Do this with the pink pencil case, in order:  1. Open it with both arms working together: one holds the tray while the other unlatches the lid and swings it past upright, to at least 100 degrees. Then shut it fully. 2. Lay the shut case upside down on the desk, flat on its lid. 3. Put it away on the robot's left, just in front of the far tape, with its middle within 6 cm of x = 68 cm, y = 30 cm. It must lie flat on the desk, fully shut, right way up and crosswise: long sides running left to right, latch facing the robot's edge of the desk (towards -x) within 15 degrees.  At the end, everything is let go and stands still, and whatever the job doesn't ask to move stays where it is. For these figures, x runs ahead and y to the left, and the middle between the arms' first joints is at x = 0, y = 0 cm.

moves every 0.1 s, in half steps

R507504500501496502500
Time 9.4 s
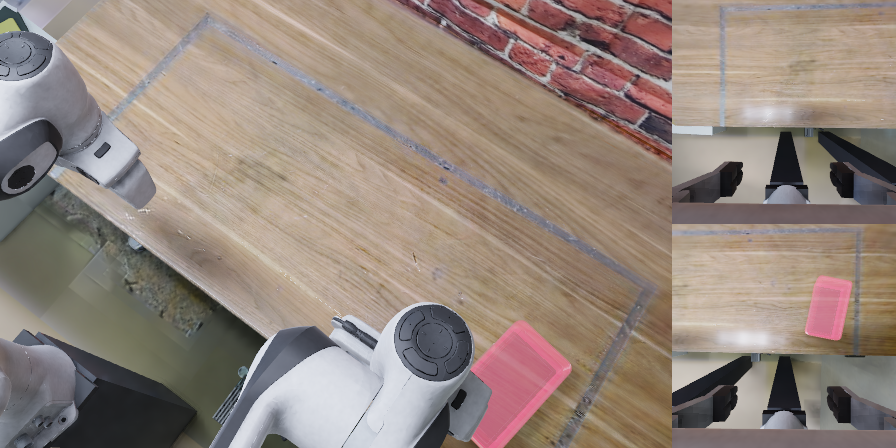C570 R521712272498600498582500442078e455624180 L418712345498600498581501441077e353625252

R515508497501492502500
R535518495505480504500
R555528492506472505500
R583548487510460508500
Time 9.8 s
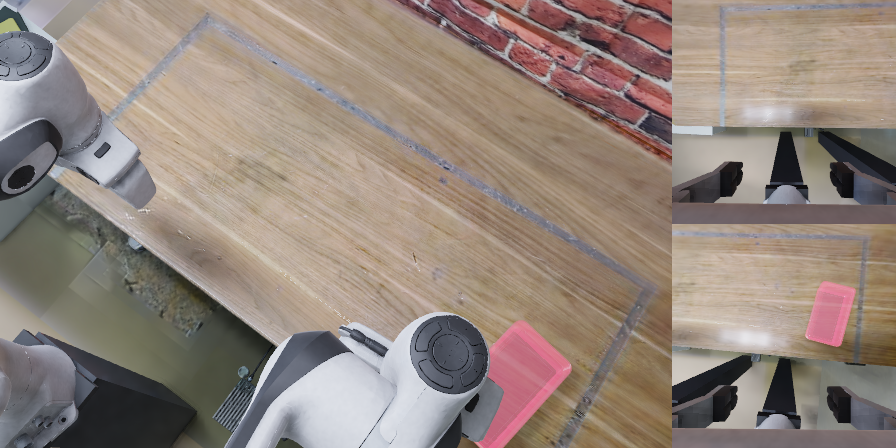C570 R525712272497600502586503450078e457624180 L418712345498600498581501441077e353625252

R604566482511452509500
R622584480511442509500
R632594477511436509500
R636598480513432508500
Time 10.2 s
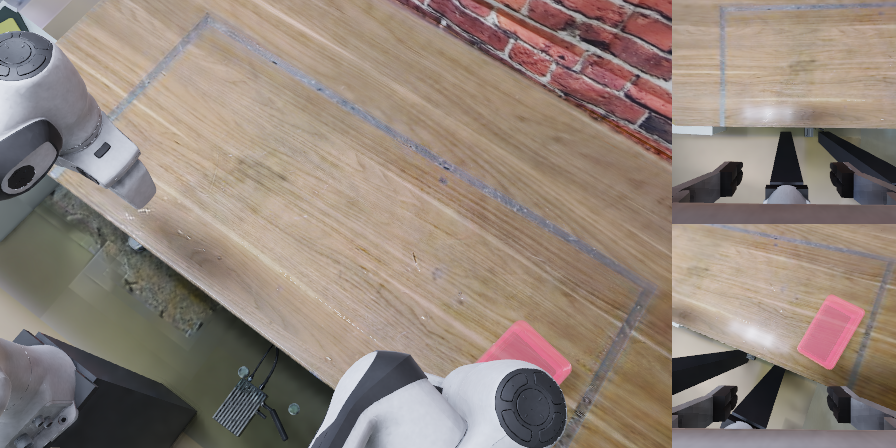C570 R541722267492599510597511477078e468621187 L418712345498600498581501441077e353625252

R638600486517428508500
R631600493520428508500
R598576501513448505500
R595576501514450503500
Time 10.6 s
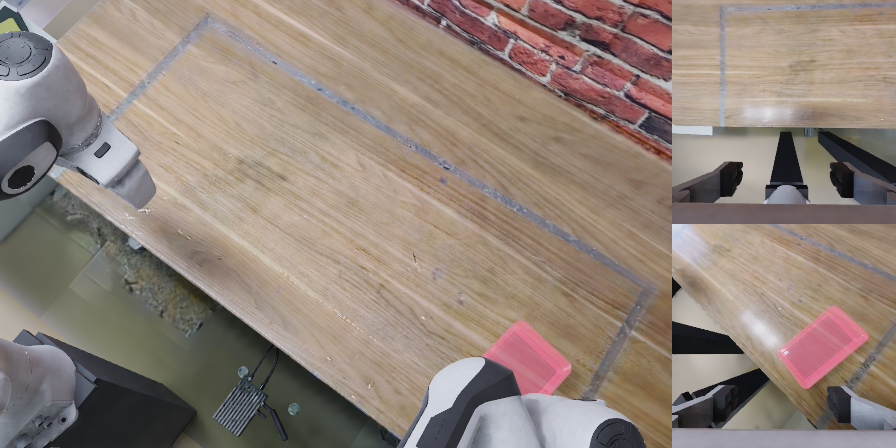C570 R557733263484597517598515511078e483618200 L418712345498600498581501441077e353625252

R568556507508464502500
R577566503514458500500
R563556500510466500500
R579570495514458500500
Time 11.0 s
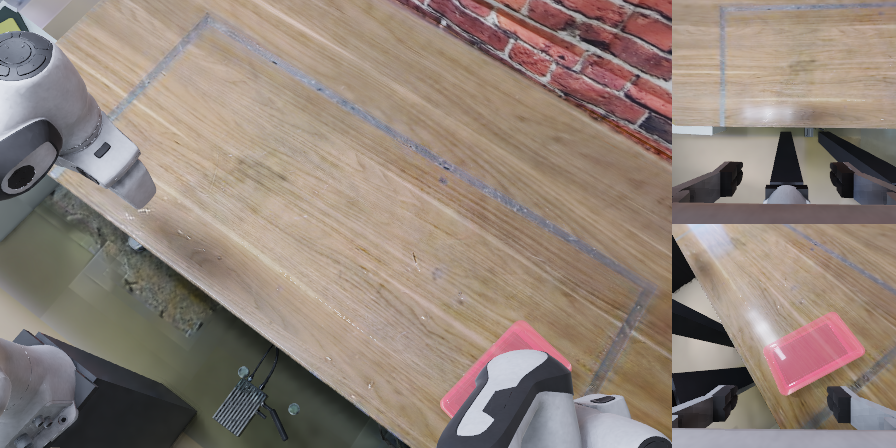C570 R567740263480595522594513531078e491620213 L418712345498600498581501441077e353625252

R563560496510468500500
R576576494516460501500
R588594491519454504500
R595608491524452503500
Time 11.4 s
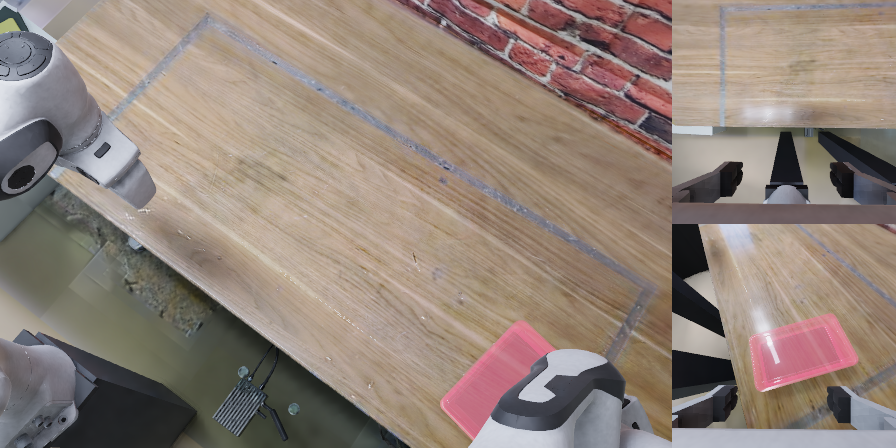C570 R576749261476593528586507550078e500625226 L418712345498600498581501441077e353625252

R598622491525452505500
R582626500522460507500
R567624510522468507500
R547610519517480508500
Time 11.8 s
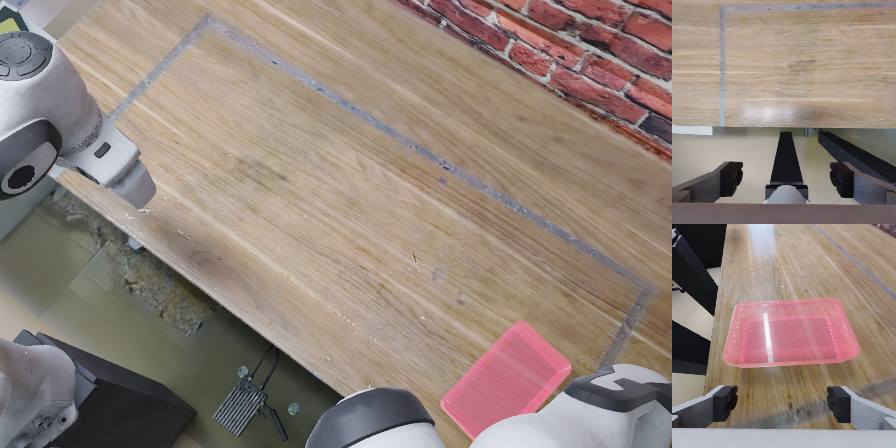C570 R587764259469589533575502566078e516636238 L418712345498600498581501441077e353625252

R530596523516488509500
R515576526513494508500
R507560524511496509500
R504544519509498506500
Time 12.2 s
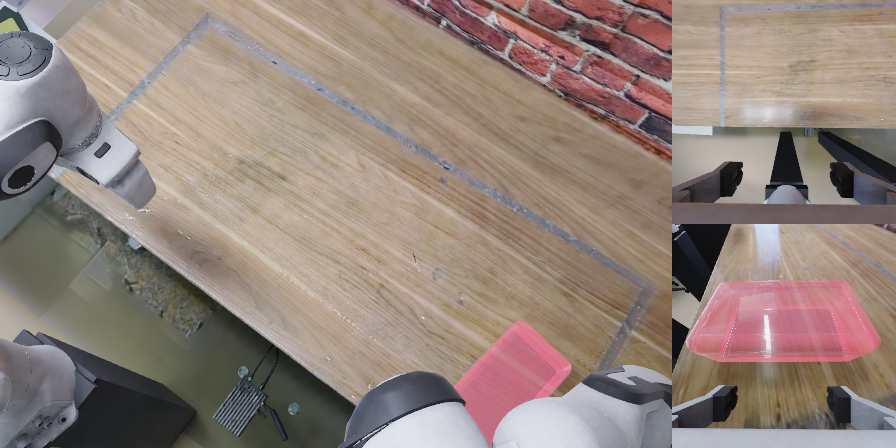C570 R589775262465586536573501569078e524645242 L418712345498600498581501441077e353625252

R501532516508498504500
R502522511507500503500
R503514508
R503512505
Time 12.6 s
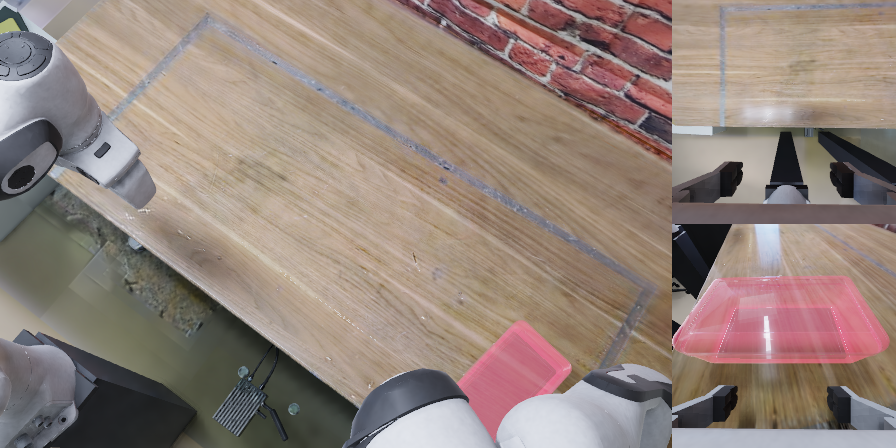C570 R589777263464586536572501569078e525646243 L418712345498600498581501441077e353625252

R503512505
R502512506
R502512503
R502510503
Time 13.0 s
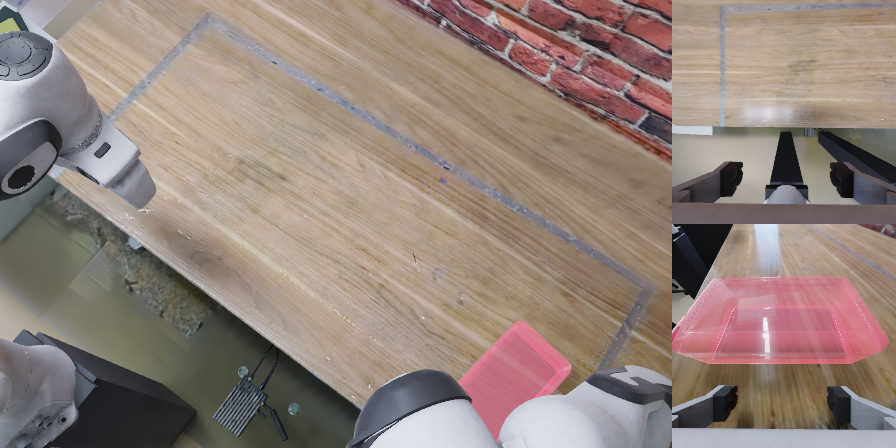C570 R589778263464585538573500569078e526647243 L418712345498600498581501441077e353625252

R501506502
hold
hold
hold
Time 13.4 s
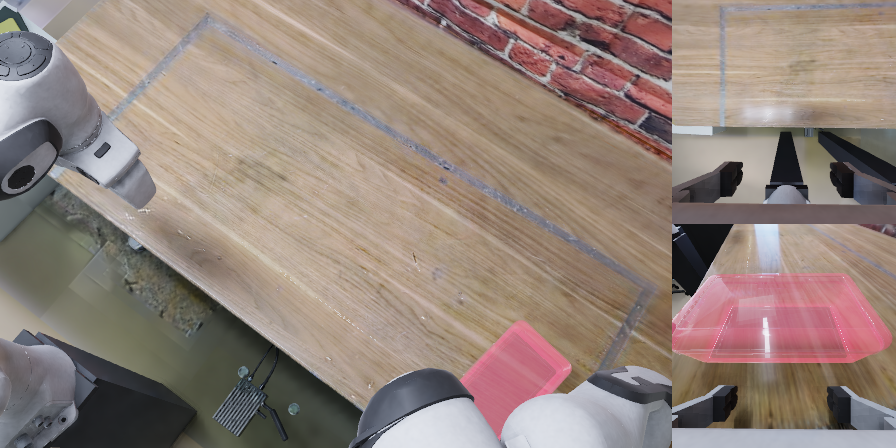C570 R589779263463585538572500569078e526648243 L418712345498600498581501441077e353625252

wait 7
R498498501
R497500502
R490500510
R485502517
R474504530500496500500 L506502501499496498500
R464504539499494498500 L510506500499494498500
R453502556500482500500 L526514502498486494500
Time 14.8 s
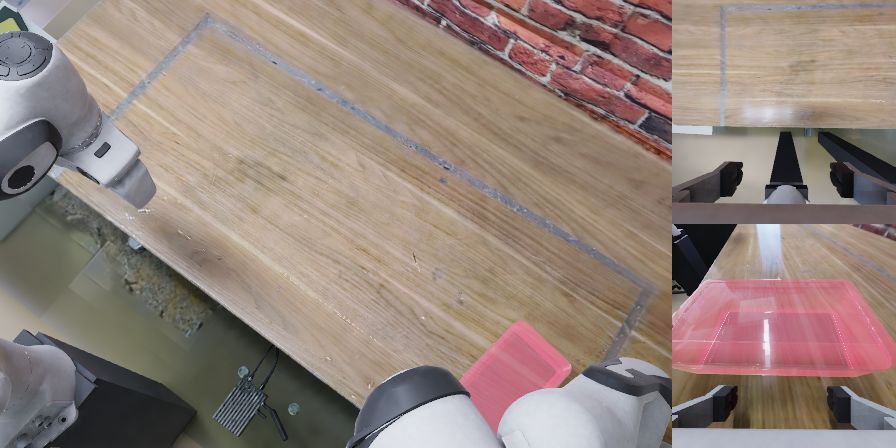C570 R587779268461584539571500571078e526648244 L418712345498600499581501442077e353624252

R447502568501472502500 L539522505497478492500
R434500581506466508500 L559538505495468489500
R426498587510462515500 L573554508491462487500
R418498590514462524500 L584570510488454486495
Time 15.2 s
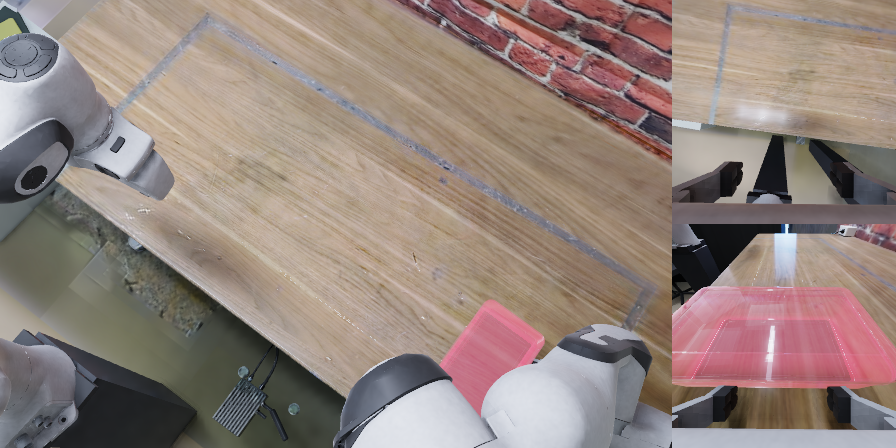C570 R577779281452579537560499580078e524649247 L425714346505600498589495455075e356623256

R417500588518466529500 L591580513484448484495
R418506585517472532500 L591586516482442484500
R418514582515476533500 L590588518479440483500
R417520581512482528500 L588590519476436483495
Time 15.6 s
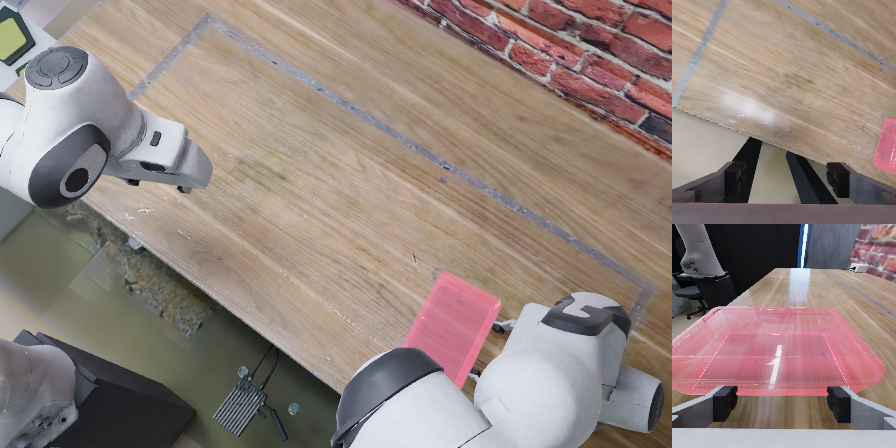C570 R562777295435566537549499587078e524650249 L436725347516599494597483482070e364619267

R418522582510486525500 L590590521473434482495
R418520585506490515500 L588592522470432481500
R414516588501494509500 L586594523468430481500
R413512589 L583594523464430483500
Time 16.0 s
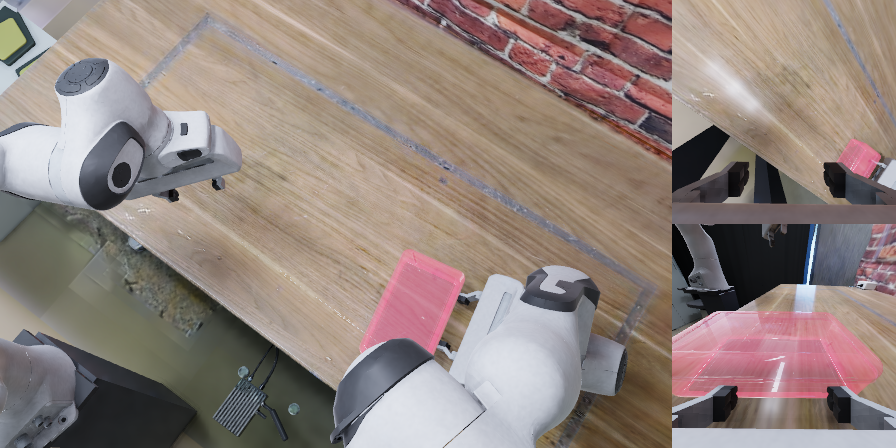C570 R549778308427558537544498590078e524653253 L448736349531594488594472519066e376618281

R411512590 L580596525463430484500
R407514588493500497500 L579598526460434484495
R403514585493500497500 L579598526458436485495
R407512576492500498500 L579600526458440485500
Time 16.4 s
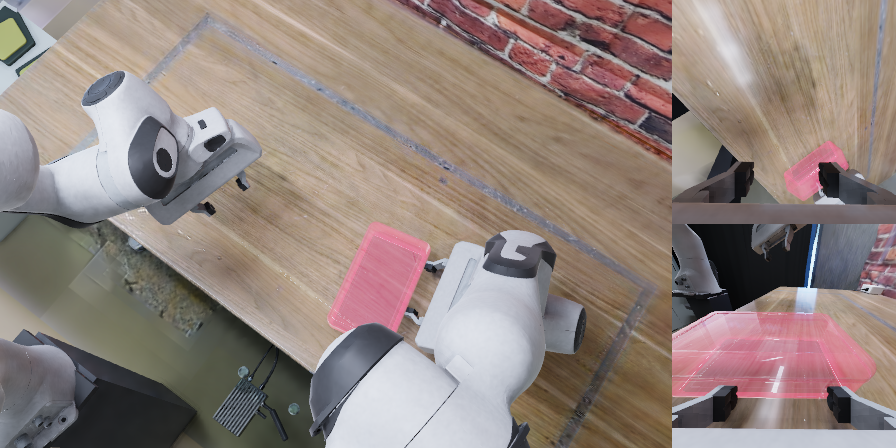C570 R535778323426557536542498591078e519653257 L458748351545588482578471556059e388621295

R411512568492502498500 L579602526461446485500
R425512554493504497500 L580602521460452484500
R437512543493504497500 L582600517460458484500
R458512527492504496500 L584598513462464483500
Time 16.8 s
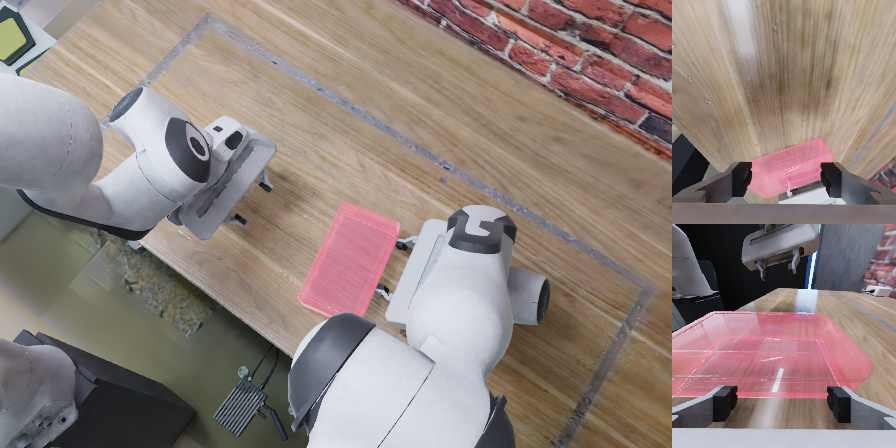C570 R524778332426557535542498591078e515653260 L468760353556580478559480578061e400628307

R472510516492504496500 L584596513463468482500
R490510507493506497493 L580588511468474481500
R499510503494508499493 L578582507472478480500
R511510505497512502481 L571572505479486480500
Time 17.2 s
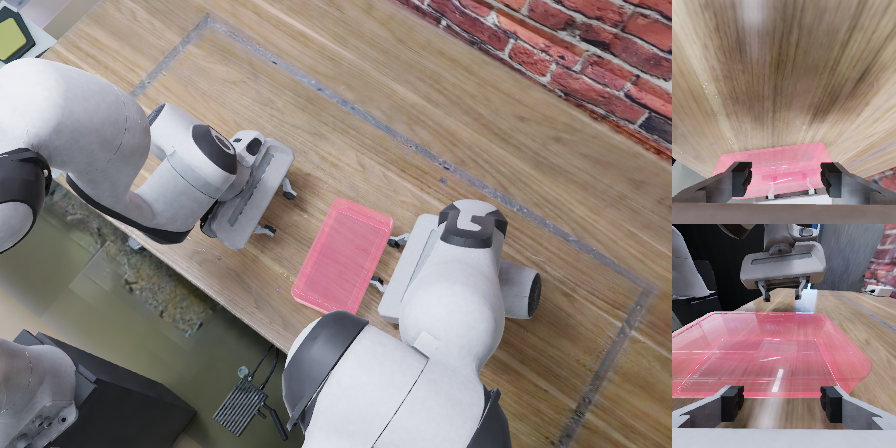C570 R522778334426557536543498590063e514653261 L479771353565571474546490588061e409637317

R517510508497516507485 L569562501485490479500
R522512511498520508467 L561550497491496480500
R525514515501522512488 L555542496493498483500
R521514517501522512471 L545534496495498486500
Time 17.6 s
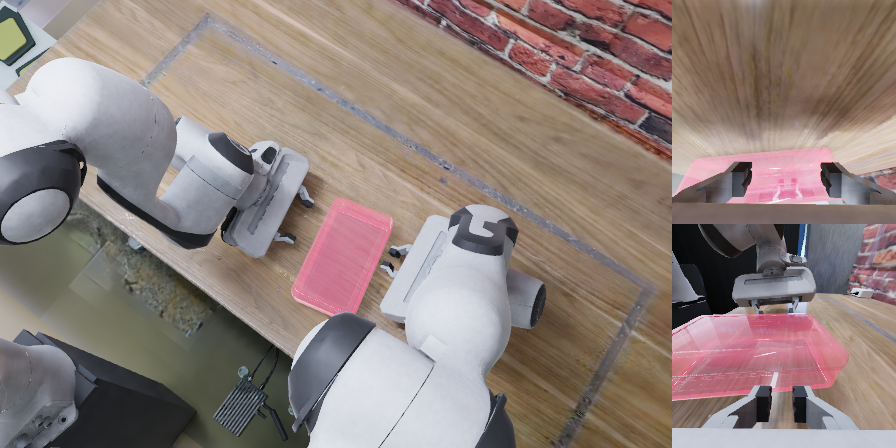C570 R525778335428554544551498586018e516654260 L487778351571565472543491590061e414644322

R519516521502520513492 L539526497497498488500
R512514521502514511483 L529520497499498491500
R506514520501512509500 L523516499500498493500
R501514516500506507500 L514514500500498493500
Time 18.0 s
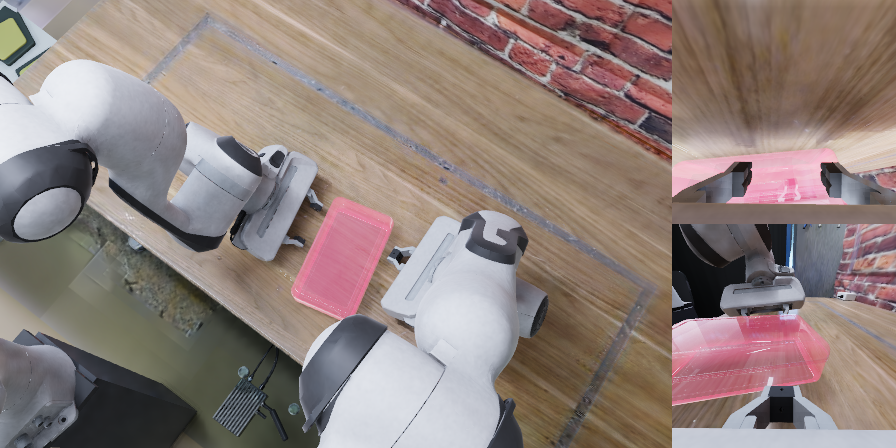C570 R527778337429550550557499582000e518655260 L490779351572563472543491590061e415646324

R500512510499504506500 L510512500501498494500
R500512507 L508512502
R502510506 L508512502
R502510506 L508512502
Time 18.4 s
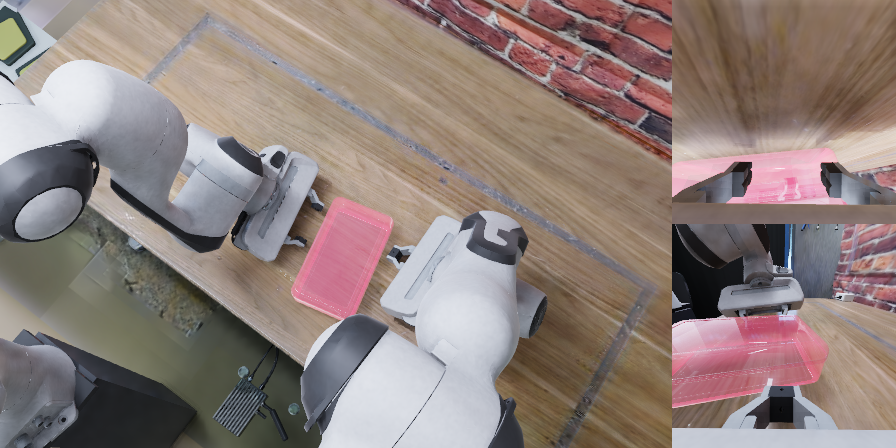C570 R527779338429549551558499582000e518656260 L491779351573563472542490590061e416646324

R502510506 L506512501
R501508504 L504510502
R499506503 L501504502
hold
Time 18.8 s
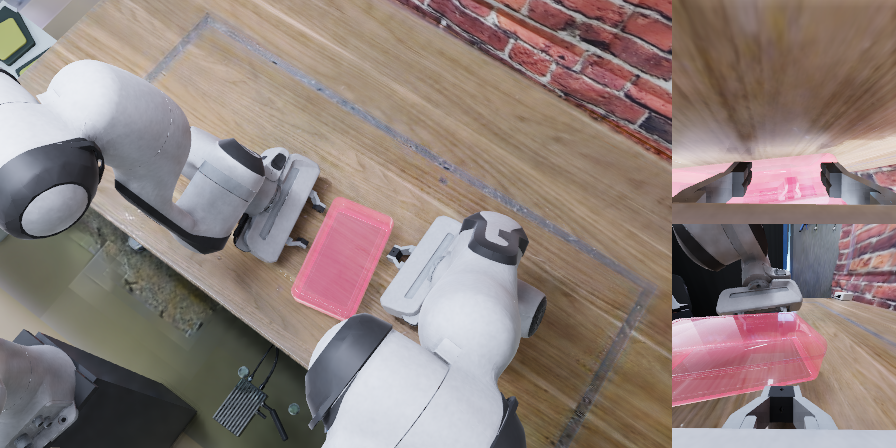C570 R527780339429548551558500581000e519657260 L491781351574562473542490590061e416648325

hold
L500496500
R499496498 L499496498
R499496498 L499496498
R499496498 L499496498
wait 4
R497498488 L495500486
R491500477499496498500 L492502474500498500500
R487500467 L488504462
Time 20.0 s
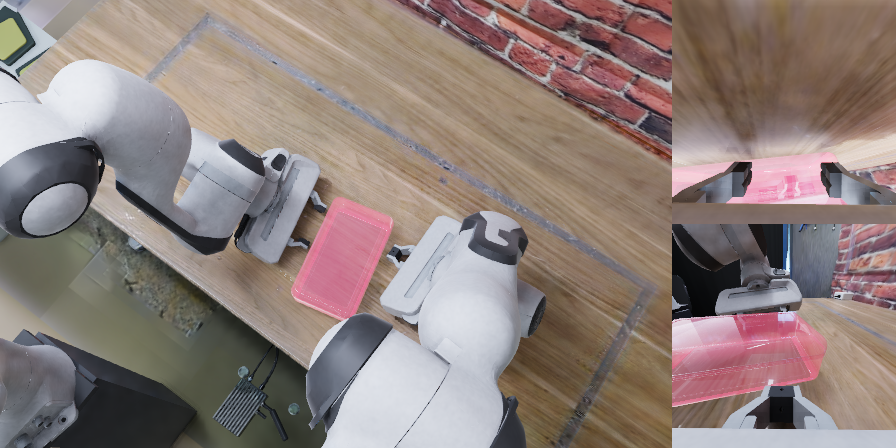C570 R526781339429548551558501581000e519657261 L492781350575561473541490591061e416648325

R483502458501494497500 L483506454498496501500
R481500465501494497500 L490504461
R479496473502494496500 L497500471
R477492484502496496500 L504496481
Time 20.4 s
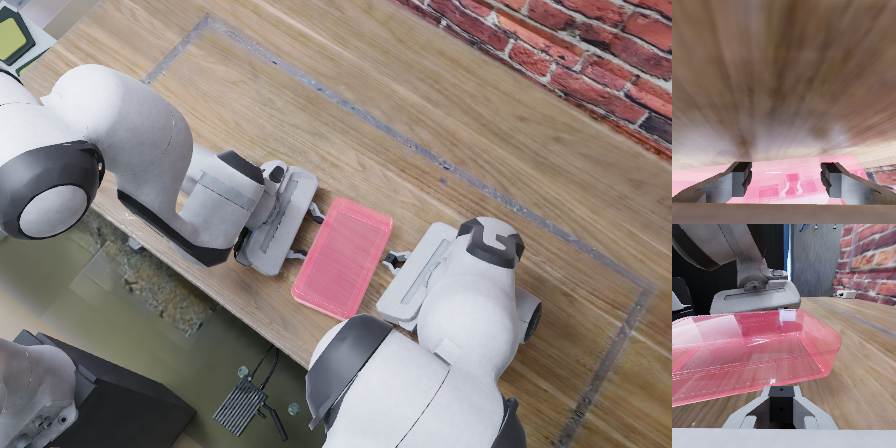C570 R524782336428548550558502582000e519657260 L492782345576560473539491591061e417648325

R476492490502496496500 L509496484
R473492492503494498500 L510494483504502502500
R473492492503494498500 L512492482504504502500
R469494494503494498500 L515490480503506501500
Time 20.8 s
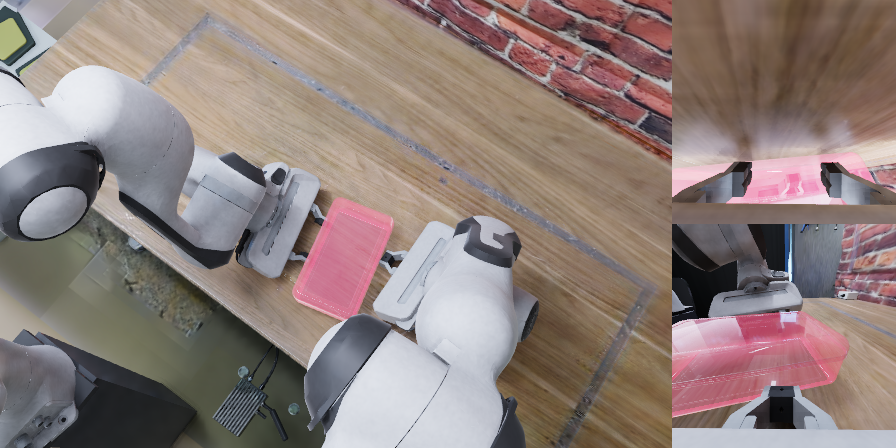C570 R523781336427548550557502582000e519657260 L492782344576559473540490591061e417648325

R463492496504492499500 L519488475503506501500
R463492496504492499500 L519488475503506501500
R463492496503492501500 L517488476503506501500
R463492496503492501500 L517488476501508502500
R463492496503494501500 L517486476498510504500
R463492496503494501500 L517482476491512508500
R464492498503492501500 L517478476485514513500
R466492499503492501500 L517474476477516520500
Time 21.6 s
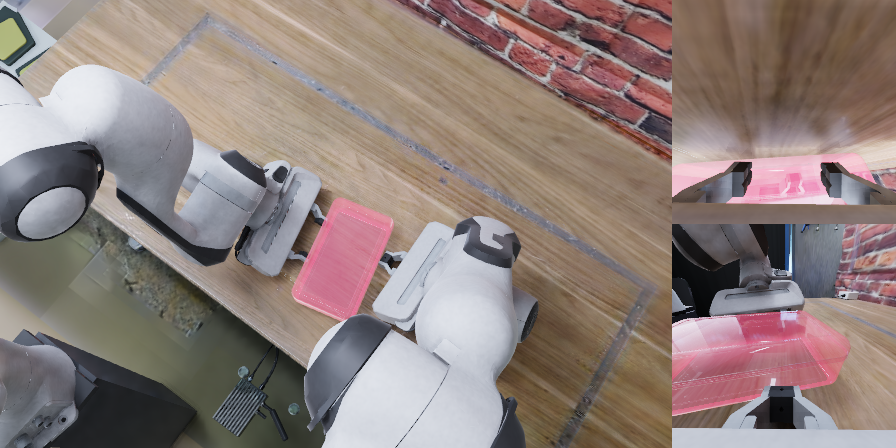C570 R523781336427547549557502582000e519657260 L492781344573561469542495591061e416647324

R465492502504492499500 L517472476472514526500
R465490502504492499500 L517470476468514534500
R466490504504492499500 L516470474465512538500
R466490504504494499500 L518470473465512541500
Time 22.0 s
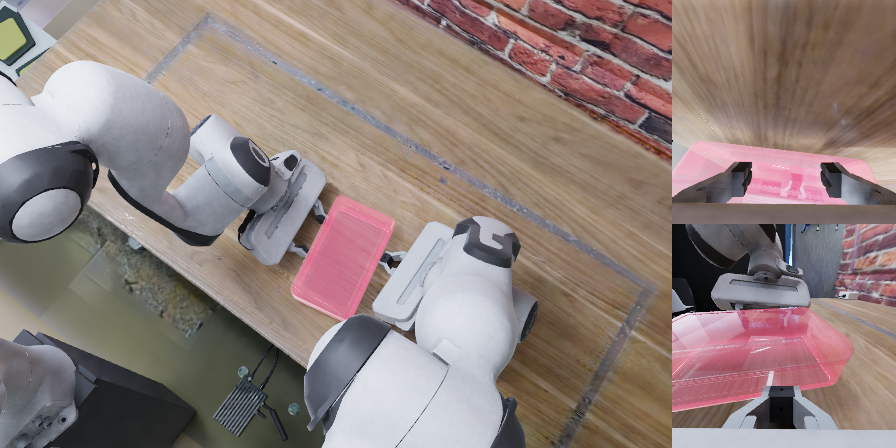C570 R523781336427547549557502582000e519657260 L492778345562566457545515588061e416646323

R467490505503494501500 L518472473465510541500
R469492504503494501500 L520474472469502540506
R470492506502494499500 L522476473472498541506
R472492505502494499500 L521478474474494537507
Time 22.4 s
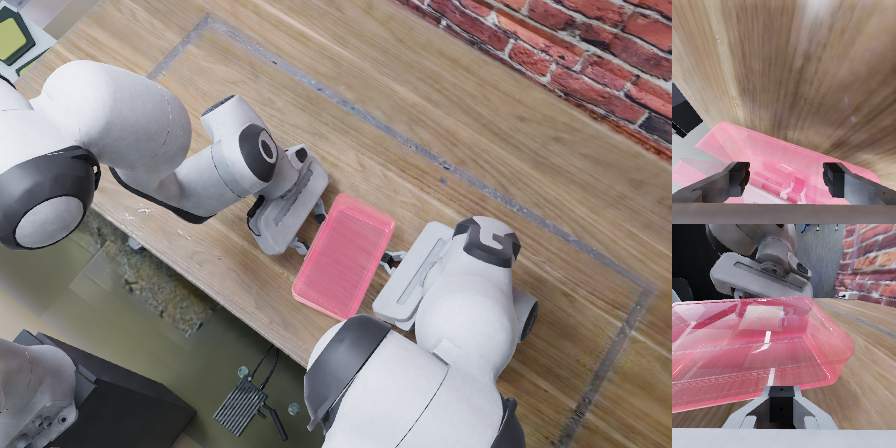C570 R523781336427547549557502582000e519657260 L492775344550568447540536584065e417645322

R473492506502494499500 L521480478475490531505
R473492506503494498500 L522482483480490524505
R473492506502494499500 L521486485484492518500
R472492505502494499500 L521490488490496514500
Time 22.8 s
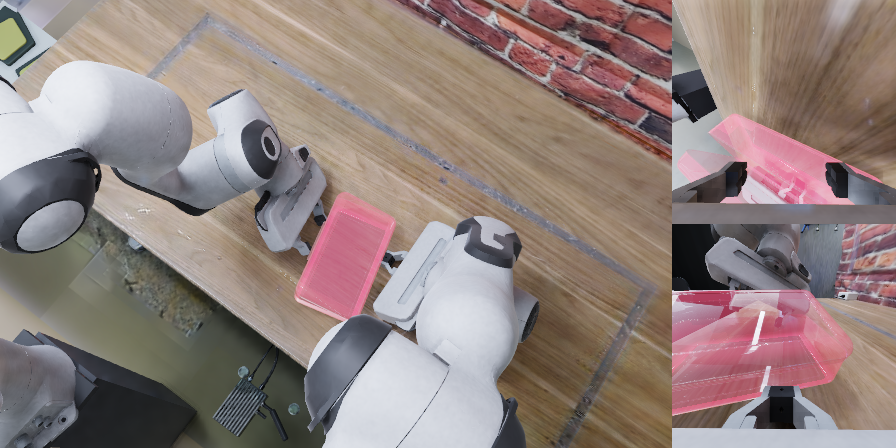C570 R523781336427547550557502582000e519657260 L492773343547567443531548582070e417645321

R472492505502494499500 L519494489493500512500
R471492503502494499500 L519496489497502509500
R471492503502494499500 L519496489498502508500
R471492503502494499500 L519496489498502508500
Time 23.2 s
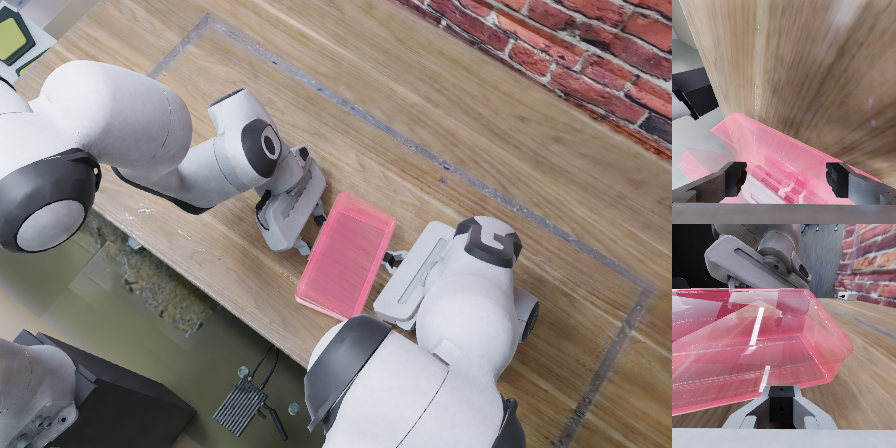C570 R523781336427547550557502582000e519657260 L492773343547567442530549582070e417645321

R471492503502494499500 L519496489498502508500
R471492503502494499500 L519496489498502508500
R471492503502494499500 L519496489498502508500
R471492503502494499500 L519496489498502508500
R471492503502494499500 L519496489498502508500
R471492503502494499500 L519496489498502508500
R471492503502494499500 L519496489498502508500
R471492503502494499500 L519496489498502508500
R478492500502494499500 L513496494498502508500
R486492497 L506496498498500508500
R500492493502496496500 L496494505498500508500
R514492488 L486494512498498511500
R519492485 L480496516501500509500
R525492483501498494500 L474496518503502505500
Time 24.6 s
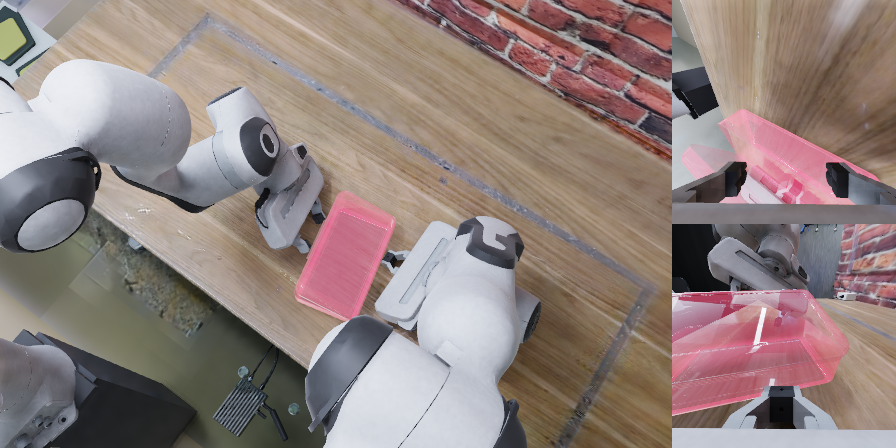C570 R524780336428547550558501582000e519656260 L491773344547567443529550582070e417645321

R524494481 L472500516513508494496
R519496482499496496500 L473506514522514483500
R511498485499494496500 L475510510529514475495
R507498485501494497500 L477514506532510473500
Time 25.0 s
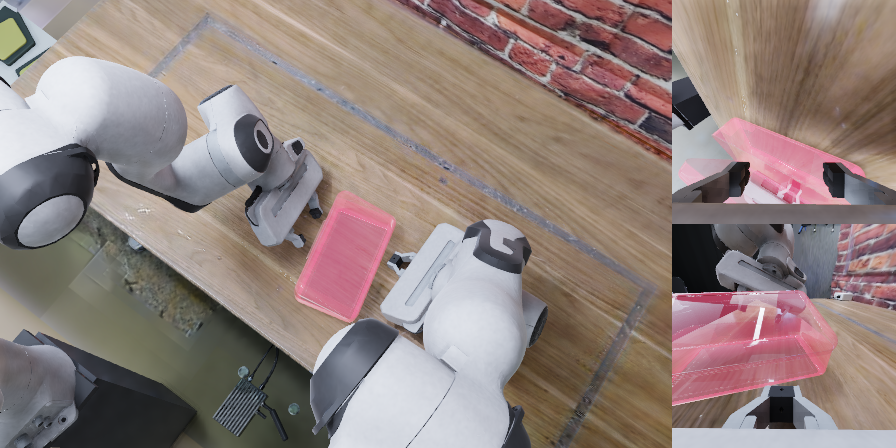C570 R527780335429548551559501581000e520656259 L489774347551567446538538584064e416645322

R502498489501492497500 L484518499534504472500
R500498490501492497500 L489518495536500471500
R499498491499494496500 L493518493537498470500
R497498492499494496500 L494518492540496470500
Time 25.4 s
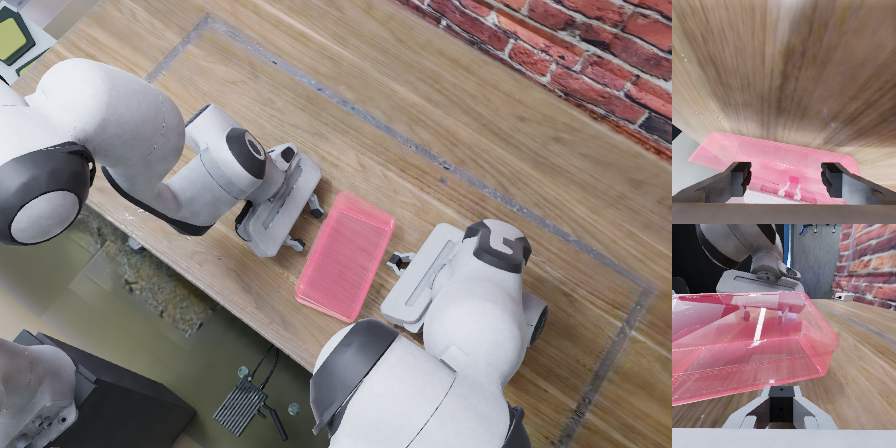C570 R527780335428547551558501581000e520656259 L490777347563565458543515589062e415645322

R495498493499496496500 L494518495537496472500
R494498495499496496500 L494520495535496476500
R494498495499496496500 L493518497528496484500
R492498496499496496500 L493518500521496488500
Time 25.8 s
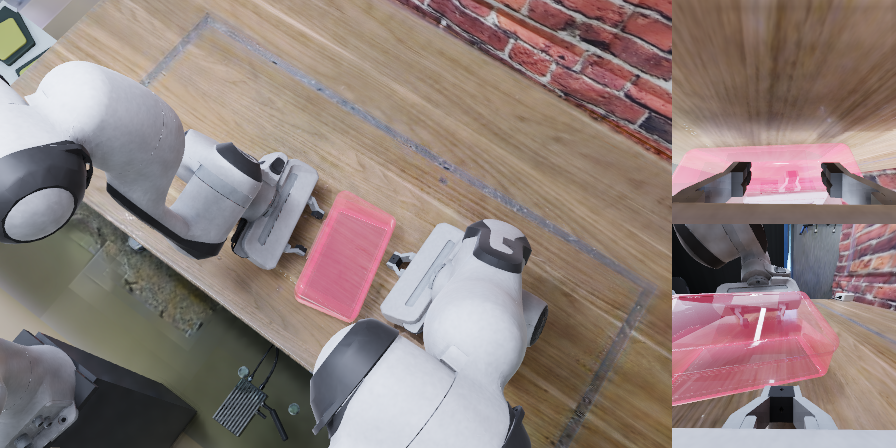C570 R526780335428547551558501581000e520656259 L491778346574561471541494591062e415645323

R492498496499496496500 L493518500512498497500
R492498496499496496500 L493516500507500500500
R494498495499496496500 L493514500
R494498495 L493514500
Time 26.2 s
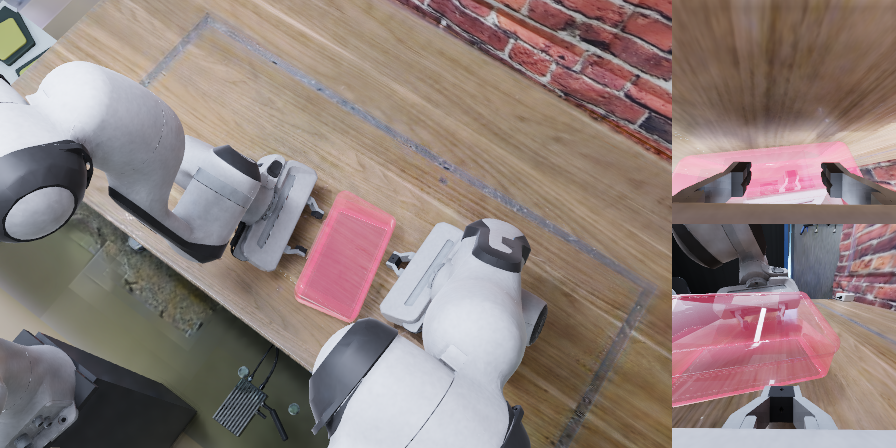C570 R526780335428547550558501582000e520656259 L491779346575560473540490591062e415645323

R494498495 L492514498
R495500493 L494512499
R497502492 L496510498
R500502493 L497506499
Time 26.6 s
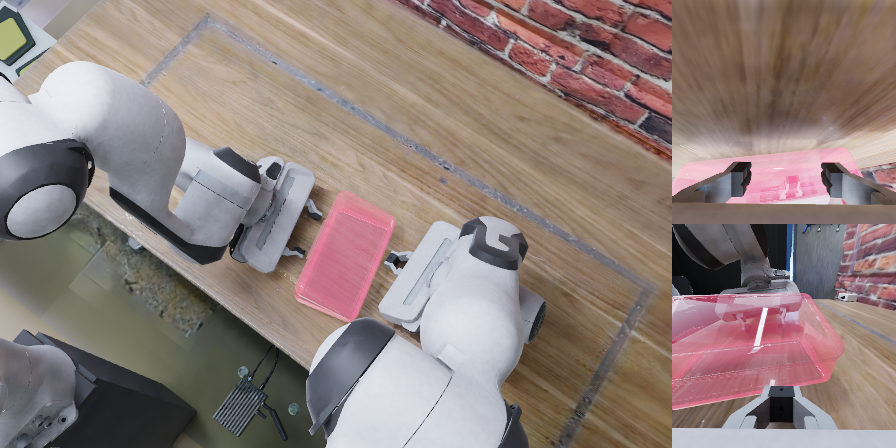C570 R525779335427548549556500583000e519655259 L490780346575561474540490591062e415646324

R503504493
R502502496
hold
hold
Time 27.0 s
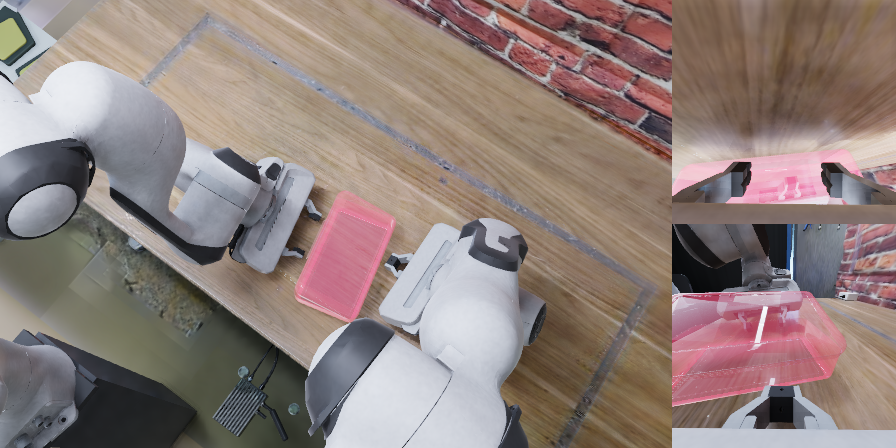C570 R525779334428549549556500583000e519655259 L490780346574561474540490591062e415646324

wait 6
R499504503 L506502498
R497506507 L509506496500498500500
R496510508500498500500 L514510493
R493512512 L516516491
R491512511 L519516492
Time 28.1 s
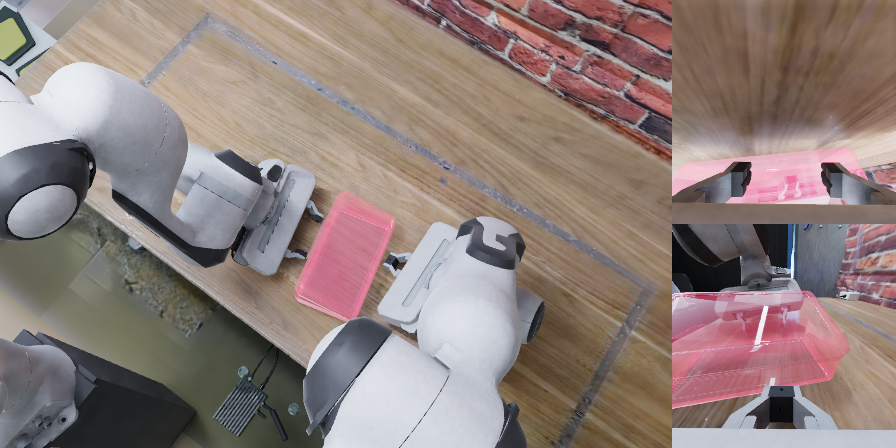C570 R525780335428549549556500583000e519655259 L491781345575561475539490591062e415646324

R489512512 L520514494
R487510513 L522512493
R485510513501498504500 L520508491
R483508514 L521506488500502500500
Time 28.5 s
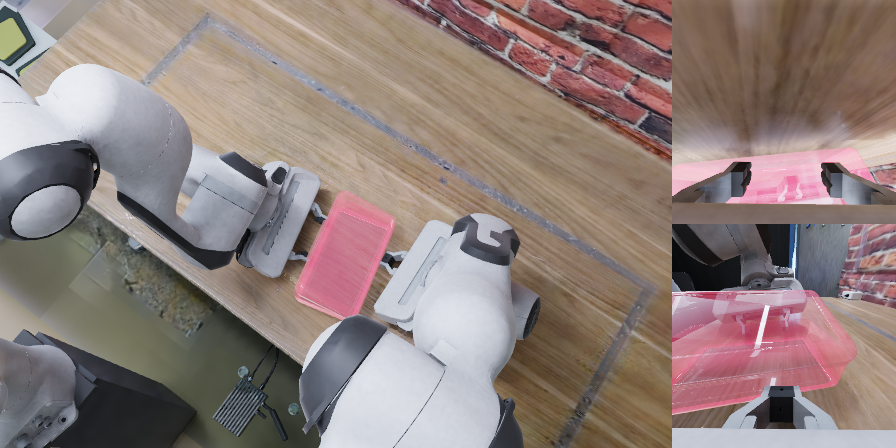C570 R523780335427550548555500584000e518655260 L493781344575561475539490591062e416647324

R482508512 L520504486
R479508515502498506500 L520504484499504498500
R474508515502498506500 L525502480
R474508515502498506500 L525502480
R474508515502498506500 L525502480
R474506515502498506500 L524500481496506498500
R474506515502498506500 L524498481494508499500
R474506515502498506500 L523494480488512503500
R474506515502498506500 L523490480482514510500
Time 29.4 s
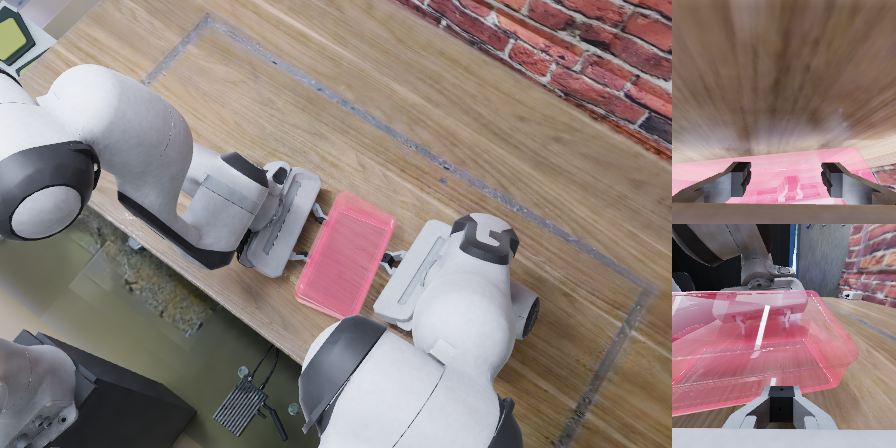C570 R523780335427550548555500584000e518655260 L493781344574561473540491591062e416647324

R474506515502498506500 L520486479474514518500
R474504515502498506500 L517482476468514524500
R474504515502498506500 L515478473463512530500
R474504515502498506500 L513474469462512536500
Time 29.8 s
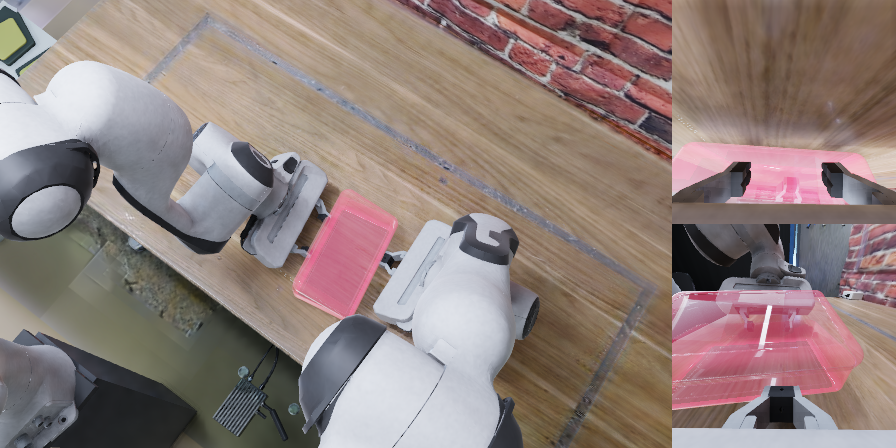C570 R523780335427550548555500584000e518655260 L493779345566565462543508590062e416647324

R473502514502498506500 L512472468461512539500
R473502514502498506500 L511470466462510540500
R473502514502498506500 L512470465464504539500
R475502512502498506500 L514468464468498539500
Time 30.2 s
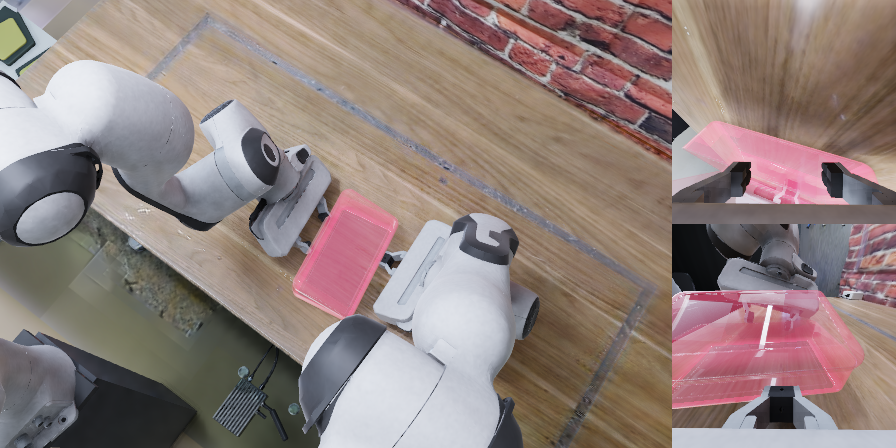C570 R523780335427550548555500584000e518655260 L493777345553569451540530587062e417646323

R476502514502498506500 L512470465469496533507
R477502513502498506500 L511470466470494530507
R479500512502498506500 L509474467473496524506
R479500512502498506500 L507478468476496519500
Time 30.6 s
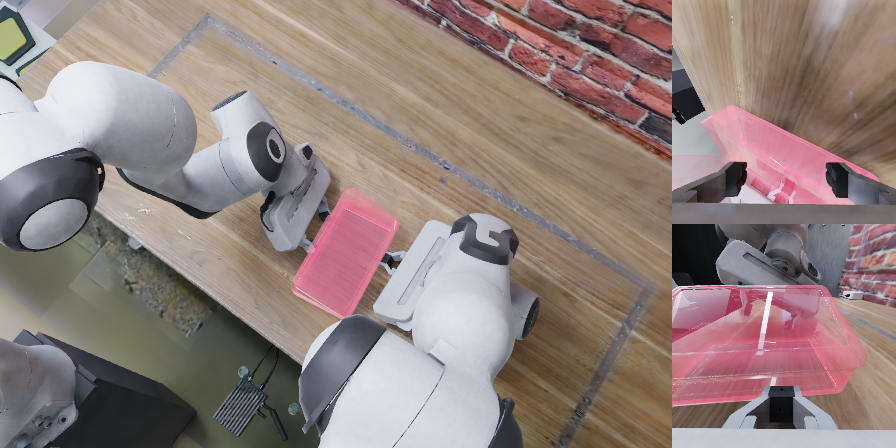C570 R523780335427550548555500584000e518655260 L494775345548569447530544585070e418646322

R479500512502498506500 L506482469482500512500
R479500512502498506500 L504484471487504509500
R479500512502498506500 L504486471490506507500
R479500512502498506500 L502486472490506507500
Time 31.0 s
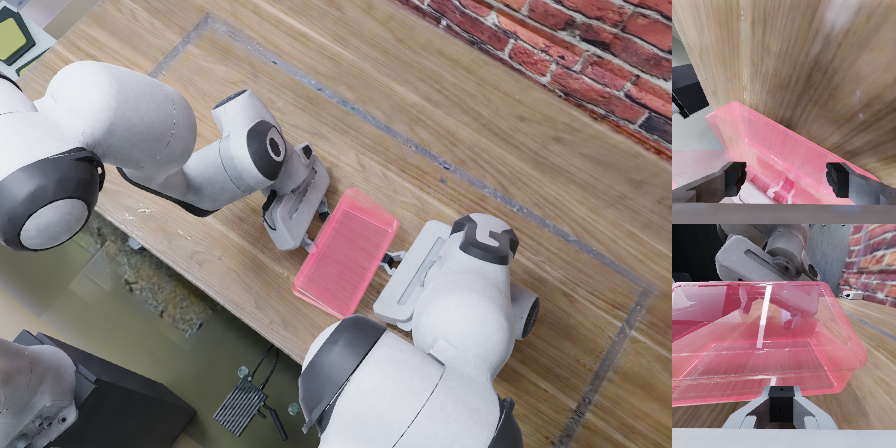C570 R523780335427550548555500584000e518655260 L494774345548569446528547584071e418646322

R479500512502498506500 L502486472490506507500
R479500512502498506500 L502486472490506507500
R479500512502498506500 L502486472490506507500
R479500512502498506500 L502486472490506507500
R479500512502498506500 L502486472490506507500
R479500512502498506500 L502486472492506506500
R479500512502498506500 L502486472492506506500
R479500512502498506500 L502486472492506506500
R479500512502498506500 L502486472492506506500
R479500515502494506500 L502486472491502508500
R479500519502492506500 L501486473491498508500
R476502526502482506500 L497484471490492507500
R477502533502476506500 L492482471492488506500
R474502547501466509500 L486480469493482505500
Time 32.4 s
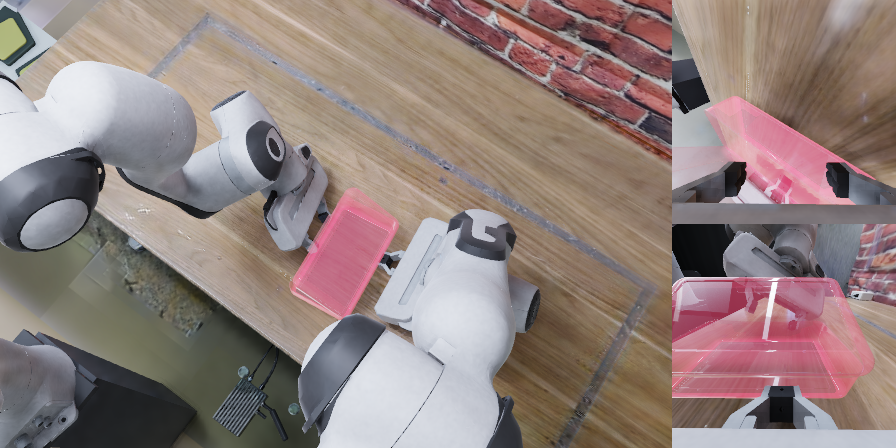C570 R522780335425551542548499588000e518656260 L494774345550568446524549584071e417646321

R473504557500462510500 L479480469496480505500
R469506565498456511500 L475478466496480505500
R466510567498454511500 L472478463497480502500
R466514567497452509500 L475478459497482502500
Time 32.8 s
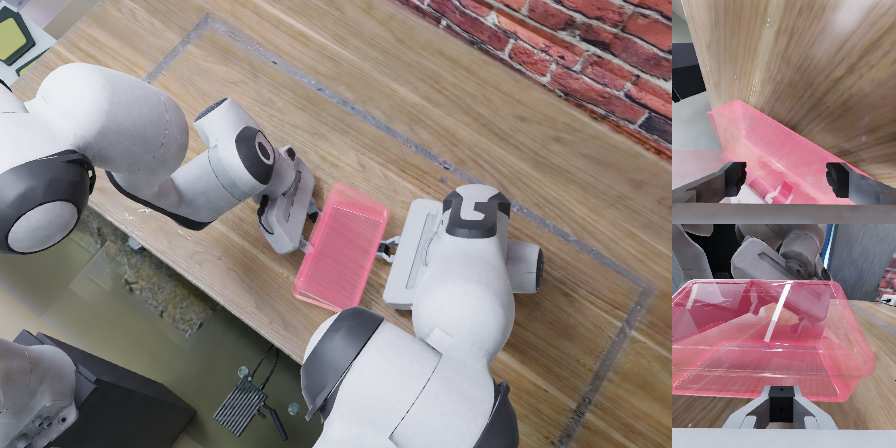C570 R520778340417550525529499596000e518661264 L491774345555569453512549586071e416644320

R462516565497450509500 L478476457497484499500
R460518561497452509500 L485476457497486499500
R460518559495454511500 L490474456498488497500
R460518551494458509500 L496474459498490497500
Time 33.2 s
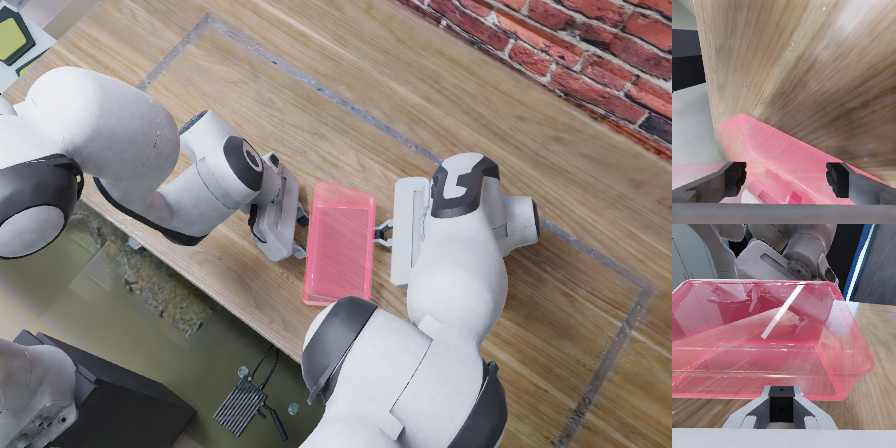C570 R518778346414550505505499600000e518670269 L487775342559570459503549587071e414641318

R459518547494462509500 L500472461497492495500
R462518540494472509500 L505472465497496495500
R465516534494480509500 L510472469498498494500
R479512526495490506500 L507478471498500497500
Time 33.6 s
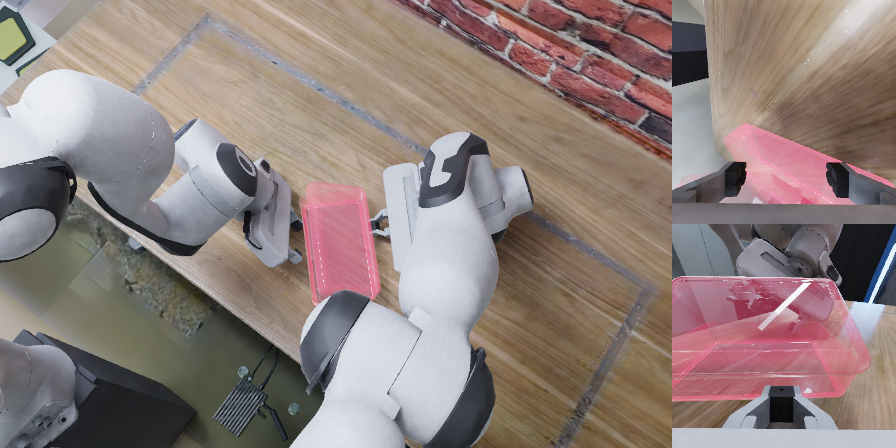C570 R517779350414550493491499600000e517677273 L485775341560570461498550587071e413640317

R495508521496498505500 L504482473496500498500
R511504519496500505500 L494482473
R524502520495500506500 L481480472
R526500506495506506500 L472478480499504496500
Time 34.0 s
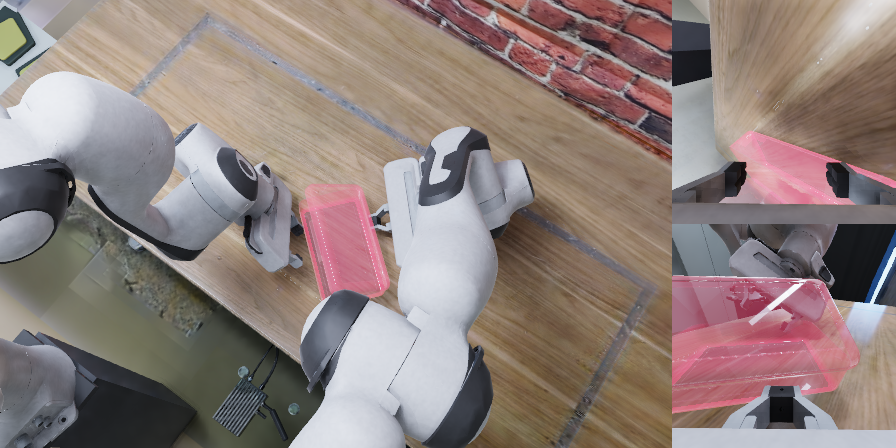C570 R518779353414550492490498600000e517679273 L485775338560569461499550587071e413639317

R530500491495512506500 L462476490501506494500
R542496447495532506500 L447474532513518479473
R550488410496554508500 L438470569520528465473
R558476368498578508500 L429470605528544449460
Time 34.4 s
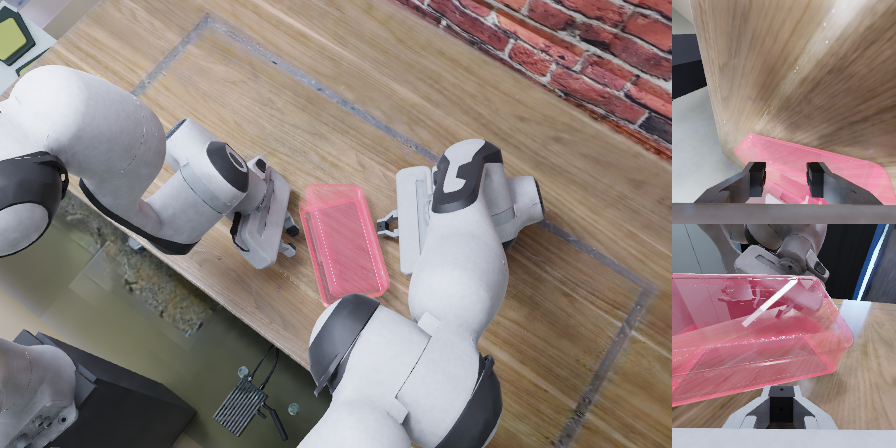C570 R522781349413549503504500600000e520675270 L481773342564566460513542590031e411639318

R560460336500592510500 L423472625533554441481
R555450325501600509500 L436478612529558446480
R546448326503602508500 L453492590524560454500
R506452346505598507514 L486506558515562465500
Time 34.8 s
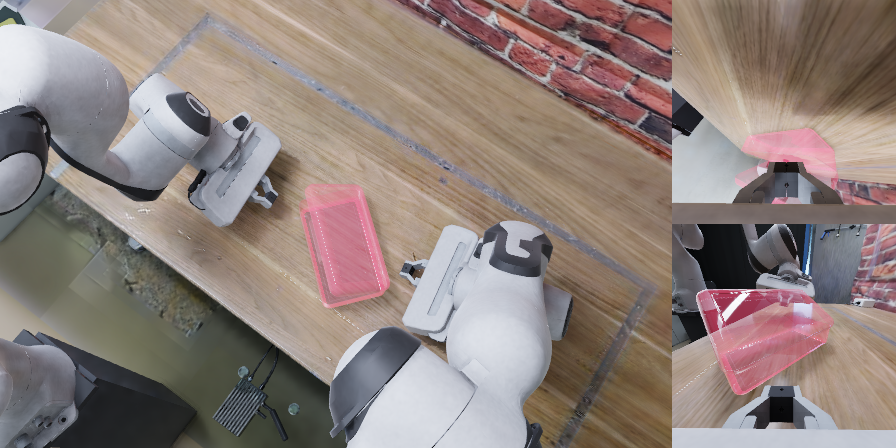C570 R532777327423544545550500587000e524656255 L473768359569555453546518587002e404641327

R472456367506594508507 L515514536509566470506
R411462384506590508513 L540518531502568474500
R368466392507586507500 L553520532497568475500
R356470417506570505515 L555522535495564479500
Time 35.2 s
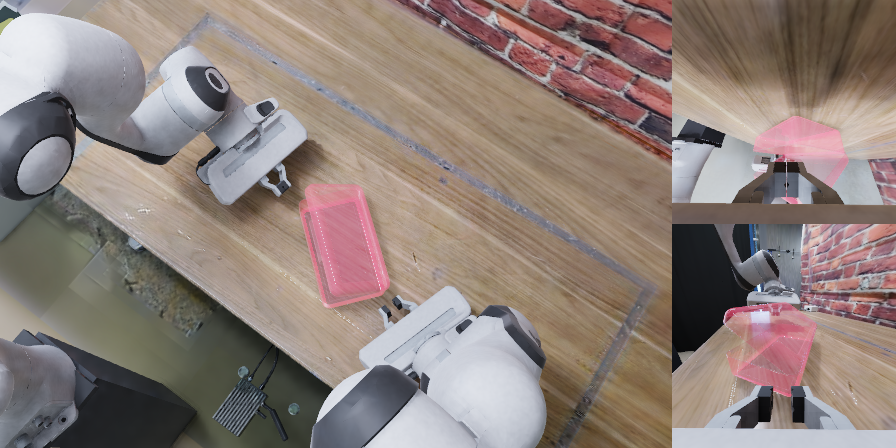C570 R521773311449538577583500555015e519642244 L479768364559547434572505569001e407650334

R364470436503558505500 L554524536495558482500
R388470470504546502507 L538522530494544487500
R406470497504540499506 L523520523495534493500
R430472514504532499506 L502516513496522498500
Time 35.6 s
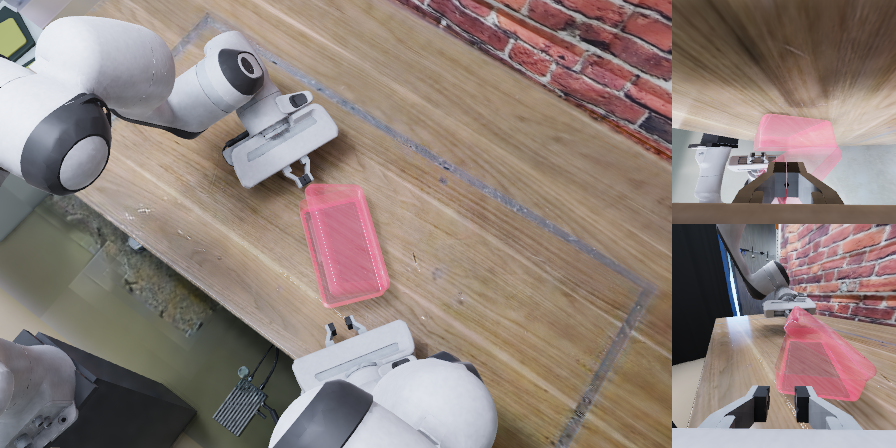C570 R501772305468537587594501534021e512636242 L488769367550541424584498554001e411662340

R446474520507524500500 L488512508497516502500
R474478518507516500500 L478506503497512507500
R497482514506512498500 L476504500497510507500
R512484511506510498500 L476502500497508507500
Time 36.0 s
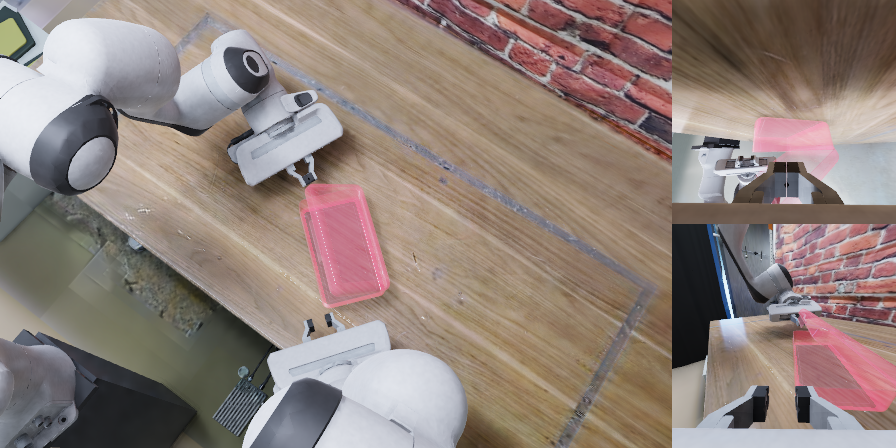C570 R494770306472536589595501530023e508635243 L489770368548540422586497552001e412665341

R517484510506508498500 L474502498497508507500
R514484510506508498500 L477502501497506507500
R514486510506508498500 L483502504497504507500
R513488508504506499500 L491500504
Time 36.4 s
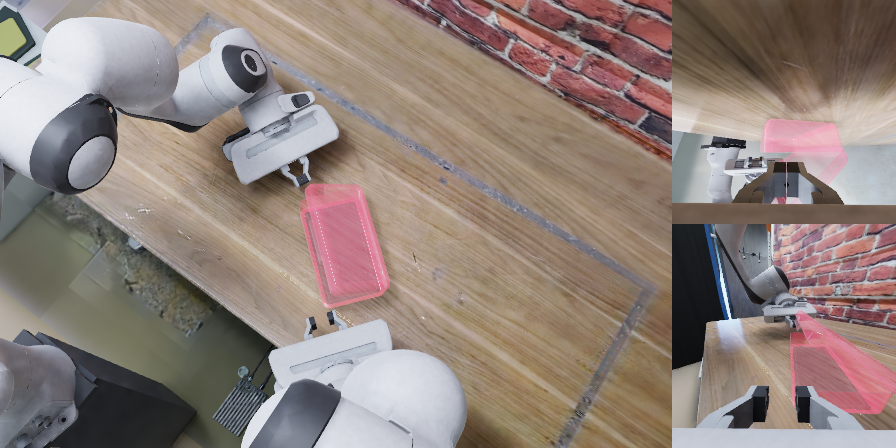C570 R495769307474535590596500528023e508634243 L486770368545541420587498548001e412665342

R508492504
R506494501
hold
hold
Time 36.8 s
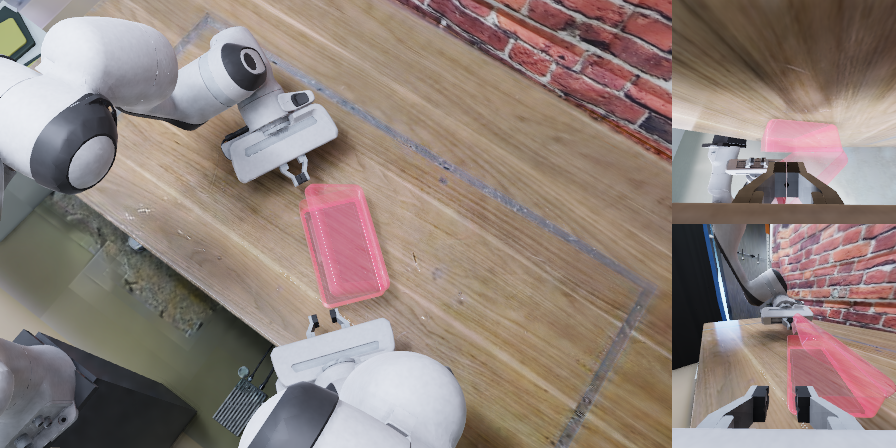C570 R496768308475534591596500527023e507634243 L486770368544541420587500549001e412665342

hold
hold
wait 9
R501504509500502500500 L506500498
R504506519 L511500495
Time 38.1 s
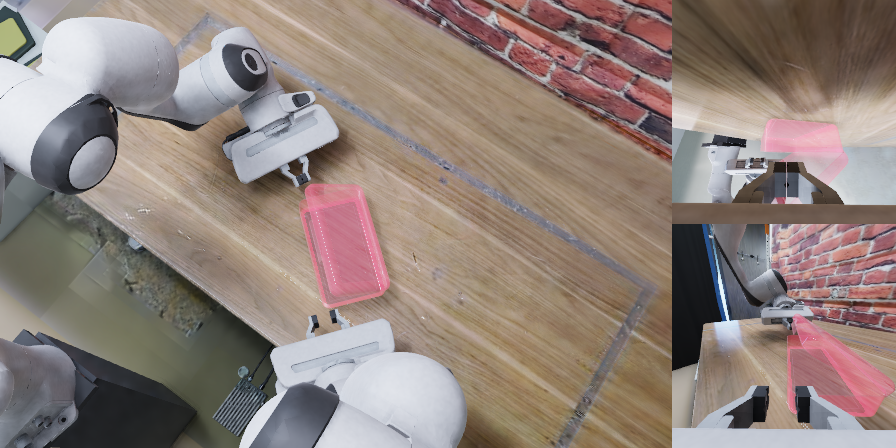C570 R496768308475534591597500526023e507634242 L487770368544541420587500548001e412665342

R503510532 L518500490500502500500
R502514545500504500500 L523500487
R497518553 L521502481
R489526558 L516504477
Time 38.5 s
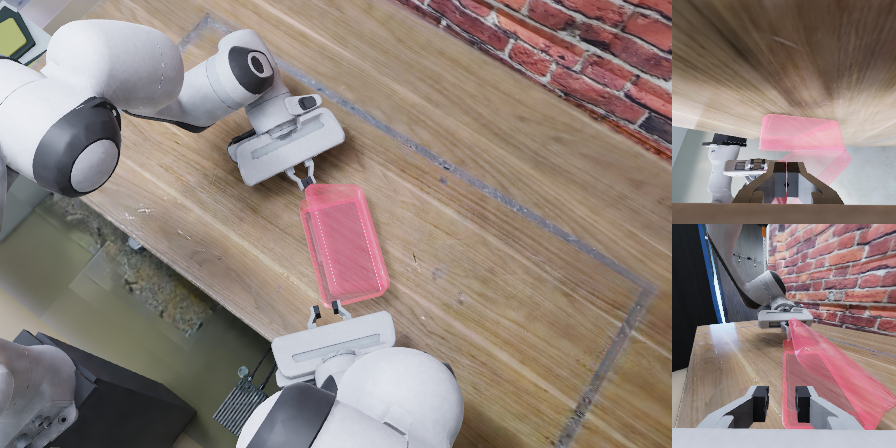C570 R496767312478532592597499524023e507634243 L489770366543540419588501547001e413665341

R487534552 L512504472
R486540546494498502500 L510504469
R491546533494498502500 L508504466
R494548523494498502500 L506504462
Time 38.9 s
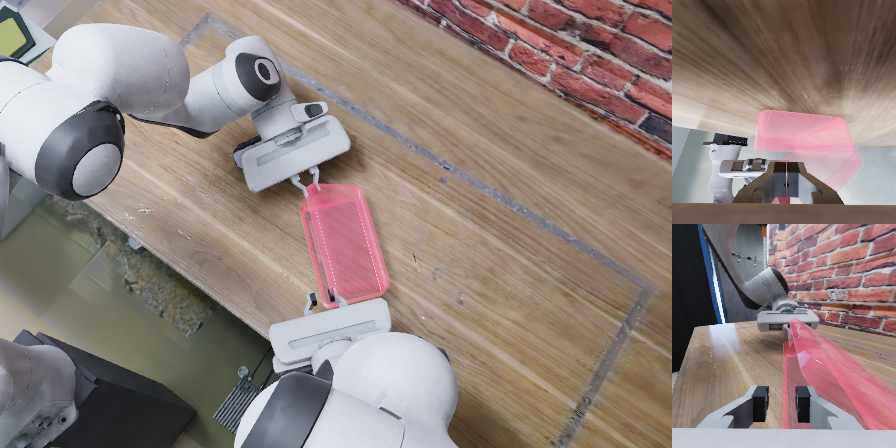C570 R495768317477532592597499524023e507635246 L491770362541540418589501545001e414665340

R497546517 L503502466
R497542514 L501498470502494499500
R498536511494500499494 L503492479503494498500
R500532510496500498494 L503486486503494498500
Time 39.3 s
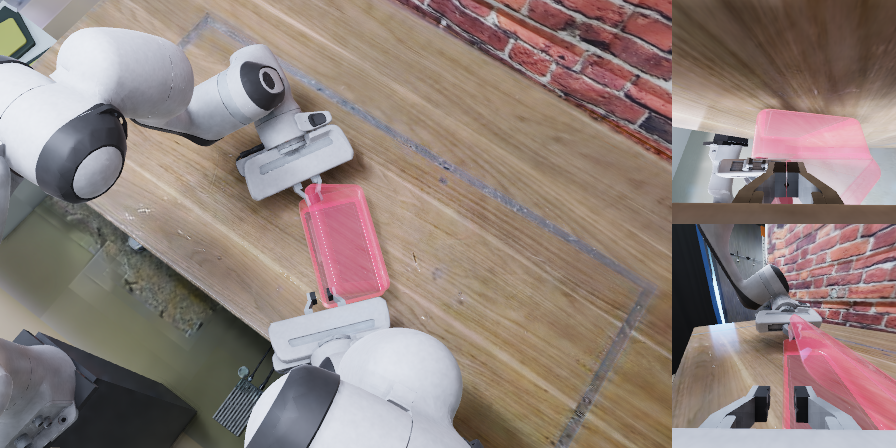C570 R495770318477532592597501524015e509637247 L492772359540540417590502544001e415665340

R500530510495498496480 L506480491503492498500
R500528510495498496491 L509476492503492498500
R498526508 L514470495503492498500
R502520506 L517464496504492499500
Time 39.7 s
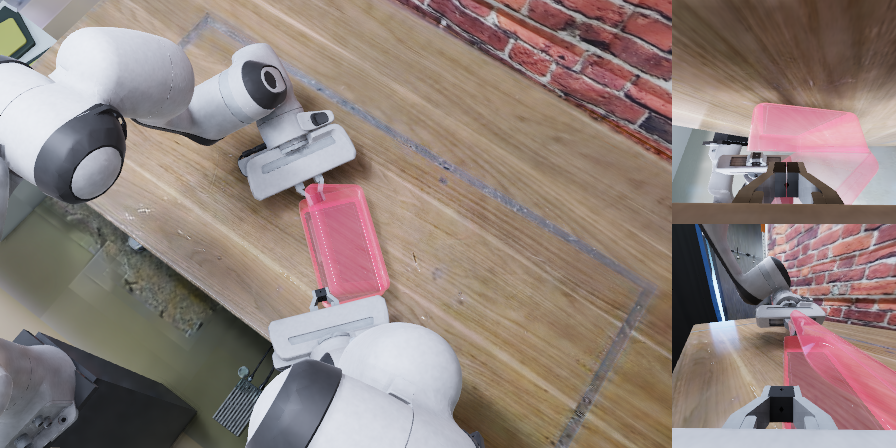C570 R494772319477534591597501525000e509638249 L493770358540540417590501544001e415664339

R501514502 L523452499504492499500
R503508498 L530440501503492498500
R502508496 L542432505502492499500
R502508496 L552428508502492499500
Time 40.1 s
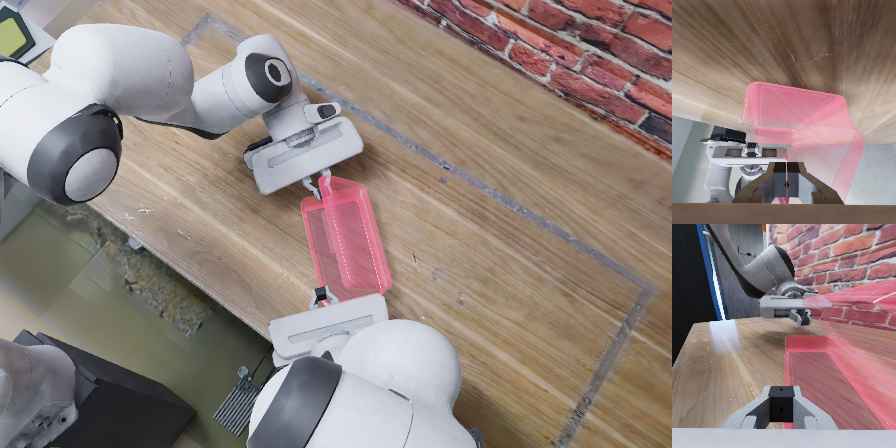C570 R494772320477534591597500525000e509639249 L497764359540541418589501545001e415662338

R502508496 L563432510501494497500
R502508496 L571436512501494497500
R502508496 L577454513498494497500
R501508494 L579470516498496497500
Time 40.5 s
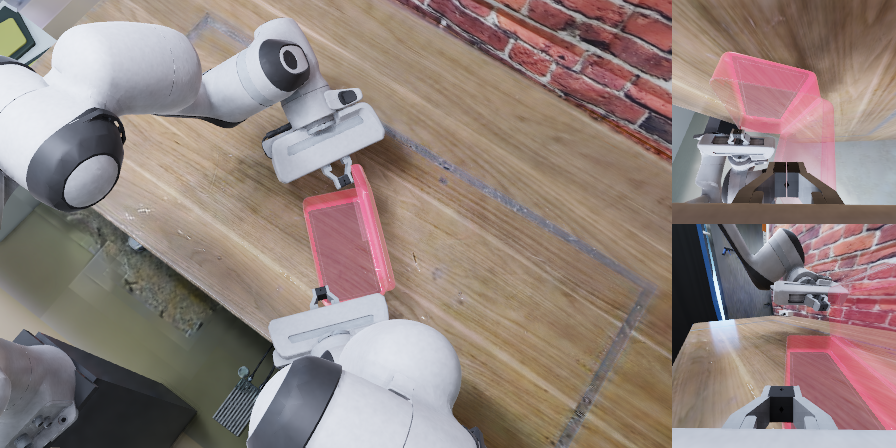C570 R494772320477534591597500525000e509639249 L507756361541543420589501546001e417662336

R501508494 L583488518495496496500
R501508494 L587502521494496495500
R501508494 L577510520494496495500
R501508494 L566510518494496495500
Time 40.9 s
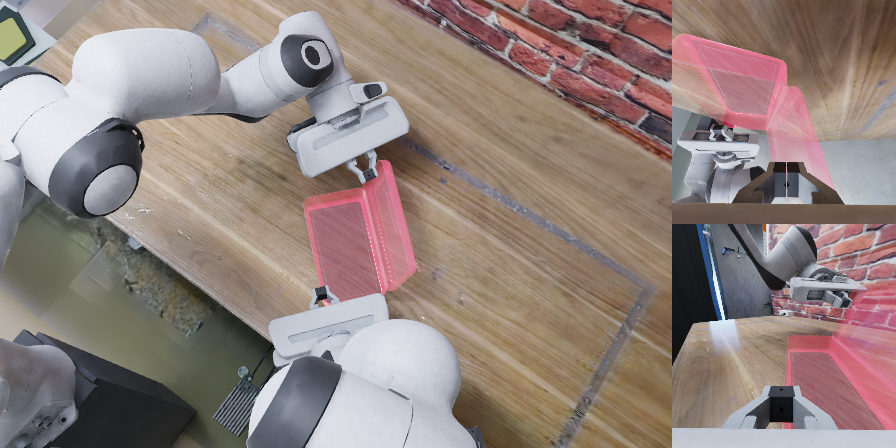C570 R494772320477534591597500525000e509639249 L517755363541543420589501546001e421668337

R501508494 L545506516495496496500
R501508494 L527502511495496496500
R501508494 L516496509497496495500
R501508494 L509494506497498495500
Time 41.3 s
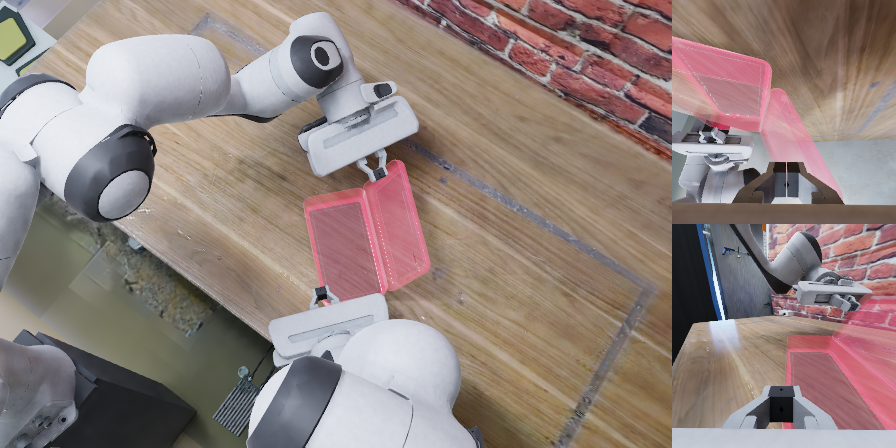C570 R494772320477534591597500525000e509639250 L521757364541543420589501546001e423672338

R501508494 L508492504497498495500
R501508494 L507492503497498495500
R501508494 L507494503
R501508494 L504498502
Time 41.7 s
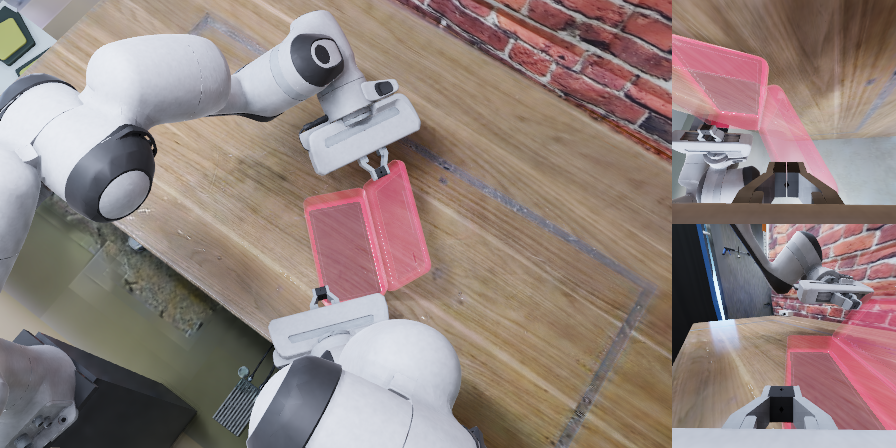C570 R494772320477534591597500525000e509639250 L521756365542542419588500547001e423673338

R501508494
R501508494
R501508494
R501508494
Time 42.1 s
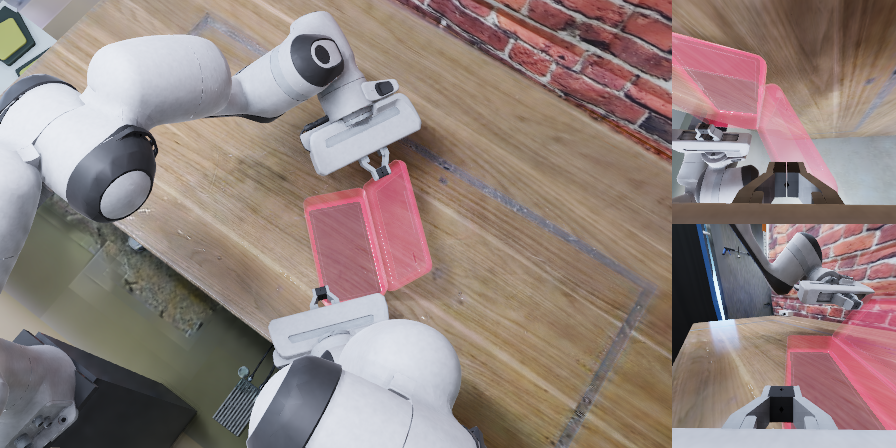C570 R494772320477534591597500525000e509639250 L522756365543541419588500547001e423673338

R501508494
R501508494
R501508494 L500480500509510503500
R501508494 L504462499520520508500
R501508494 L512446499535530515500
R501508494 L519436496549536522500
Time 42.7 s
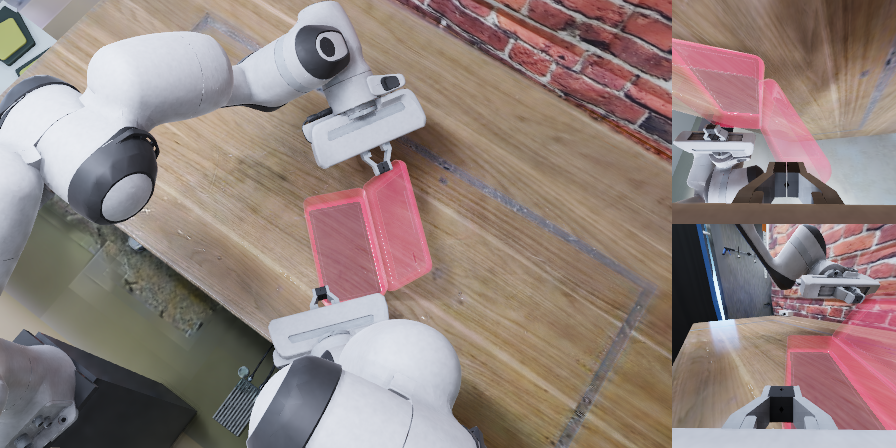C570 R494772320477534591597500525000e509639250 L522752365536547419592498540001e424673336

R501508494 L550444492558526528500
R501508494 L577454489561516529500
R501508494 L584474484560506527500
R501508494 L584494484559500523500
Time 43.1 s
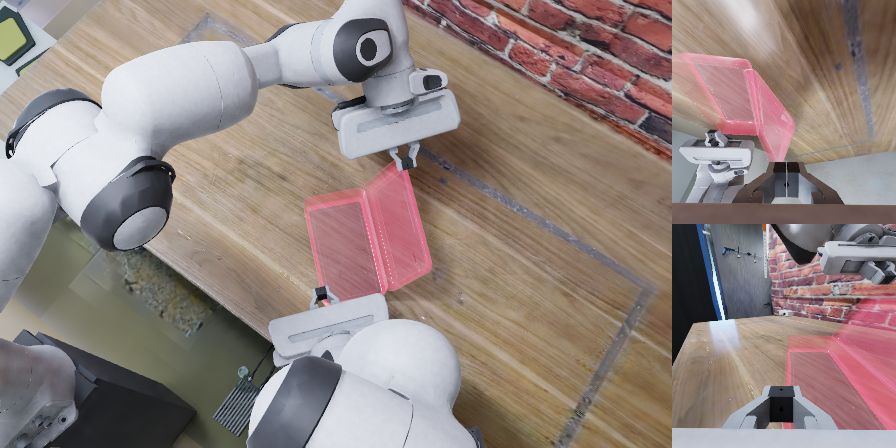C570 R494772320477534591597500525000e509639250 L533744363522570432595500530001e431672329

R501508494 L561538487551498518500
R501508494 L542572491545498516500
R501508494 L512574497535498512500
R501508494 L493564500527496511500
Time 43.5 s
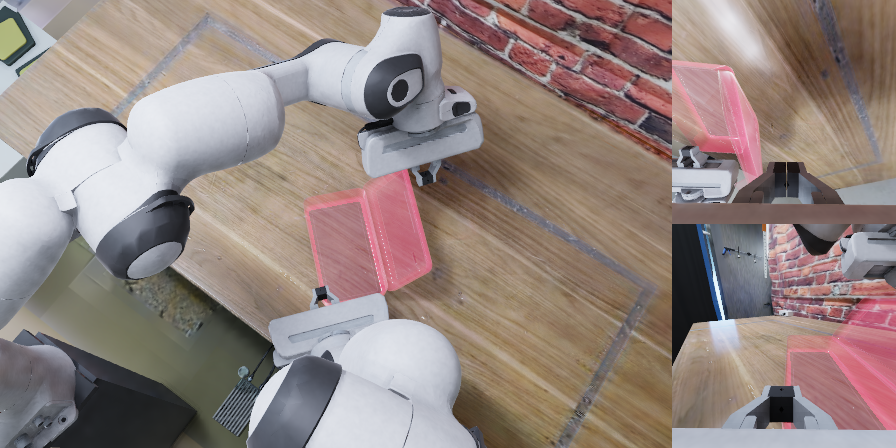C570 R494772320477534591597500525000e509639250 L540752359517582446596500530001e436673323

R501508494 L463528499520496508500
R501508494 L442496496516498506500
R501508494 L426468490513500505500
R501506494 L411458483511502505500
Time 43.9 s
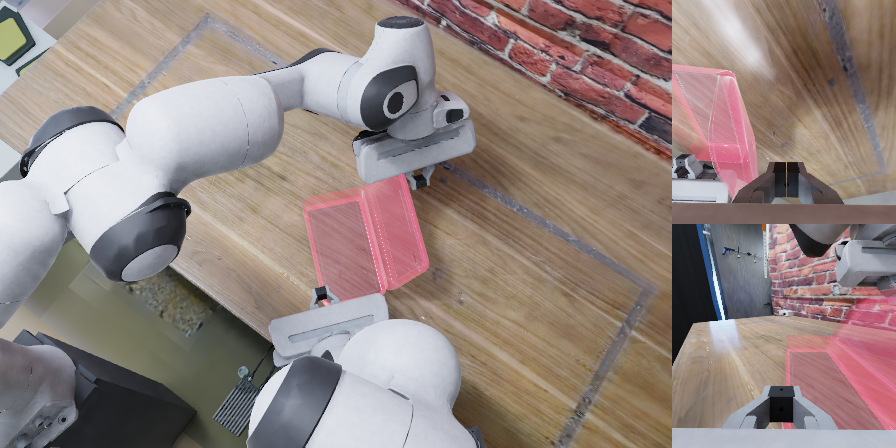C570 R494772320477534591597500525000e509639250 L536754360517584449595500532001e435668321

R501506494 L399458477511502505500
R501506494 L390462474509502503500
R501504494 L382478472506502501500
R501502494 L375492469502502499500
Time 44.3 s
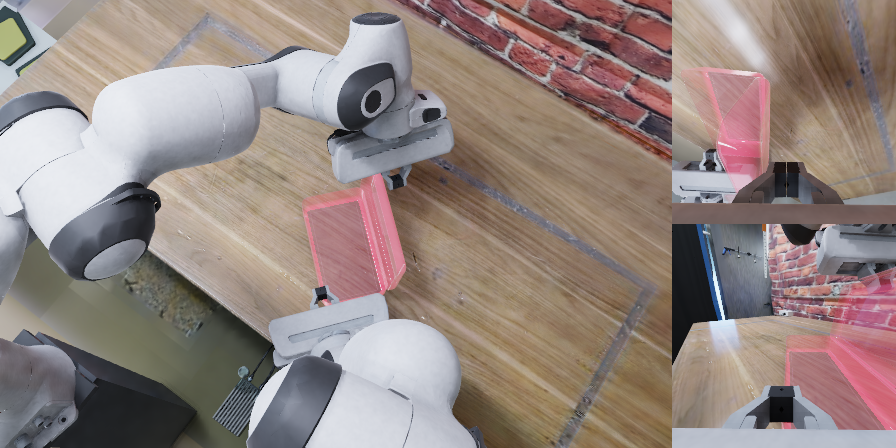C570 R494772320477534591597500525000e509639250 L525749357515585449595501531001e430656318

R501502494 L379506471495500496500
R501500494 L389516472491500494500
R501496494 L410520474491498494500
R498492494 L429518478493498493500
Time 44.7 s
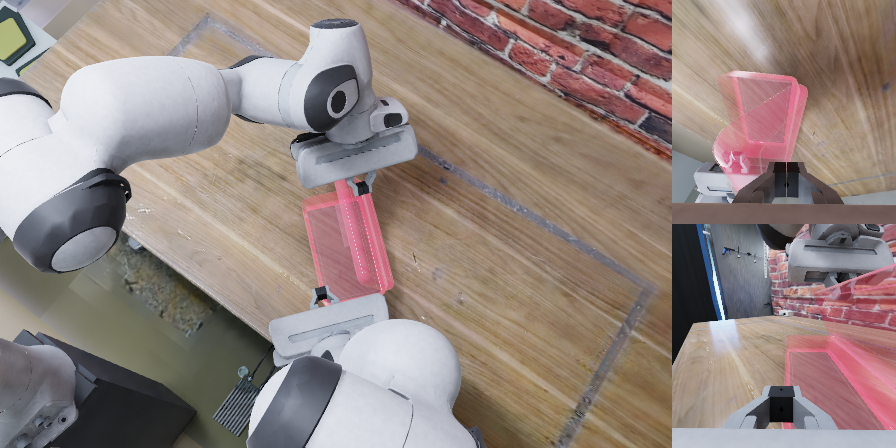C570 R494772320477534591597500525000e509639250 L511753355516581444595502531001e424650318

R498478489498502501532 L452510479495498493500
R494462485498502501532 L468502481495500493500
R496452476498502501526 L477494484498500494500
R497440468500500500505 L483492485498500494500
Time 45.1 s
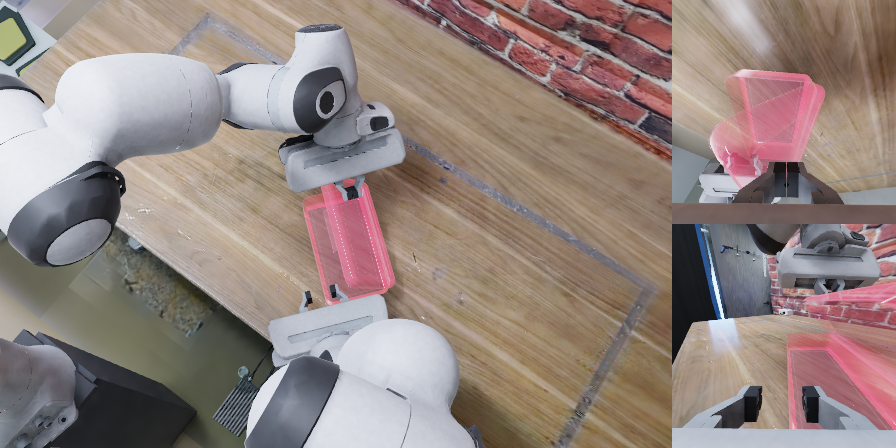C570 R494772319477535591597500524033e509638249 L508755355517579441595502531001e423649319

R503438452 L481490486497500495500
R508442437 L481492486495500493500
R514448425 L473500485491500494500
R516454421 L465510485488500493500
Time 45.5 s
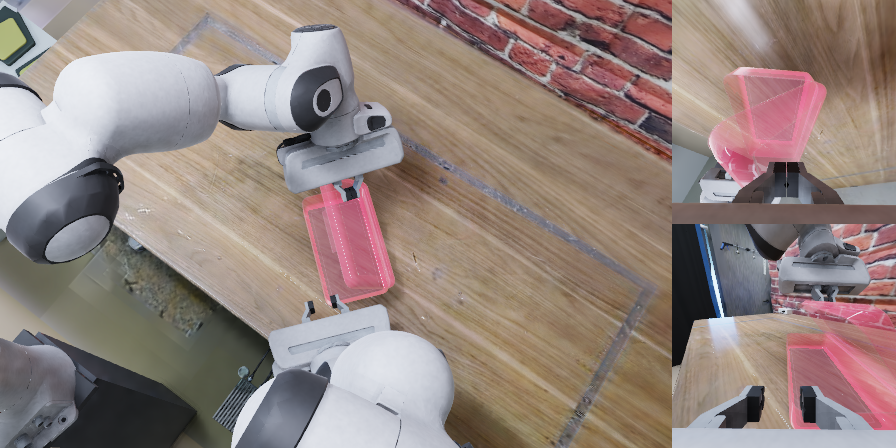C570 R495770313479537590597498524030e507635246 L507755354519577439595501531001e422649320

R515462434503498505500 L453532484485500493500
R513468448506498505500 L444552482482502491500
R511474466507498507493 L443566483480502492500
R509480477509496506493 L445574484481500494500
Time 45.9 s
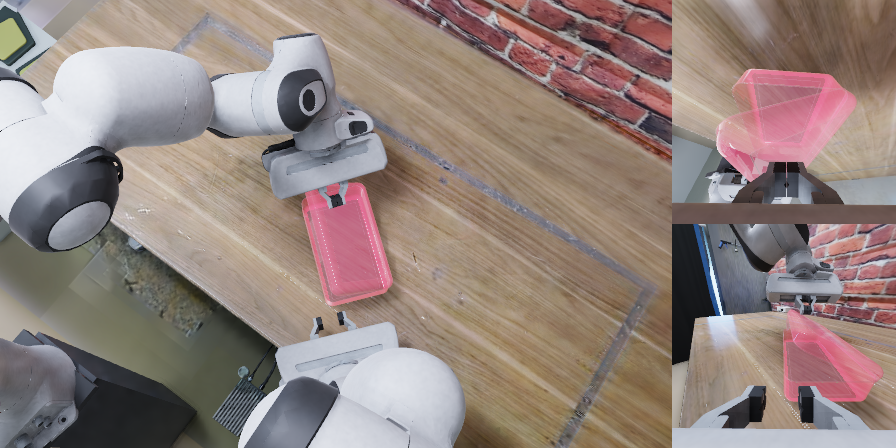C570 R499771307479538590597498523022e508634244 L501762353522570432595501531001e421651323

R513488487508492504491 L461564485487500495500
R515494494505490504500 L475550485492500496500
R523502501503486501492 L487534487
R528508510502482499500 L492526488
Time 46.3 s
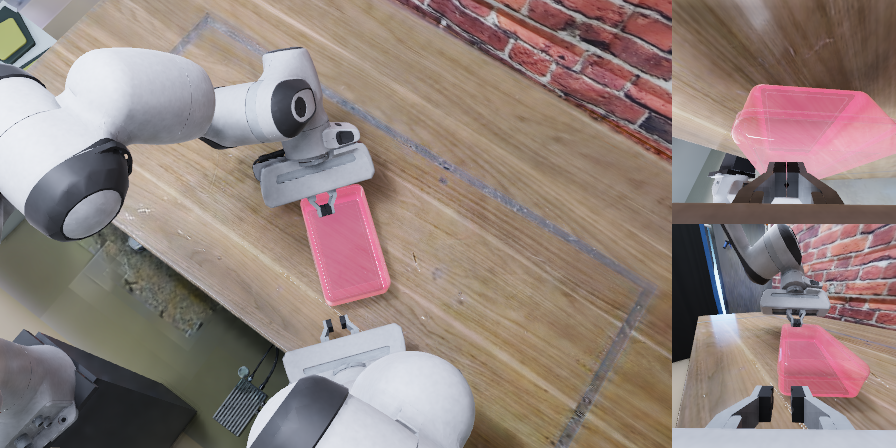C570 R501772306477538590596497526014e509635244 L497769352523566429595501531001e421655327

R533514513501478497495 L496516491
R537518516499474496500 L496516491
R537518516497474495500 L495506496
R536516517497474495500 L496496501499502498500
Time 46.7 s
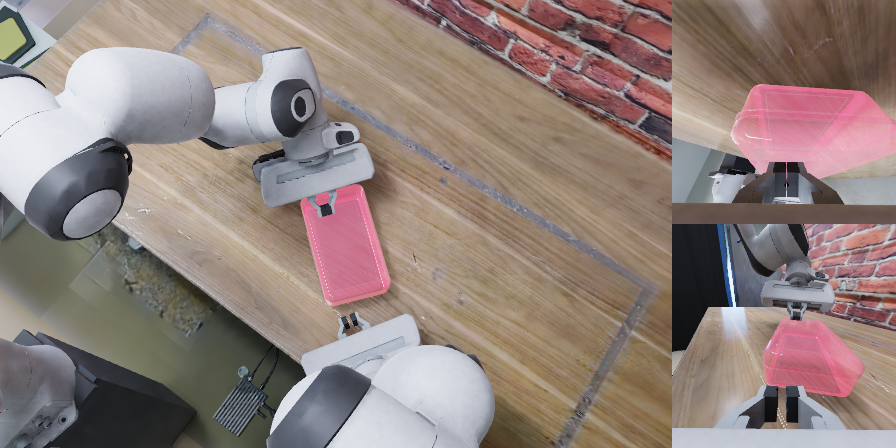C570 R507776308470541586593492537007e513639246 L497769352523566428595501531001e421655327

R530510516495474496500 L496486515495500496500
R526506516496476498500 L496476529489500495500
R518500512497480499494 L498480562480490492500
R511496509496484501494 L500490589473480489500
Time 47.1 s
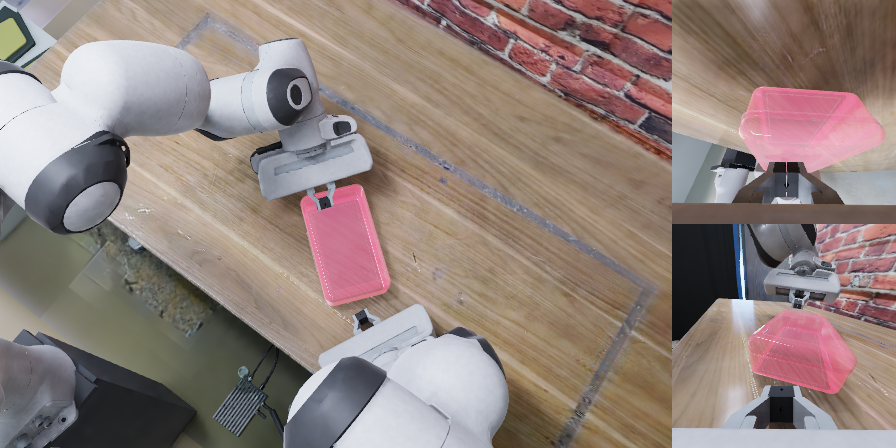C570 R512779310464544582588489545000e515642247 L496767357526561426594501533001e420657330

R503492505497488502500 L504510591472476488500
R497488502498492504500 L507524585474476486500
R494484502499494506500 L514544556479488483500
R493482500499494506500 L520556530486498480500
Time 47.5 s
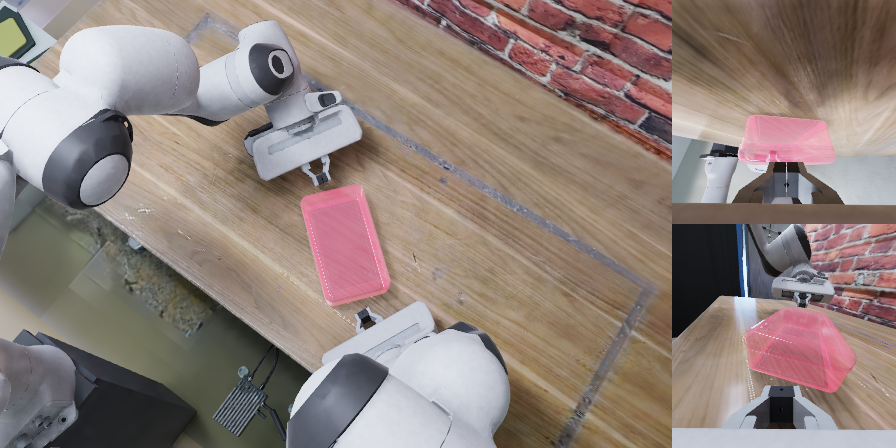C570 R513780311463545581587488547000e516642248 L495770368539550422590498544001e417666339

R494482499499494506500 L523556513493504478500
R494482499499494506500 L521552505496506481500
R497482499499496506500 L517530503498506487500
R500482500 L511510505497504492500
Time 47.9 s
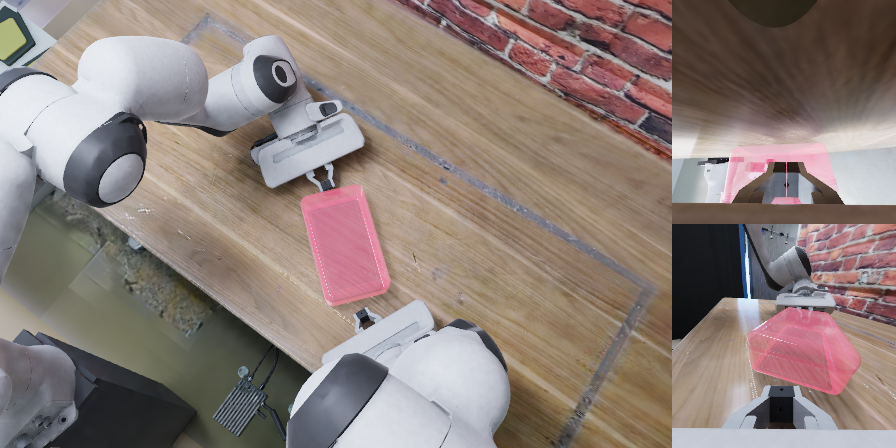C570 R512780311460545580587490549000e516642248 L498779369541545420590492542001e418675343

R500482500 L507494507
R499484498 L505488507
R501486497 L502488506
R497490495 L502490503
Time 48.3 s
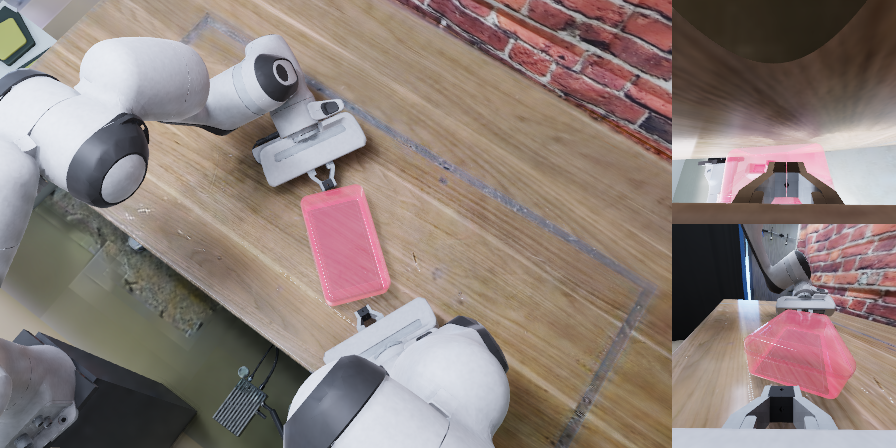C570 R513778312459544580587491549000e515642248 L498779369541544420591491542001e418677343

R495494493 L501492502
R494498492 L500496500
R497498495
hold
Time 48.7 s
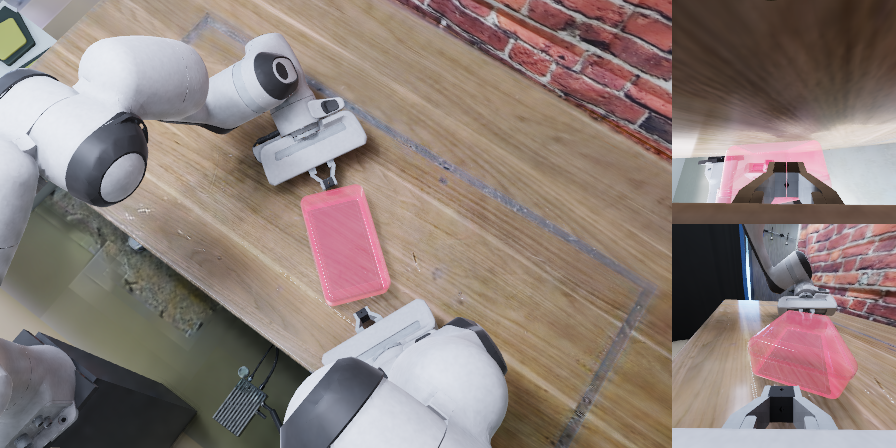C570 R512778311459545580586491549000e515641247 L499778370541543420590491542001e418677343

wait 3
R503500508502498499500 L496500498501498502500
R505500514502496499500 L495500496
R505502518502494499500 L493500493501494502500
R507502524500492500500 L492500491501492502500
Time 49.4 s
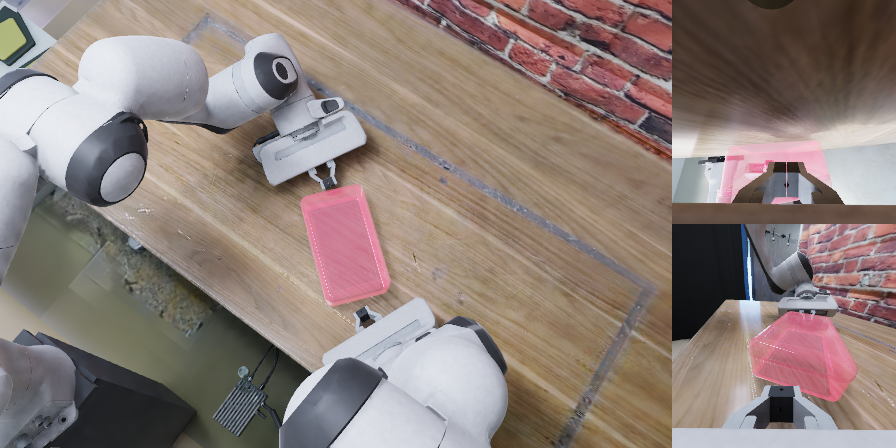C570 R512777311458544579586490551000e514641247 L498778370541543420590491542001e418677343

R506504530500494500500 L494500485501492502500
R501506533 L499498481503492501500
R497506531 L503494476502494499500
R491506530501496502500 L505492472502496499500
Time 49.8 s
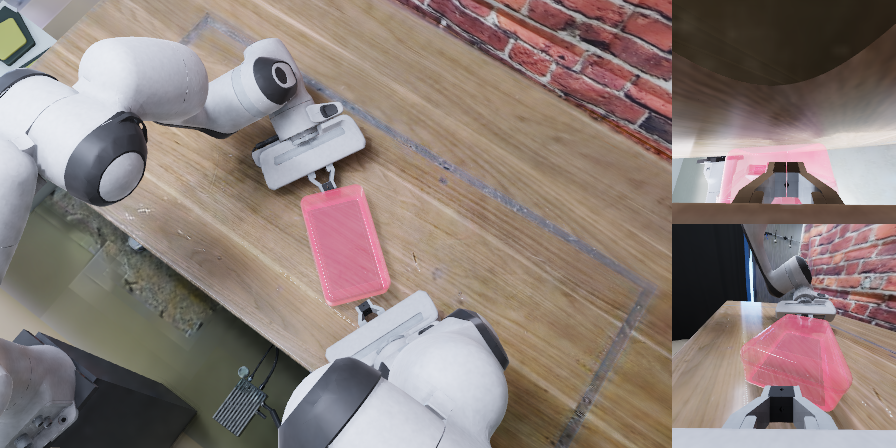C570 R513776314457544579585490552000e514641247 L498779368542542419590492542001e418677343

R490506528 L506490469500498500500
R490504528501496502500 L506492467500498500500
R491500526 L506488469
R491494526 L506482469500500500500
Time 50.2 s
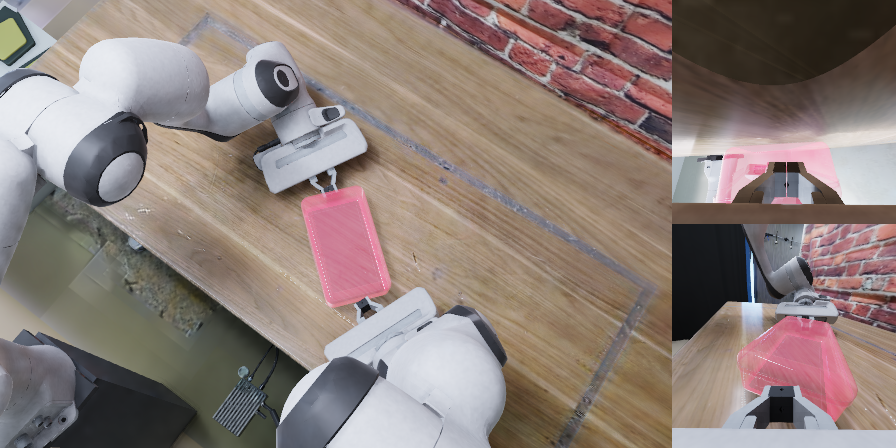C570 R512776315456543579585490552000e514640247 L499779366541541419590492542001e418676343

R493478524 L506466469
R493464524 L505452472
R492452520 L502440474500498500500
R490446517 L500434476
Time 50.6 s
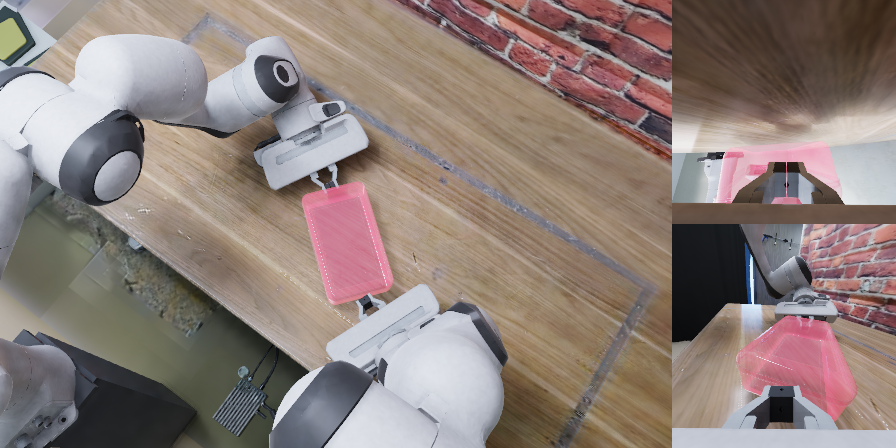C570 R513772315456543579585490552000e512638246 L499775367542542419590490542001e417674342

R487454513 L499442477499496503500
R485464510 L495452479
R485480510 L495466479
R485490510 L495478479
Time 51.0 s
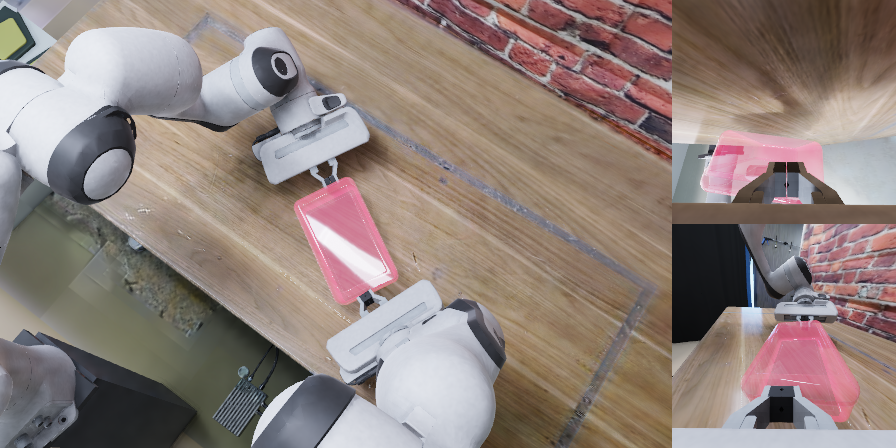C570 R513767316456542579585489552000e509635243 L500770366542543420590490542001e416669341

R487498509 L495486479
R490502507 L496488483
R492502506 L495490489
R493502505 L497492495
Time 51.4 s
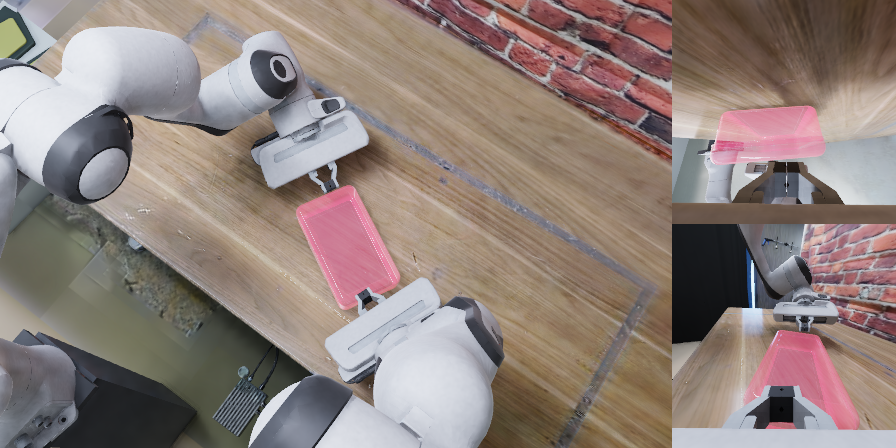C570 R512767316456542579584490553000e509635243 L499768364542541419590492543001e416668340

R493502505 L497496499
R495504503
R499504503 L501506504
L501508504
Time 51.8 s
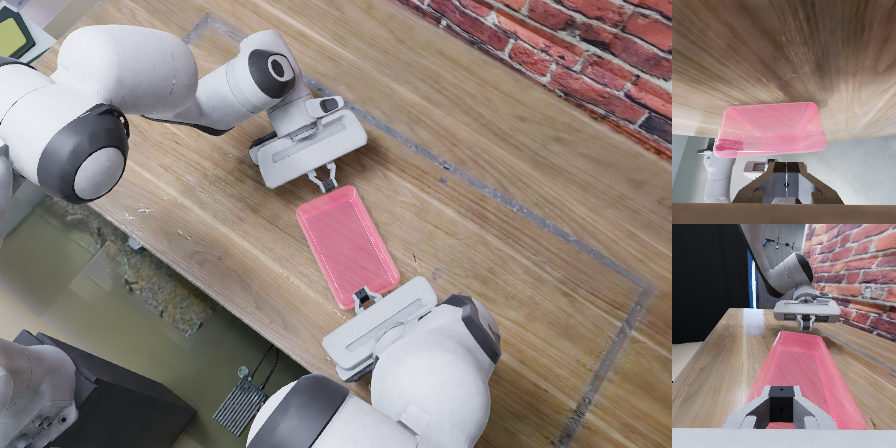C570 R511767317455542579584490553000e508635243 L499767364543542420590492543001e416666340

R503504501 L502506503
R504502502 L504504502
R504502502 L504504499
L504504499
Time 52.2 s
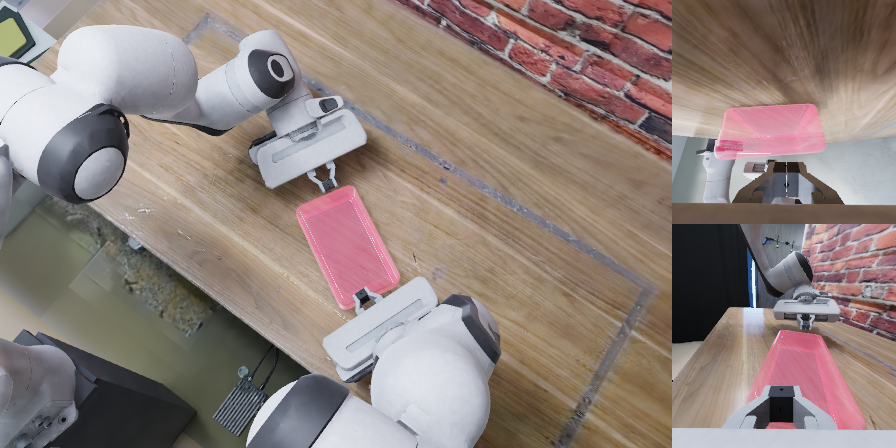C570 R511767317455543579584490553000e508635243 L499768364543542420590492544001e416666340

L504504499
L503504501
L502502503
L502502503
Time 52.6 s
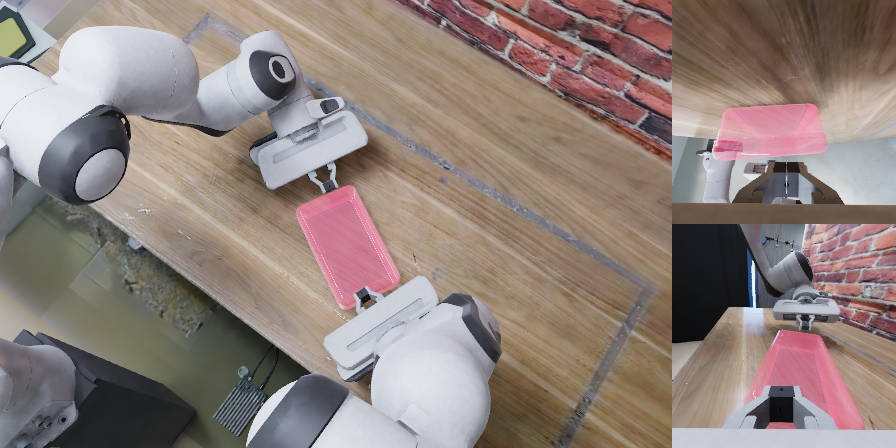C570 R512767317455543578584490553000e508635243 L499768364543542420590492543001e416666340

L502502503
L502502503
L502502503
R505502497500498500500 L497502507501498497500
R512502492500494500500 L493502507502494499500
R525500488498490501500 L482500512502486499500
R540500480498486501500 L471498515502480499500
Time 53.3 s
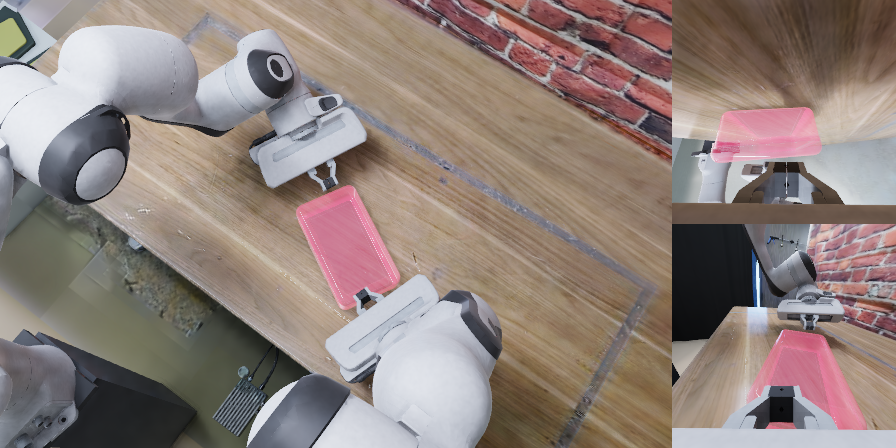C570 R512767316451544576581491558000e509635243 L499769366546543422588492547001e416666340

R550500478500486500500 L463496513502478499500
R550498478501486502500 L455490509502478499500
R536500482504490502500 L460486501503484498500
R522504490505494504500 L468484495503490498500
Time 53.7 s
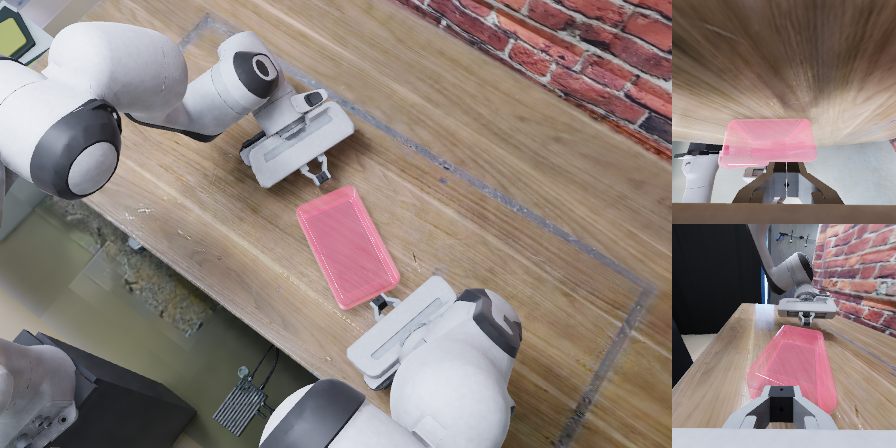C570 R519766313447547571577490563000e510635242 L495770369553543427583492556001e414664340

R510518493503496505500 L476494490
R503528498503498505500 L484504487
R502542499505498507500 L488518486
R503554501505500507500 L488530486
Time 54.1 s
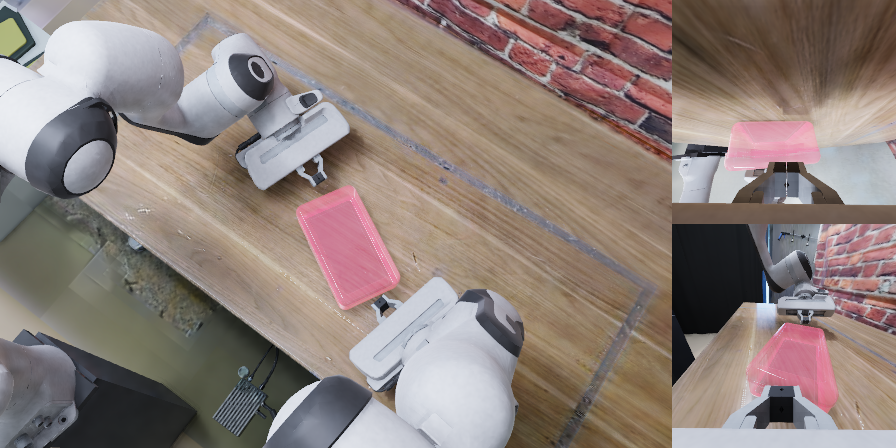C570 R519768313446547570576491564000e512636243 L494771369554544429582492557001e413663340

R503558501505500504500 L492538488
R503562501507500503500 L495544489
R506552501508500502500 L496538491
R508544502507500500500 L500530493
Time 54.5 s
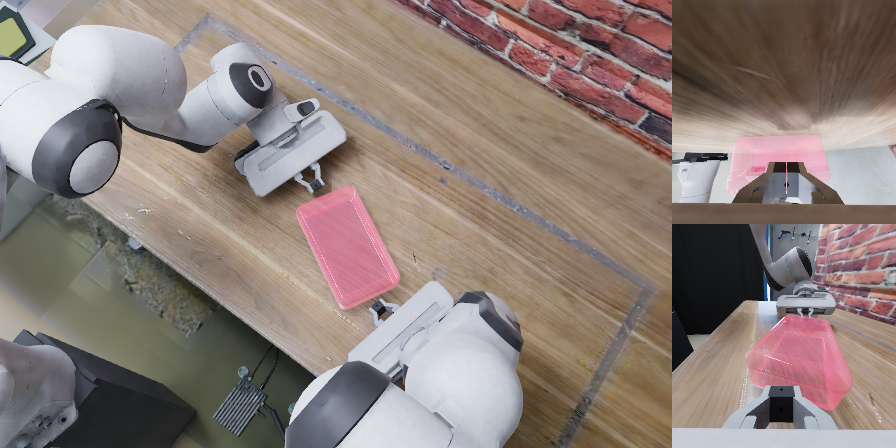C570 R518775313445547569576493565000e516641246 L493776367554545429582492557001e413665341

R508530502507502500500 L502518496
R508518502509502499500 L504508499
R507512500509502499500 L506504501
R507508500509502499500 L507502500
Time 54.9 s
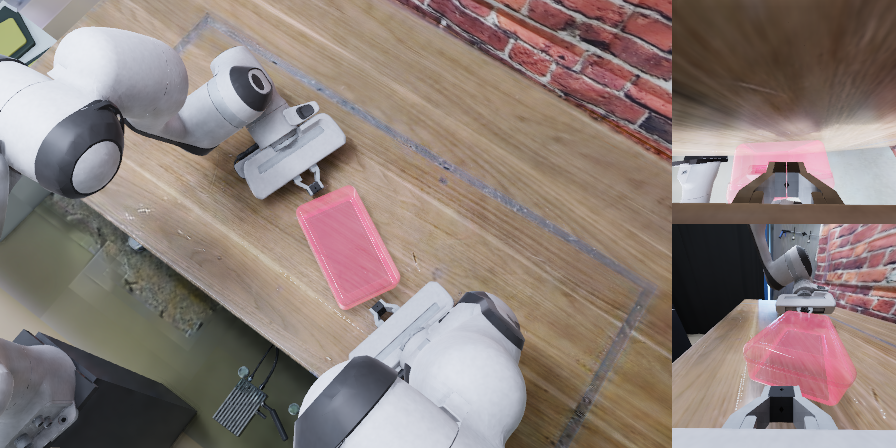C570 R519777313444546569575493565000e517643247 L493778367554545429582492557001e414666341

R506508498507502500500 L504502499
R506508498507502500500 L503504498
R504508499507504500500
R503508501506504501500
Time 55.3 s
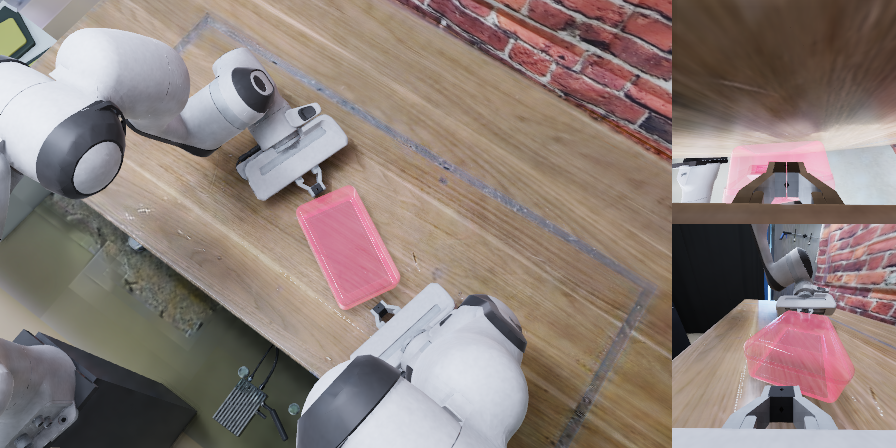C570 R519778313445545570575491565000e518643247 L493778367554544429582491557001e414667341

R502506503
L498498504
R502498503 L499496503
R501496502
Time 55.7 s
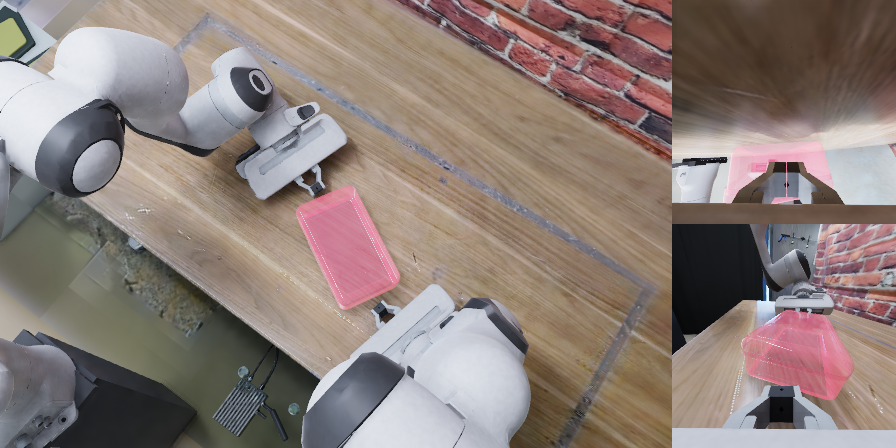C570 R520779313445544571576491564000e518644248 L493778367555544429581490557001e413667342

R500496500
R499496498
R499496498
R499496498
R499496498
R499496498
R496496505 L502500492
R492496513 L505500487
R491496518 L506500481
R487496523 L509500477
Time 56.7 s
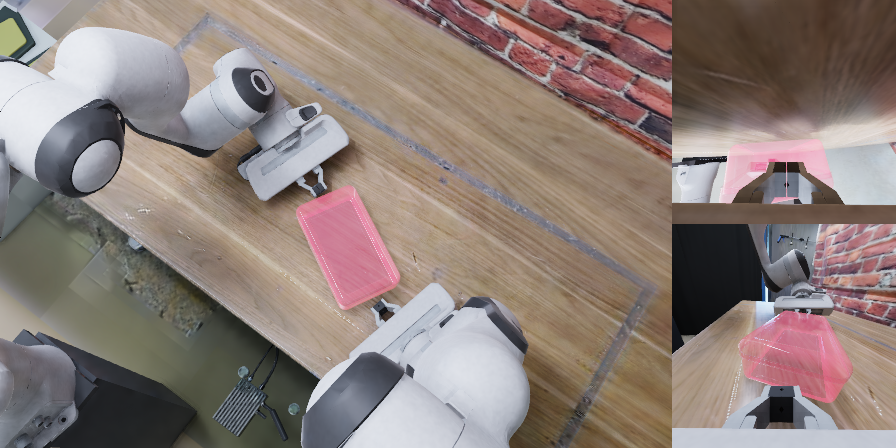C570 R519778314446544572577491564000e518644248 L494778366555543428582490557001e414667342

R487496523 L508502473498500501500
R486496522500496500500 L509502470498502501500
R485496520 L507504468
R484496518500496500500 L508504466497504502500
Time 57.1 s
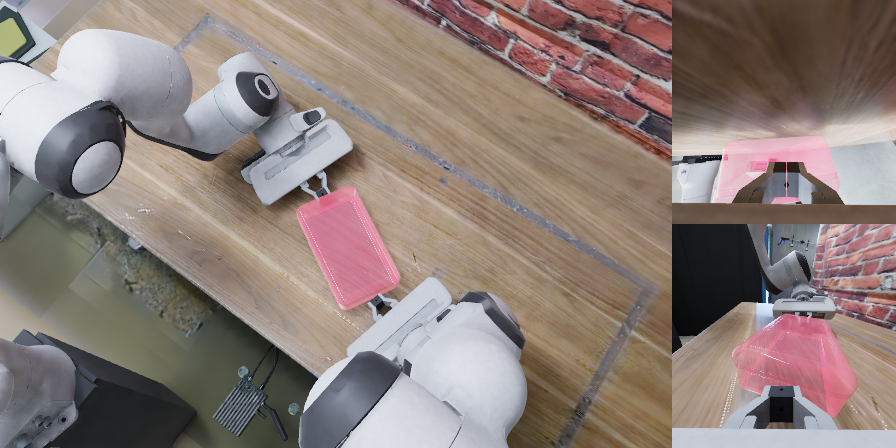C570 R518777316445543572576490564000e518644248 L496778364554542427582490556001e414667341

R485490517 L506498469
R484484518 L508492466
R484470518 L508476466
R484454518 L508462466
R484442516 L506448469
R483434511 L504436471
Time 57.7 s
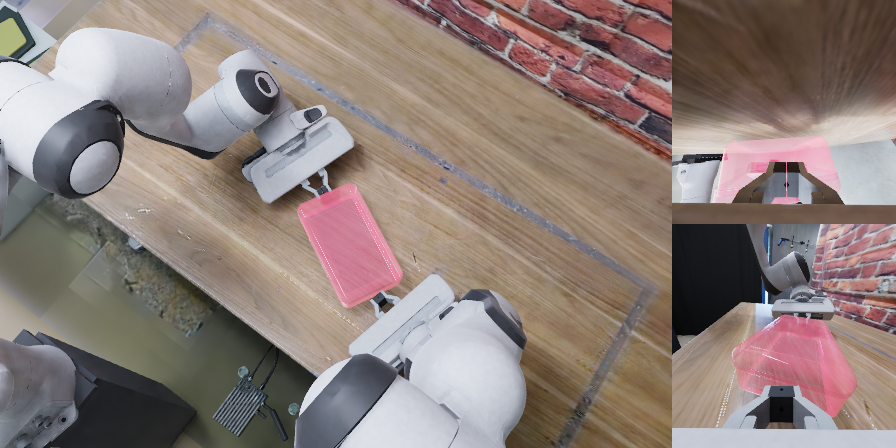C570 R519775317446543573576489563000e517643247 L496775365555542428582489556001e414666341

R480440506 L499440470
R476448504497496502500 L496448469496502505500
R474462501495494503500 L493462468496502505500
R474474501495494503500 L493472468496502505500
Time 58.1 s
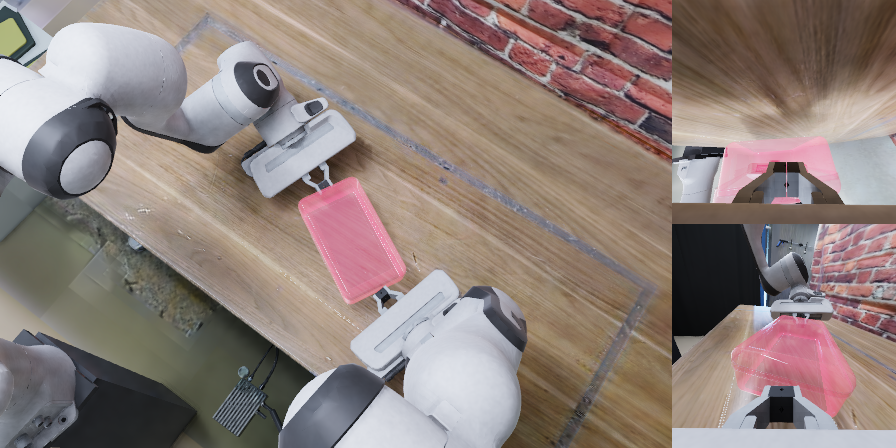C570 R520769317447542573577488563000e514639245 L497770365555543428582488556001e413662340

R474482501495494503500 L493480468495502506500
R475484503495494503500 L494482470495502506500
R475486503495494503500 L494482470495502506500
R476484504495494503500 L494482470495502506500
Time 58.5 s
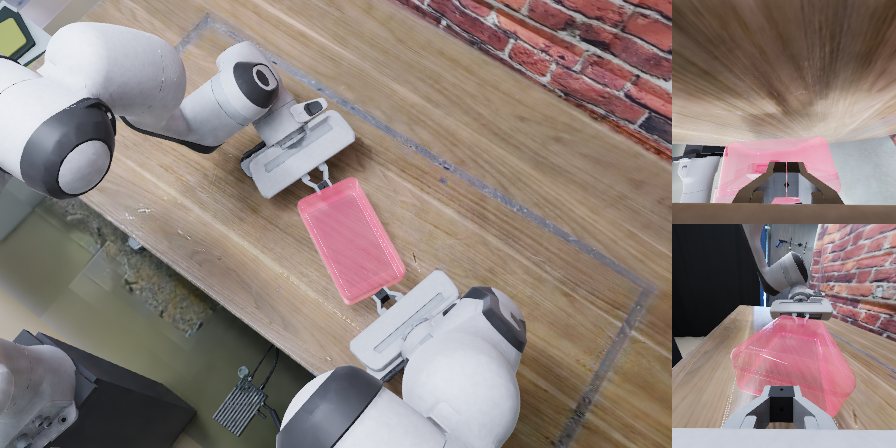C570 R520769317447543573577489563000e514639245 L496770364555543428582489556001e413662339

R476486504497494502500 L495482472495502503500
R478488507498494501500 L499486474
R480490509498494501500 L501488477
R480492509498494501500 L503492479
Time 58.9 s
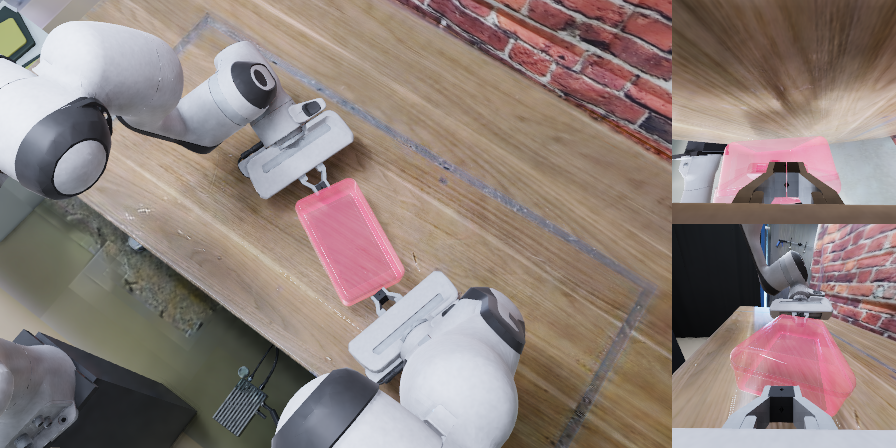C570 R519768316447543573577490563000e513638244 L496769363554543428582490556001e412660339

R481494511498494501500 L503492479
R481494511498494501500 L504492481
R481494511498494501500 L504492481
R481494511498494501500 L504492481
R481494511498494501500 L504492481
R481494511498494501500 L504492481
R481494511498494501500 L504492481
R481494511498494501500 L504492481
R481494511498494501500 L504492481
R480486514498496504500 L503486479495502503500
R479480515496498508500 L501480477492500506500
R475468520488504518500 L498468472482496517500
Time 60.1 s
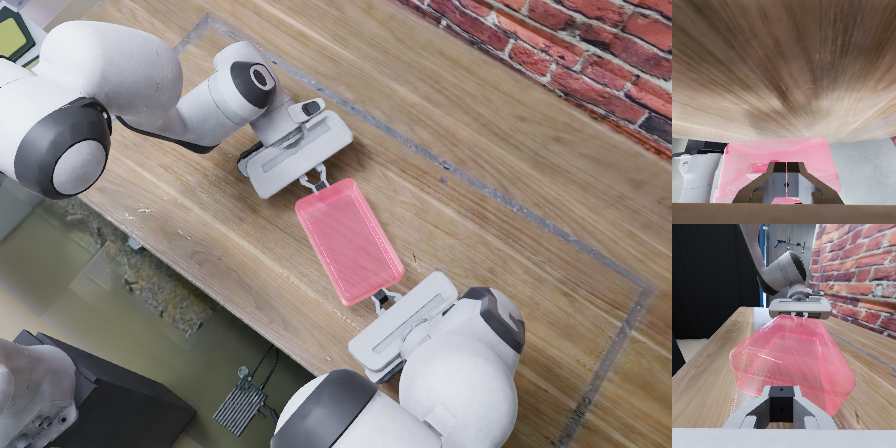C570 R519768316447543573578492562000e512637244 L495768363554543428582492557001e412660338

R470456523481510530500 L496456469475492527500
R466448528470518545500 L489450466463484542500
R459444533462524555500 L486446461455478555500
R458450534453530569500 L480454460446470566500
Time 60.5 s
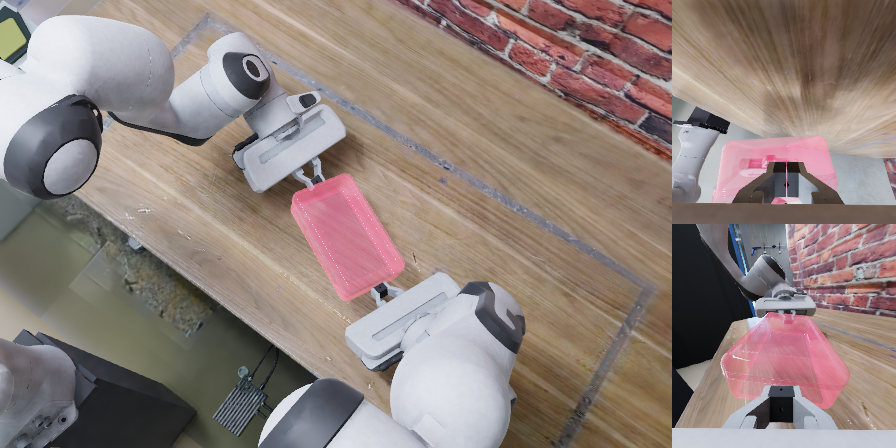C570 R518762318447542573584519550000e510635242 L493763364554541426574519565001e411656337

R457460532447534578500 L478464457440466575500
R458474534439538588500 L476476458432458585500
R458486534433538594500 L475486459428452593500
R460492537428538600500 L473492458421442597500
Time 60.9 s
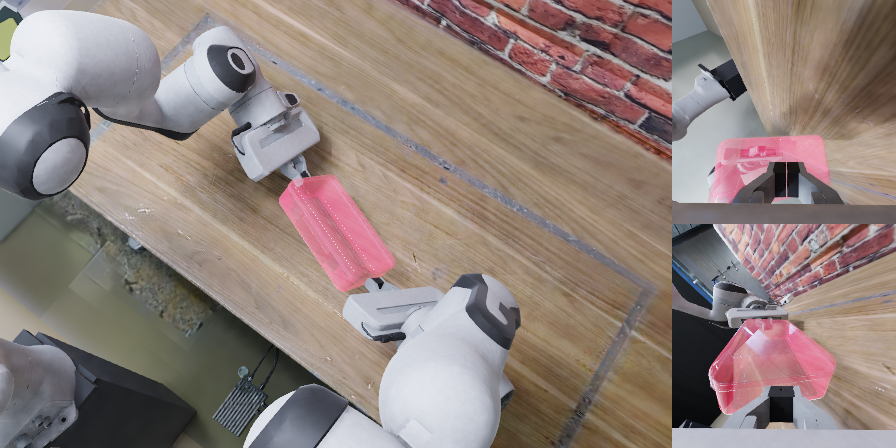C570 R516759320445541572573567517000e507633241 L487760364554540426538567564001e409652335

R462494543423538604500 L473492458416436601500
R463494549417536605500 L472492456410430603500
R466498553416530601500 L470490455409428604500
R471502549438518576500 L483488458435450571500
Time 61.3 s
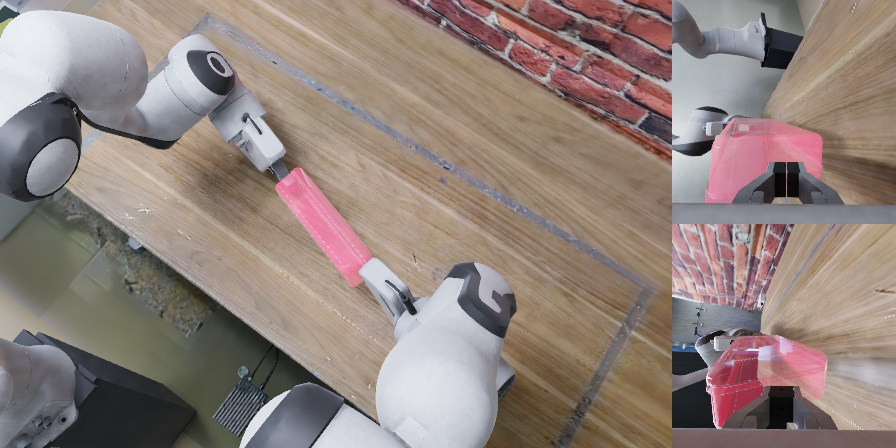C570 R513757322439540568530591472000e507633241 L480760363560538430476592530001e407649333

R472510551435518576500 L483488458434448570500
R469518550427518581500 L486490461427442574500
R463530549414520588500 L484498462414432583500
R461540553410520588500 L482508464409430584500
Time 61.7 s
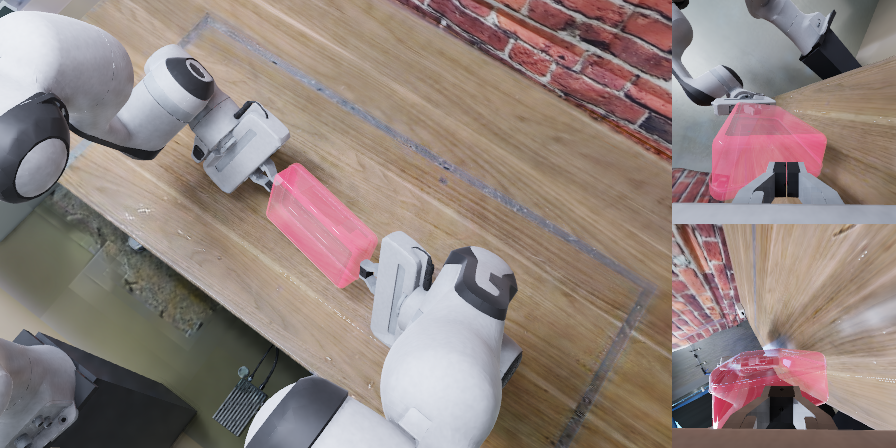C570 R512756325432539562488577438000e508635244 L474760362567536435440577481001e406646331

R462552555410518581500 L484518462410434578500
R462560555414516576500 L488526462413438571500
R465568551421514566500 L494534463421444561500
R465574548429512559500 L499538467428450554500
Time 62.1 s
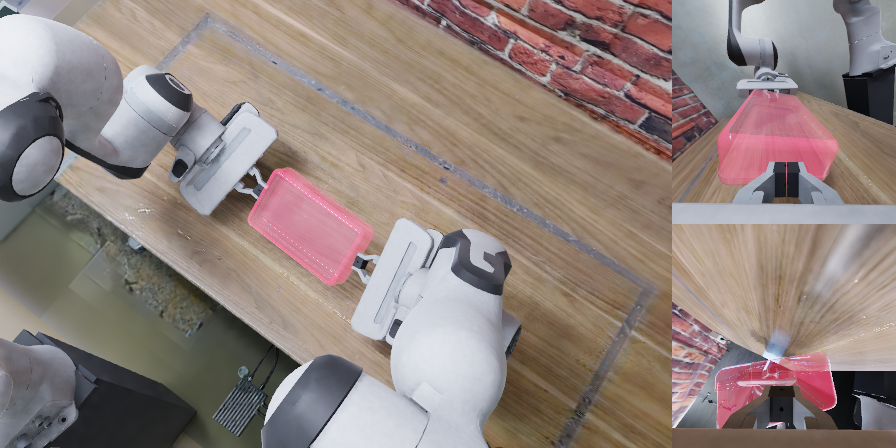C570 R510761329425538555456534417000e512640249 L468765361575536444434533433001e405645331

R468574541441506548500 L505538468439460542500
R467572537449502539500 L508540473450466534500
R471564532466498528500 L514538478466478521500
R473556528477496520500 L520538484477486513500
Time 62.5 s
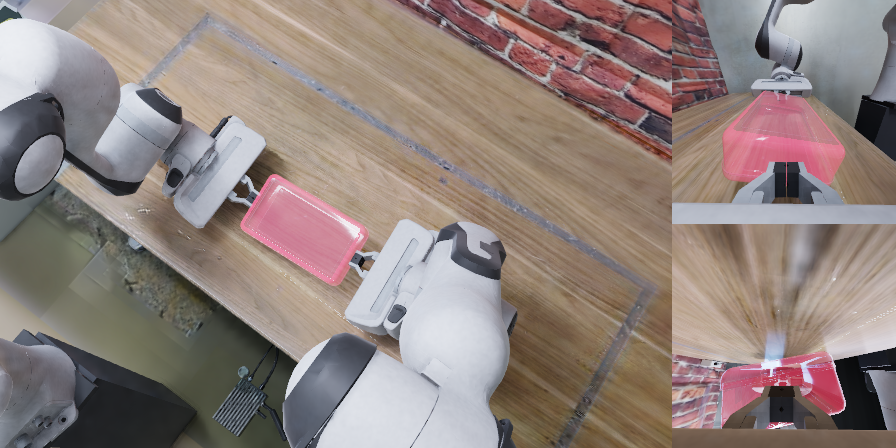C570 R509769332422537550448505415000e515647254 L465770359578536449444504417001e405646332

R474548522489494512500 L525534488487494506500
R476544519493492507500 L528532491492498503500
R479540515496492505500 L529532492
R479538515498492504500 L530530494
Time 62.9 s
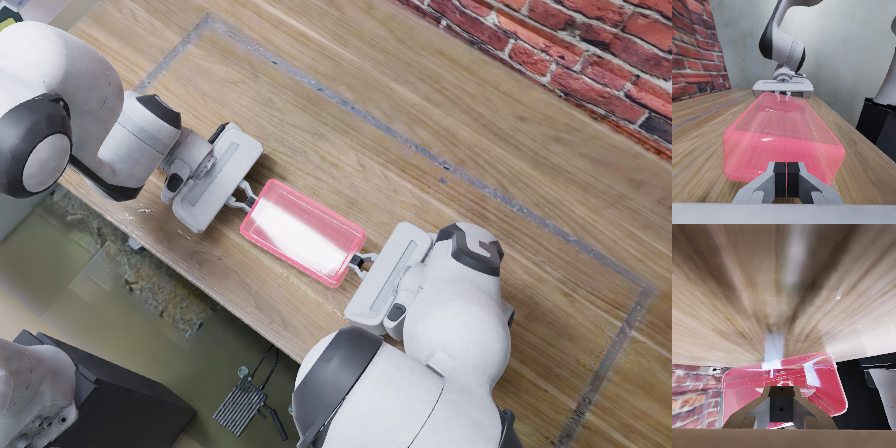C570 R509773333421536549447501415000e517651257 L464773358579536450447500416001e406648333

R483538514498494504500 L530530499
R486538515499494503500 L530530501499502498500
R492536513498496501500 L526530506502500499500
R500534510 L521530510
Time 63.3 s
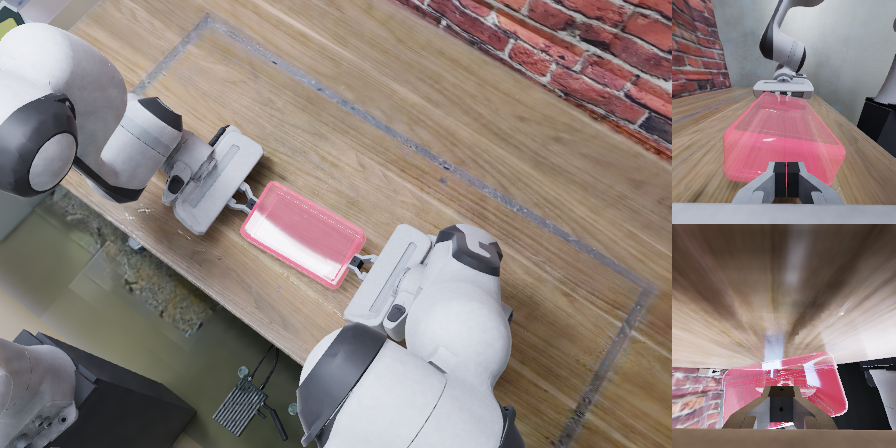C570 R509775333421536549447500415000e518652257 L464775358579536450447499415001e406649334

R509530506499498498500 L513526515503498501500
R518528502 L505524521
R519524492 L494520516
R518522480 L486516512
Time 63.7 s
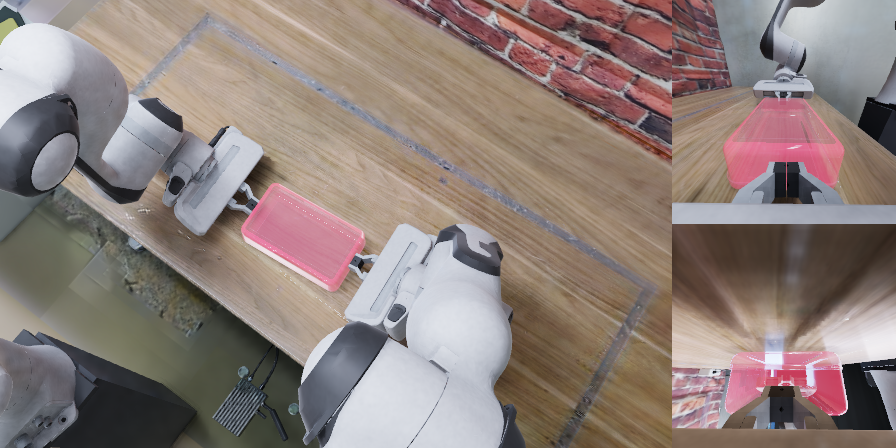C570 R509775333421536549447500415000e518653258 L464776358579536450447498415001e406650334

R518522480 L487516513
R518522480 L487516513
R515520483 L487516513
R513520484 L487516513
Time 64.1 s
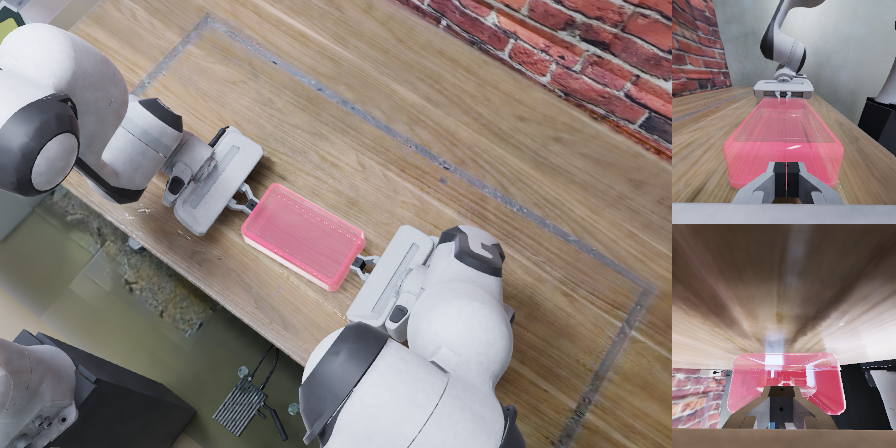C570 R510776333421536549447500415000e518653258 L464776358579536450447498415001e406650334

R513520484 L487516513
R510518486 L489514512
R507514493 L492512510e508508502
R503510498 L498508508
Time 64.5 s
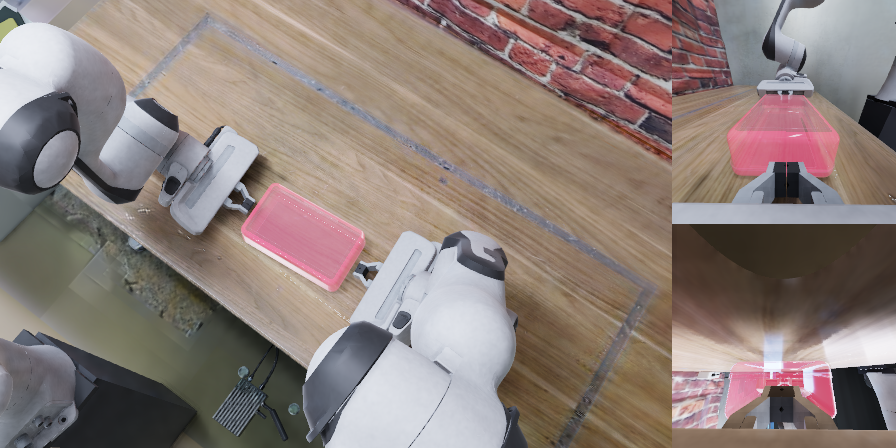C570 R511778330421537548448499415000e519654258 L461778359579537452448499414001e406650335

R502504503 L503504505
R502500506 L510500500
R503498508 L512498499
R502498506 L509498499
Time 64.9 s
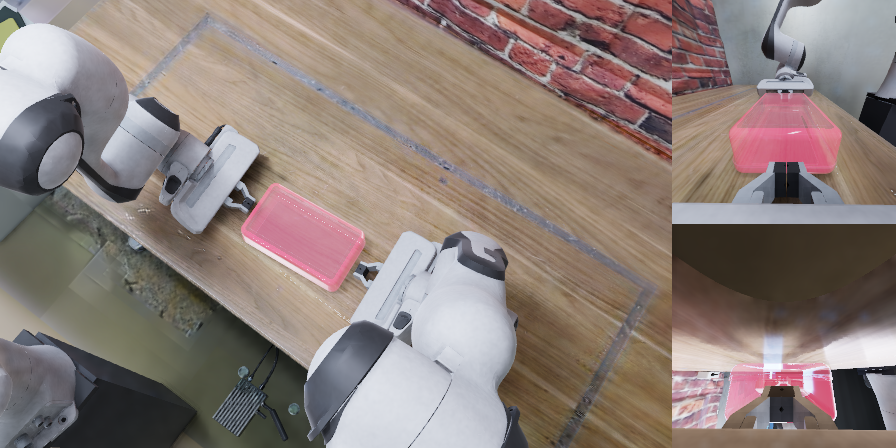C570 R511778330420537548448500415000e519654258 L462778360579537451447500415001e407651335

L504498499
hold
hold
hold
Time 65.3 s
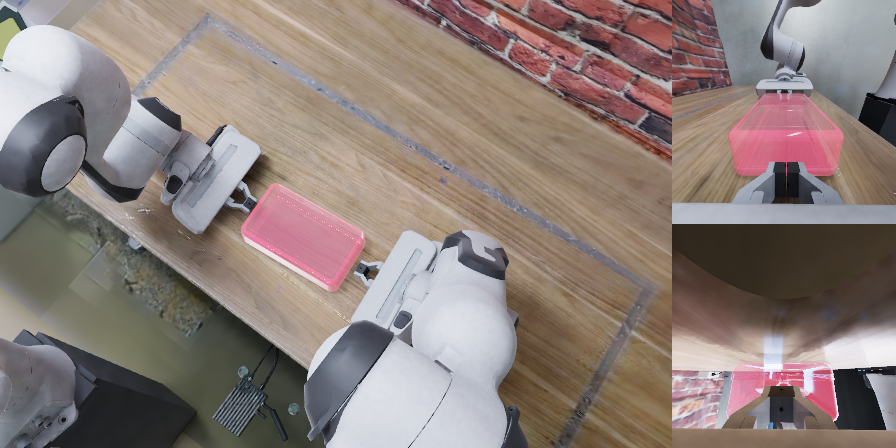C570 R511778331420537548448500415000e519654258 L462778360579537451447500415001e408651335

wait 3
R495500506499502498500 L502498499
R488500511 L506498498501502502500
R485500513 L511498495
R481500515 L514498493
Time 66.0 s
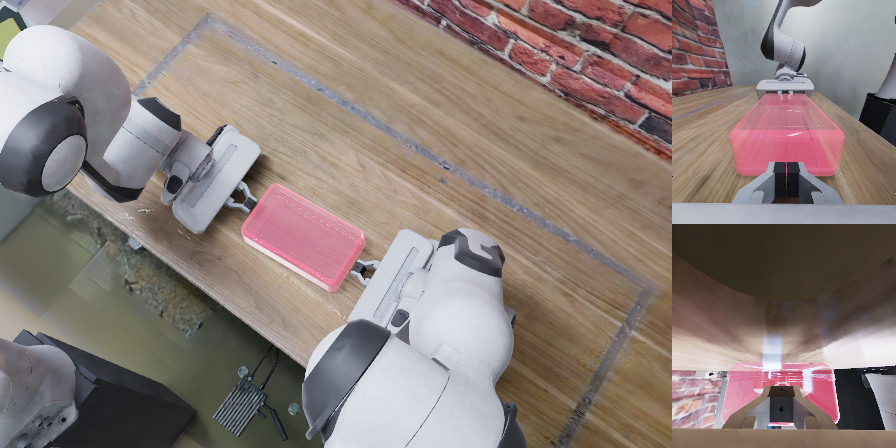C570 R510778331420536547449500414000e519654259 L463778360579537451447500415001e408651335

R483498514 L517498489500502500500
R482498512498504501500 L518496488500504500500
R483498511 L519494485
R483498511498504501500 L519494485499504498500
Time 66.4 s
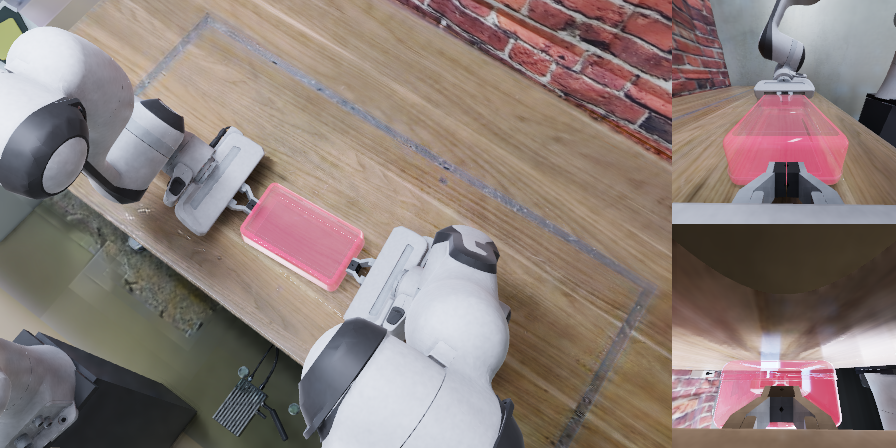C570 R508778332419536546450500413000e518654259 L464778359579537450447500415001e408651334

R479492512 L520488484
R476484514 L521482481
R476470514 L521466481
R477454513 L521452481
R479442512 L519438482
R481430508 L516428484
R479434505 L511432480
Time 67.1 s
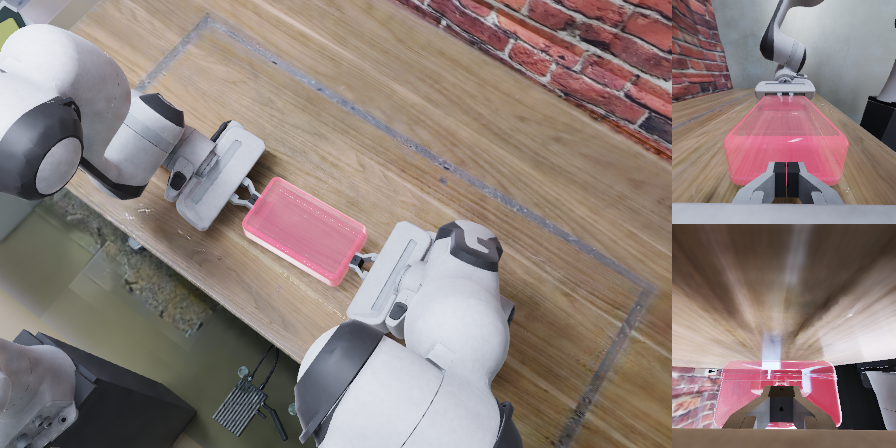C570 R509774334420537547450501414000e517652258 L465774360580536451447501415001e407649333

R476442500 L505442475
R472456495 L502456472498506501500
R471468493 L501468470498506504500
R471474493 L501474470498506504500
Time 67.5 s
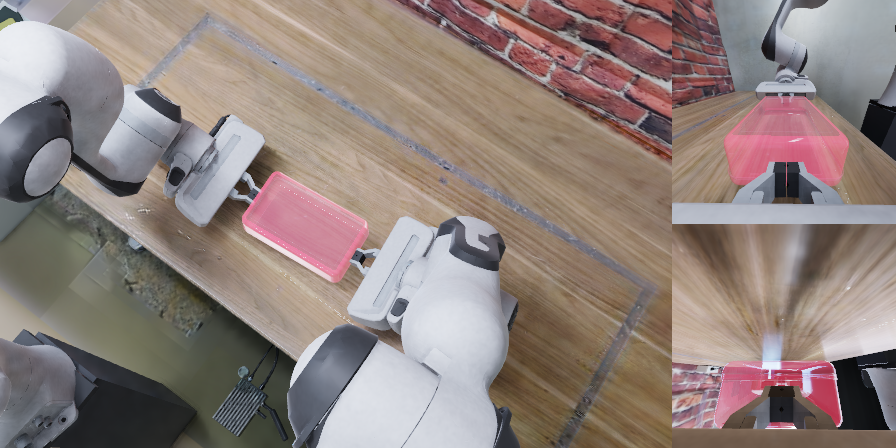C570 R509771334420537547449501414000e516650257 L466770361580535452448501415001e406646331

R471476493 L501478470498506504500
R472476495 L502478472498508504500
R472476495 L504478473499508503500
R476476497 L505478475499506503500
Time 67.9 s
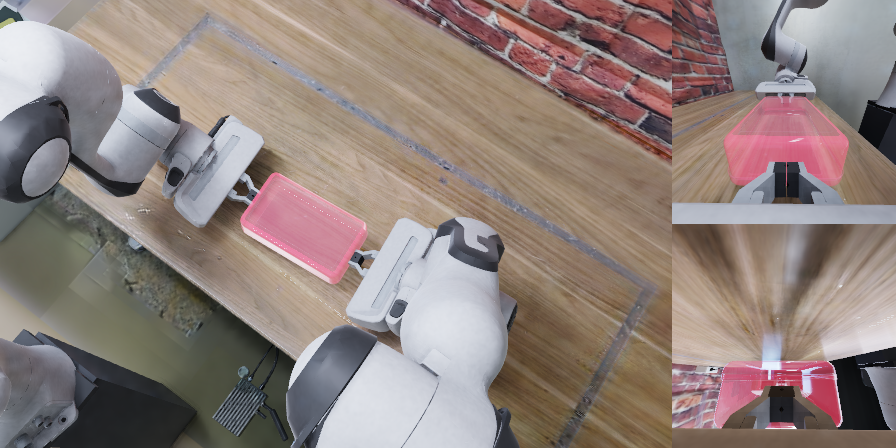C570 R509770333420537547449501414000e516649256 L465770360580536451448501415001e406646331

R477478499 L506480477499506503500
R478480500 L506484477499506503500
R478482500 L507484478499506503500
R478482500 L507486478499506503500
R478482500 L507486478499506503500
R478482500 L507486478499506503500
R478482500 L507486478499506503500
R478482500 L507486478499506503500
R478482500 L507486478499506503500
R478482500 L507486478499506503500
R478482500 L507486478499506503500
R478482500 L507486478499506503500
R475476505501502502500 L506480481503508501500
R471472510504500499500 L504476485504508499500
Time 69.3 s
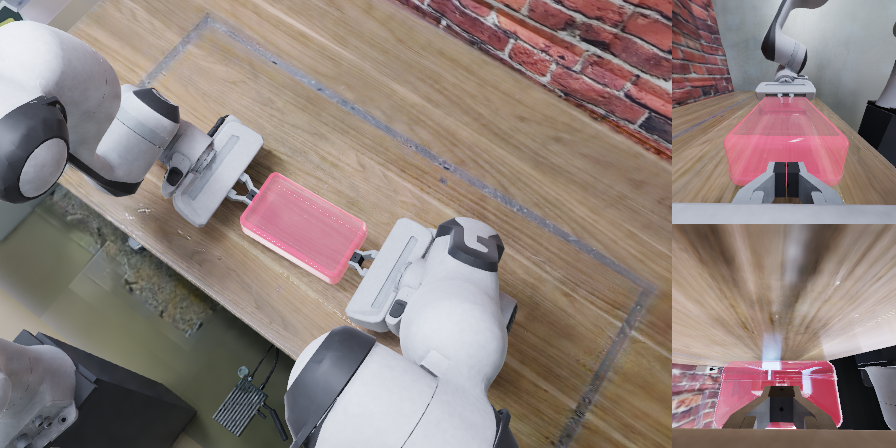C570 R509770333420537547449501414000e515649256 L465769360580536451447501415001e405645331

R464460522515494494500 L502464496514514493500
R458450534525488488500 L501454504524520486500
R451444548542480476500 L500448517541528475500
R447442561555476470500 L499444527551534465500
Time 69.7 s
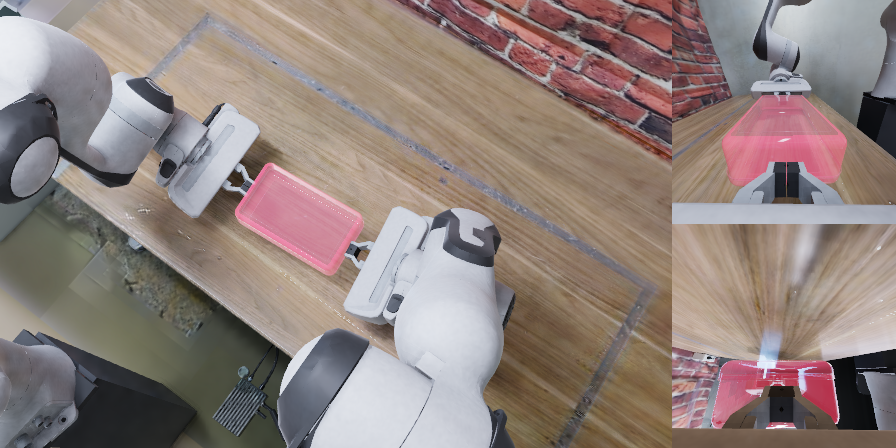C570 R506765336419536547456515412000e514647255 L463765364579537451443515419001e404643330

R443448576568470461500 L498450540564540456500
R441456587576466455500 L497458548573544450500
R438470598583462448500 L493472558582548446500
R438480608591458445500 L494482565590552443500
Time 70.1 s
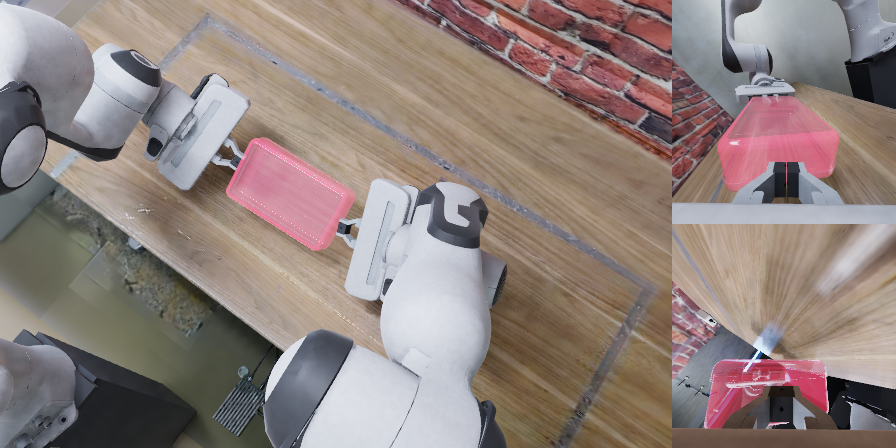C570 R502759346419537546480555419000e511646256 L459759375579538452439556444001e400643331

R436490616597456441500 L494494572596558439500
R437498623604454439500 L494504577600562437500
R434506630608450438500 L495512581603564434500
R434508634610448437500 L495518585605566433500
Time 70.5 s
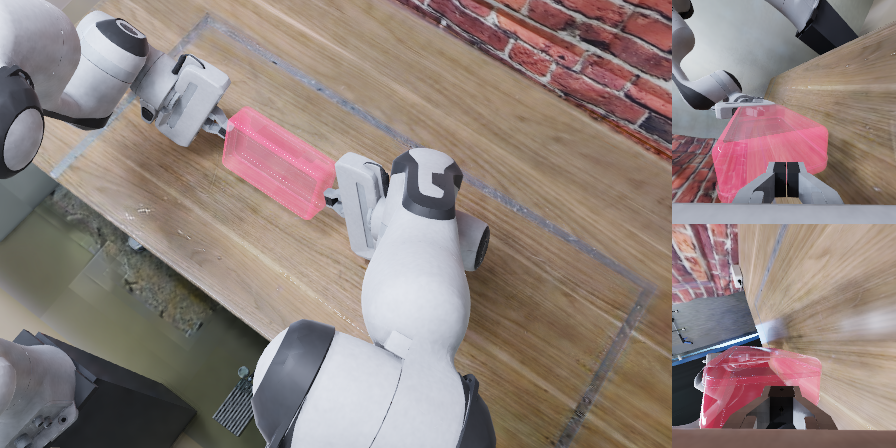C570 R497757359421541545521588458000e509648260 L453757389579540453454589499001e397646336

R435508639610448437500 L495518588606568432500
R435506639610446437500 L497516592605570431500
R436508636610446437500 L500516592603568432500
R436512633607446437500 L502518591602568433500
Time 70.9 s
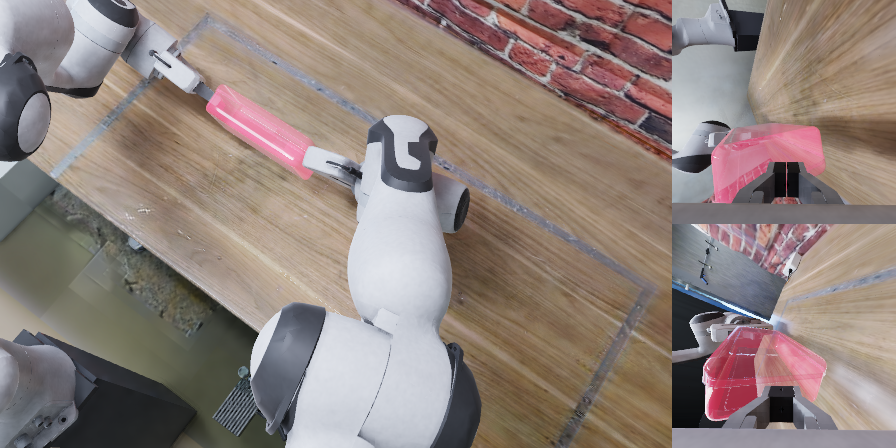C570 R491758374422542546555582518000e508656267 L447757405578542453491581558001e394654343

R438522629602448440500 L504528587599566435500
R440530628597448441500 L505536581595566437500
R442538624591452445500 L509546576586562441500
R443544622586456449500 L508552572581558445500
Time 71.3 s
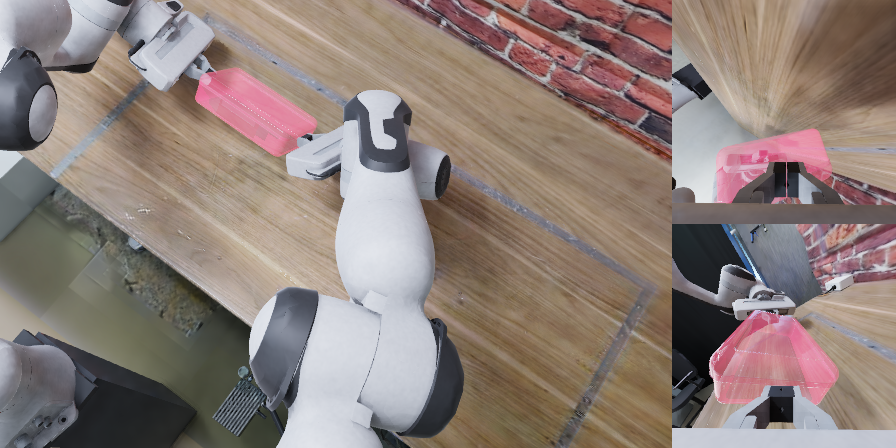C570 R486762388423544545562542566000e506665274 L443761419576544452530541586001e391664350

R445548615577462457500 L511556565570554450500
R447548607571464461500 L513556561563548454500
R451546594559472469500 L516554552551540461500
R457542585548478474500 L516550545541536467500
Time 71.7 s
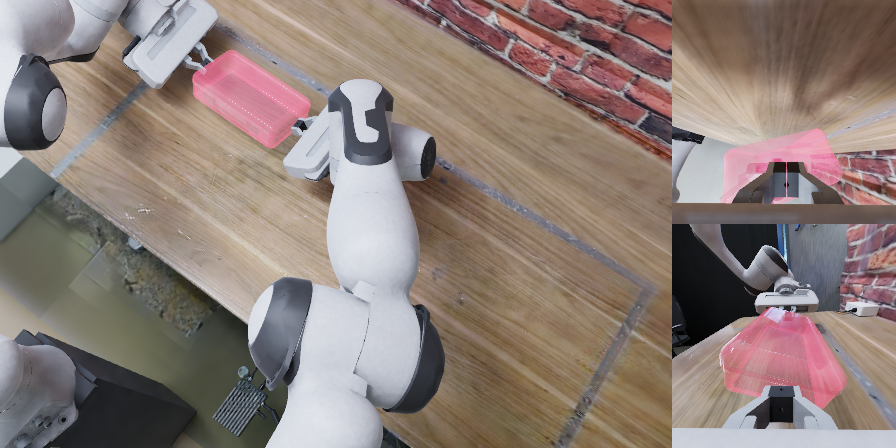C570 R482769398423546545553506584000e504678280 L440769429575545452552504585001e387677356

R462534572535486484500 L520542530527528476500
R466526560525492490500 L522536521518520483500
R469520548517496496500 L526530509509514489500
R472518536512498497500 L526526499504512492500
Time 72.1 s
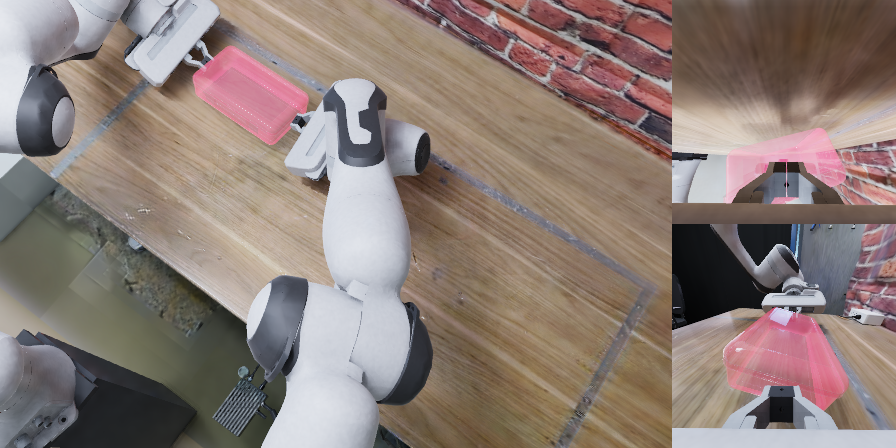C570 R482774403424546546549495587000e502686282 L439774434575545451557493582001e386687359

R473516531509500499500 L524524493503510493500
R473514528509500499500 L523522491501508494500
R474516525507500500500 L522522493501508494500
R474518522506500498500 L519524492502508496500
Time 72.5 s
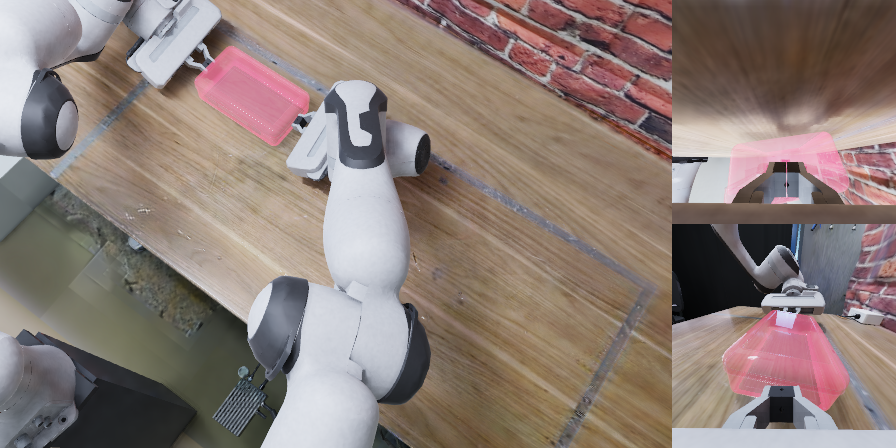C570 R482776404424545546549494587000e502689283 L439776434575545451558493581001e386690359

R481518522 L514522495502506496500
R489518520505502497500 L507520500503504498500
R500516517505504497500 L499514506
R508516512505504497500 L492514510
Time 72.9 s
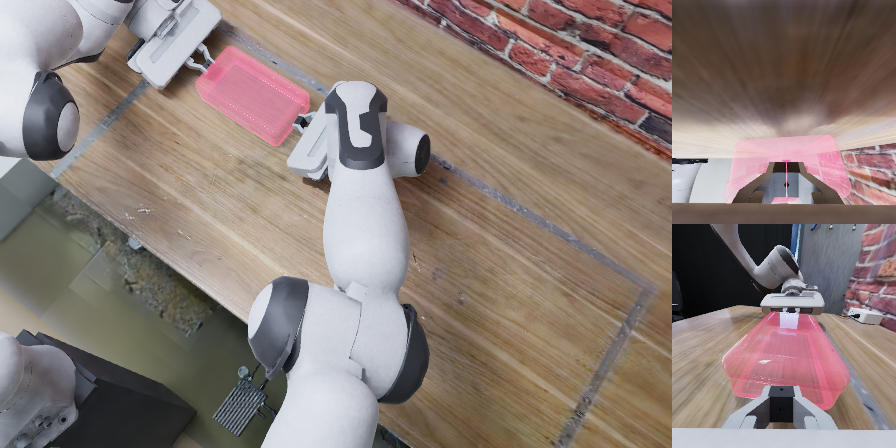C570 R483777405424545547549493587000e502690283 L439777434575545451558493581001e386691359

R516512506503504498500 L483510514
R524508500503504498500 L475508520
R531498496501506494514 L467496523504500502508
R536484490498506494508 L459484525505500507508
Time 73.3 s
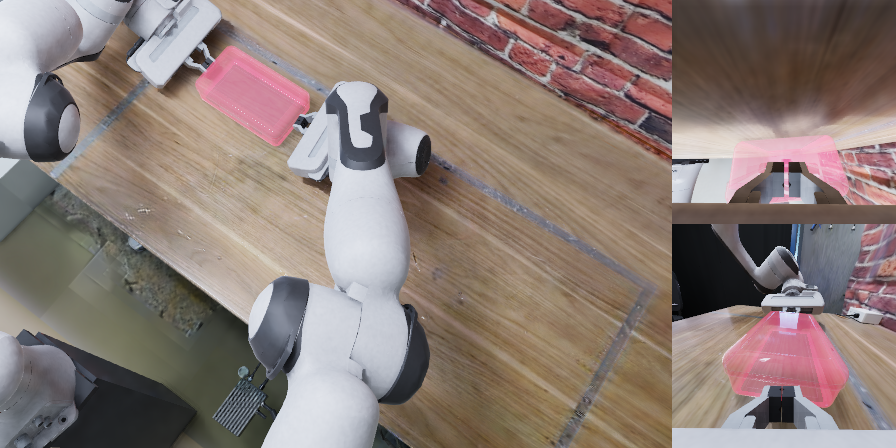C570 R483777404424545547550493587007e502689283 L438777435575545451558492581005e385692359

R538464484492508488525 L455462523506498515522
R536442478484508484514 L453444520506496523519
R528418466478508479531 L451418509508494529529
R521402456474508476517 L452404497510494532517
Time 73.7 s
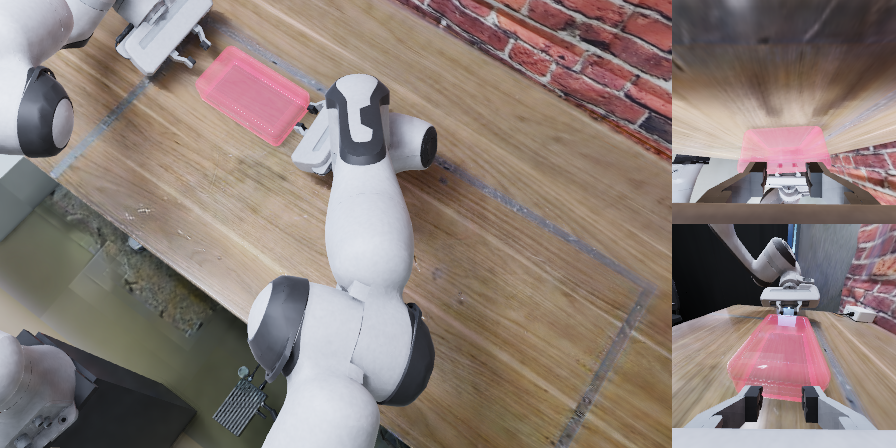C570 R486770404427550546551495586040e502683281 L434770438572551452558494581040e385686358

R509386443471510471534 L446388478513492537533
R501378431469510465521 L442378462515492540521
R499392431473510468524 L445392455514492539524
R500410432475510471509 L448408453513492533509e502350428
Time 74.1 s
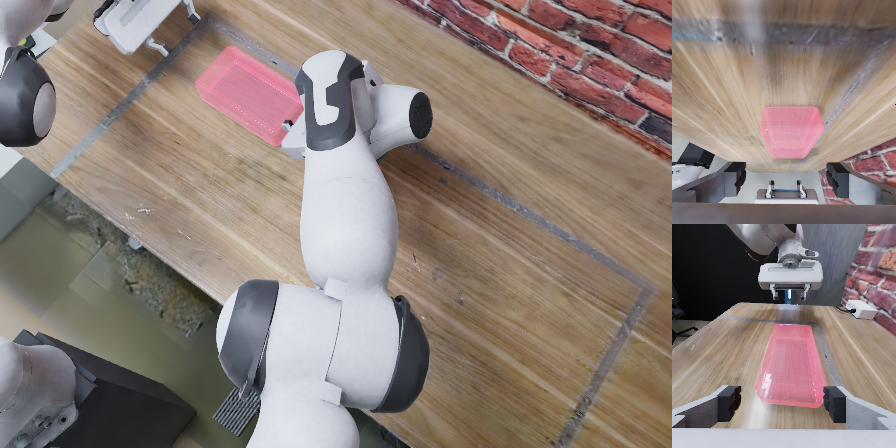C570 R484753399434564541552499585075e498665277 L429753436563564457557498582075e387667353

R509446446484508480507 L460444462510494522507e494396446
R518478459490508485500 L469478473506494513500
R524500471493506490500 L476500483503496508500
R525510480494506492500 L480512489503496508500
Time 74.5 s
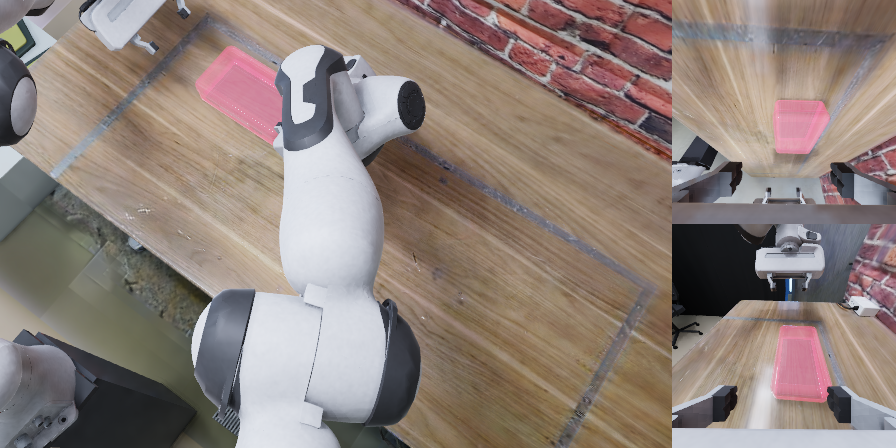C570 R483748394438569538553501585078e494656273 L426747433561568459556500583078e387657347

R524508486495506493500 L485512496503498508500
R520504491497506492500 L484508499505498507500
R516500491498506494500 L487500499
R508496494 L490494500
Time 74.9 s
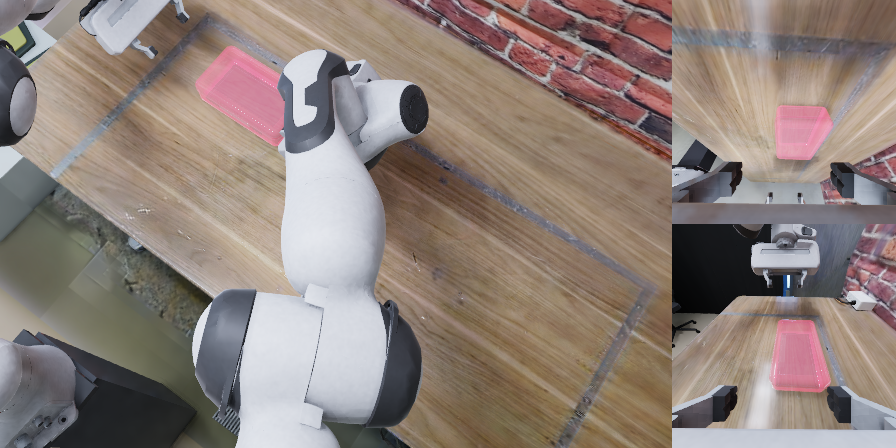C570 R485749393440570539555500584078e494656273 L425749432559571461555500583078e387657347

R503494493 L493492500
R499494496 L494494499
hold
hold
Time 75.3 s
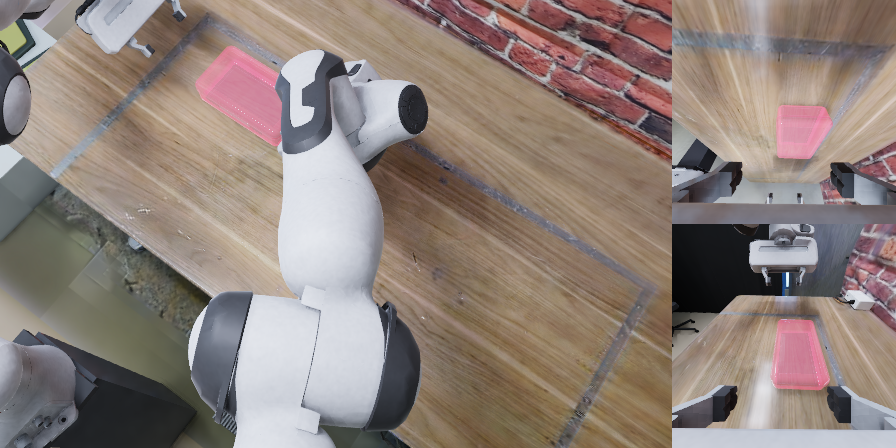C570 R485748393441571539555500583078e494655272 L424748432559571461555500584078e387655346

L501504502
R499504503 L504504502
R499504503 L502502503
R501502504
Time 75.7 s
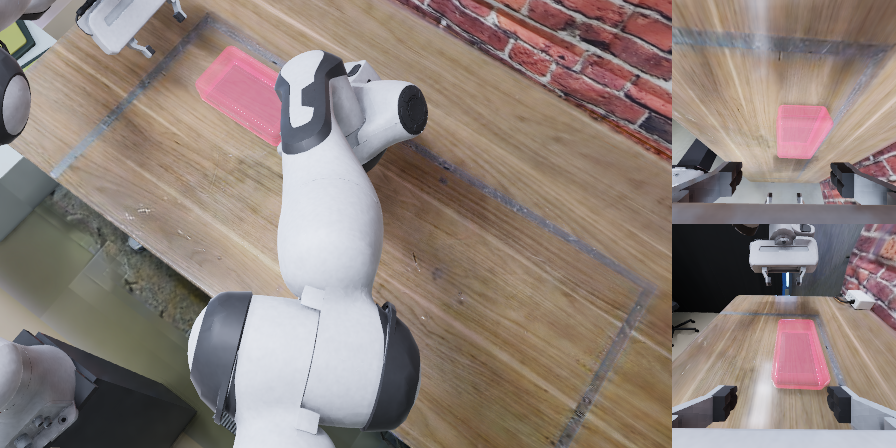C570 R485748392441571539555500583078e494654272 L424748432559571461555500584078e387655346

R501502504
R501502504
R501502504
R501502504
R501502504
R501502504
R501502504
R501502504
R501502504
R501502504
R501502504
R501502504
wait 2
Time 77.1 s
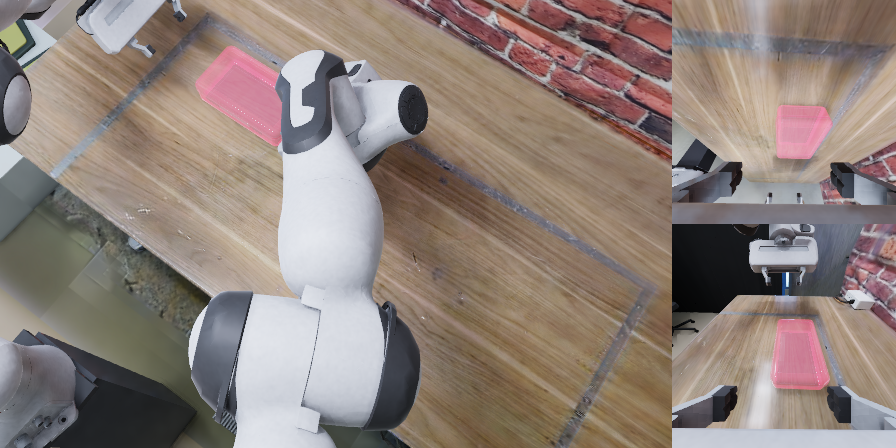C570 R485748393441571539555500583078e494655272 L424748432559571461555500584078e387655347

done
